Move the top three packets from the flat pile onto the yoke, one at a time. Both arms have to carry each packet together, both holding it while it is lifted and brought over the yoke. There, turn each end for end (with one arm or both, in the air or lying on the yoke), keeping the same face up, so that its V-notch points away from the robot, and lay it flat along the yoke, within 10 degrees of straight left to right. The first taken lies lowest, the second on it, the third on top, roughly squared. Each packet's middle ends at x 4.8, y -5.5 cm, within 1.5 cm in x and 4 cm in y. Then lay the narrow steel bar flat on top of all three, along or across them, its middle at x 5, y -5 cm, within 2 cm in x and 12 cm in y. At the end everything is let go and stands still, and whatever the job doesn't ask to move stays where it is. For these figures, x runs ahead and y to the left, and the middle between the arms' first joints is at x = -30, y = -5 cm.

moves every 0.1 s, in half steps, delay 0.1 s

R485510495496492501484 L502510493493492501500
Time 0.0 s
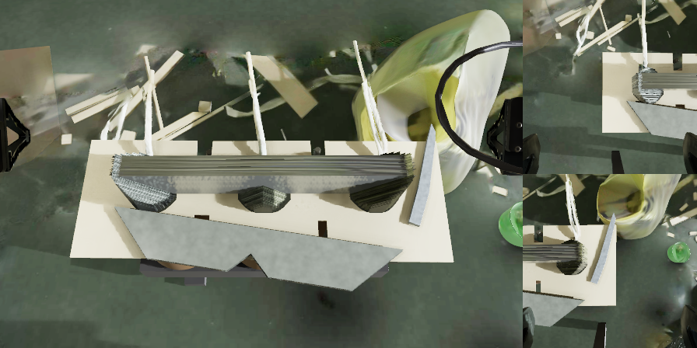C567 R570602305500588548600500501099 L424603306501588548600498502098

R468518489491482505484 L505522485486484502500
R438536487484464504476 L513540479473464501500
R413550486482446504483 L520554478465448501500
R390564492480432502476 L526568478460432496495
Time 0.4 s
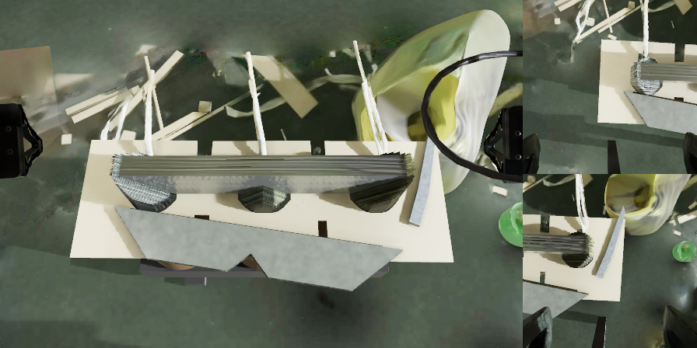C567 R564605304495590543599500510071 L427607303499592539600498508098

R380570493480426499484 L527576477459422495495
R373576494479424495477 L533580474459416489495
R376578494480424491484 L540580473462414483500
R374582490480426488476 L544582477465412478500
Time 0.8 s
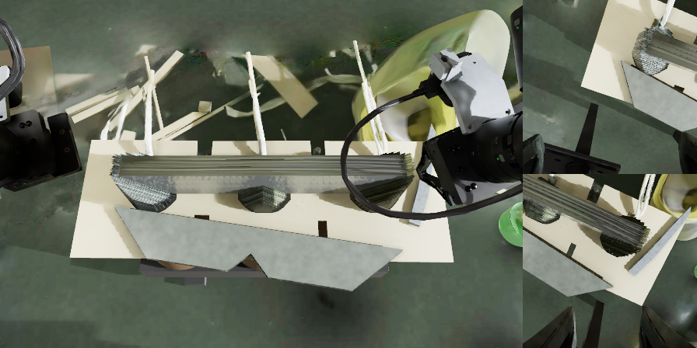C567 R545616302483594528588502548040 L434621300494599514592500540092

R376582488481426485483 L551580482468412472500
R373570494486426486492 L554582482470412465500
R373560502492426486500 L556582483471412461500
R377560504495426483500 L559576480474416455500
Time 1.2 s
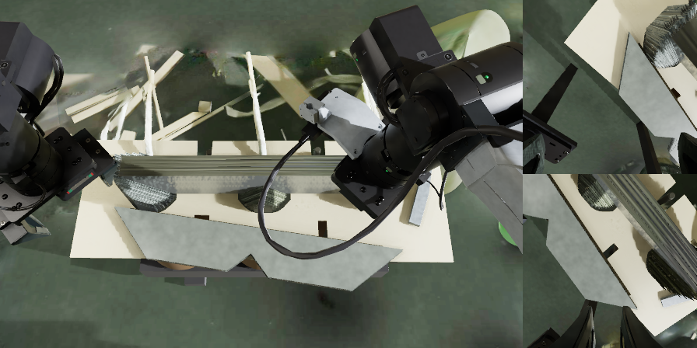C567 R523629300481598508561505579020 L440635296505600495568500573091

R380562504498424483500 L558570483479416451500
R392572503499430484500 L556566486483424453500
R405580505500434483500 L554560487486430453500
R432588498499448484500 L553554489488446462500
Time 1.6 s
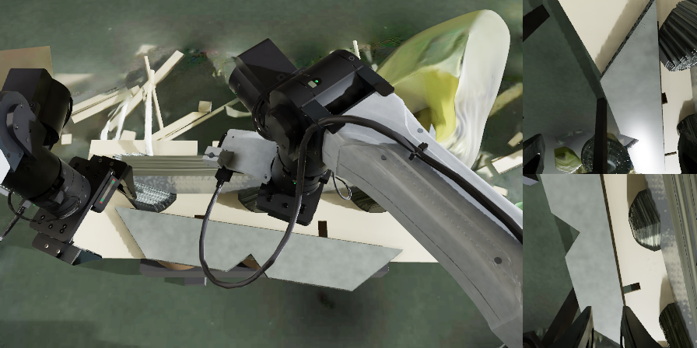C567 R503642299490599497527506596020 L448651294528595491535499594091

R451596492496460484500 L551552490487460469500
R469586494496480490500 L543542493491476479500
R480580491495492491500 L533534494493486487500
R489558494497498494500 L523524495495492491500
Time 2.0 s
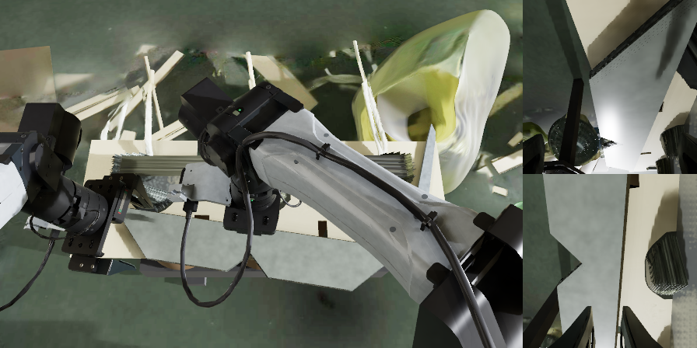C567 R494656299496600494509506599020 L453661293542591495516498599091

R493542493 L517518495494494494500
R496526493 L513510496496496496500
R499520493 L511504497496498496500
R500518494497498497500 L508500500497498494500
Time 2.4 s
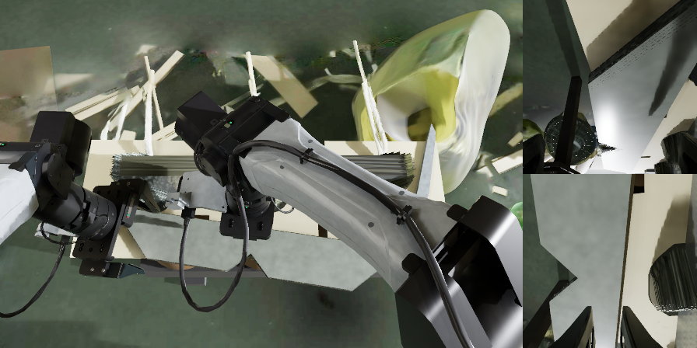C567 R493661299497600494508506600020 L455664293543590494514500599091

R500516494497496497500 L508500500
R500516494497496497500 L507498502
R500516494499496496500 L506500500
R500516494499496496500 L506500500
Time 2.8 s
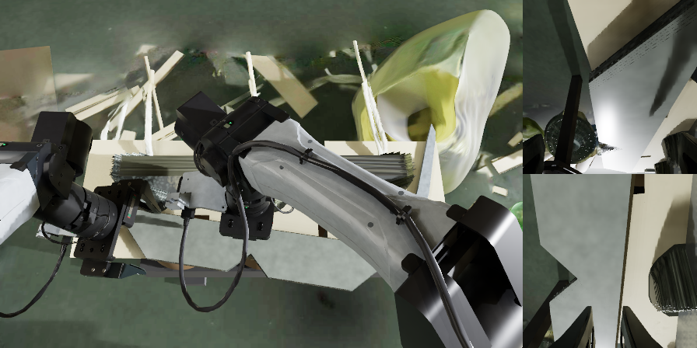C567 R493661299497600495508506600020 L456664293543590494514500599091

R500516494 L506500500
R500516494 L506500500
R500516494 L506500500
R502514496 L506500500
R500508497 L504500499
R501504499
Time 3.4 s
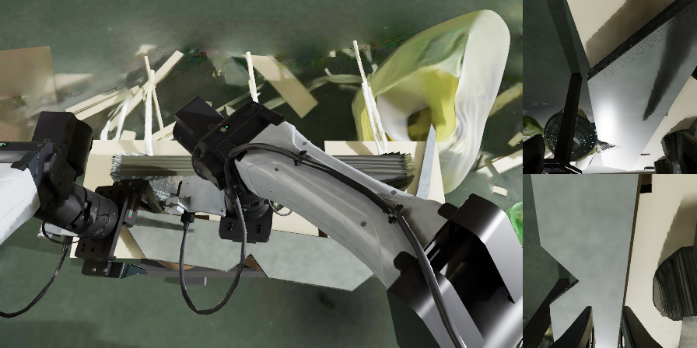C567 R493662298498600494507507600020 L456664293545589494514500599091

hold
hold
hold
hold
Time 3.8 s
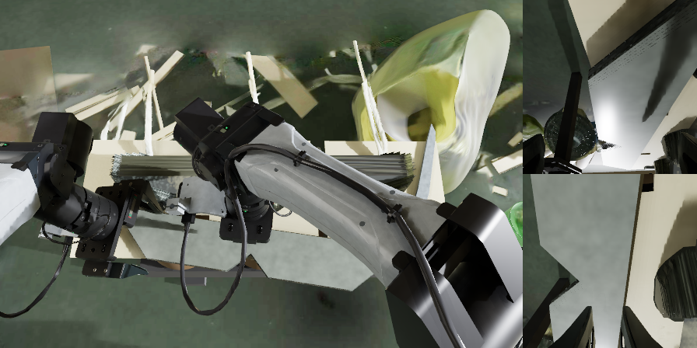C567 R493663298498600493506507600020 L456664293545589493514500599091

R493496515498504504489
R487494529498508510489
R486504538496510510495
R488510539496512510500
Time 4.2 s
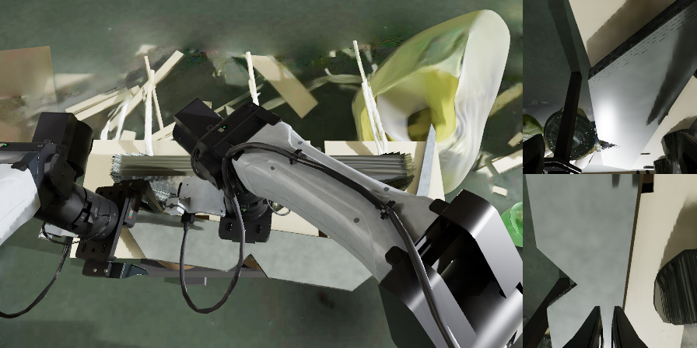C567 R493664299499600492507508599010 L456664293545589493514501599091

R497528525493510507500
R505540509491506503500
R504538502491504503500
R506536497493504501500
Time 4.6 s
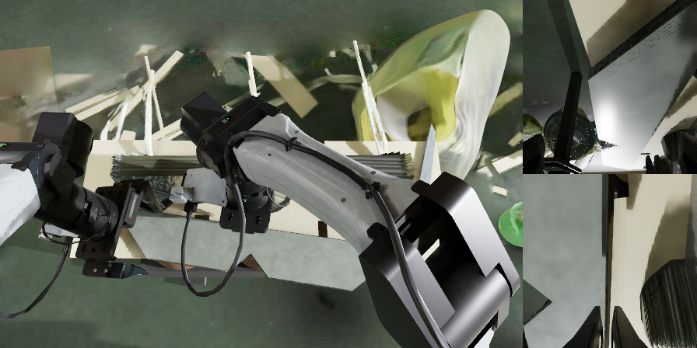C567 R493669302497600491510509599010 L456664293545589493514501599091

R503524500494502503500
R503516500494502503500
R501516501496504504500
R501522501496504504500
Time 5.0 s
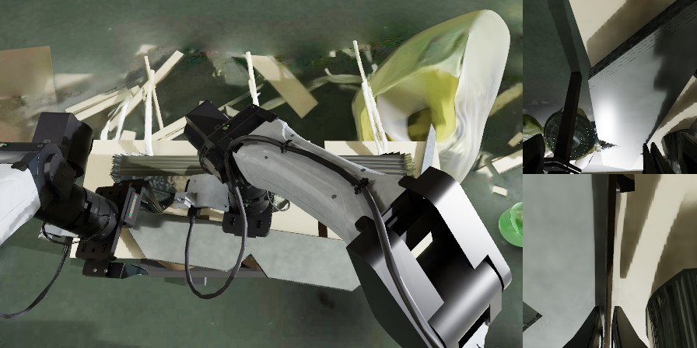C567 R493673302498599490510510599010 L456664293545589493514501599091

R504520499494504503500
R504520499
R499520482493504498500
R497520465489504494500
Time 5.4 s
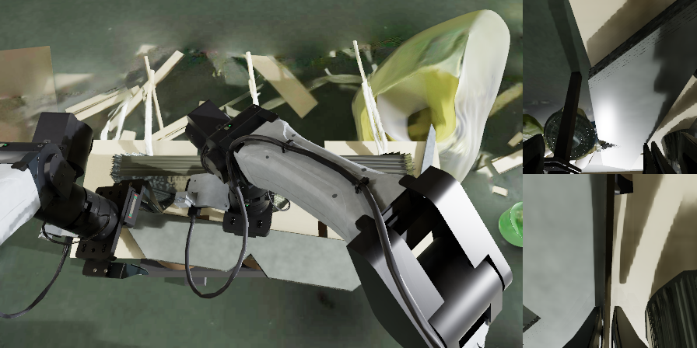C567 R493674302497599490510511599010 L456664293545589493514501599091

R496520455486504491500
R492522445485504490500
R489522439483504491500
R493524440483504491500
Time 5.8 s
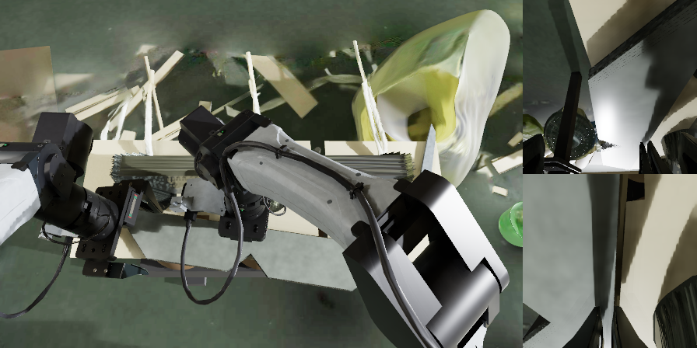C567 R491674300499600490511510599010 L456664293545589493514501599091

R498522449482504492500
R500522453482504492500
R508492482494502506500
R515462510507502516500
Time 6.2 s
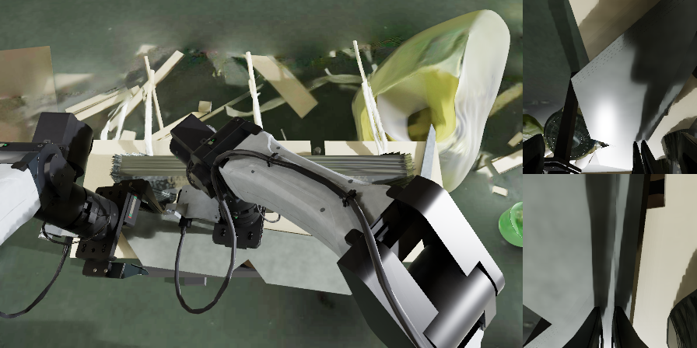C567 R490674298500600490511510599010 L456664293545589493514501599091

R511442517507502516500
R499424523508502514500
R494444528504502510500
R492466535501502507500
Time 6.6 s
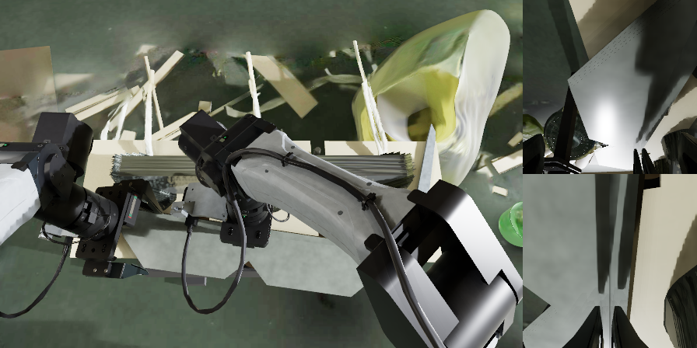C567 R493670298499600491511509599010 L456664293545589493514501599091

R498480535
R501492533
R504508516496500501500
R506516503494500500500
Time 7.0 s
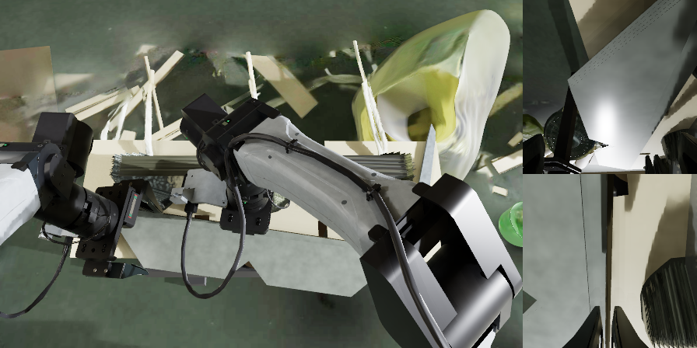C567 R493669302498600492511508599010 L456664293545589493514501599091

R503510500
R504506499
R499502496
R495502491497500503500
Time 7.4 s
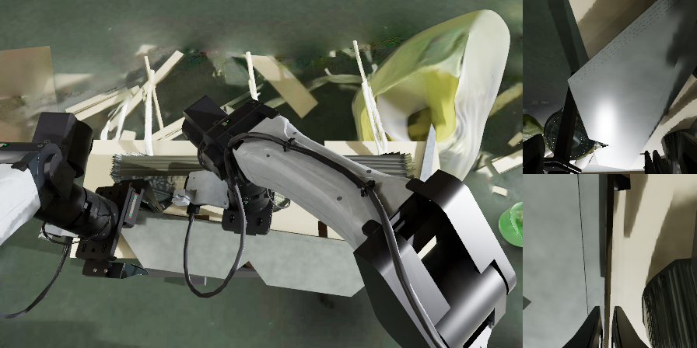C567 R493670302499600491510509599010 L456664293545589493514501599091

R494500494
R499500496
hold
hold
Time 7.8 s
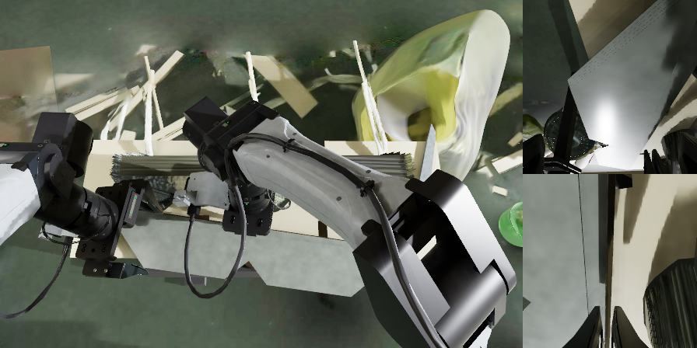C567 R493671302499600491510509599010 L456664293545589493514501599091

R496498498
R496496498
R496496498
R496496498
R496498498
R496496498
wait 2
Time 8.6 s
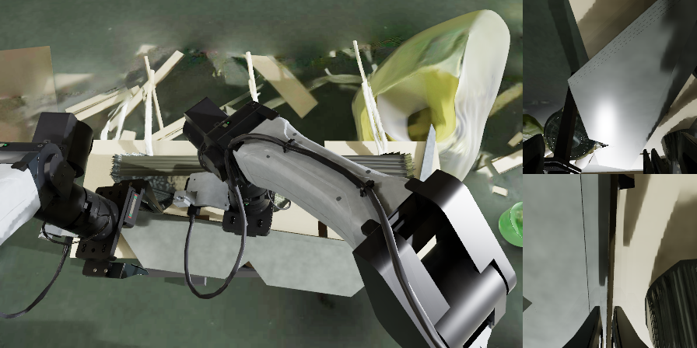C567 R493671302499599490510510599010 L456664293545589493514501599091

hold
R500502503497502503500
R503508506496504504500
R503514506496504504500
R503520503
R507522502
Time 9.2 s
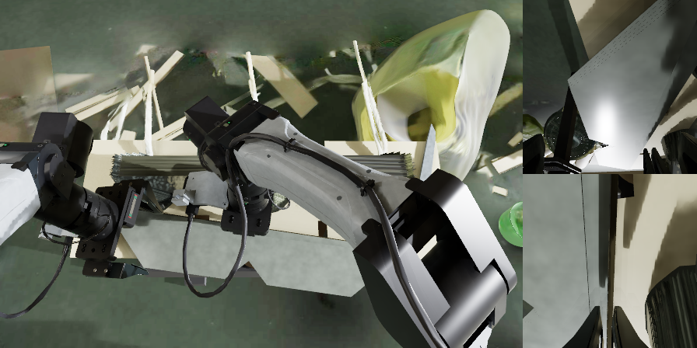C567 R492671302496599490510511599010 L456664293545589493514501599091

R506520500
R506522500
R506524500
R508522500
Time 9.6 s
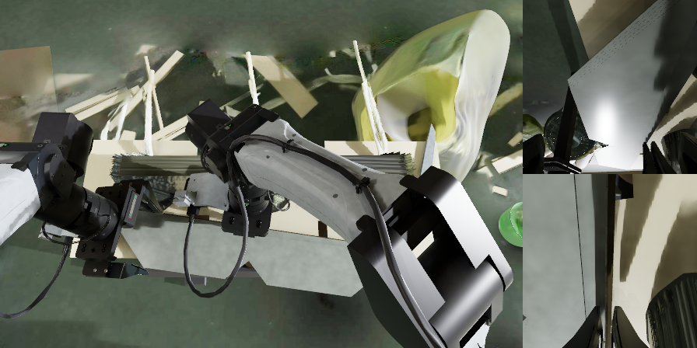C567 R492674302496599489511511599010 L456664293545589493514501599091

R508516500
R505516482494502494500
R499516465490502490500
R498516452488502490500
R492516442486502488500
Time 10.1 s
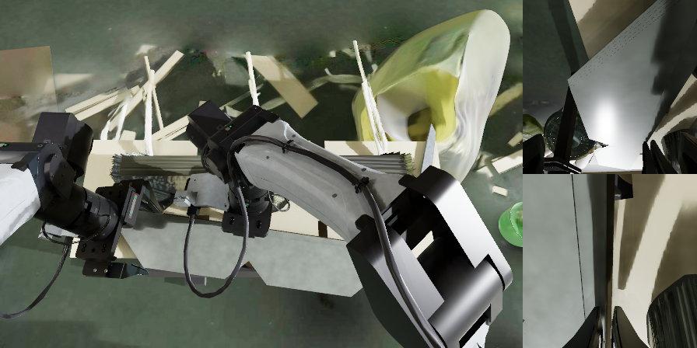C567 R492674302496599489512512599010 L456664293545589493514501599091

R492516439486502488500
R493516440485502490500
R498516452485502493500
R502516459485502493500
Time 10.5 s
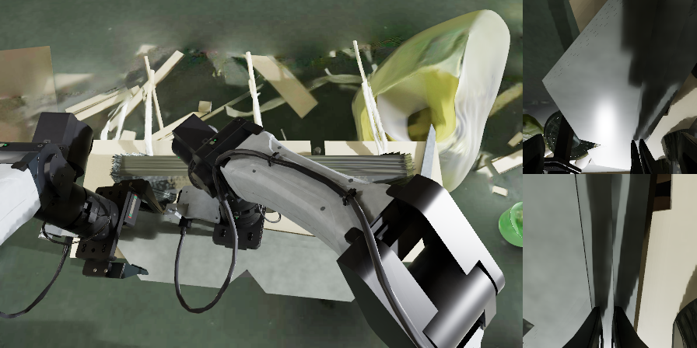C567 R490674297499599488512512599010 L456664293545589493514501599091

R512490492500500503500
R521462522514500512500
R516444526514500512500
R506424530512500510500
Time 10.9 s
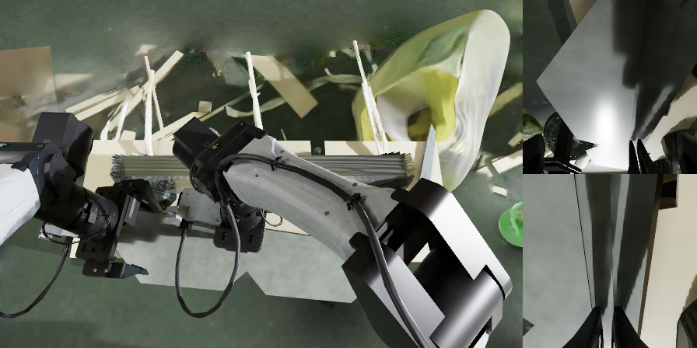C567 R491673297497599490512511599010 L456664293545589493514501599091

R501448533507500504500
R499474537504498502500
R502490537
R506502533
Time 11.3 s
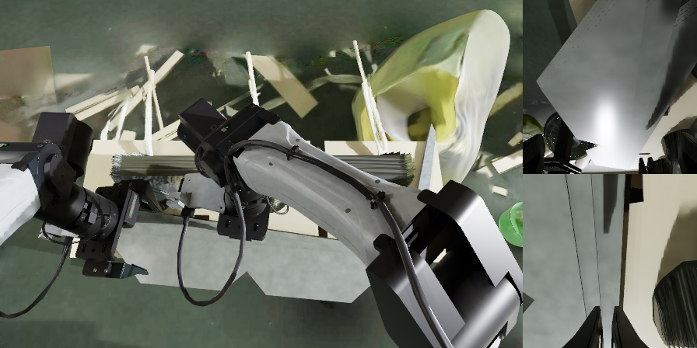C567 R491668300495600491512509599010 L456664293545589493514501599091

R509514519499500496500
R513520507497500497500
R510514504
R511510503
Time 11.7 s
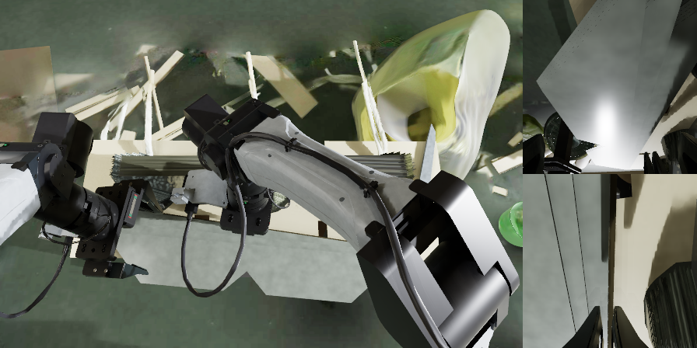C567 R492670302496599490511510599010 L456664293545589493514501599091

R504508499500498497500
R499508496
R499508496
R503506500
R503506500
R503506500
R503506500
R503506500
R503506500
R503504500
R503504500
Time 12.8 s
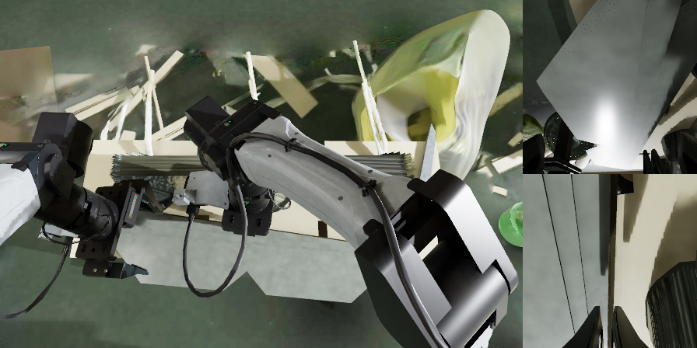C567 R493671302497599489511511599010 L456664293545589493514501599091

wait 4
R501506501
R501510501
R500516500
R501518499
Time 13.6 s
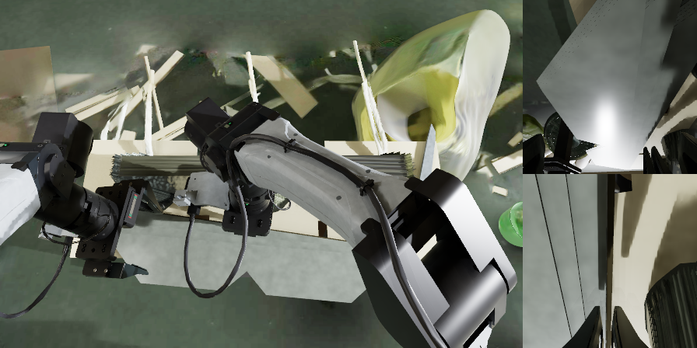C567 R493672302497599490511510599010 L456664293545589493514501599091

R501516499
R501512499
R500516500
R500522500
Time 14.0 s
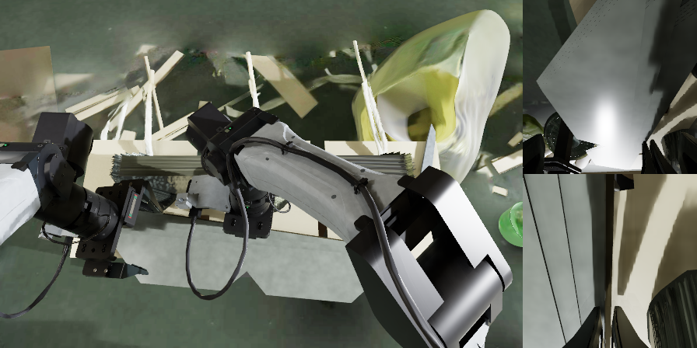C567 R493674302498599490511510599010 L456664293545589493514501599091

R500522500
R501520499
R499520482493502498500
R495520466487504495500
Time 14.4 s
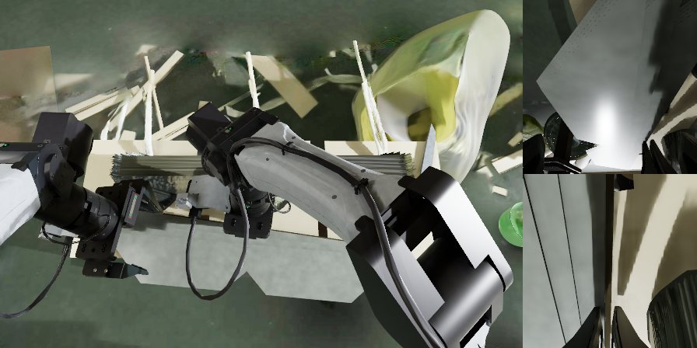C567 R493674302497599490511510599010 L456664293545589493514501599091

R491522450483504494500
R486522436482502492500
R482522432479500492500
R486524430478502494500
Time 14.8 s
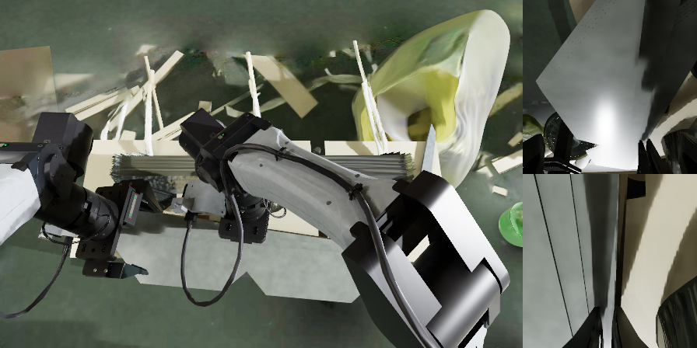C567 R492674300499600491512509599010 L456664293545589493514501599091

R489524436476502495500
R493522443477502497500
R505492479493500507500
R515462510507500516500
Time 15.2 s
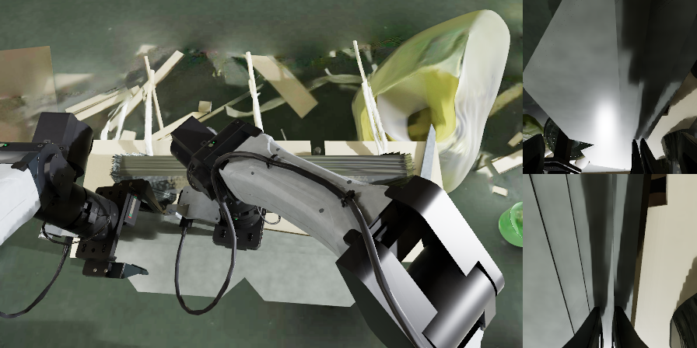C567 R491674298501600490513509599010 L456664293545589493514501599091

R507452490505500514500
R497444467501498510500
R474448461505498511520 L496496496503496500500
R461460457508498514520 L492492491506492500500
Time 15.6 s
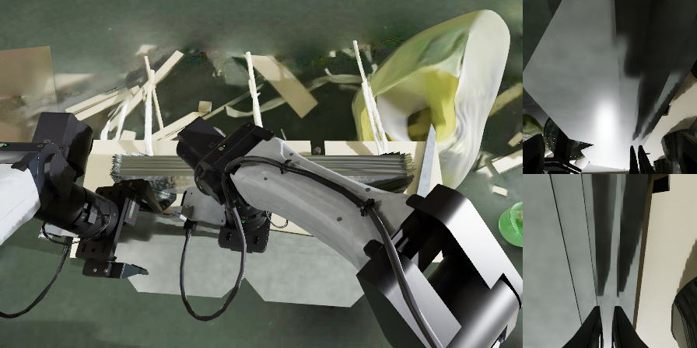C567 R492672296498600493511508599015 L456664292545589493514500599091

R460468452508500514532 L491496479504490502500
R463472455508500514523 L491500470503488500500
R466470455510502513532 L491506467500486500500
R467468457510502513522 L492508466499486501500
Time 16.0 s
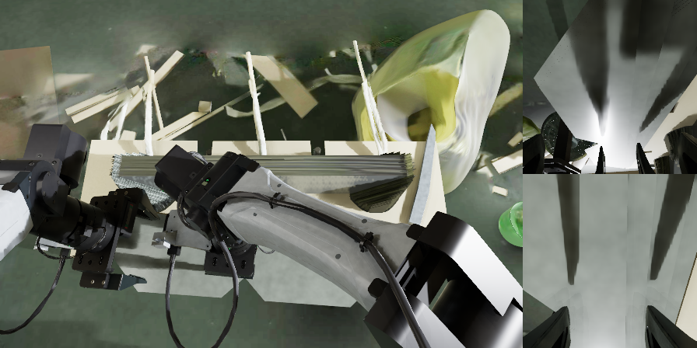C567 R486671288495600495507505600057 L456663289545589497511498599091

R471472464510502513532 L494506473499488501500
R474478472510502513522 L493506479497488500500
R483484485508502509511 L493506490497490500500
R492486494507502507500 L493504496499494501500
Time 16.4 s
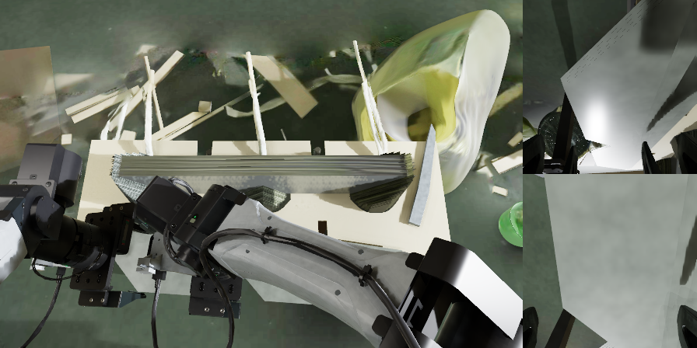C567 R482671281491600498505503600094 L455664284545589499506498600091

R496482501507504507500 L496502498
R498478504507504507500 L496502498
R499488501504500504500 L499506496497498500500
R499498501501498501500 L502510493494500500500
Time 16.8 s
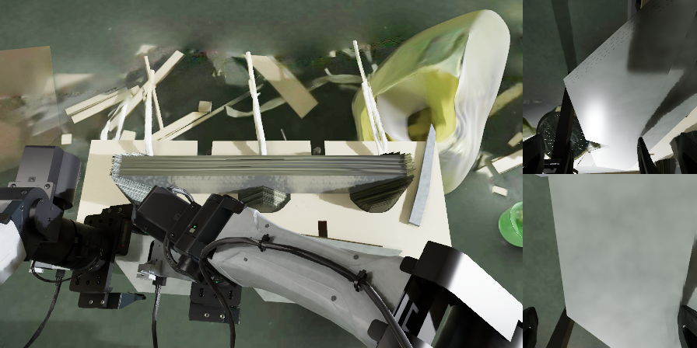C567 R482673280491600499505502600094 L455664284545589499505498600091

L503510494494500500500
R499496501 L502510496
R499494501 L499510496
R499494501 L500510494494498500500
R499494501 L500508494
R499494501 L500508494
R499494501 L502508496
R499494501 L502508496
R499496501 L499508496
R499496501 L499508496
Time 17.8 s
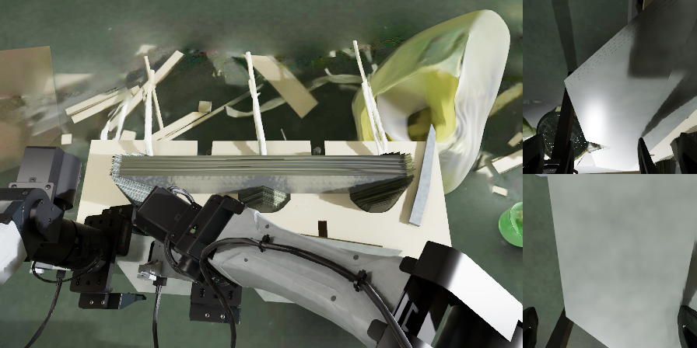C567 R482673280491600499505501600094 L455664284545589499505498600091

R499496501 L500508494
R499496501 L502508496
R499496501 L502508496
R493482513501504501500 L496518498494500500500
R487470524503510506500 L490528504493502501500
R482470525503510506500 L490538501492504500500
R484476521503508506500 L489540503494504500500
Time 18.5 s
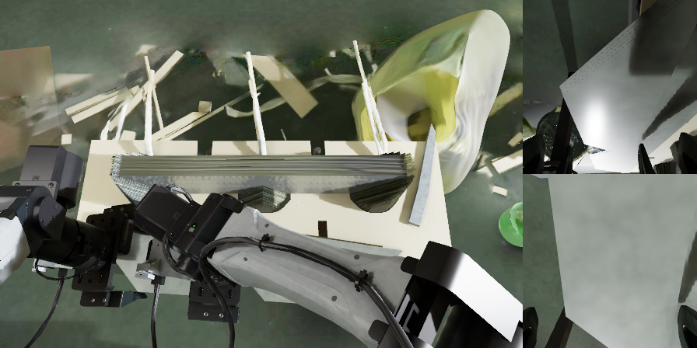C567 R481672281490600500505501600094 L455666285545589498505499600091

R490484518503506503500 L492538500
R493488515501502501500 L494536497
R491488517 L494530494
R492490518 L495526491
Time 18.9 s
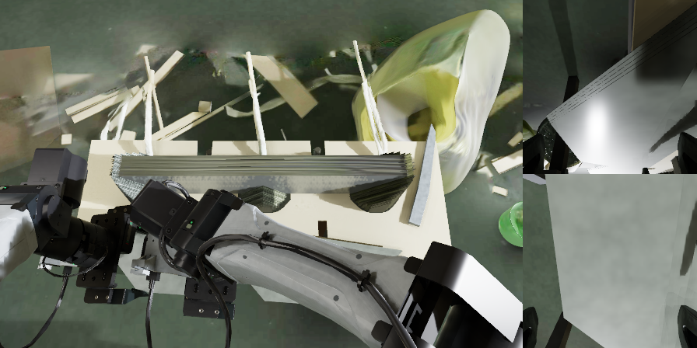C567 R479670282489599501505500600094 L454671286545589498507499600091

R494492517 L494524494
R495494515 L496526493
R495496513 L496522493
R495496513 L496518490
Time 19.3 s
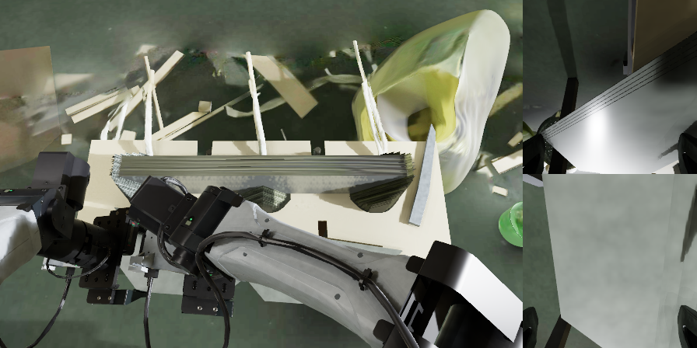C567 R479669283488599501505500600094 L454674286546589498507498600091

R495496513 L495516489493500501494
R495496513 L493516487491500503494
R495498513 L493516487491500503488
R497498511 L493516487491500503488
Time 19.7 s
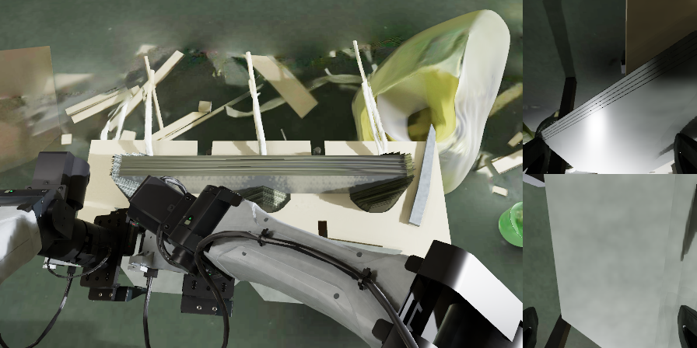C567 R479669283488599501505500600094 L455674287546589499507497600086

R498498510 L493516487491500503488
R498498507 L492516486491500503488
R498498507 L492516486491500503494
R498498507 L492516486491500503494
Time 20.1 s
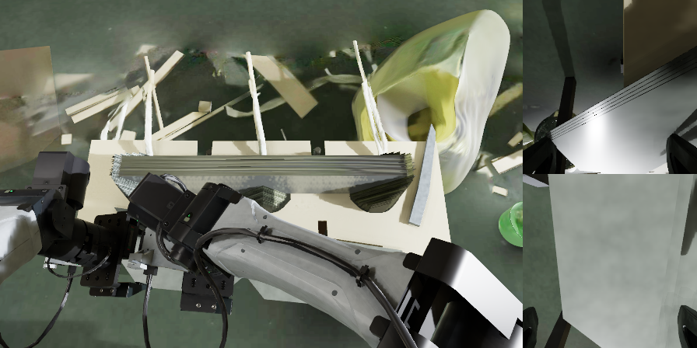C567 R479669283488599501505500600094 L455674287546589499507497600075

R498498507 L497486497496500504494
R498498507 L501456507500498503504
R498498504 L501450510
L504448527510498502500
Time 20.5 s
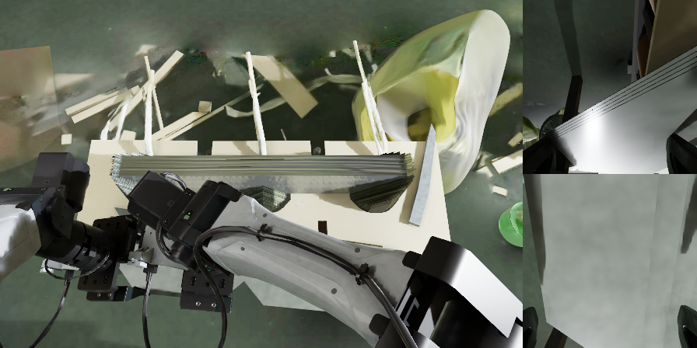C567 R479669284488599501506500600094 L454673284546589495507502600075

L505458531513498499500
L509466527510498496500
R504512490499500499500 L511482514506498494500
R509526480496498496500 L510492504503498494500
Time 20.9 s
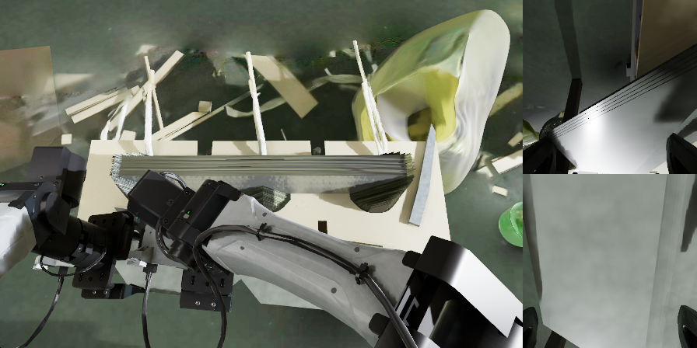C567 R479669284489599501506500600094 L453670285543590496507502600075

R512526480497498494500 L511492503503498494500
R513524482497498494500 L511492503503498494500
R510518488 L511490503
R507516487 L510490504
R507516487 L510490504
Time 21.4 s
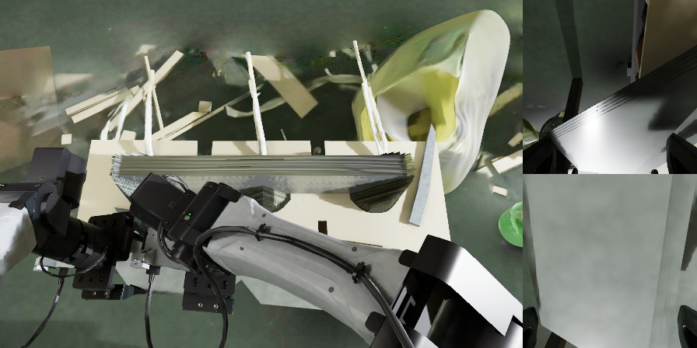C567 R480670283490599500506501600094 L453670285543590495506502600075

R507516487 L510490504
R507514487 L510490504
R507514487 L510490504
R507514487 L510490504
R507514487 L510490504
R507514487 L508492503
R506510489 L508494503
R502506493 L507494502
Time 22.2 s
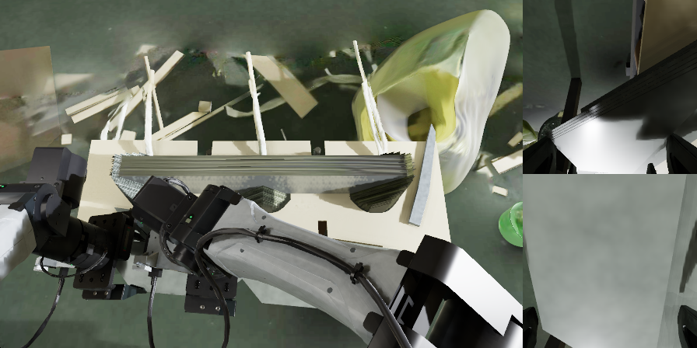C567 R480672283491600500506501600094 L454670285543590496506501600075

L506494503
L506494503
L507496502
L507496502
L507494502
L507494502
L506496503
L506496503
R500500500500500500492 L507496502502500496490
R500500500500500500492 L507496502
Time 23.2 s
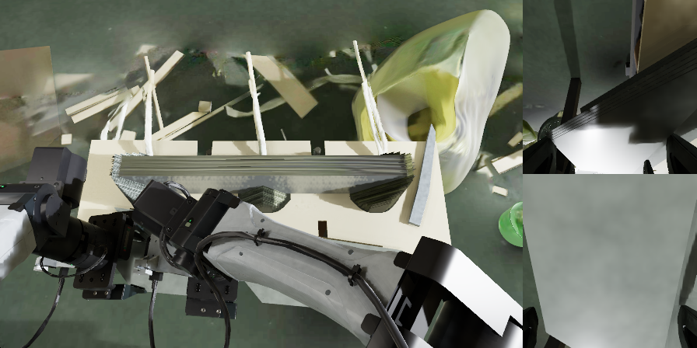C567 R480672282491600499505501600092 L454670285543590496506501600075

R500500500500500500484 L507496502
R500500500500500500484 L507496502
R500500500500500500484 L504496502
R500500500499500501485 L504496502
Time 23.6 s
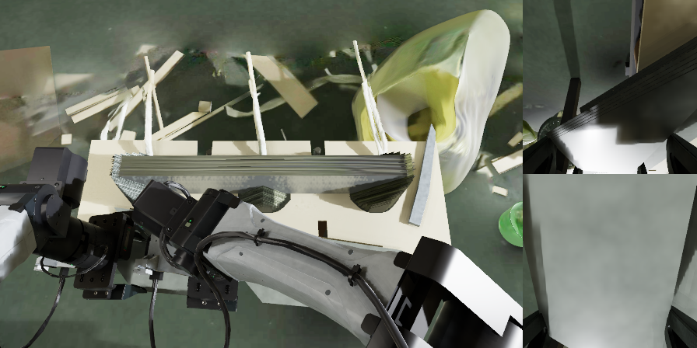C567 R481672282492600500505500600076 L454670285543590497506501600075

R500500500499500501492 L504496502
R501500499499500501492 L506496503
R493474504500504500492 L503474511504500493490
R486448508500506500490 L498454521507502490490
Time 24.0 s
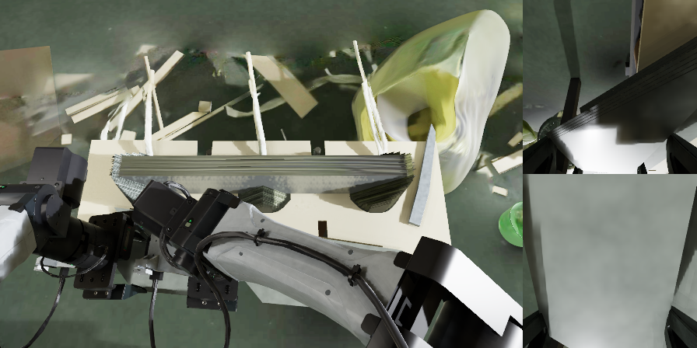C567 R481672282492600500505500600076 L454670285543590497506501600075

R483414508500506494490 L499428523510502485490
R481394509503506492490 L499410525513502479490
R491368520507506499490 L505394526512502483490
R498350530510506510490 L511384529510502490490
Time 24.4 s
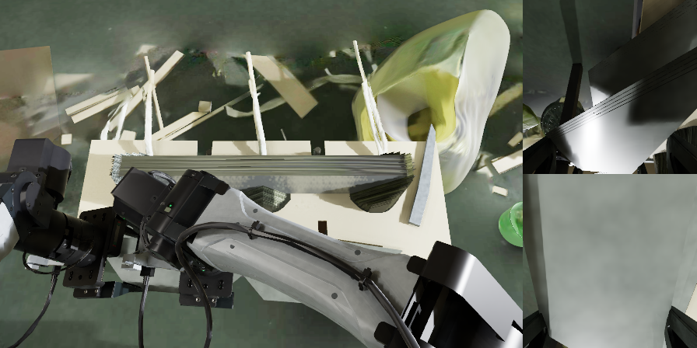C567 R481661282500600498505502600076 L455660284550586495506502600075

R512396565508504509490 L526414571511502495490
R527442595506502506490 L541450610510500496490
R541472613501502507490 L553482623
R544486613498500507490 L556496623
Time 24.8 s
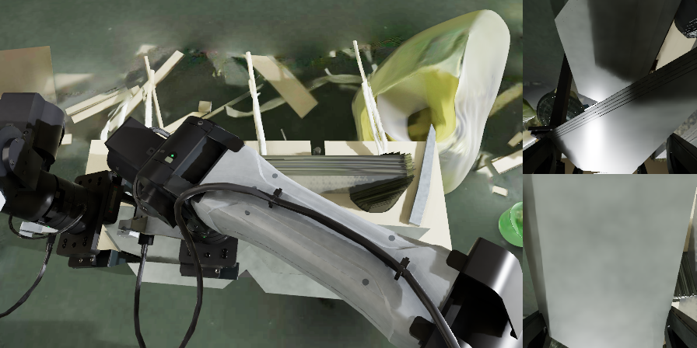C567 R485648291502600502506498600076 L459648294552586498507498600075

R544484610497498508490 L555494616
R545482609498498507490 L555492616
R540484600498498507490 L550494605
R537486591500498508490 L544496590496496498490
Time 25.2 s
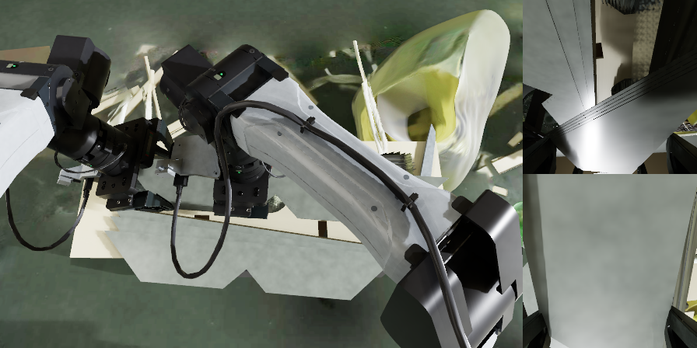C567 R494648310502600501506498600076 L467648312552585497507499600075

R527486569500500508490 L532496569
R519484549500500508490 L525496556
R506484527498500507490 L513496531
R501484516498500507490 L508496520
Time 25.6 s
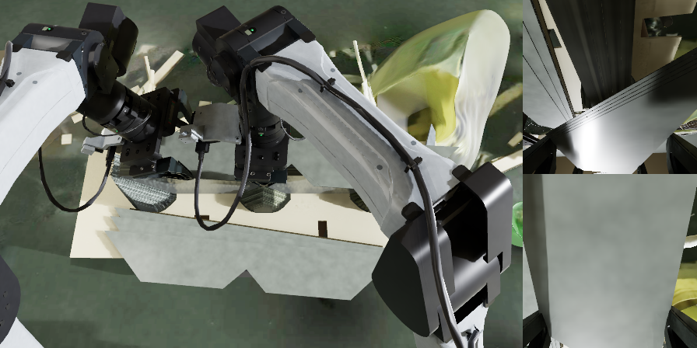C567 R499648320502600501506499600076 L472648323552585497507499600075

R493498501497498506490 L504502507
R490512493496498504490 L501506501
R492512494496498504490 L503506500
R497510494494500503490 L501504499
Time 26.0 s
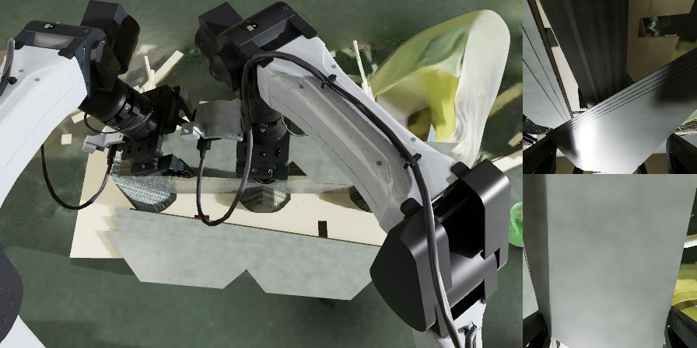C567 R499648320502600501505499600076 L472648323552586497506500600075

R500504497 L504500502
L506498503
L506500503
L506498503
L506498503
L506498503
L506498503
L504498504
R497502497 L506498503
R497502497 L506498503
R497502497 L504498504
R496502498 L504498504499500496521
R496502498 L506498503499500496521
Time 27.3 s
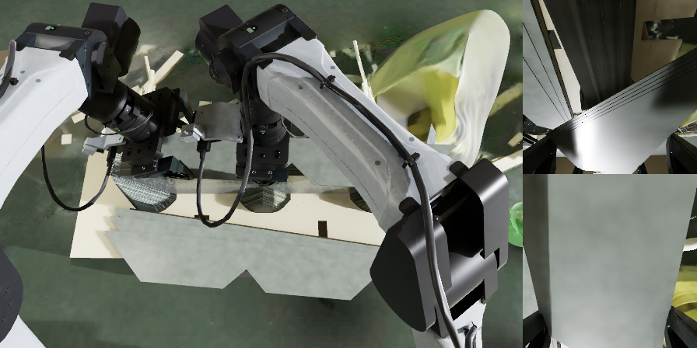C567 R499649320501600500505500600076 L472649323551586496506501600075

L501502504501500499513
R500490503 L494506506
R501484504506500500490 L490508504501500507500
R503484506506500500490 L489510503500500508500
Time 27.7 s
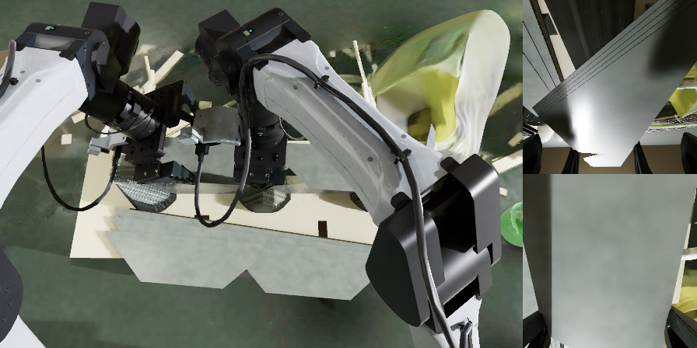C567 R498652319500600496505504600076 L474648323556583496506501600095

R501474516510504504490 L463480510504500510500
R499464525511510509490 L439452517508500509500
R499464523513508507490 L415424515517502509500
R499464523511508506490 L399412507524504508500
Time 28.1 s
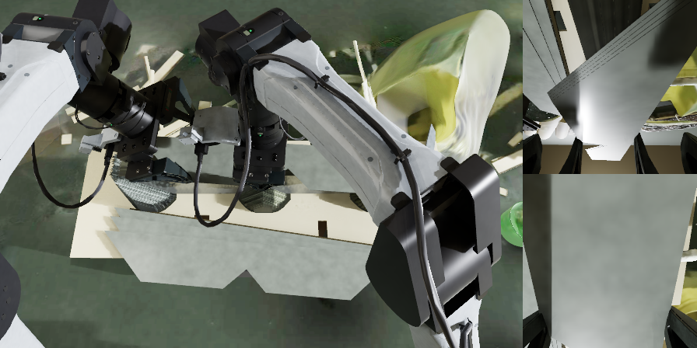C567 R498652319499600495506505600076 L471643322556583495505503600095

R509458516514516503490 L403446465515506513500
R518450510516526502490 L413480434511510517500
R522454509514554500490 L431510413507510521500
R527454511513576502490 L442528404504510524500
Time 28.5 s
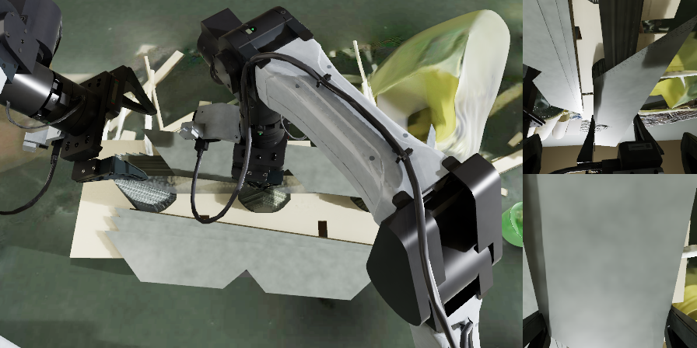C567 R498652319499600495513505599076 L459634316556583500503497600095

R528448515516604502490 L447528398501508524500
R529444516517620503490 L448524393498508527500
R529444516517634503490 L449524402499506525496
R531446515516640502490 L451524411498506524500
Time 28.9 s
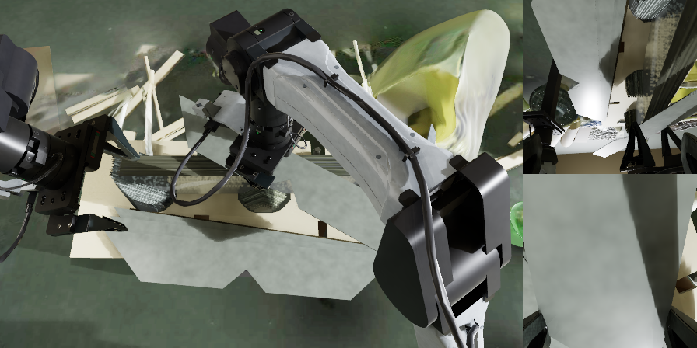C567 R501652319499600494557505582076 L454635299552585500505497600094

R531448515513642502490 L455524432497506520500
R531450515514644500490 L462522451495506518500
R532450516514644500490 L468520469497506517500
R531450515516646502490 L472518479495506515500
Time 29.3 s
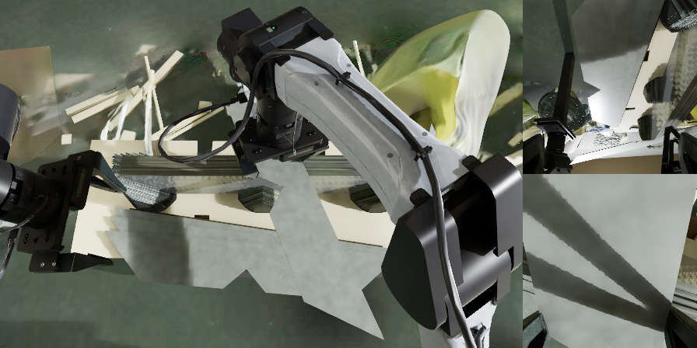C567 R503652319499600494596503528076 L452636290549587500506497600092

R532450516516646502490 L472518485495506515500
R534448515516646502490 L473518487495504515500
R532450516516646502490 L473518487495504515500
R531450515514644500490 L475518488495504515500
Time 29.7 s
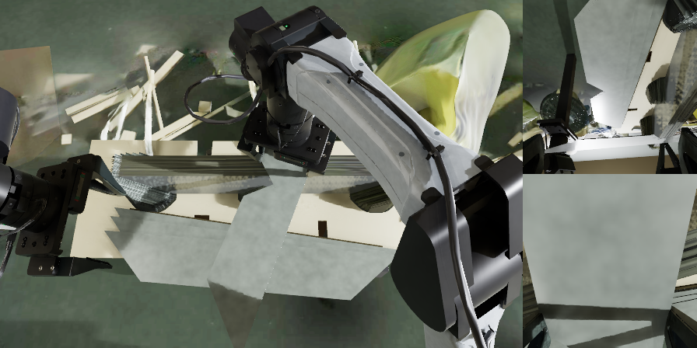C567 R507652320499600495592499460076 L451636289549587500507496600092

R531450515514642500490 L475516488495504515500
R531450515516638502490 L475516488497504514500
R529450513516626502490 L475516488497504514500
R527450513516614502490 L475516488497504514500
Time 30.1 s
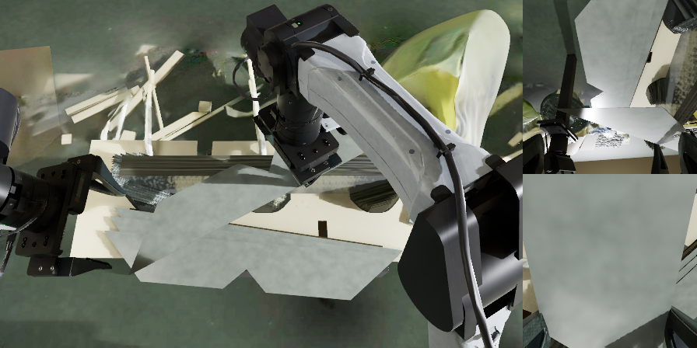C567 R510652320499600494547495412076 L451636289549587500507496600092

R519458515517586500490 L475516488494502514500
R517466515517562500490 L475516488494502514500
R515478513517538500490 L479514490495502513500
R515484513517522500490 L480514491497504511500
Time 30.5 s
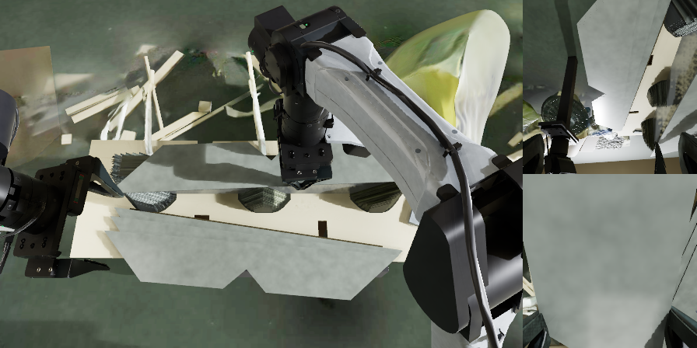C567 R512653321499600495508495400076 L451637289548588500507497600092

R514486514517512500490 L480512491497504511500
R512482513517508500490 L482512492497502511500
R508478514517504503490 L482512492496502510500
R505476511514504503490 L482510492496502510500
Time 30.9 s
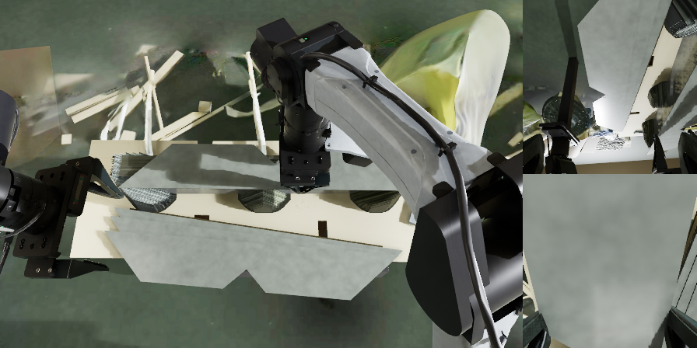C567 R513658321501600497502497400076 L450637289548588499507497600092

R505472511513504505490 L482512492496502510500
R505472511511504503490 L483512494496502510500
R501490507507500502490 L489514497494502508500
R496506504503498497490 L494518503493500507500
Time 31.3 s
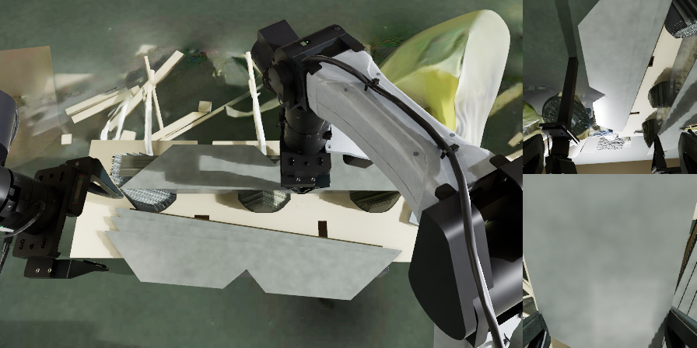C567 R513658321501600498502498400076 L450637289548588499507497600092

R496504504 L494518503493500507500
R498504504 L493518501493500507500
R500504506 L492516500493500507500
R500504506 L492516500493500507500
R500504506 L492516500493500507500
R500504506 L492516500493502507500
R500504506 L492516500493502507500
R500504506 L492516500494502506500
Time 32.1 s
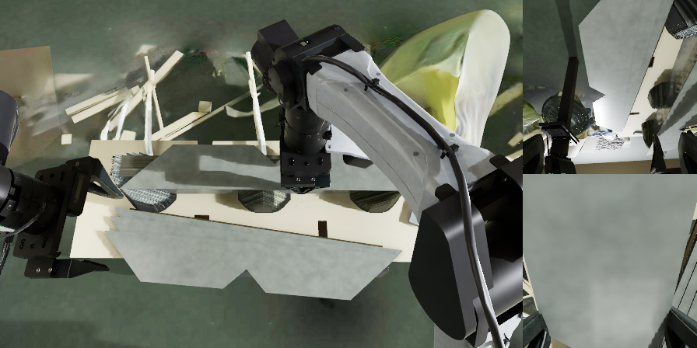C567 R513658321501600498502498400076 L450637289548588499507498600092

R500504506 L492516500494502506500
R498504504 L492516500494502506500
R498504504 L492514500494500506500
R498504504 L492514500494502506500
R498504504 L493514498494502506500
R498504504501500499519 L493516498494502506500
R498504504501500499519 L493516498494502506500
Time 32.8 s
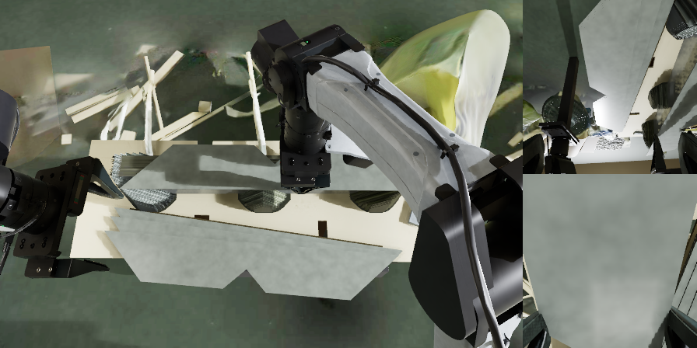C567 R513658322501600498502498400079 L450637289548588499507498600092

R503502500499500499513 L492514500494502506500
R506494494 L492514500494502506500
R507490496 L492514500494502506500
R507490496 L492514500494502506500
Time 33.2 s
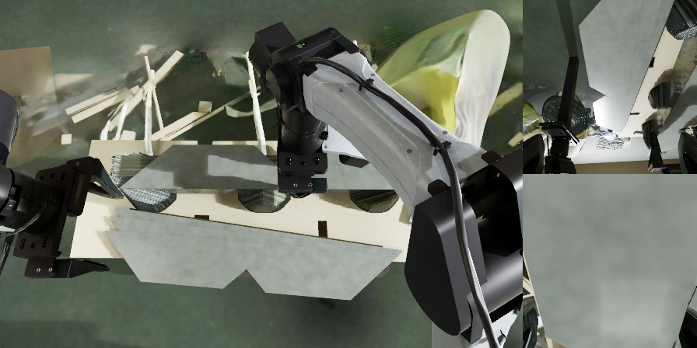C567 R512660322500600498502498400094 L450637289548588499507498600092

R503470500503500500500 L487522498491502511500
R501450504504500502500 L482528495488502514500
R492416497510490504500 L480524494491502514500
R483386488515478507500 L485518495494502511500
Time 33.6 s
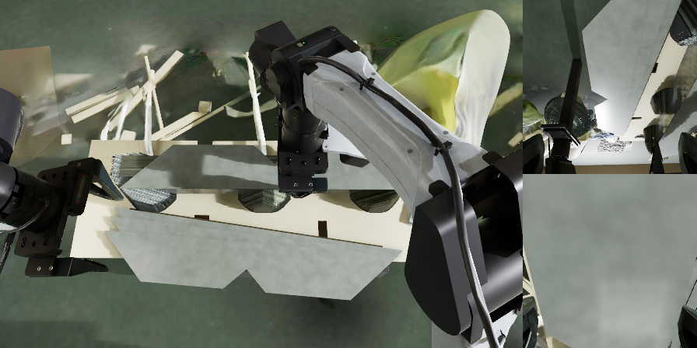C567 R512659322501600498502498400094 L450639289546589496507501600092

R473408463511450503500 L489512497497502508500
R469428444508426500500 L490510498497500508500
R460446441510400499500 L492510497496500507500
R460460444511384497500 L492510497497500506500
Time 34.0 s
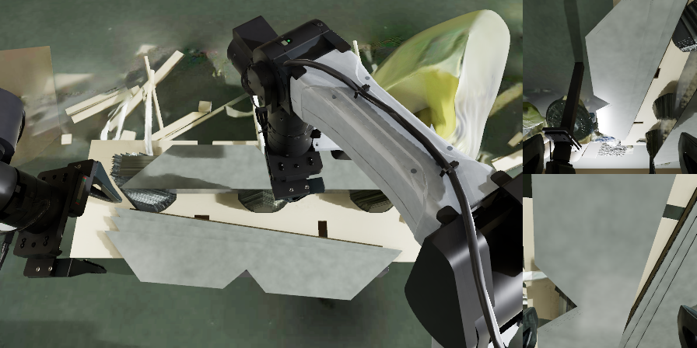C567 R506651316500600499526499404094 L449640289544589495507502600092

R465464445513374496500 L492510497497502506500
R466464447514368498500 L492510497497502506500
R467462448514364498500 L493508498497500506500
R467462448516362496500 L493508498497502506500
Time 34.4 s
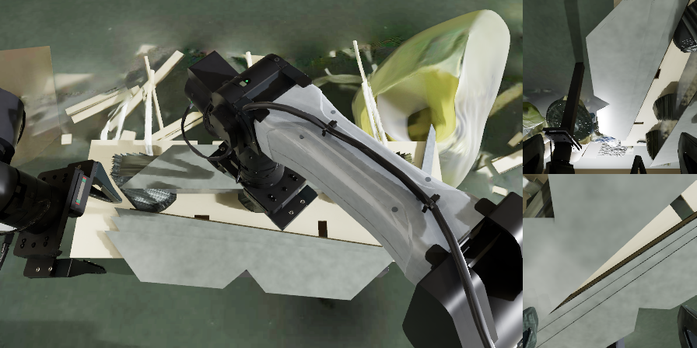C567 R498651307500600500572500430094 L449640288544589495507503600092

R463464447516360499500 L496516498
R462464445514360503500 L501524499499500501500
R462464445514360503500 L506542497
R465466445513360505500 L509552495
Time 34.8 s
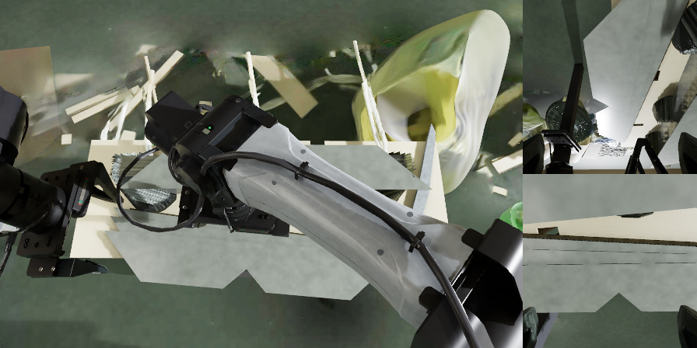C567 R488651296498600503600502501094 L449642289544590495508502600092

R465478448514360506500 L510558493
R466490450513360507500 L510560490
R478518460507364504500 L510560490
R487542469503366500500 L513560490494498503500
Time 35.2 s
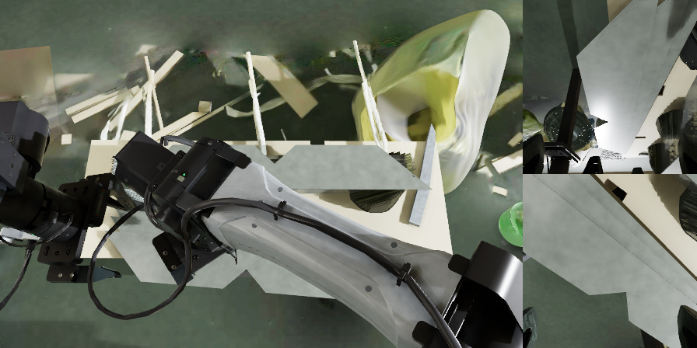C567 R481654288494600504577502564094 L450652289544590496508501600092

R499542484501380501500 L512560492494498503500
R506540494501392501500 L510558490493498501500
R509534497501416501500 L507552490493496501500
R507526496500436503500 L507546490493496501500
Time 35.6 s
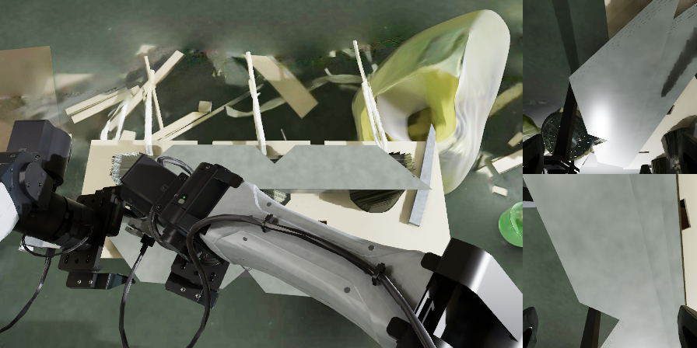C567 R480662286491600502535501594094 L452660289544590496509500600092

R508514500499460501500 L506534492494498503500
R507506502499478501500 L504524493494498503500
R506498503499488501500 L503514494
R507494502497494500500 L500510494
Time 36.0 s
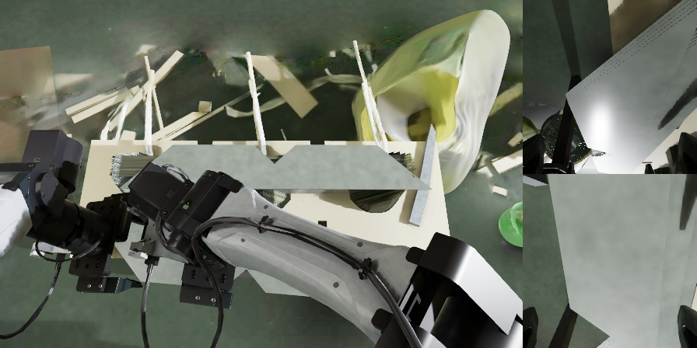C567 R480668285491600500510501599094 L453666288544590495508502600092

R504492499500494500500 L503502500499498499500
R503490497500494500500 L506494503503498497500
R503490497 L504494504
R506488500 L503496503
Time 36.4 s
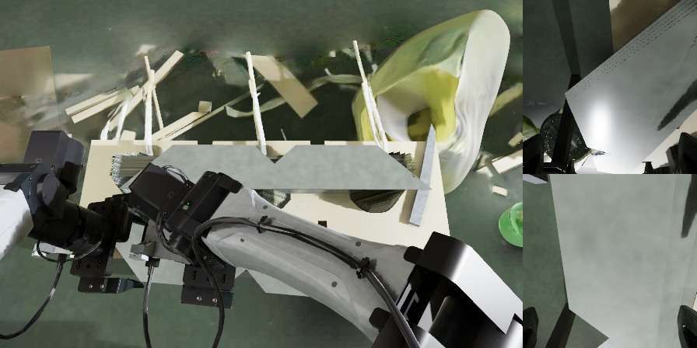C567 R480668285491600500508501600094 L454666288544590495508502600092

R504488502 L503496503
R506488503 L500496503
R506488503 L500496503
R504488502 L500496503
R506488500
R504488502 L500496503
R506488503
R506488503
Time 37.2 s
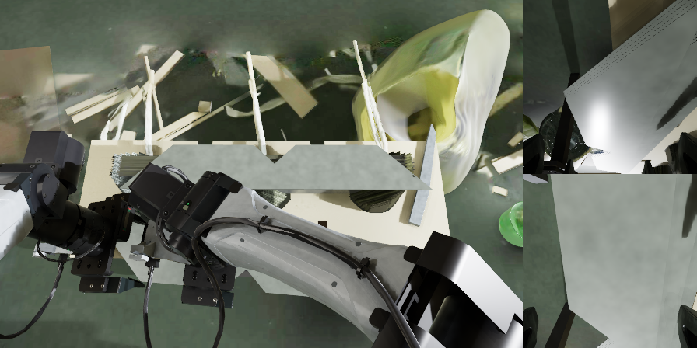C567 R480668285491600500508501600094 L454666288545589495508502600092

R504488502
R504488502
R504488502
R504488502
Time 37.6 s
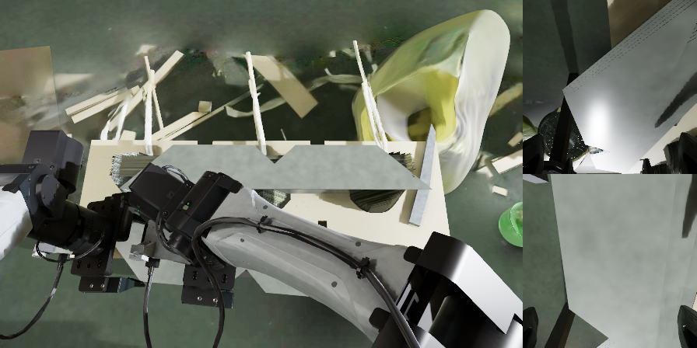C567 R480668285491600500508501600094 L454666289545589496507501600092

R516476502 L503512497497500500500
R525462503501500501500 L503526494494500500500
R515478507 L504536490492500500500
R504494513 L503544486489500500500
R501504510 L502544484489500500500
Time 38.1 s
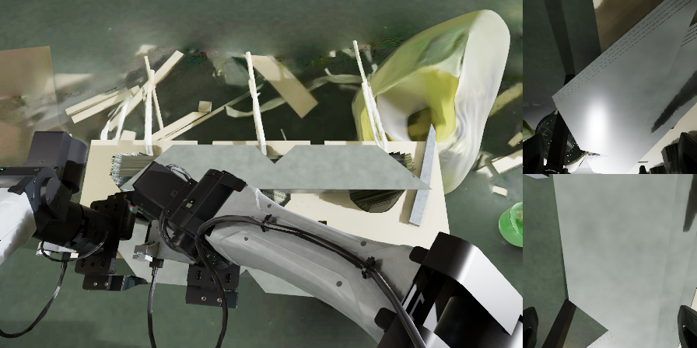C567 R482668285492600499507501600094 L455668290545589498507499600092

R503506509 L502542484492500500500
R506508506 L502534484492500500500
R507508504 L502528484492500500500
R504508504 L500528486492500500500
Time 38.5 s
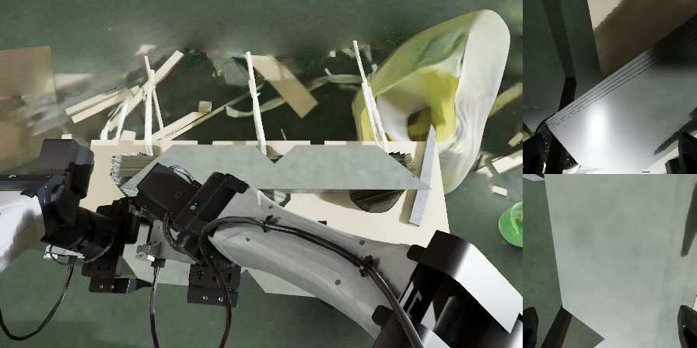C567 R481670286491600500507500600094 L455673290545589498507499600092

R504508504 L500530486492500500500
R504506504 L500526483489500500500
R506506503 L500520483489500500500
R506504503 L499520482489500500494
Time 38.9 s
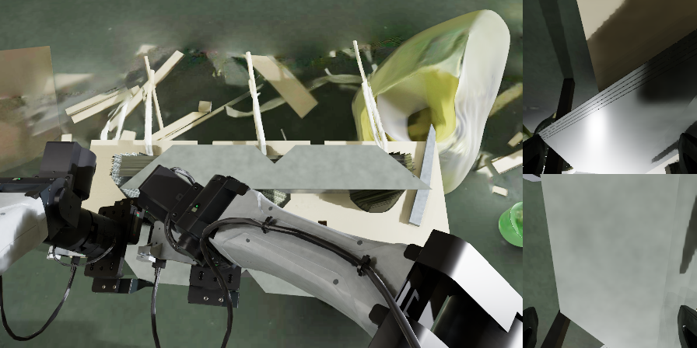C567 R481671286490600500507500600094 L455674290545589498507498600092

R506502503 L498520483489500500494
R504502504 L498520480487500501488
R504500504 L498520480489502503488
R504500504 L496520482489500503488
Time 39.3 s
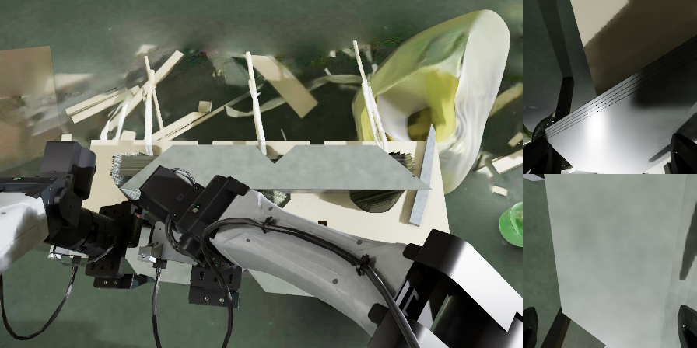C567 R482671286490600500507500600094 L456674290546589499507498600079

R503500503 L495520480489500503488
R503500503 L495520480489500503494
L495520480489500503494
R503500503 L496490493494500503494
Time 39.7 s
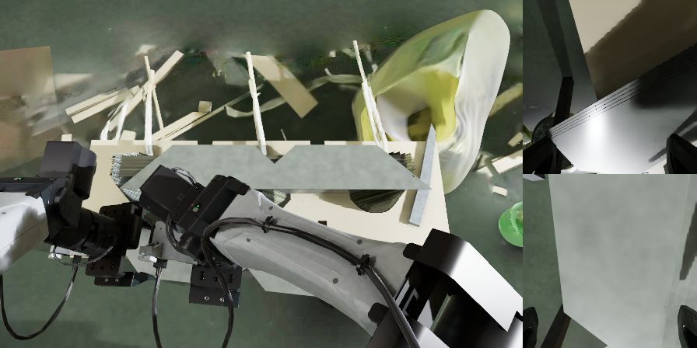C567 R482671286490600500507500600094 L456674290546589499507498600076

R503500503 L498460504500500503504
L498454507
L501454521507502502500
L505466523509502497500
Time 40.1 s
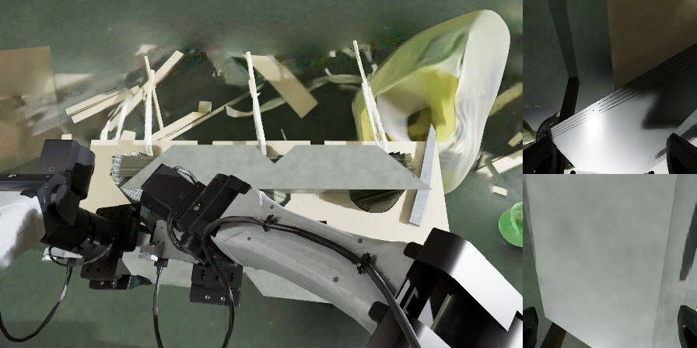C567 R482671286491600500507500600094 L455671289543590496507501600076

L508476517506500494500
R497506494499500499500 L510488507503500494500
R493512490 L508496500500500494500
R493512490 L508496500500500494500
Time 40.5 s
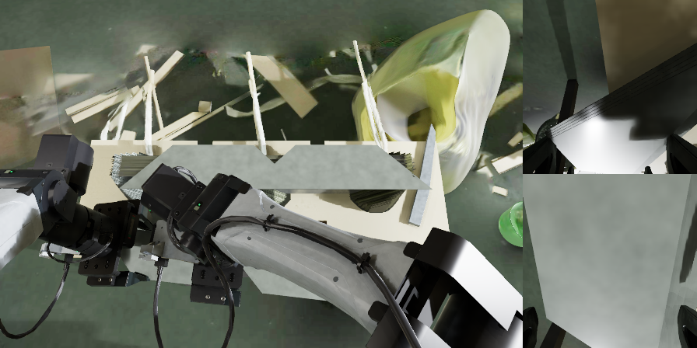C567 R482672286491600500507500600094 L455670289542590497508500600076

R496508493 L507496499500500494500
R497502494 L509496497499500493500
R496500496 L509496497499500493500
R497500494 L509496497499500493500
R497500494 L509496497499500493500
R496500496 L509496497499500493500
R496500496 L509496497499500493500
R496500496 L509496497500500494500
R496500496 L509496497
R496500496 L509496497
R496500496 L507496499
R496500496 L507496499
R496500496500500500492 L507496499500500494490
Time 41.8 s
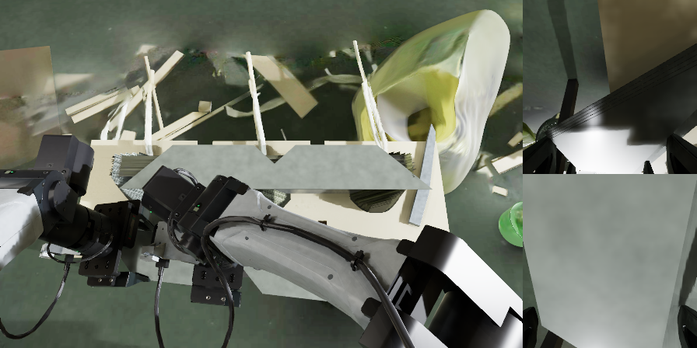C567 R482673286491600500507501600094 L455670289543590496507500600076

R496500496500500500492 L507496499
R497498497500500500484 L507496499
R499498499500500500484 L507496499
R499498499500500500484 L507496499
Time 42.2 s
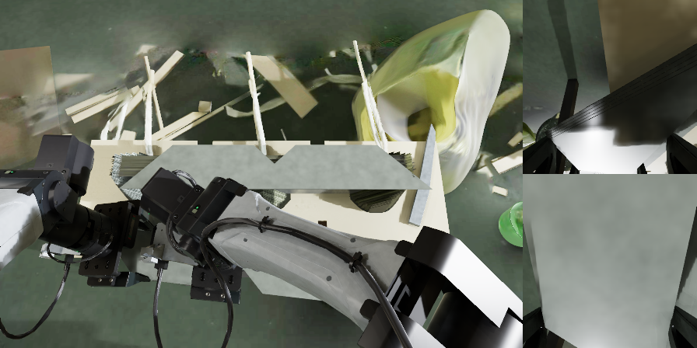C567 R482673286491600500508501600079 L455670289543590496508501600075

R497498497500500500485 L507496499
R497498497500500500492 L507496499
R497498497500500500492 L507496499
R491468503500500500492 L501478507503502494490
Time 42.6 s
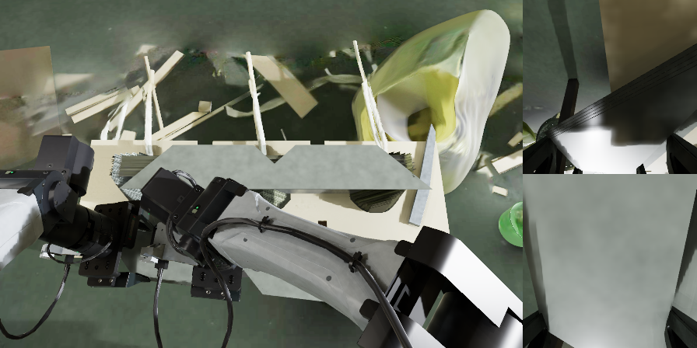C567 R482673286492600500508500600076 L455670289543590496508501600075

R486440505501502499490 L493462515506502494490
R483410508503502494490 L494436517507502490490
R481394512506502494490 L491420522510502488490
R488366520510500502490 L497404523512504492490
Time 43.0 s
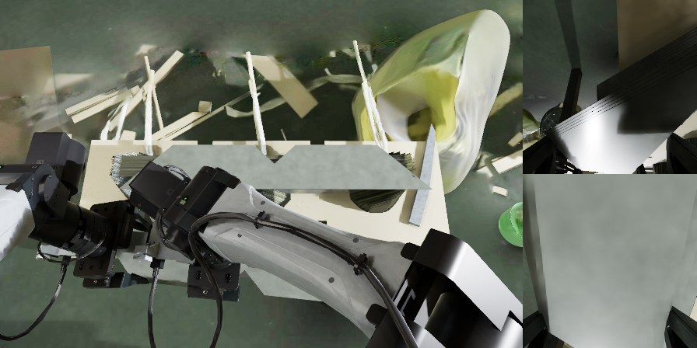C567 R483665284498600497507503600076 L455665288548587494507503600075

R495344524512500510490 L502394523513508496490
R510384557511500509490 L515420560511504500490
R522428587510500507490 L529450597510502502490
R536460604505498509490 L541482613
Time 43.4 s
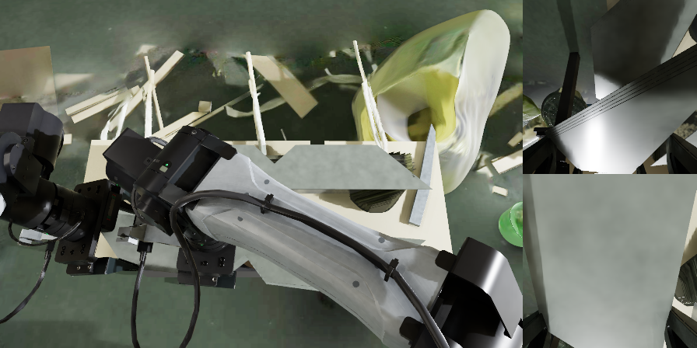C567 R484649288502600500508500600076 L457650292552585496508500600075

R541476607500496508490 L547500616
R543478606500494508490 L548502612
R544476604503494509490 L548502612
R540476594503494509490 L541502599498496504490
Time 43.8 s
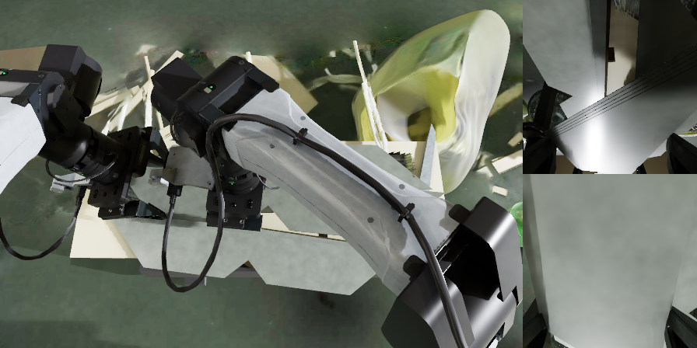C567 R493648305503600500509500600076 L465649309553585495509500600075

R536476587503494509490 L537504586497496506490
R524476566503494509490 L527504566498496504490
R517478547503494509490 L518504551
R506478527503496509490 L508504531
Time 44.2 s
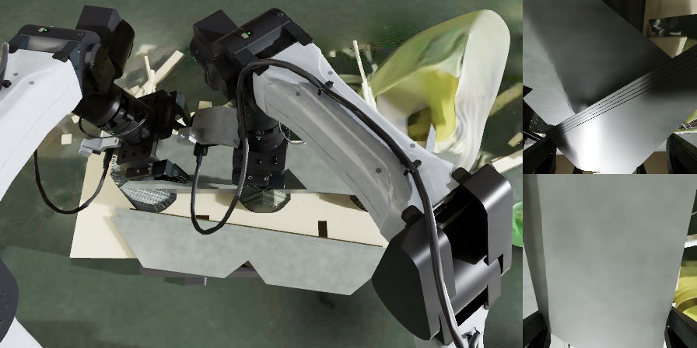C567 R499648318502600500509500600076 L472649322553585496509500600075

R501476516503496509490 L501504521
R491494505500496506490 L501504510499498501490
R486512500497496506490 L503504506
R487512498497496506490 L503504506
R493510498 L503504506
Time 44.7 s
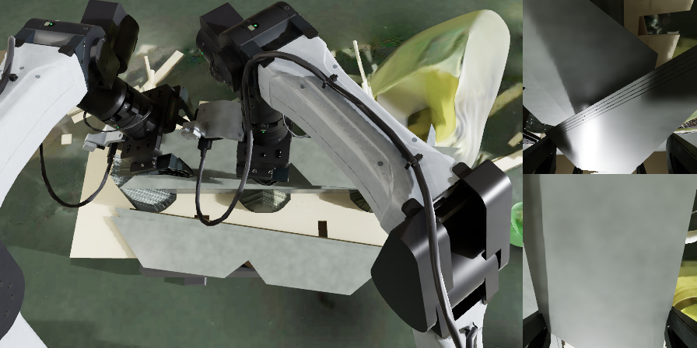C567 R500648320502600500508500600076 L472649323552585496508500600075

R496508498 L504504504
R496508498 L506504503
R496508498 L506504503
R496508498 L506504503
R496506498 L504504502
R496508498 L504504502
R496506498 L504504502
R497506497 L504502502
R497506497 L504502502
R497506497 L506502503
R497504497 L506502503
R497504497 L506502503
R497504497 L506502503
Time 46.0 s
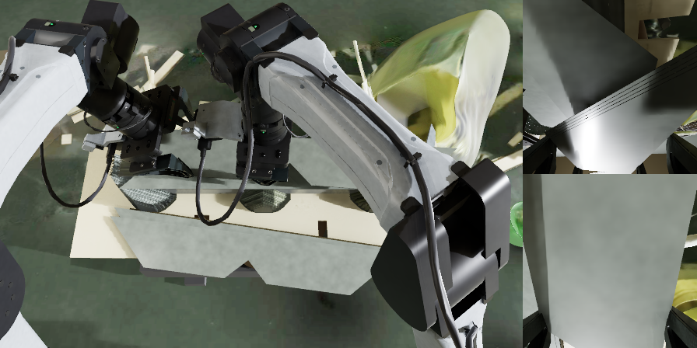C567 R499649320501600500508500600076 L472649323552586496508500600075

R497504497 L506502503
R497504497 L506502503
R497502497 L506500503
L506498503
L506496503
L506498503
L506496503
R497500497 L506496503
L506496503
L506496503502500496521
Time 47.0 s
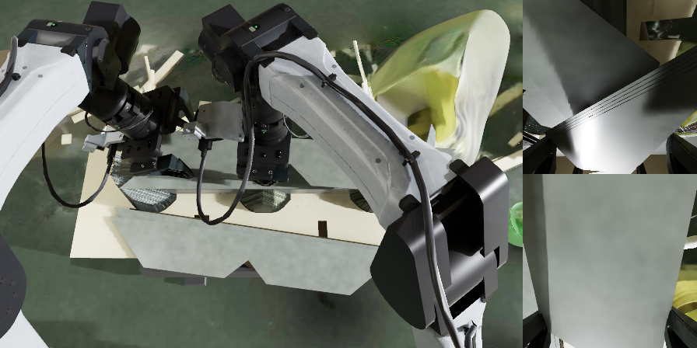C567 R499650320501600499507501600076 L472650323551586495507501600075

L506496503502500496521
R499496501 L500500503503500500513
R504488507507500496490 L484506507504500510500
R507486510509500497490 L477510508504500513500
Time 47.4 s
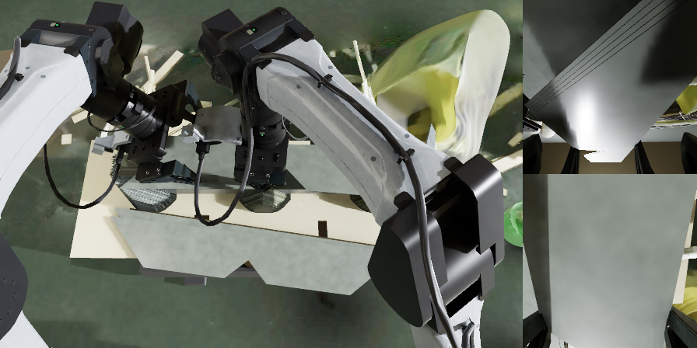C567 R498651319498600495507505600076 L476648323558581494508502600095

R507486510509500497490 L474512508504500516500
R502476517513504499490 L453472514514500514500
R499466523516506502490 L430432519522500515500
R499466523514506500490 L411424513522500515500
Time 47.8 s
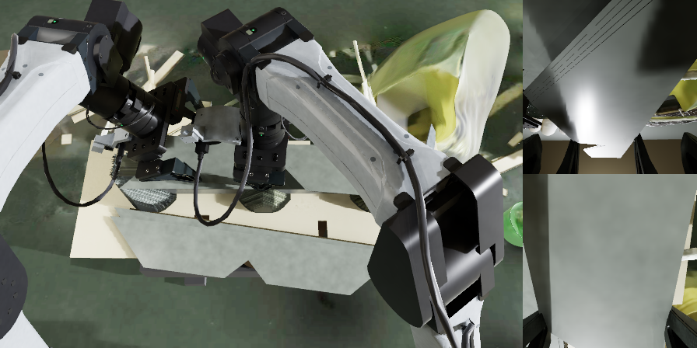C567 R498651319498600495507505600076 L475645323559581494508502600095

R501466521514506500490 L395428509522502515500
R512460519514518500490 L393464475514504520500
R527458511513530499490 L394496449508508526500
R531458512513558499490 L411514427506510530500
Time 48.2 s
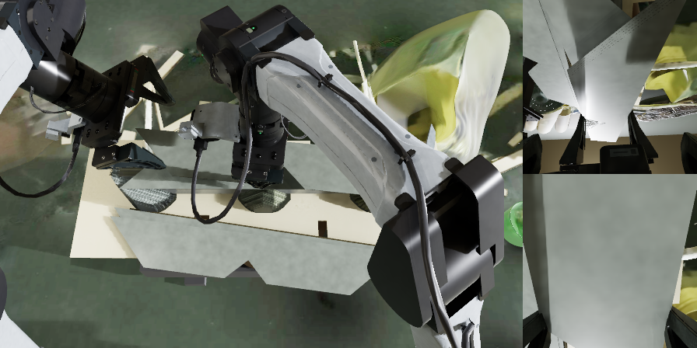C567 R497651319497600496510504599076 L464634322559580498505498600095

R531460509511580500490 L423526416506512533500
R534454512511606500490 L433530404503512533500
R536450518514622500490 L435530396501512533500
R538450519514636500490 L436530404501510533495
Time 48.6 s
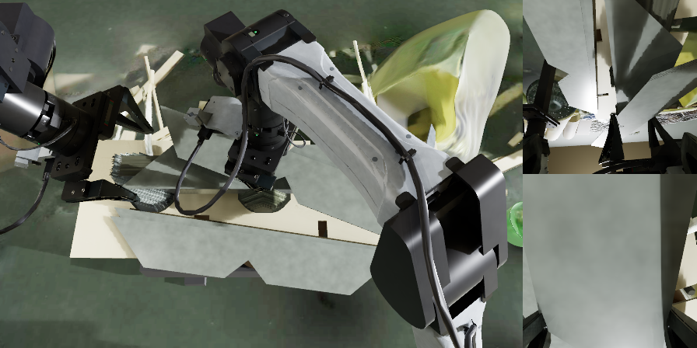C567 R499652318498600495544506590076 L458634309556583498509497600095

R539452518514642500490 L439530412499510531495
R541452517513646499490 L444530432499508528500
R541452517513646499490 L448530448498506527500
R541452517513648499490 L453528465498506524500
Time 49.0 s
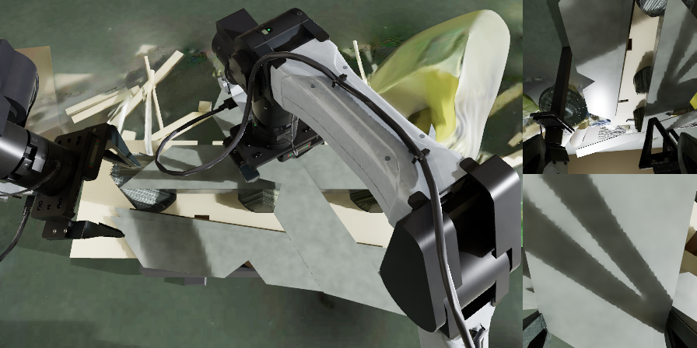C567 R502652319498600495589504545076 L455635298553585497511496599091

R541454517513648499490 L457528472497504523500
R539454518513648499490 L460526478497504523500
R539454518513648499490 L461524479497504523500
R541454517513648499490 L459524481497504523500
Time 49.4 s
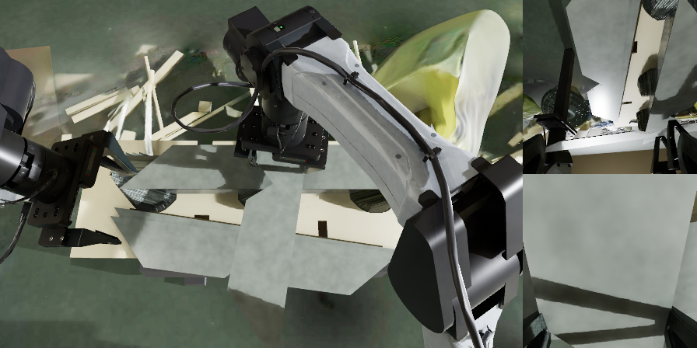C567 R504651319498600495599501486076 L454635297552585497511496599091

R541454517513648499490 L459524481497504523500
R541454517514644498490 L459522481497504523500
R539454518514642498490 L461522479497504523500
R538454517514628498490 L459524481497504523500
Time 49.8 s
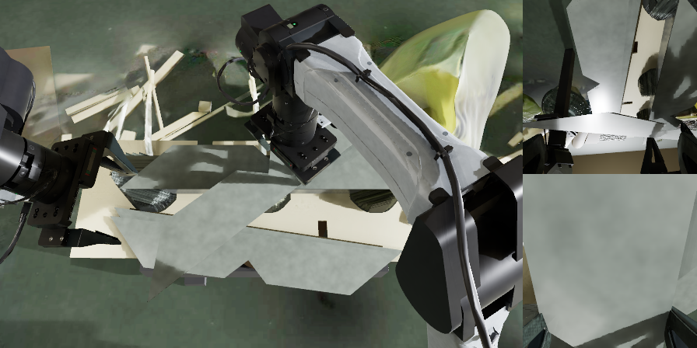C567 R508651320498600495568497426076 L454635297552585497512496599091

R535454516516616499490 L461524482497504523500
R532460516516588499490 L461522482497504523500
R528466515516566499490 L461524482497502523500
R525474515516542499490 L461524482497502523500
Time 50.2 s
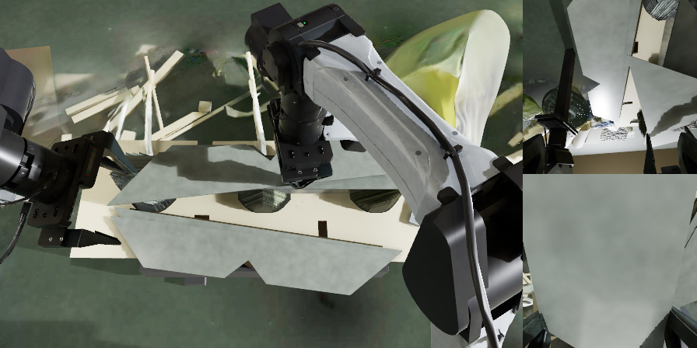C567 R510652321498600495515495401076 L454635296552585497512497599091

R524480513517526498490 L461522482497502523500
R521480513516516496490 L461522482497502523500
R521478513516510496490 L461522482497502523500
R518474513516508499490 L461524482497504523500
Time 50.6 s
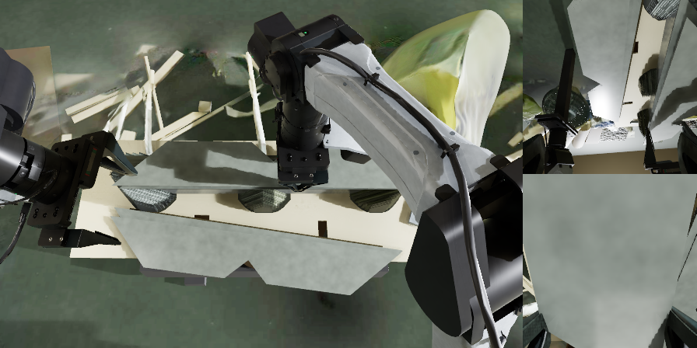C567 R511655321499600496504496400076 L454635296552585497512497599091

R518474513514508500490 L461522482497502523500
R517470512514506500490 L465520484498504521500
R515468513513506499490 L468518484498504518500
R511484509509504497490 L473524489497502517500
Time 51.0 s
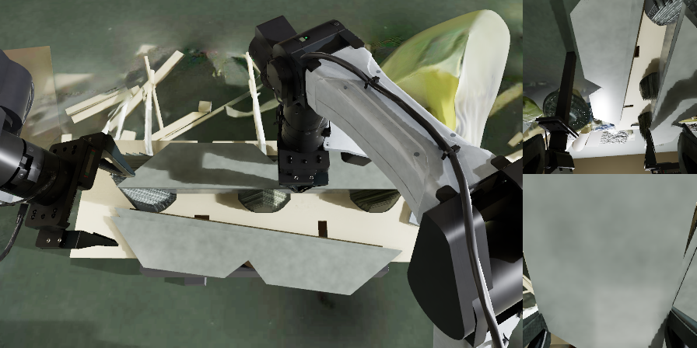C567 R512656321499600497503497400076 L453636296550586497512497599091

R506500506503502494490 L482528495494502514500
R506500506503502494490 L482526495494502514500
R508500509504502496490 L480526494494502514500
R511500509504504496490 L478526494494500514500
R510500507503504494490 L478526494494500514500
R510500507503504494490 L479526492494502514500
R511498509504504496490 L480526494494502514500
R511498509504504496490 L480526494494502514500
R510498507503504494490 L479524492494502514500
R510498507503504494490 L478524494494500514500
R511498509504504496490 L478526494494500514500
R510498510504504496490 L480524494494502514500
R510498507503504494490 L480524494494502514500
R510498507504504496490 L480524494494502514500
R511498509504504496519 L479524495494500514500
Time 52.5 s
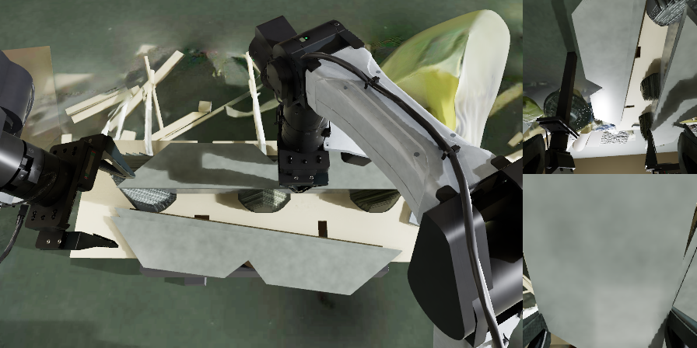C567 R512656321499600497503497400076 L453636296550586496512497599091

R511498509503504494519 L478524494494500514500
R511498509504504493513 L479524495494502514500
R512498510504504493500 L480524494494502514500
R514498512506504492500 L479522495495502515500
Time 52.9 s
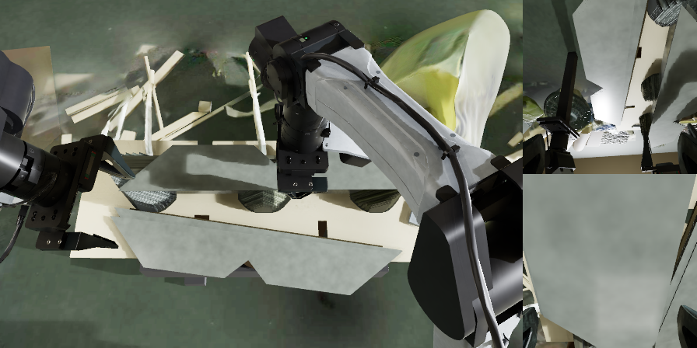C567 R511656321498600496503496400094 L453636296550586496512498599091

R514498512506504492500 L479522495497502514500
R511480514507504493500 L473530489492502518500
R509462519509504495500 L468540484488502522500
R504430516516492496500 L469536485490502521500
R501408507521482499500 L473530489492502518500
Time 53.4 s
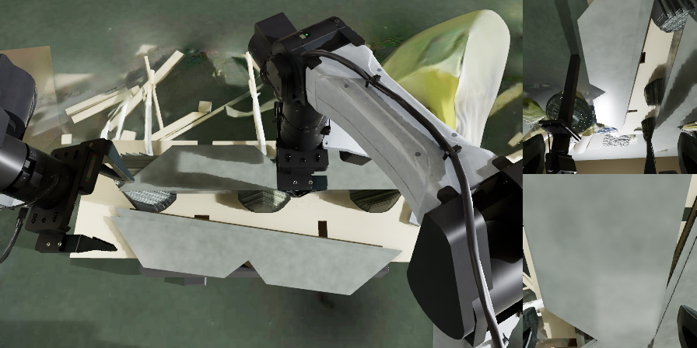C567 R511654321497600497503497400094 L452638295548587494512500599091

R496426484516452496500 L476524492494502517500
R491442467513428493500 L478522494495502515500
R480452467517402495490 L478522494494502514500
R474460472520386498490 L479520495494502514500
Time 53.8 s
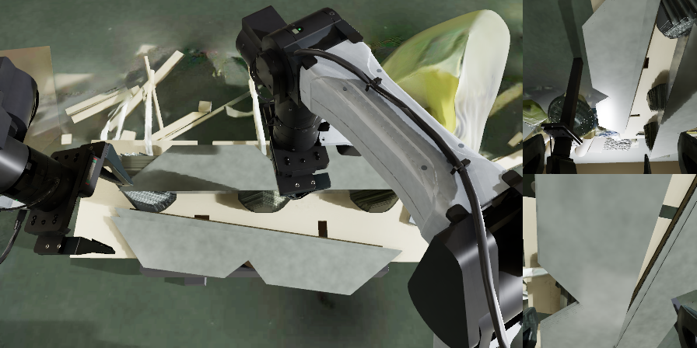C567 R508649317497600497521497402094 L452639294547588493512501599091

R475468468518374499484 L480520494494502514500
R474474467517368500489 L479520495497502514500
R474476464517364500484 L479520495497502514500
R473476463517362500488 L479520495497502514500
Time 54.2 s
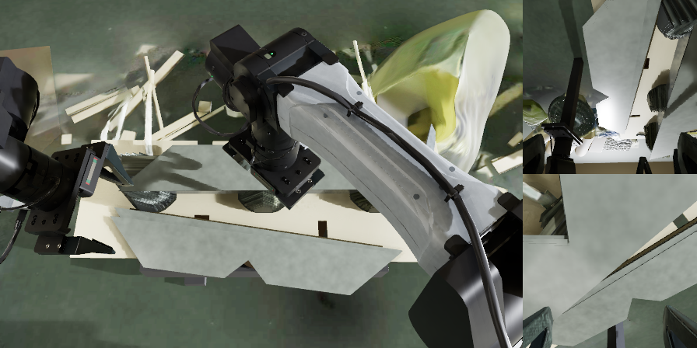C567 R500647309495600498578502437072 L452639294547588493512502599091

R474480464518362502483 L485522493500502511500
R474484467520362503488 L488524490501500510500
R478510471514362500484 L492540486501500510500
R482534475509360497489 L493550484501500510500
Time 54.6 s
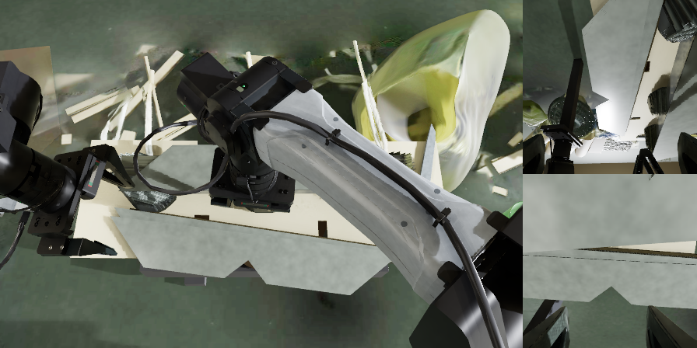C567 R493649302493600497600507501050 L452642294547588493512501599091

R491544484509360497484 L496560482500500511500
R495550491510360499488 L496564482498500510500
R507554502507364499483 L498570480496500510500
R515552510507368499488 L496574479493500510500
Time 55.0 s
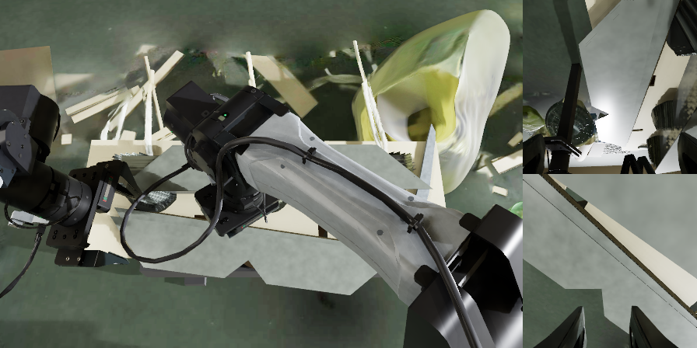C567 R490656298493600494576509564028 L453651293547588494512500599091

R517548512507380499494 L498572477493500510500
R515544510506392500500 L496570479493500510500
R515536510504416499500 L495564480493500510500
R514532512506438497500 L495558480493500510500
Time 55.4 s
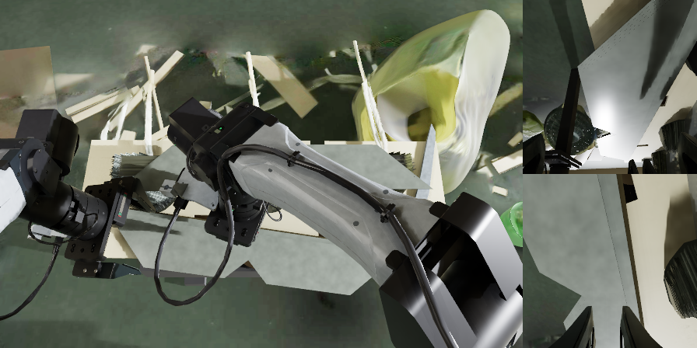C567 R490663297495599492532510594020 L455660292547588494512500599091

R515522513506462497500 L492544483493500510500
R515516513504480496500 L491536484493500510500
R515508513504492496500 L489526488496500510500
R514506514504498496500 L488520490496500510500
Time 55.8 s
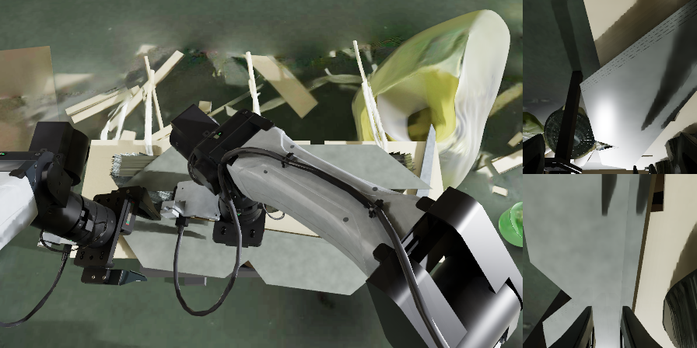C567 R490667297495599490507510599020 L456666291546588493512501599091

R512504510506498494500 L490510498498500507500
R511504509507498493500 L494500508503500503500
R511504509506498492500 L494500508
R512502513507498493500 L493502507503500506500
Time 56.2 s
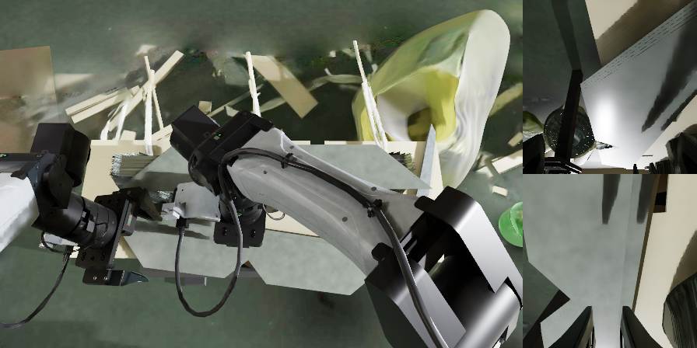C567 R490667297495599490505510599020 L456666290547588493512501599091

R514502514507500493500 L490504507503502509500
R514500514507500493500 L488504508503500509500
R512500513507500493500 L488504508503500509500
R514500514507500493500 L487504507503500509500
R514500514507500493500 L488504508503502509500
R514500514507500493500 L488504508503502509500
R514500514507500493500 L488504508503502509500
R514500514507500493500 L488504508503502509500
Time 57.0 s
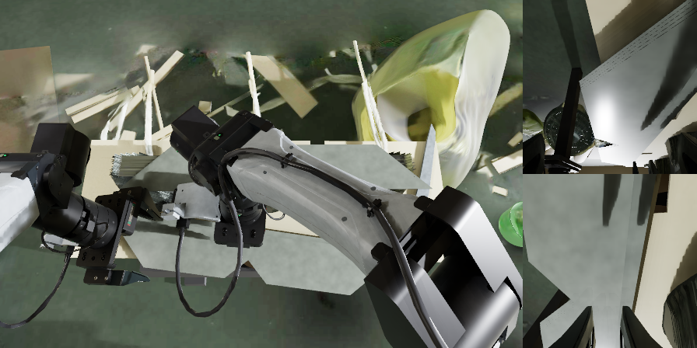C567 R490667297496599490504510599020 L456666290548587493512501599091

R511500512507500493500 L488504508503502509500
R508500509504502496500 L488504508503502509500
R506500506 L489504505503500509500
R503500503 L490504504503500506500
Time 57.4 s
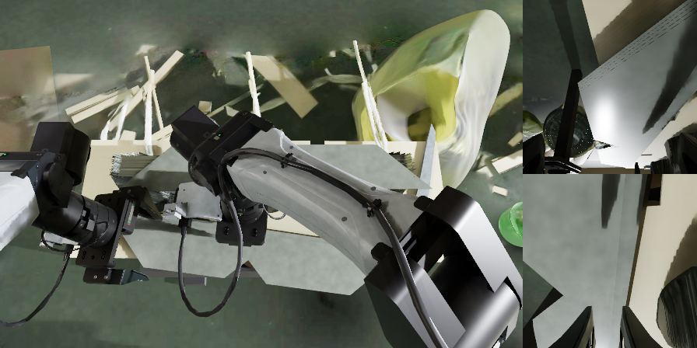C567 R491667298498600493504507600020 L456666291547588493512501599091

L494502503
L496502501
hold
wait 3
R500508500501504499500
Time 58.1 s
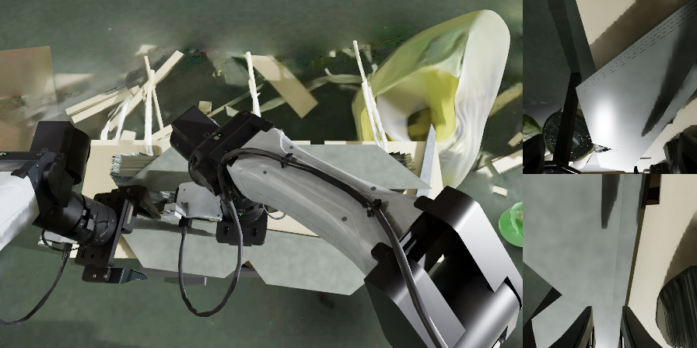C567 R491667298498600493504507600020 L455666291546589494512501599091

R501514499501506499500
R503524497
R502530496
R502530496
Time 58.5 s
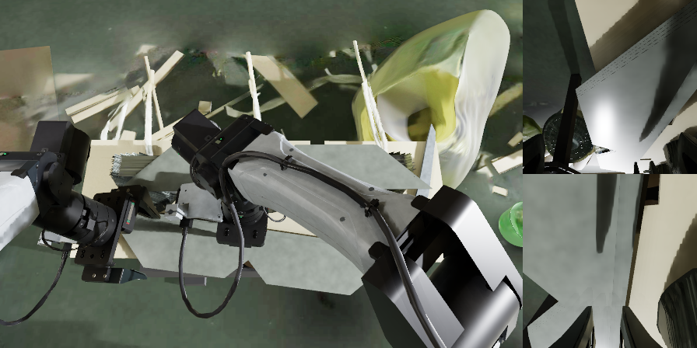C567 R491670298498600494506506600020 L455666291545589494512501599091

R502532496
R502524496
R502518496
R502520496
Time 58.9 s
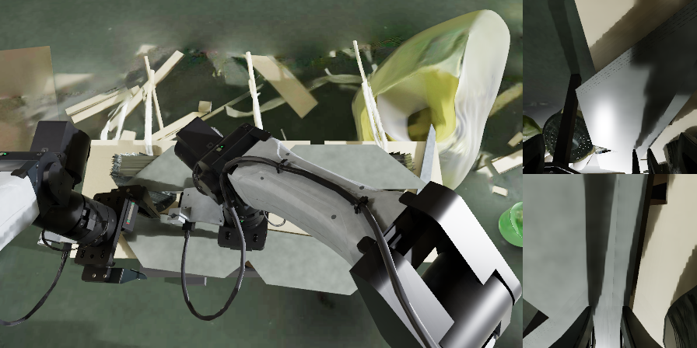C567 R491674298498600494507506600020 L455666291545589494512501599091

R500524497
R502522496
R502522496
R503522483494500494500
R504522469492500491500
R498522458490500490500
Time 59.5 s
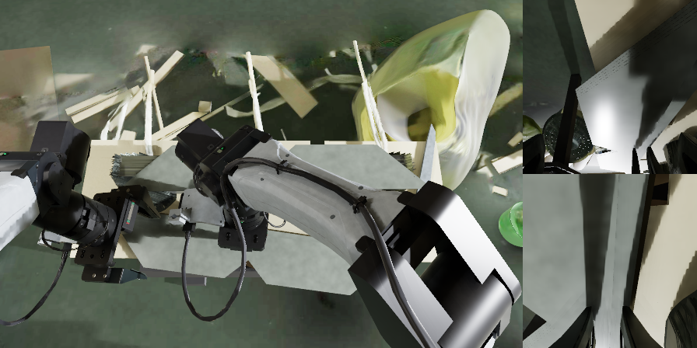C567 R491674298498600494507506600020 L455666291545589494512500599091

R496524446489500488500
R493524440486500488500
R493526438485500490500
R499526446483500491500
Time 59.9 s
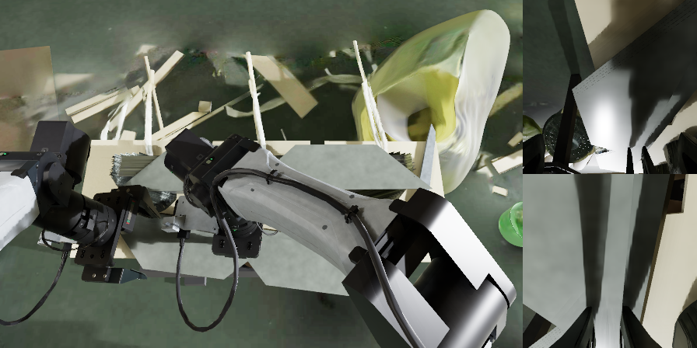C567 R490674296501600496507504600020 L455666291545589494512500599091

R501526455483500494500
R509494483493500504500
R513464507502498517500
R497446503504498518500
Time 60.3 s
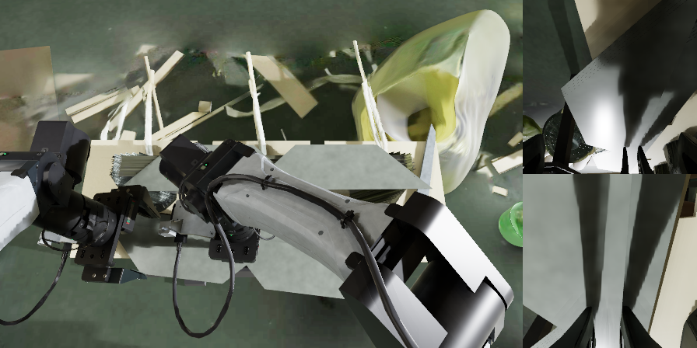C567 R490674294502600496508504600020 L455666291545589494512500599091

R477428497504500518500
R465446484504500516519
R465466475504502516519
R460474469504502516528
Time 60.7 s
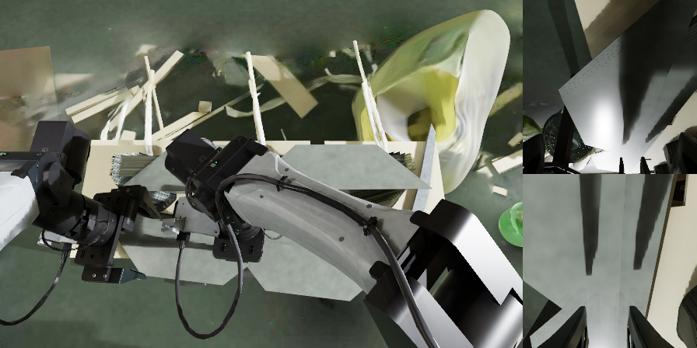C567 R490671294498600497508503600033 L455666291545589494512500599091

R463476469502504514519
R464476471504504513528
R463476472505504514520
R468480475505504514529
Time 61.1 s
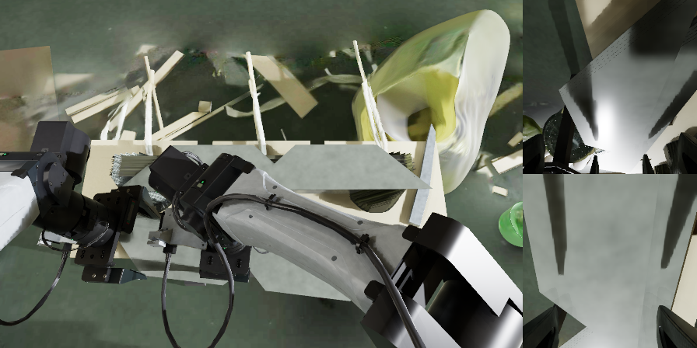C567 R486671290496600499508502600066 L455666291545589494512501599091

R474484481505506514520
R485486487504506513509
R489486491504504510500
R490482493503502509500
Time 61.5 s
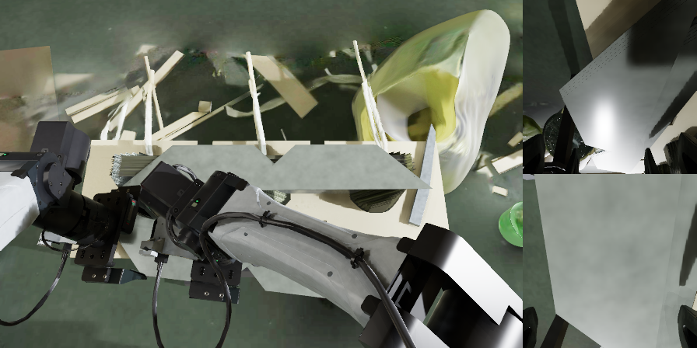C567 R482672287492600501510500600094 L455666291545589494512501599091

R489478494503500509500
R493490493500498506500
R496506493497496500500
R496504493
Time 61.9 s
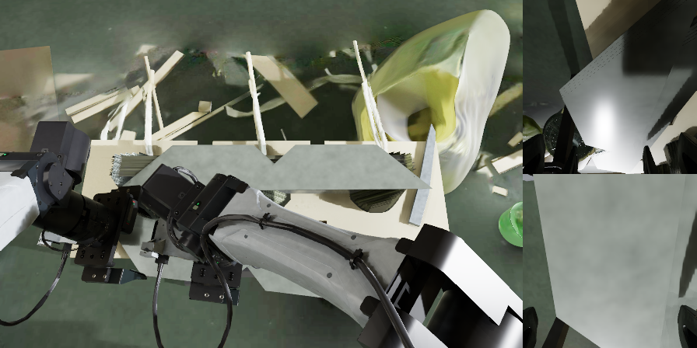C567 R482673287492600501510500599094 L455666291545589494512501599091

R496502493
R494500494
R494500494
R494500494
R494500494
R494500494
R494500494
R494498494
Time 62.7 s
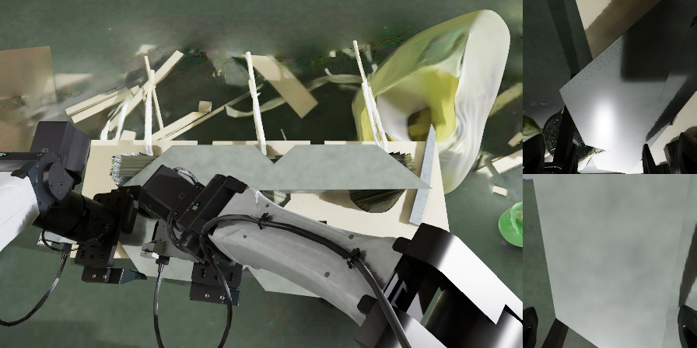C567 R482673287492600501510500600094 L455666291545589494512501599091

R496498496
R496498496
R497498497
R497498497
R497498497
R497498497
R497498497
R497498497
R497498497
hold
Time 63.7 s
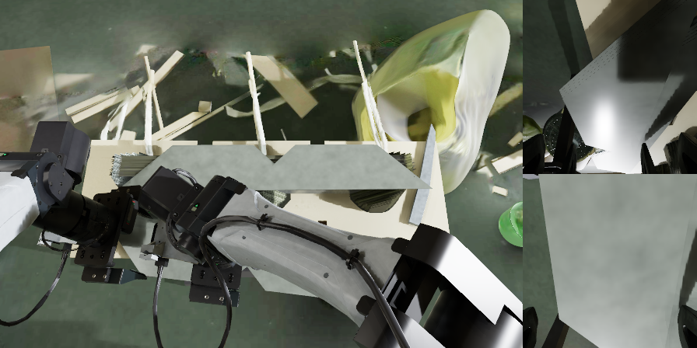C567 R482673286492600500509500600094 L455666291545589494512501599091

hold
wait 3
R491488514504504504500 L500514492496500501500
R484476526505512509500 L500528483493498501500
R485478528505512509500 L502534484493498501500
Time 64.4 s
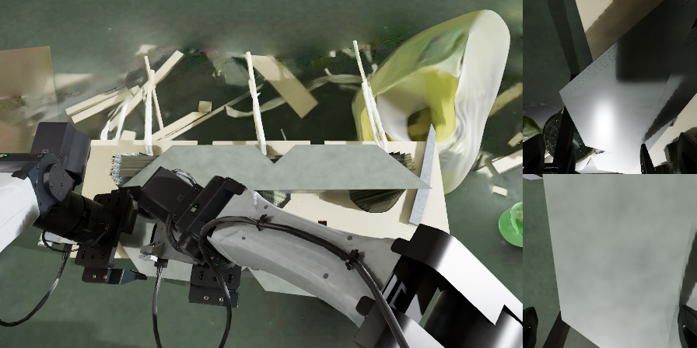C567 R482673286492600500509501600094 L455667291545589494512500599091

R485480525504512507500 L502536487493498501500
R490486518504508504500 L502536493493498501500
R492486518504504504500 L500538492492498500500
R494490517 L500532492490496501500
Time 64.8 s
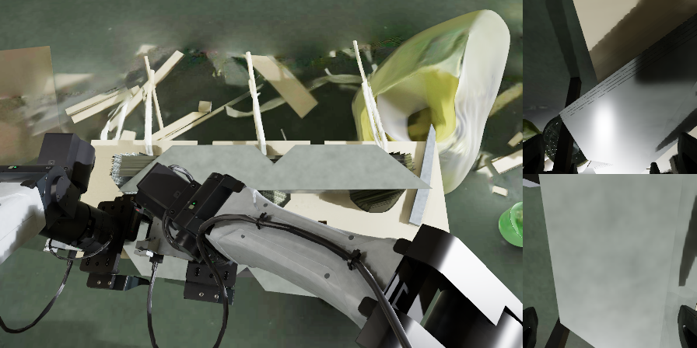C567 R480672287490599501510500599094 L455671290545589495512499599091

R495490518 L500524492492496500500
R495490518 L500524494492496500500
R495490518 L500526494492498500500
R495490518 L500522492490498501500
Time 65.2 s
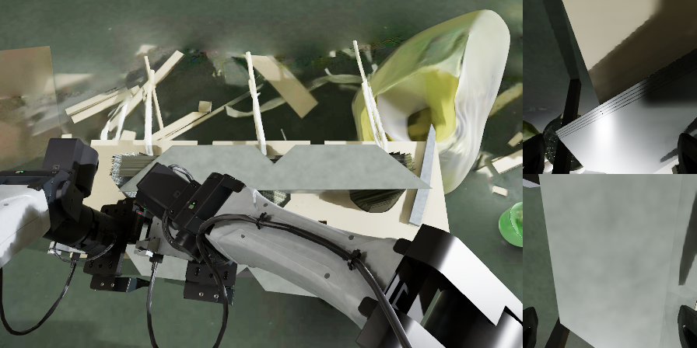C567 R480672287490599501510500599094 L455674290545589495512499599091

R495490518 L499522487489498503500
R497492514 L498522486489498503494
R500498508 L498522486489498503494
R501500504 L496522484487498504488
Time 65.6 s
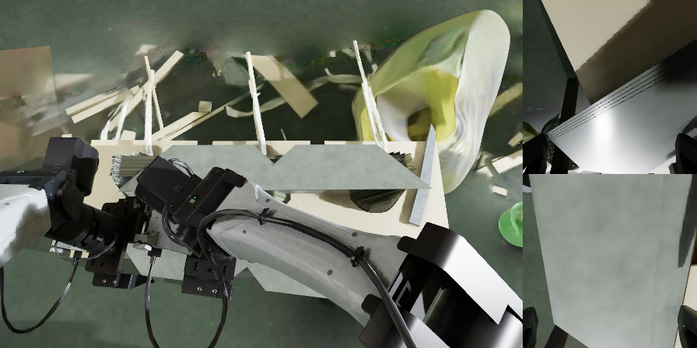C567 R479671289488599502511499599094 L456675291546589496512498599086

L496522482487498504488
L496520482487498504488
L495520480486498502488
L495520480487498504494
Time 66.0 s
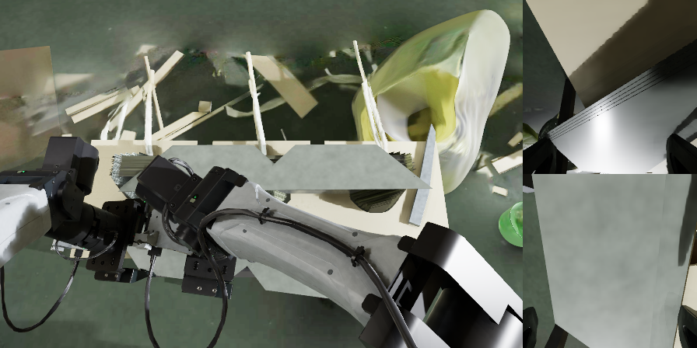C567 R479671289488599502511499599094 L456675292546589497512496599075

L495520480487498504494
L496490493490496504494
L497460506496496504504
L500454508
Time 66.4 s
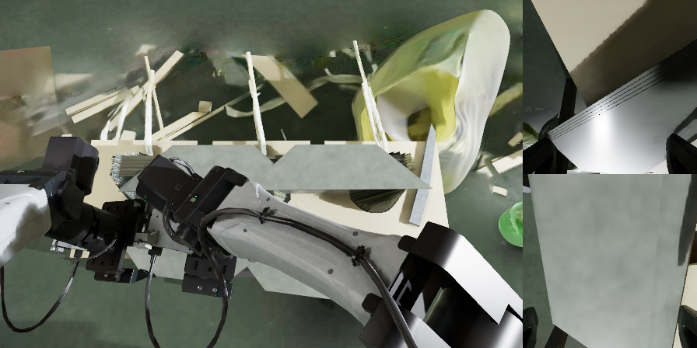C567 R479671289488599502512499599094 L456674290546589495512499599075

L502454526507498502500
L505464528510498499500
L507472521507496496500
R507510487499498496500 L508484517503496494500
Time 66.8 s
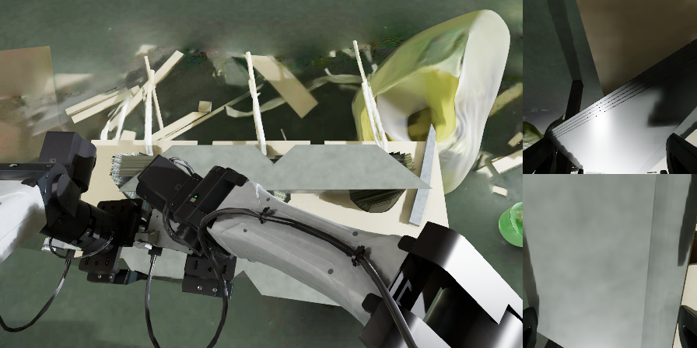C567 R479671289488599502512499599094 L455671290543590494513501599075

R515522475495496491500 L510494513500496494500
R515522475496496493500 L510494513500496494500
R516520479496498493500 L508494512499496496500
R513518482496498493500 L510494510497496494500
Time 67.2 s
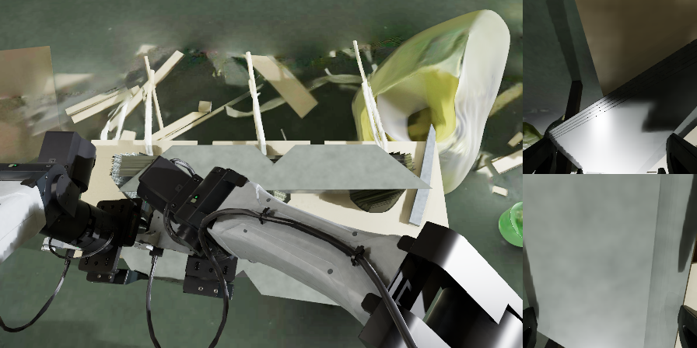C567 R480671289488599502512499599094 L455671290543590494513500599075

R513518482494498494500 L510492510497496494500
R513518482494498494500 L510494510497496494500
R513518482494498494500 L508494512499496496500
R515518483496498493500 L508494512499496496500
R515518483496498493500 L510494510499496496500
R515518483496498493500 L510494510499496496500
R515518483496498493500 L510494510497496494500
R515518483496498493500 L508494509497496494500
R515516483496498493500 L510494510497496494500
R513516485496498496500 L510492510499496496500
R512516483496498496500 L508492512499496496500
R512516483494498494500 L508492512499496496500
R512516486496498493500 L508492512500496494500
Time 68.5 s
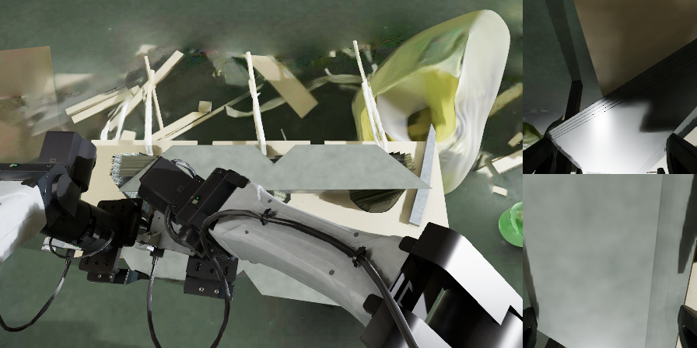C567 R480671289488599502512499599094 L455671290543590494513500599075

R512516486496498493500 L508492512500496494500
R510516488497498494500 L508492512499496496500
R509516486497498494500 L510492510499496496500
R510516485496498493500 L508492512499496496500
R510516485494498494500 L508492512500496494500
R509516486496498496500 L508492512500496494500
R509516486496498496500 L508492512499496496500
R512516486496498493500 L510492510499496496500
R515492483497500494500 L508492512499496496500
R515470483499504499500 L508492512499496496500
R512470480 L508492512500496494500
R499464490503502506500 L508492512500496494500
R493478496503502506500 L508492512499496496500
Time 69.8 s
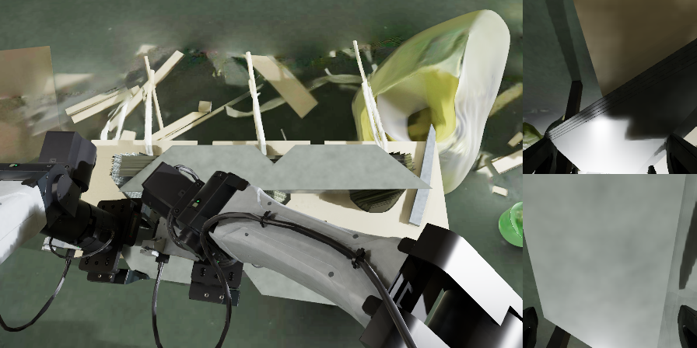C567 R483672286492600499512502599094 L455671290543590494513500599075

R492496500503502503500 L508492512499496496500
R490502501 L508492512499496496500
R493506501 L508492512500496494500
R491506503 L508492512500496494500
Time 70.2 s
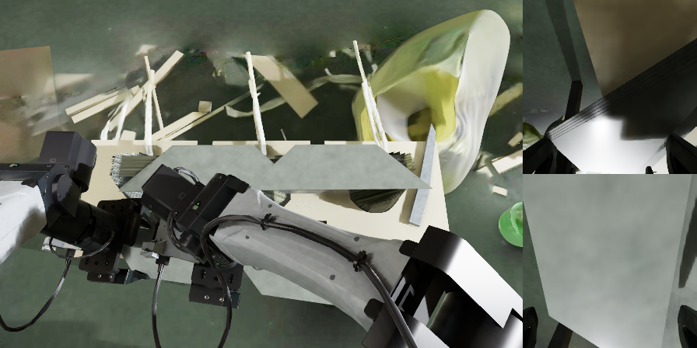C567 R483672286492600499512502599094 L455671290543590494513500599075

R494506503 L508492512499496496500
R493502501 L510492510497496494500
R493498501 L508492512499496496500
R493496501503498503500 L508492512500496494500
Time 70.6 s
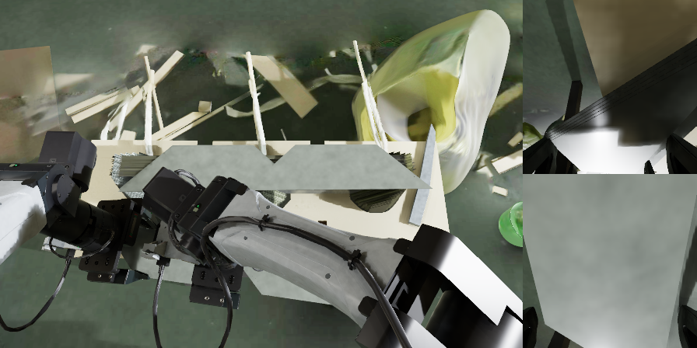C567 R483674286492600499512502599094 L455671290543590494513500599075

R491496503503496503500 L508492512500496494500
R491494503 L508492512499496496500
R491494503 L510492510497496494500
R491494503 L508492512499496496500
R491494503 L508492512500496494500
R491494503 L508492512500496494500
R491494503 L508492512499496496500
R493494504 L508492512499496496500
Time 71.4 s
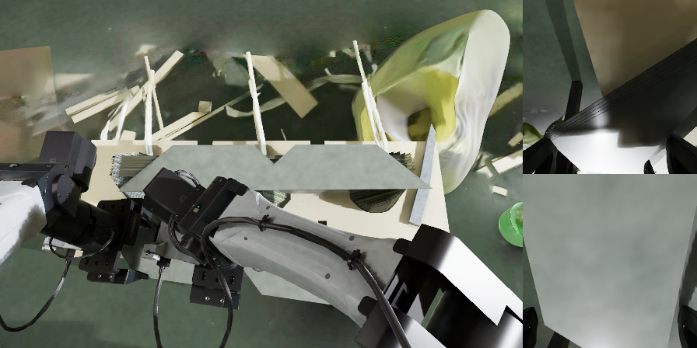C567 R483674286492600499512502599094 L455671290543590494513500599075

R494494503 L508492512499496496500
R494494503 L508492512500496494500
R496494504 L508492512500496494500
R496494504 L508492512499496496500
R496494504 L508492509499496496500
R496494504 L508492512499496496500
R496494504 L508492512499496496500
R496494504 L508492512500496494500
R496494504 L508492512500496494500
R496494504501500501492 L508492512499496496490
R494494503501500501492 L508492509497496494490
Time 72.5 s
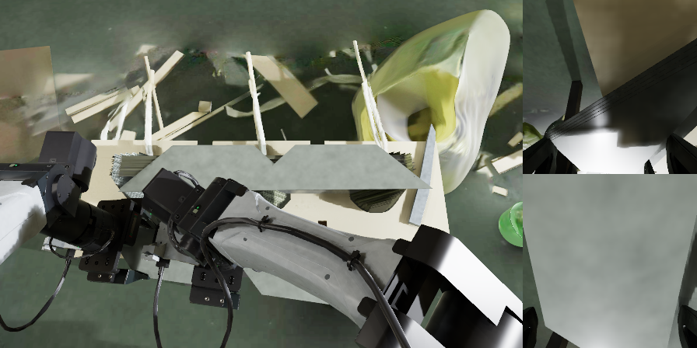C567 R482674286492600499511501599093 L455671290543590494513500599075

R494494503500500503484 L508492512499496496490
R494494503500500503484 L508492512500496494490
R496494501500500503484 L508492512500496494490
R496494501500500503485 L508492512499496496490
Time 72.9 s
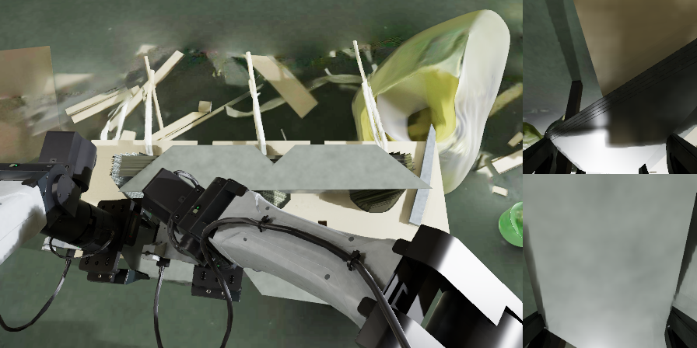C567 R483674286492600500511500599076 L455671290543590494513500599075

R496494501500500503492 L510492510499496496490
R496494501500500503492 L508492512499496496490
R489472505500502503492 L505468523504494493490
R483450508501506501490 L501444535509492489490
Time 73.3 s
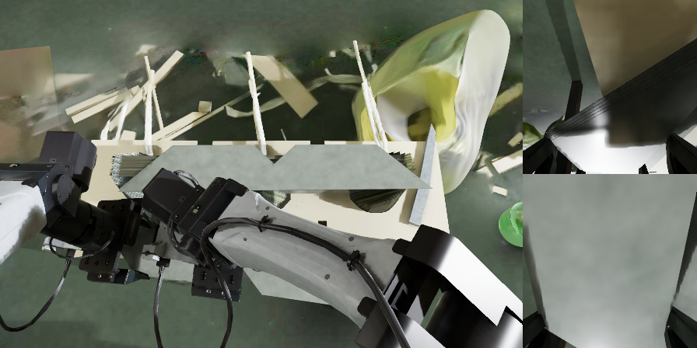C567 R483674286492600500511500599076 L455671290543590494513500599075

R481420509502506496490 L503420533510496482490
R481402507503504492490 L503406530512498478490
R490376510504504499490 L506392524512498480490
R495356515507504507490 L509382524512500486490
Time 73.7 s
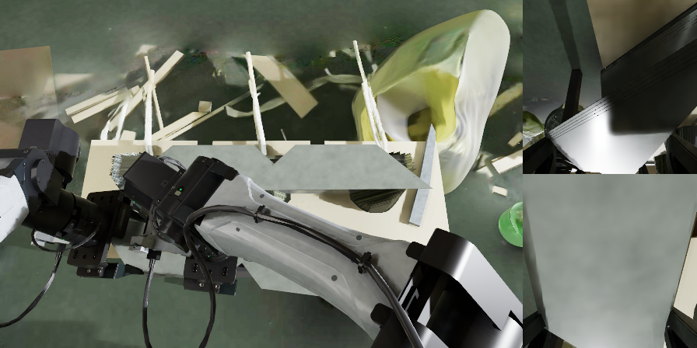C567 R482664287498600500510500599076 L455663290547588494512500599075

R510394546504504507490 L527406554507498490490
R524436574503504506490 L546434583503498492490
R539468596500504506490 L559466609500498492490
R544486599497502506490 L564486616499496490490
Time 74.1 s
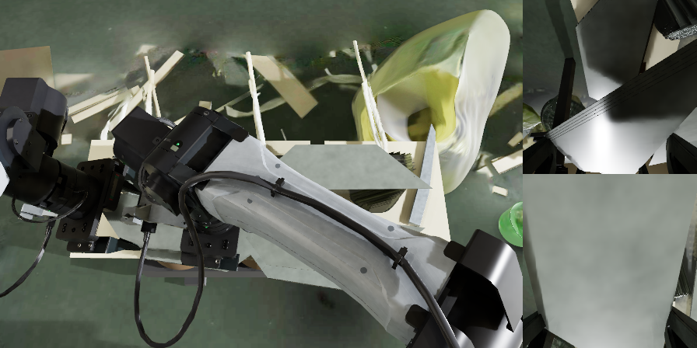C567 R485648294501600502511497599076 L458648298550587496513497599075

R544492599 L565492615499494490490
R546490597 L565488612499494490490
R543488589 L560488598497494491490
R538490580497500506490 L554488586495494491490
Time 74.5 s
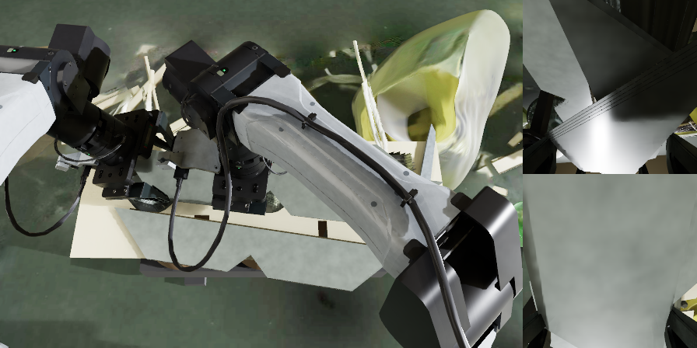C567 R494648311501600502511497599076 L466648315550587496513497599075

R527490557497500506490 L542490565495494491490
R517492539497502506490 L534490550496496493490
R508492517497502506490 L525490529496496493490
R503490509497502506490 L519490517496496493490
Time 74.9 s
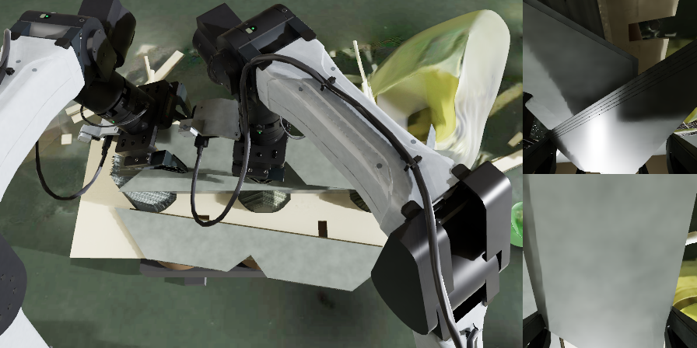C567 R499648321501600503511497599076 L471648325550587496513497599075

R497502494493500504490 L514502506493496493490
R492512486491498503490 L513512502490496493490
R492512486491498503490 L514512500490496493490
R496512487491500503490 L513512499490496493490
R499510487491500503490 L513510499490496493490
R499512487490500501490 L513510496490496493490
R499512487491500503490 L511510497490496493490
R497510489491500503490 L513510499490496493490
R499510487493500501490 L513510499490496493490
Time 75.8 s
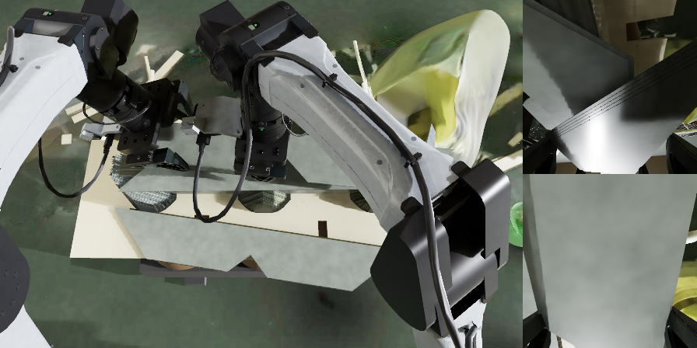C567 R499649322501600502510498599076 L471648326550587496513497599075

R499508487493500501490 L513508499490496493490
R499510487493500501490 L513508499490496493490
R499510487493500501490 L513508499490496493490
R499510487493500501490 L513508499490496493490
R499508487493500501490 L513508499490496493490
R499508487493500501490 L511508500493496493490
R496504490494500503490 L510504502493496493490
R496502490 L510500499494496494490
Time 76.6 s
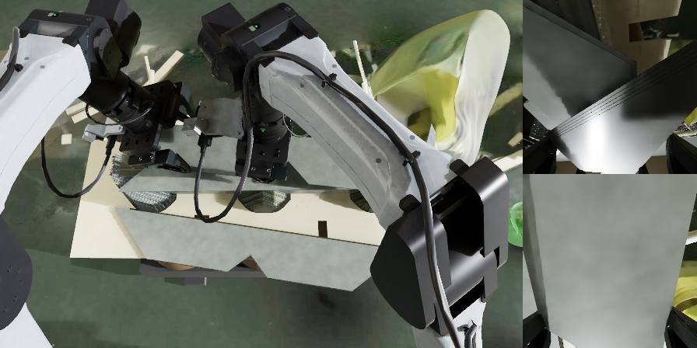C567 R500650321501600501511499599076 L472649325550586495513499599075

R496500490 L508498500494496494490
R495500491 L508498500496496493490
R495500491 L508496503496496493490
R495500491 L510498502496496493490
R495498491 L510496502496496493490
R495498491 L510496502496496493490
R495498491 L508496500496496493490
R495498491 L510496502497496494490
R495498491 L510496502496496493521
R495498491 L508496500494496494521
R496498493 L504498502497496497513
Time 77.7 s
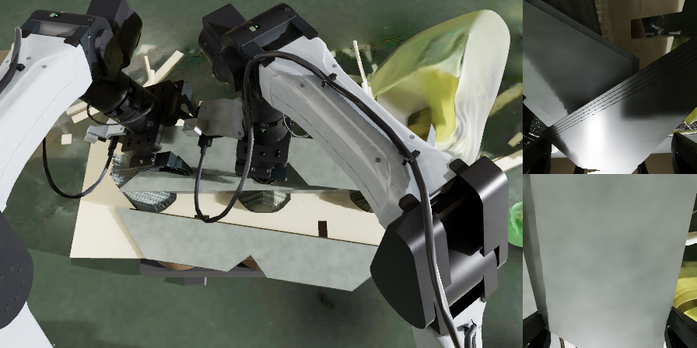C567 R499650321501600500511500599076 L472649325551586494513500599082

L498502504
L496502504
R504500499 L494502503
R500488500500504500490 L470476509507502504500
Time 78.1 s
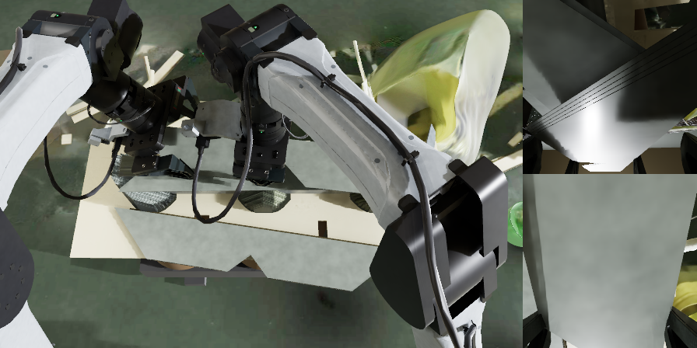C567 R498650320499600498511502599076 L474649325555583493510502599095

R494478503503506503490 L449450516510502504500
R494478506504506504490 L426422515518504505500
R494478508504504504490 L412406515527504508500
R507474510508518503490 L413436481520508512500
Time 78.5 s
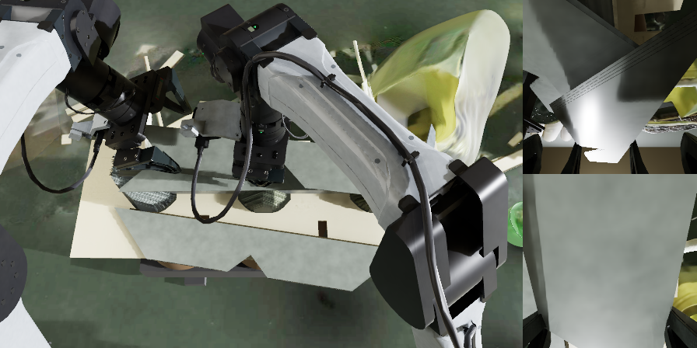C567 R498650320498600498511502599076 L467642325555583493508503600095

R521466513511530503490 L419458455515512513500
R525468512510558502490 L434478436515512516500
R525468509507578502490 L445496422514512520500
R528466512508604503490 L455502415514512523500
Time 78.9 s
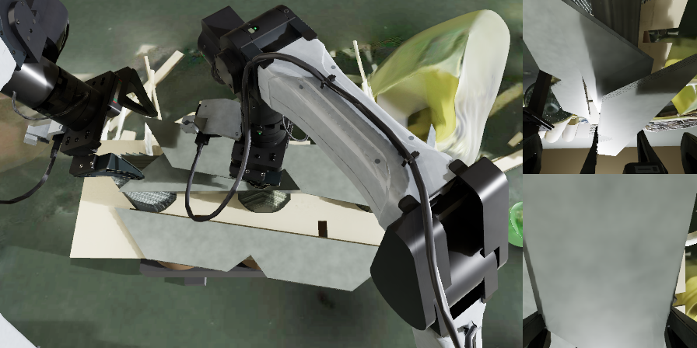C567 R498650319499600497520503598076 L458637320554584494509501600095

R532464514508622503490 L457504414514512523500
R534464512508636503490 L457504423512510522496
R534464512508642503490 L458506430511510520500
R534466512508644503490 L465506448508508517500
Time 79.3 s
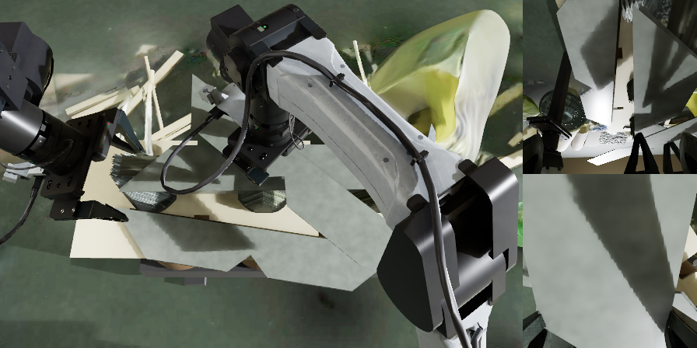C567 R501650319498600497571503570076 L455637304550587494512500599092

R535466514508646503490 L468506461508508514500
R535466514508646503490 L474504478508506514500
R535466514508648503490 L475504488508506514500
R535468514508648503490 L476500492507506513500
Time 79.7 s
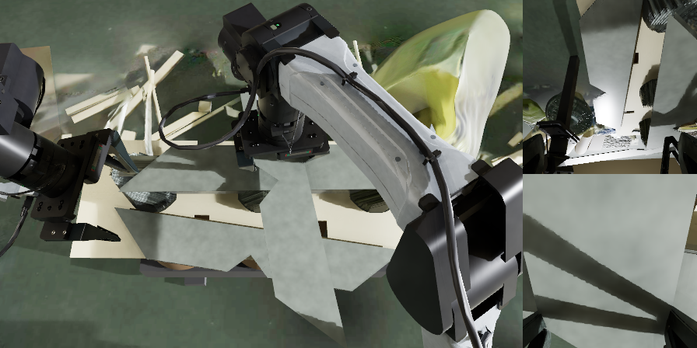C567 R504650320498600497599502511076 L453638298548587494513500599092

R535468514508648500490 L478500494507506513500
R535468514507648502490 L479500495508504512500
R536468512507646502490 L477500497508504512500
R538468511507644502490 L479500495508504512500
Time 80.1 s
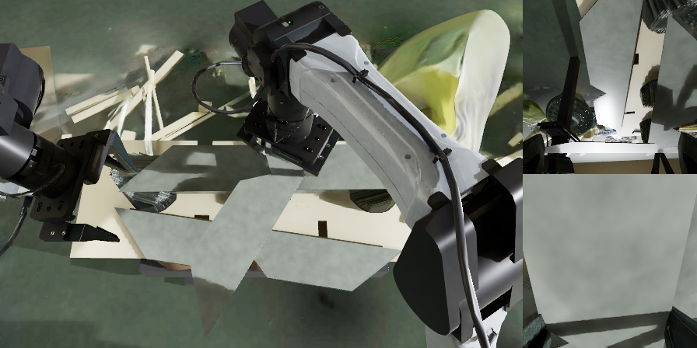C567 R506650321499600497588500452076 L453638298548588494514500599092

R535466511510640502490 L479500495508504512500
R531466509510628502490 L480500494507504513500
R529466511510616502490 L479500495507504513500
R527472511510588502490 L479500495508504512500
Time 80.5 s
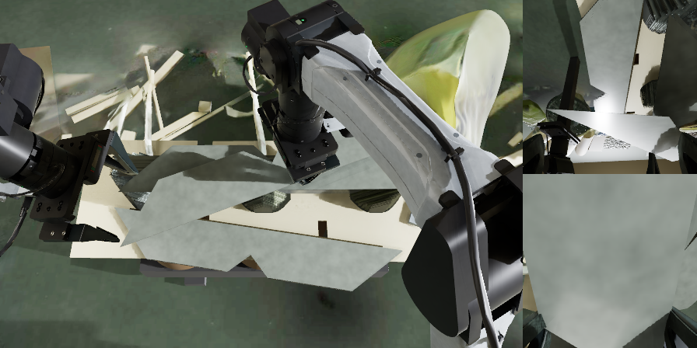C567 R510650321499600497535498406076 L453638298548588494514500599092

R524480511510566502490 L479500495508504512500
R520488509511542500490 L480500494507504510500
R517492509511526500490 L480500494507504510500
R517492509511516500490 L479500495508504512500
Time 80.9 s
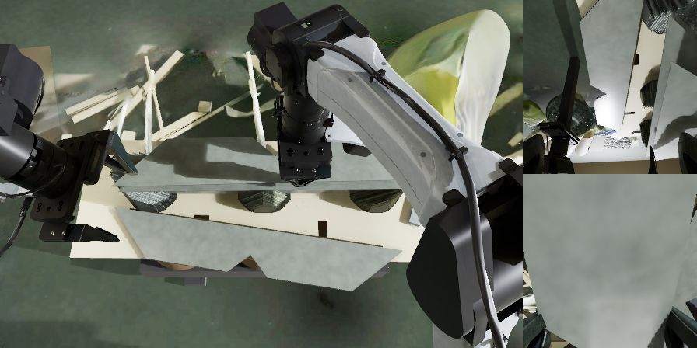C567 R511651321499600497507498400076 L453638298548588494514500599092

R515490510511512500490 L479500495507504510500
R515484510511508500490 L479500495507504510500
R515478510511508500490 L479500495508504512500
R514474512511508500490 L482500495508506512500
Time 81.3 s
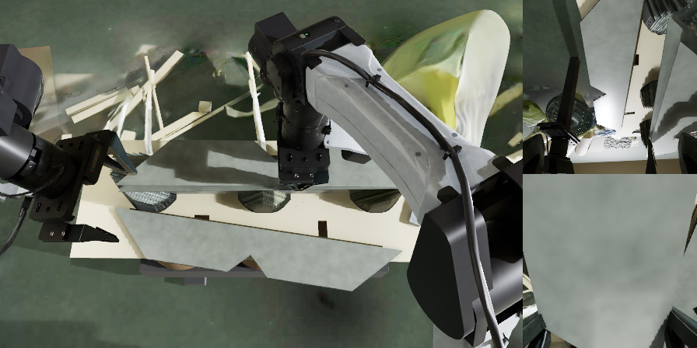C567 R512655321500600498504498400076 L453638298548588494513500599091

R512474510510508502490 L480500494507506510500
R507490507506504500490 L487504495503504509500
R503506503500502497490 L494508497498504507500
R503506503 L494508497498504507500
R504504504 L492508497500502508500
R506504506 L490508498501502507500
R506504506 L490506498501502507500
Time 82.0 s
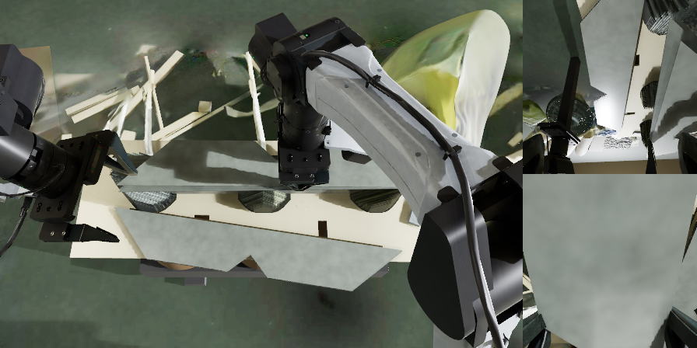C567 R512655321500600498503498400076 L453638298548588493513500599091

R506504506 L490506496501504507500
R506504506 L490506496501504507500
R506502506 L492506497501504507500
R504502504 L492506497501504507500
R504500504 L492506497501504507500
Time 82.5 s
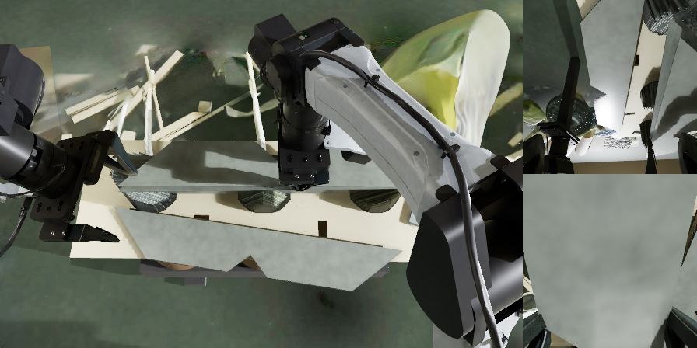C567 R512656321501600498503498400076 L453639298548588493513500599091

R504500504 L492506497501504507500
R503500503 L490506498501504507500
L489506497501502507500
R501500504 L490506496501502507500
R501500504 L490506496500502506500
R501500504 L492504497501502507500
R501500504 L490504498501502507500
R503500503 L490504498501502507500
R501498504 L490504498501502507500
L490504498501502507500
L492504497500502506500
L492504497500502506500
L492504500503502506500
L492504500503502506500
L492504497500502506500
R500498503503500500519 L492504497500502506500
R500498503503500500519 L492504500500502506500
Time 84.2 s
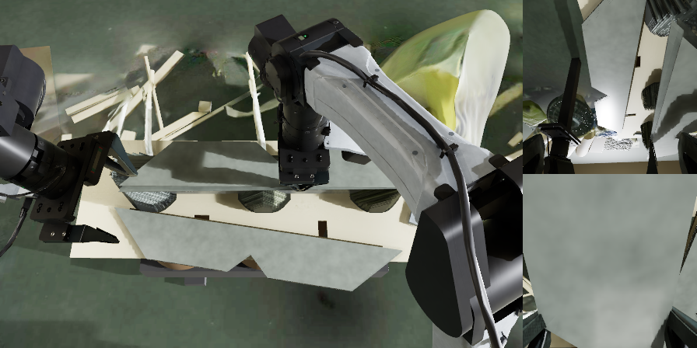C567 R512656322501600498503498400078 L453639298547588493514501599091

R501498501503500500513 L492504500503502506500
L492504500503502506500
L492504497500502506500
L492504497500502506500
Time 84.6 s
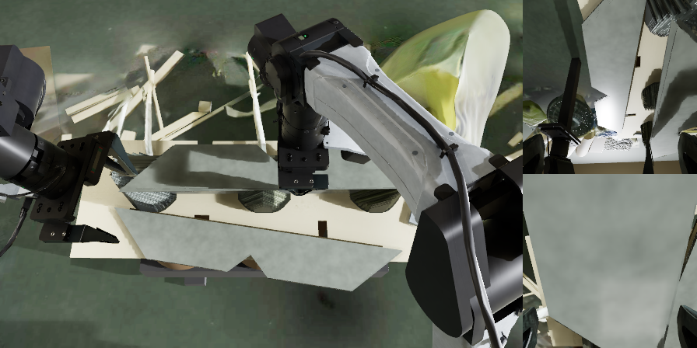C567 R512656322501600498502498400093 L453639298547588493514501599091

R510448504507502502500 L492504500500502506500
R518398510514502506500 L492504500503502506500
R555400511510488507500 L492504500503502506500
R593424505505472509500 L492504497500502506500
R621460509503444506500 L492504497500502506500
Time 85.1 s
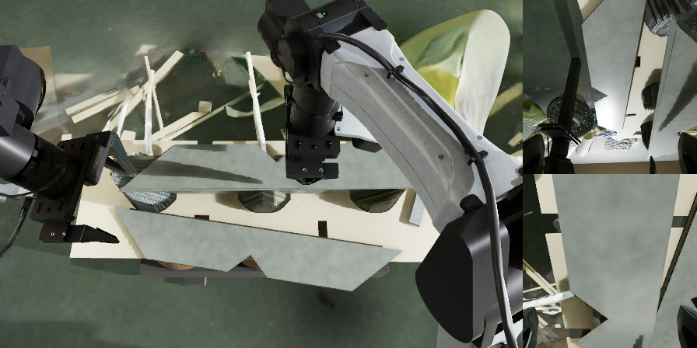C567 R516646324498600501502501400093 L453639298547588493514501599091

R627484515504416504500 L492504500503502506500
R627502515497396503487 L492504500503502506500
R627508517494386503487 L492504497500502506500
R625508516494382503480 L492504497500502506500
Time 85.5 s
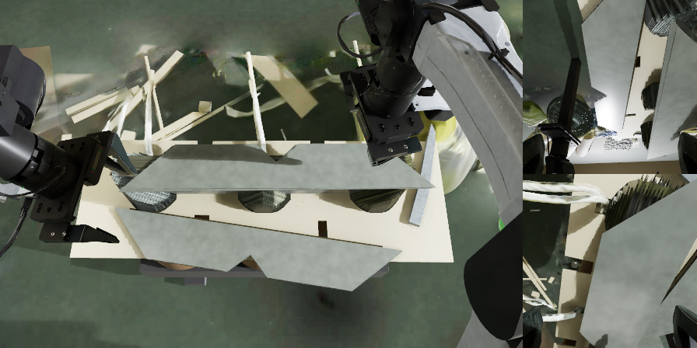C567 R539643328495600501532503405085 L453639298547588493514501599091

R625508519496378504486 L492504497500502506500
R630508517494378503479 L492504500503502506500
R634506516493380501485 L492504500503502506500
R619536512493398501479 L492504497500502506500
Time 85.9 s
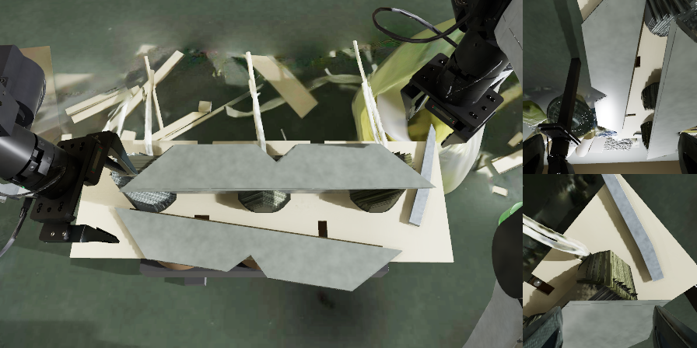C567 R558643330494600496570501428061 L453639298547588493514501599091

R606568507492416500486 L492504497
R566586500492442500493 L492504497500502506500
R534596492489462500500 L492504500503502506500
R510580485489476500500 L492504500503502506500
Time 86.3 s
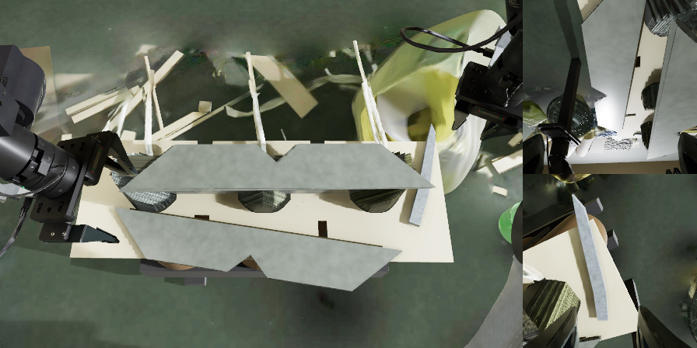C567 R576649333495600494592502460041 L453639298547588493514501599091

R503562483490484501500 L493502498
R503538486492490500500 L493502498
R502524487492492500500 L493502498
R496520490492492500500 L493502498
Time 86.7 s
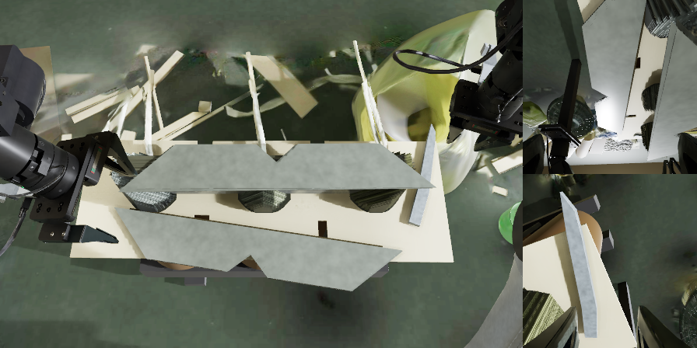C567 R577658333495600492595502468041 L452639298546588493514501599091

R490518493493492498500 L494502497
R492520491493492498500 L494502497
R493518490493492498500 L496500498
R496518490492494500500
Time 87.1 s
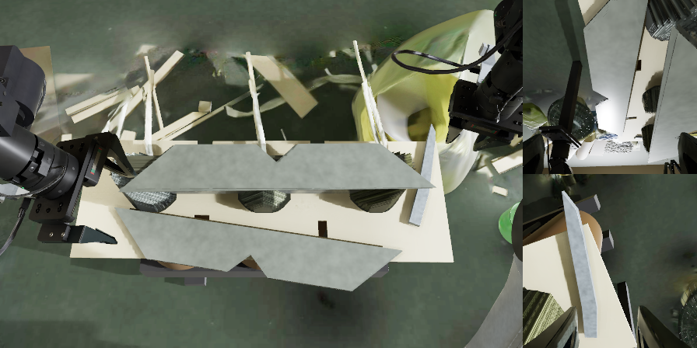C567 R577658333496600492595501469041 L452639298545589493514501599091

R499518490492494500500
R497518491494494500500
R499518493494494500500
R499518490493494498500
R497516489493494498500
R497516489492494500500
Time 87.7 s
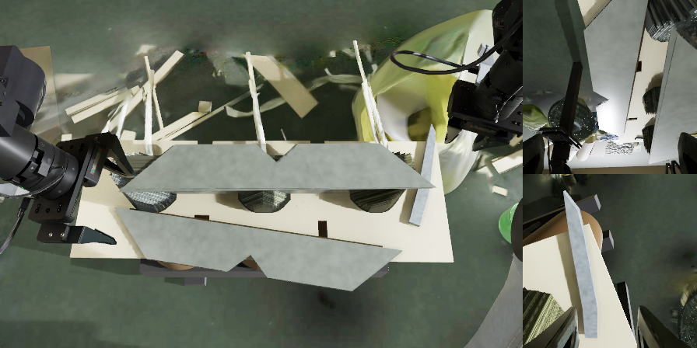C567 R577659333496600491595501469041 L452639298545589493514501599091

R497516489493494501500
R497516491494494500500
R497516491494494500500
R497516489493496501500
R489534486489494500500
R481552483486492500500
R468566484487494501500
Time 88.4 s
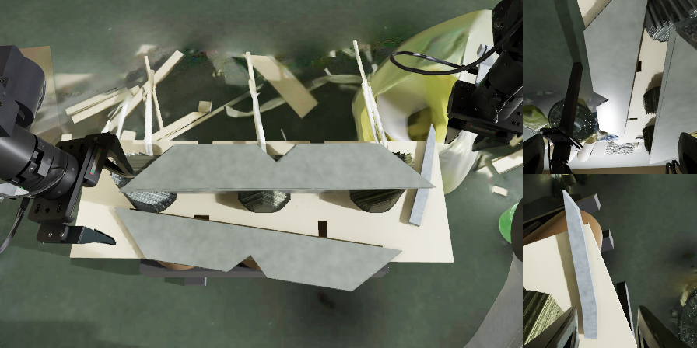C567 R576660333496600491595501469041 L452639298545589493515501599091

R459572483489496503500
R461570485489498503500
R464568485489500503500
R473564487490500501500
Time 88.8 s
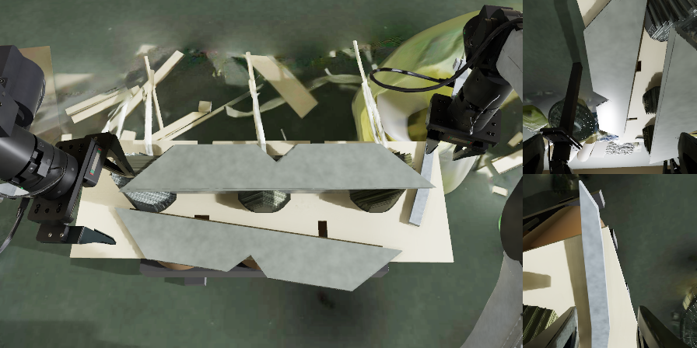C567 R571668333496599489596501472041 L452639298545589493515500599091

R481562483490500501500
R486550483490500501500
R491542481491500503500
R493530484493498501500
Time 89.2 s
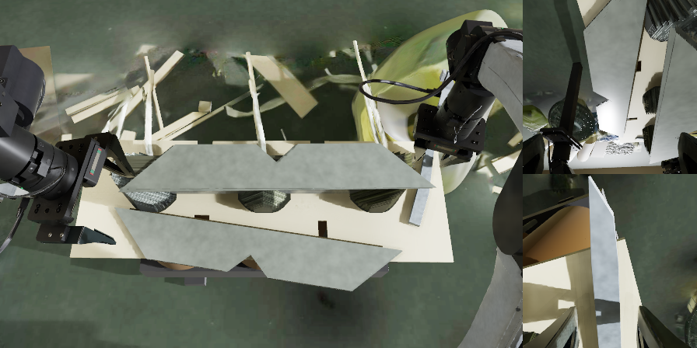C567 R569675333496599489596500471041 L452639298545589493515500599091

R492524483491498503500
R497512491496498501500
R501506499499498499500
R501506499
R500506497
R500506497
R499506499
R500506497
R500506497
R500506497
R500506497
R500506497
R500506497
R500506497
R499506496
R499504496
R499504496499498501466
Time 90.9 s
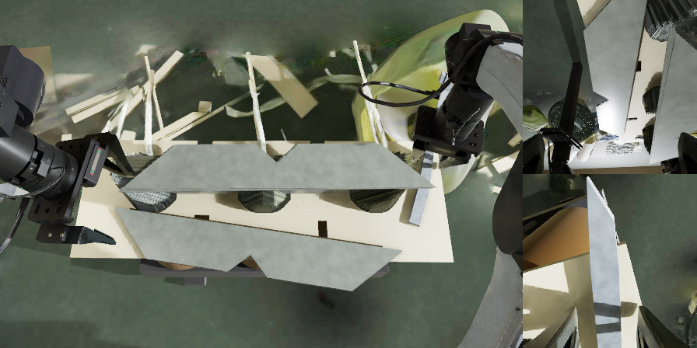C567 R569676333496599489596500471041 L452639298545589493515500599091

R499506496499498501466
R499506496499498501485
R499506496499498501491
R499506496499498501491
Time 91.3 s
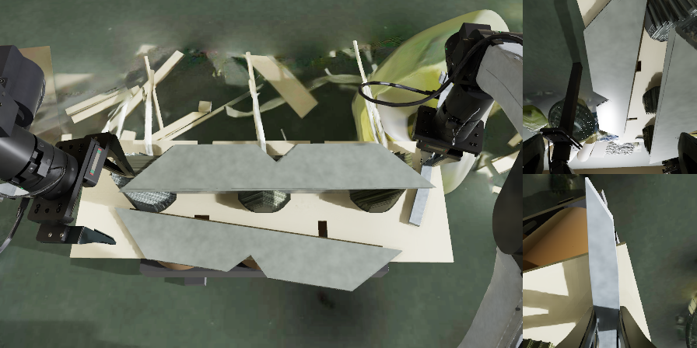C567 R569676333496599489596500471016 L452639298545589493515500599091

R499506496499498501491
R506474500501498499490
R515444505506498497490
R534420507509496497490
R549396511510498496490
R555370517513500496490
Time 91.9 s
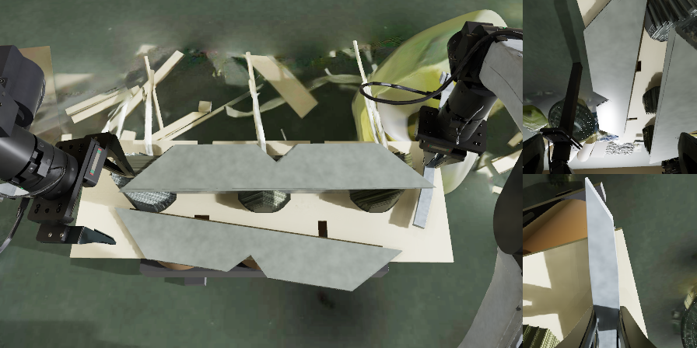C567 R571673331496599486596500473016 L452639298545589493515500599091

R548352515514500495490
R505352514517500498490
R470358509518500499490
R431402497514502500490
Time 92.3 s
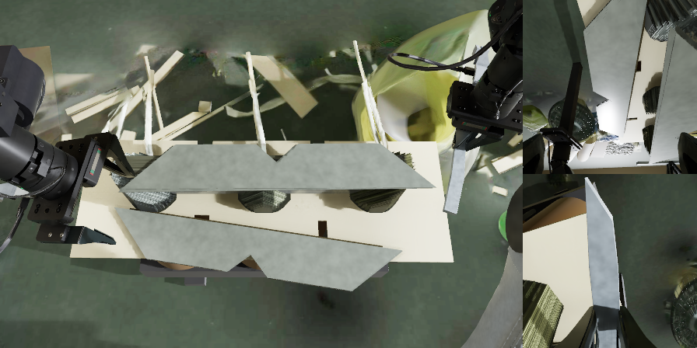C567 R576656331495599485596500473016 L452639298545589493515500599091

R398440489511502500490
R380462479508518500490
R378472473506536500490
R383468476507564502490
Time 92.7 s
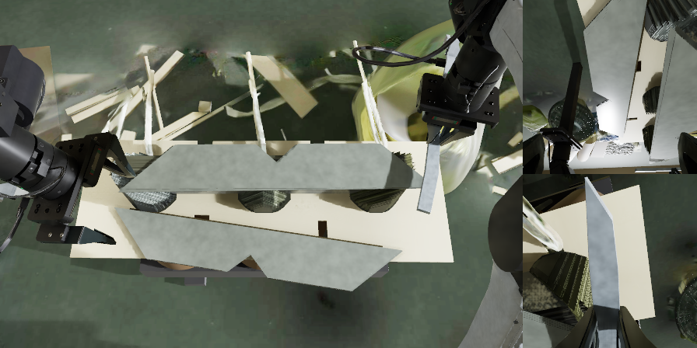C567 R563651330497599486597500475016 L452639298545589493515500599091

R385464477507586502490
R383462476507602502490
R382462474506610503490
R385464474504614504490
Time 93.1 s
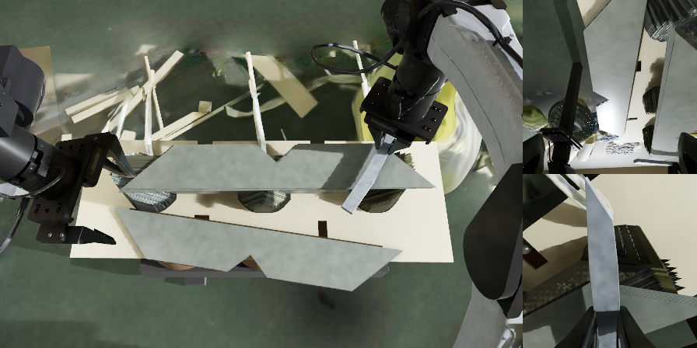C567 R542651327495599488582498443016 L452639298545589493515500599091

R389464476504616504490
R403466479504616502490
R416468481506614500490
R440482486504596502490
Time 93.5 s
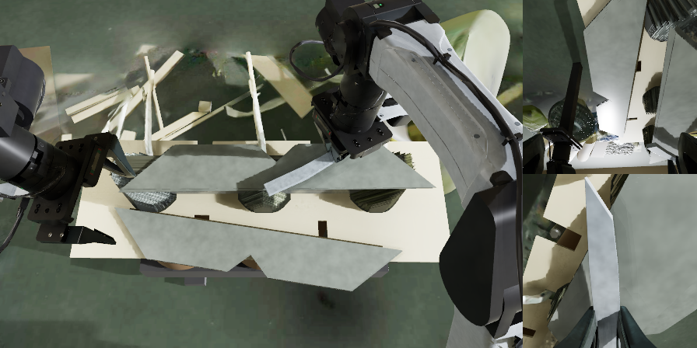C567 R524652324492599493545497411016 L452639298545589493515500599091

R458494488506580503490
R480496491506554503490
R492490491504534502490
R497484491504520502490
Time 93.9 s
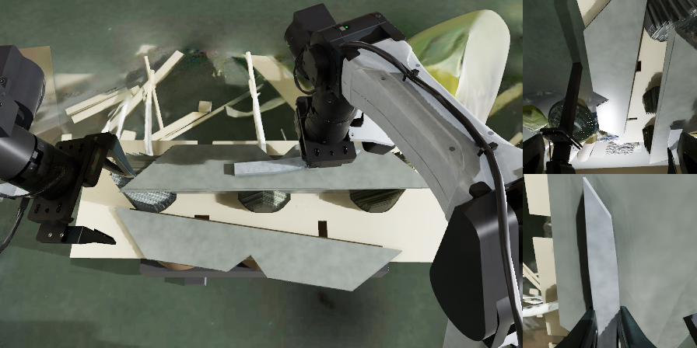C567 R517655323491600497513499401016 L452639298545589493515500599091

R497484491501512501490
R496492496501506501490
R496500498499504501490
R494500497
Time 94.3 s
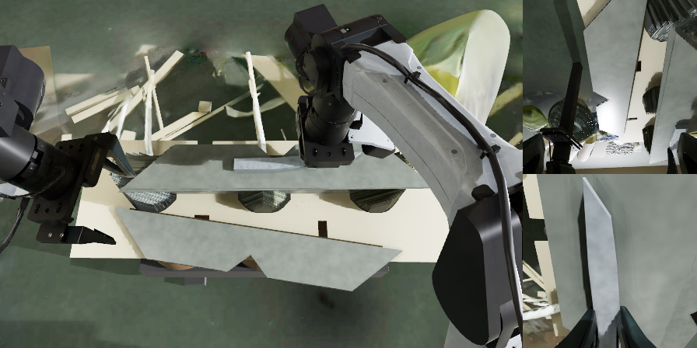C567 R517655323491600498508499400016 L452639298545589493515500599091

R494498497
R496498498
R496498498
R496498498
R496498498
R496498498
R496498498
R496498498
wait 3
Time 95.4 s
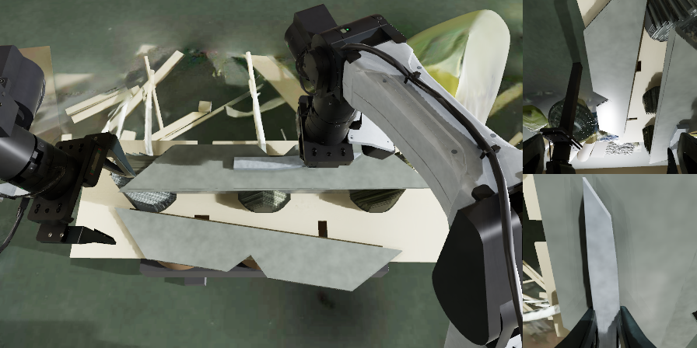C567 R517655323491600498506499400016 L452639298545589493515500599091

hold
R496498501501498501524
R499498501501500501524
R500498500500500500517
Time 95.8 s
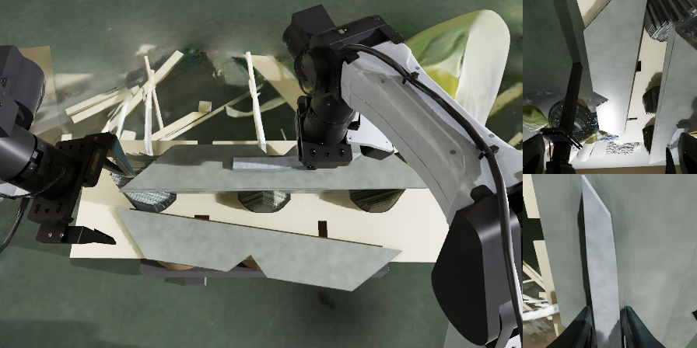C567 R517655323491600498506499400022 L452639298545589493515500599091

R504498502
R504498504
R506498506
R504478504
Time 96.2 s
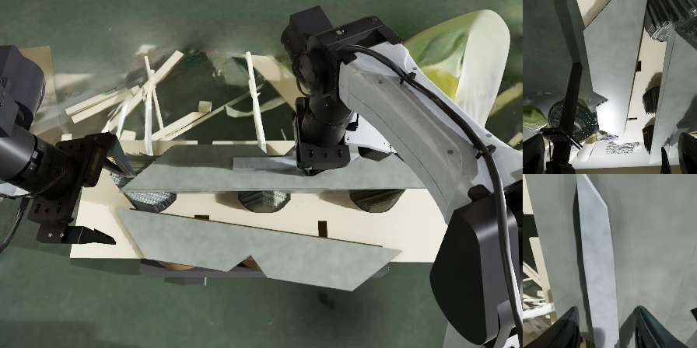C567 R516655323490599498506498400039 L452639298545589493515500599091

R504458504
R510436493503490494500
R517426483506480489500
R528430468509464480500
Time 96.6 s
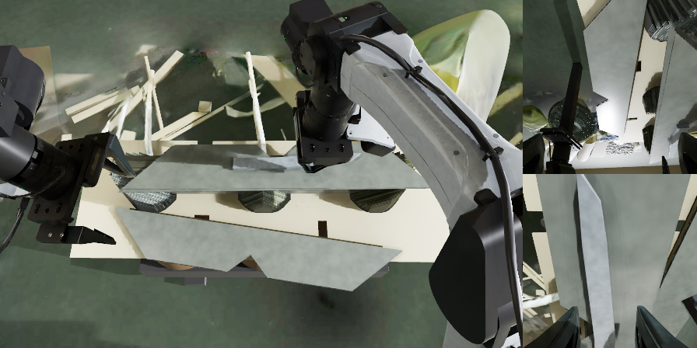C567 R516649321491599495508496400039 L452639298545589493515500599091

R539432460513452473500
R545426454519446471500
R549422456525442471500
R549438462523450472500
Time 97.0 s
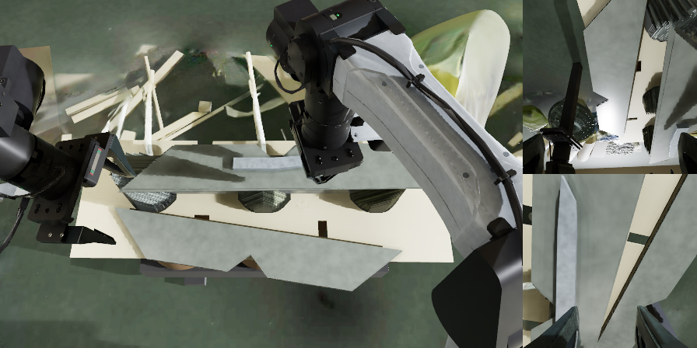C567 R518641314503600496529496404039 L452639298545589493515500599091

R547456469518456472500
R541474483512472478500
R536484491507482485500
R531486495506490489500
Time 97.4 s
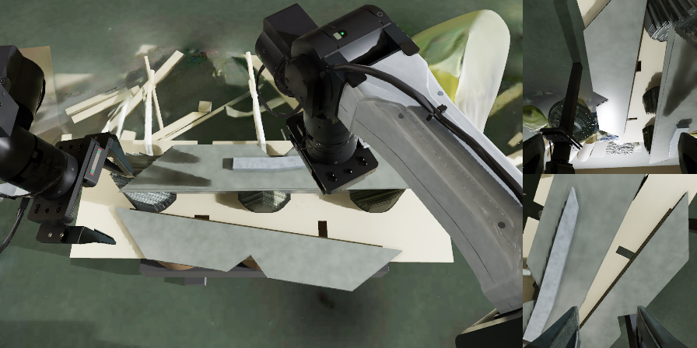C567 R521636310511599505547499411039 L452639298545589493515500599091

R527486494506494492500
R526484495504496493500
R524484494504496493500
R523484495506496494500
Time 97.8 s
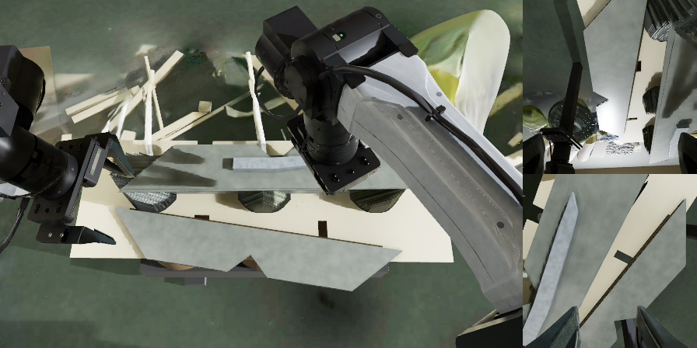C567 R521636310513599505548498412039 L452639298545589493515500599091

R523484495506498494500
R523484495506498494500
R523484495506498494500
R523484495506498494500
R523484495506498494500
R518486496504498496500
R514492498
R508498500
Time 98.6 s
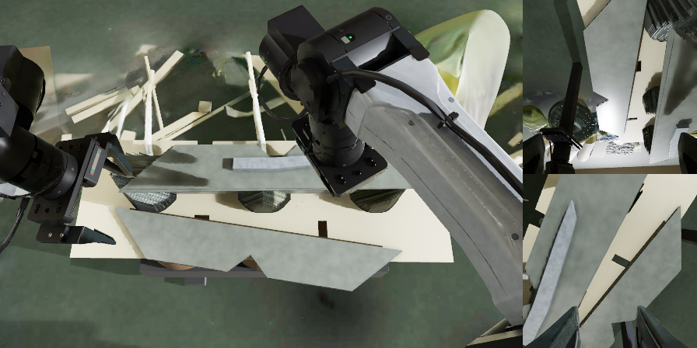C567 R523634309514599508549500413039 L452639298545589493515500599091

R507502499
R504502499
R504502499
R504500499
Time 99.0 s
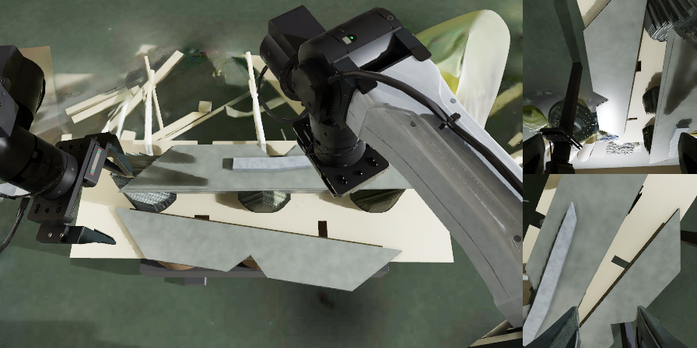C567 R523634309515599508550500413039 L452639298545589493515500599091

R506500500
R504500499
R504500499
R504500499
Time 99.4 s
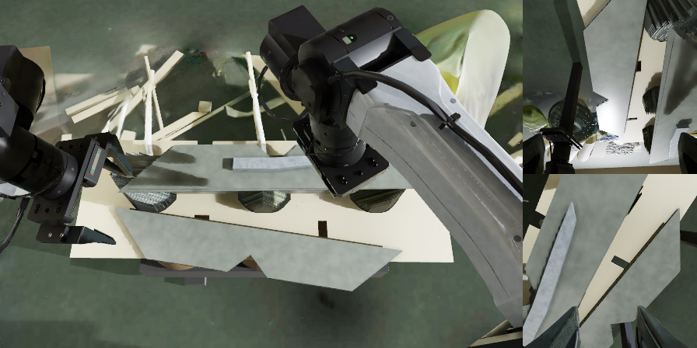C567 R523634309515599508550500413039 L452639298545589493515500599091

R506500500
R506500500
hold
hold
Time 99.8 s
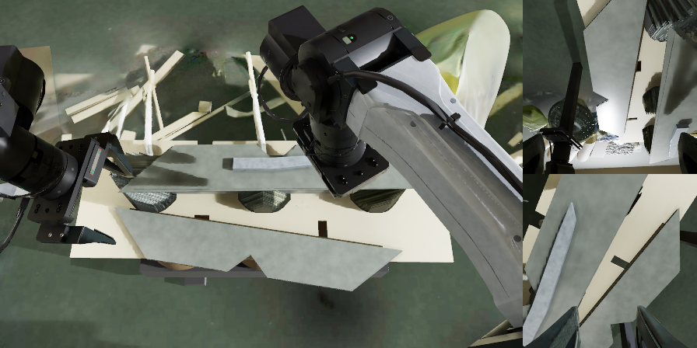C567 R523634309515599508550499413039 L452639298545589493515500599091

done
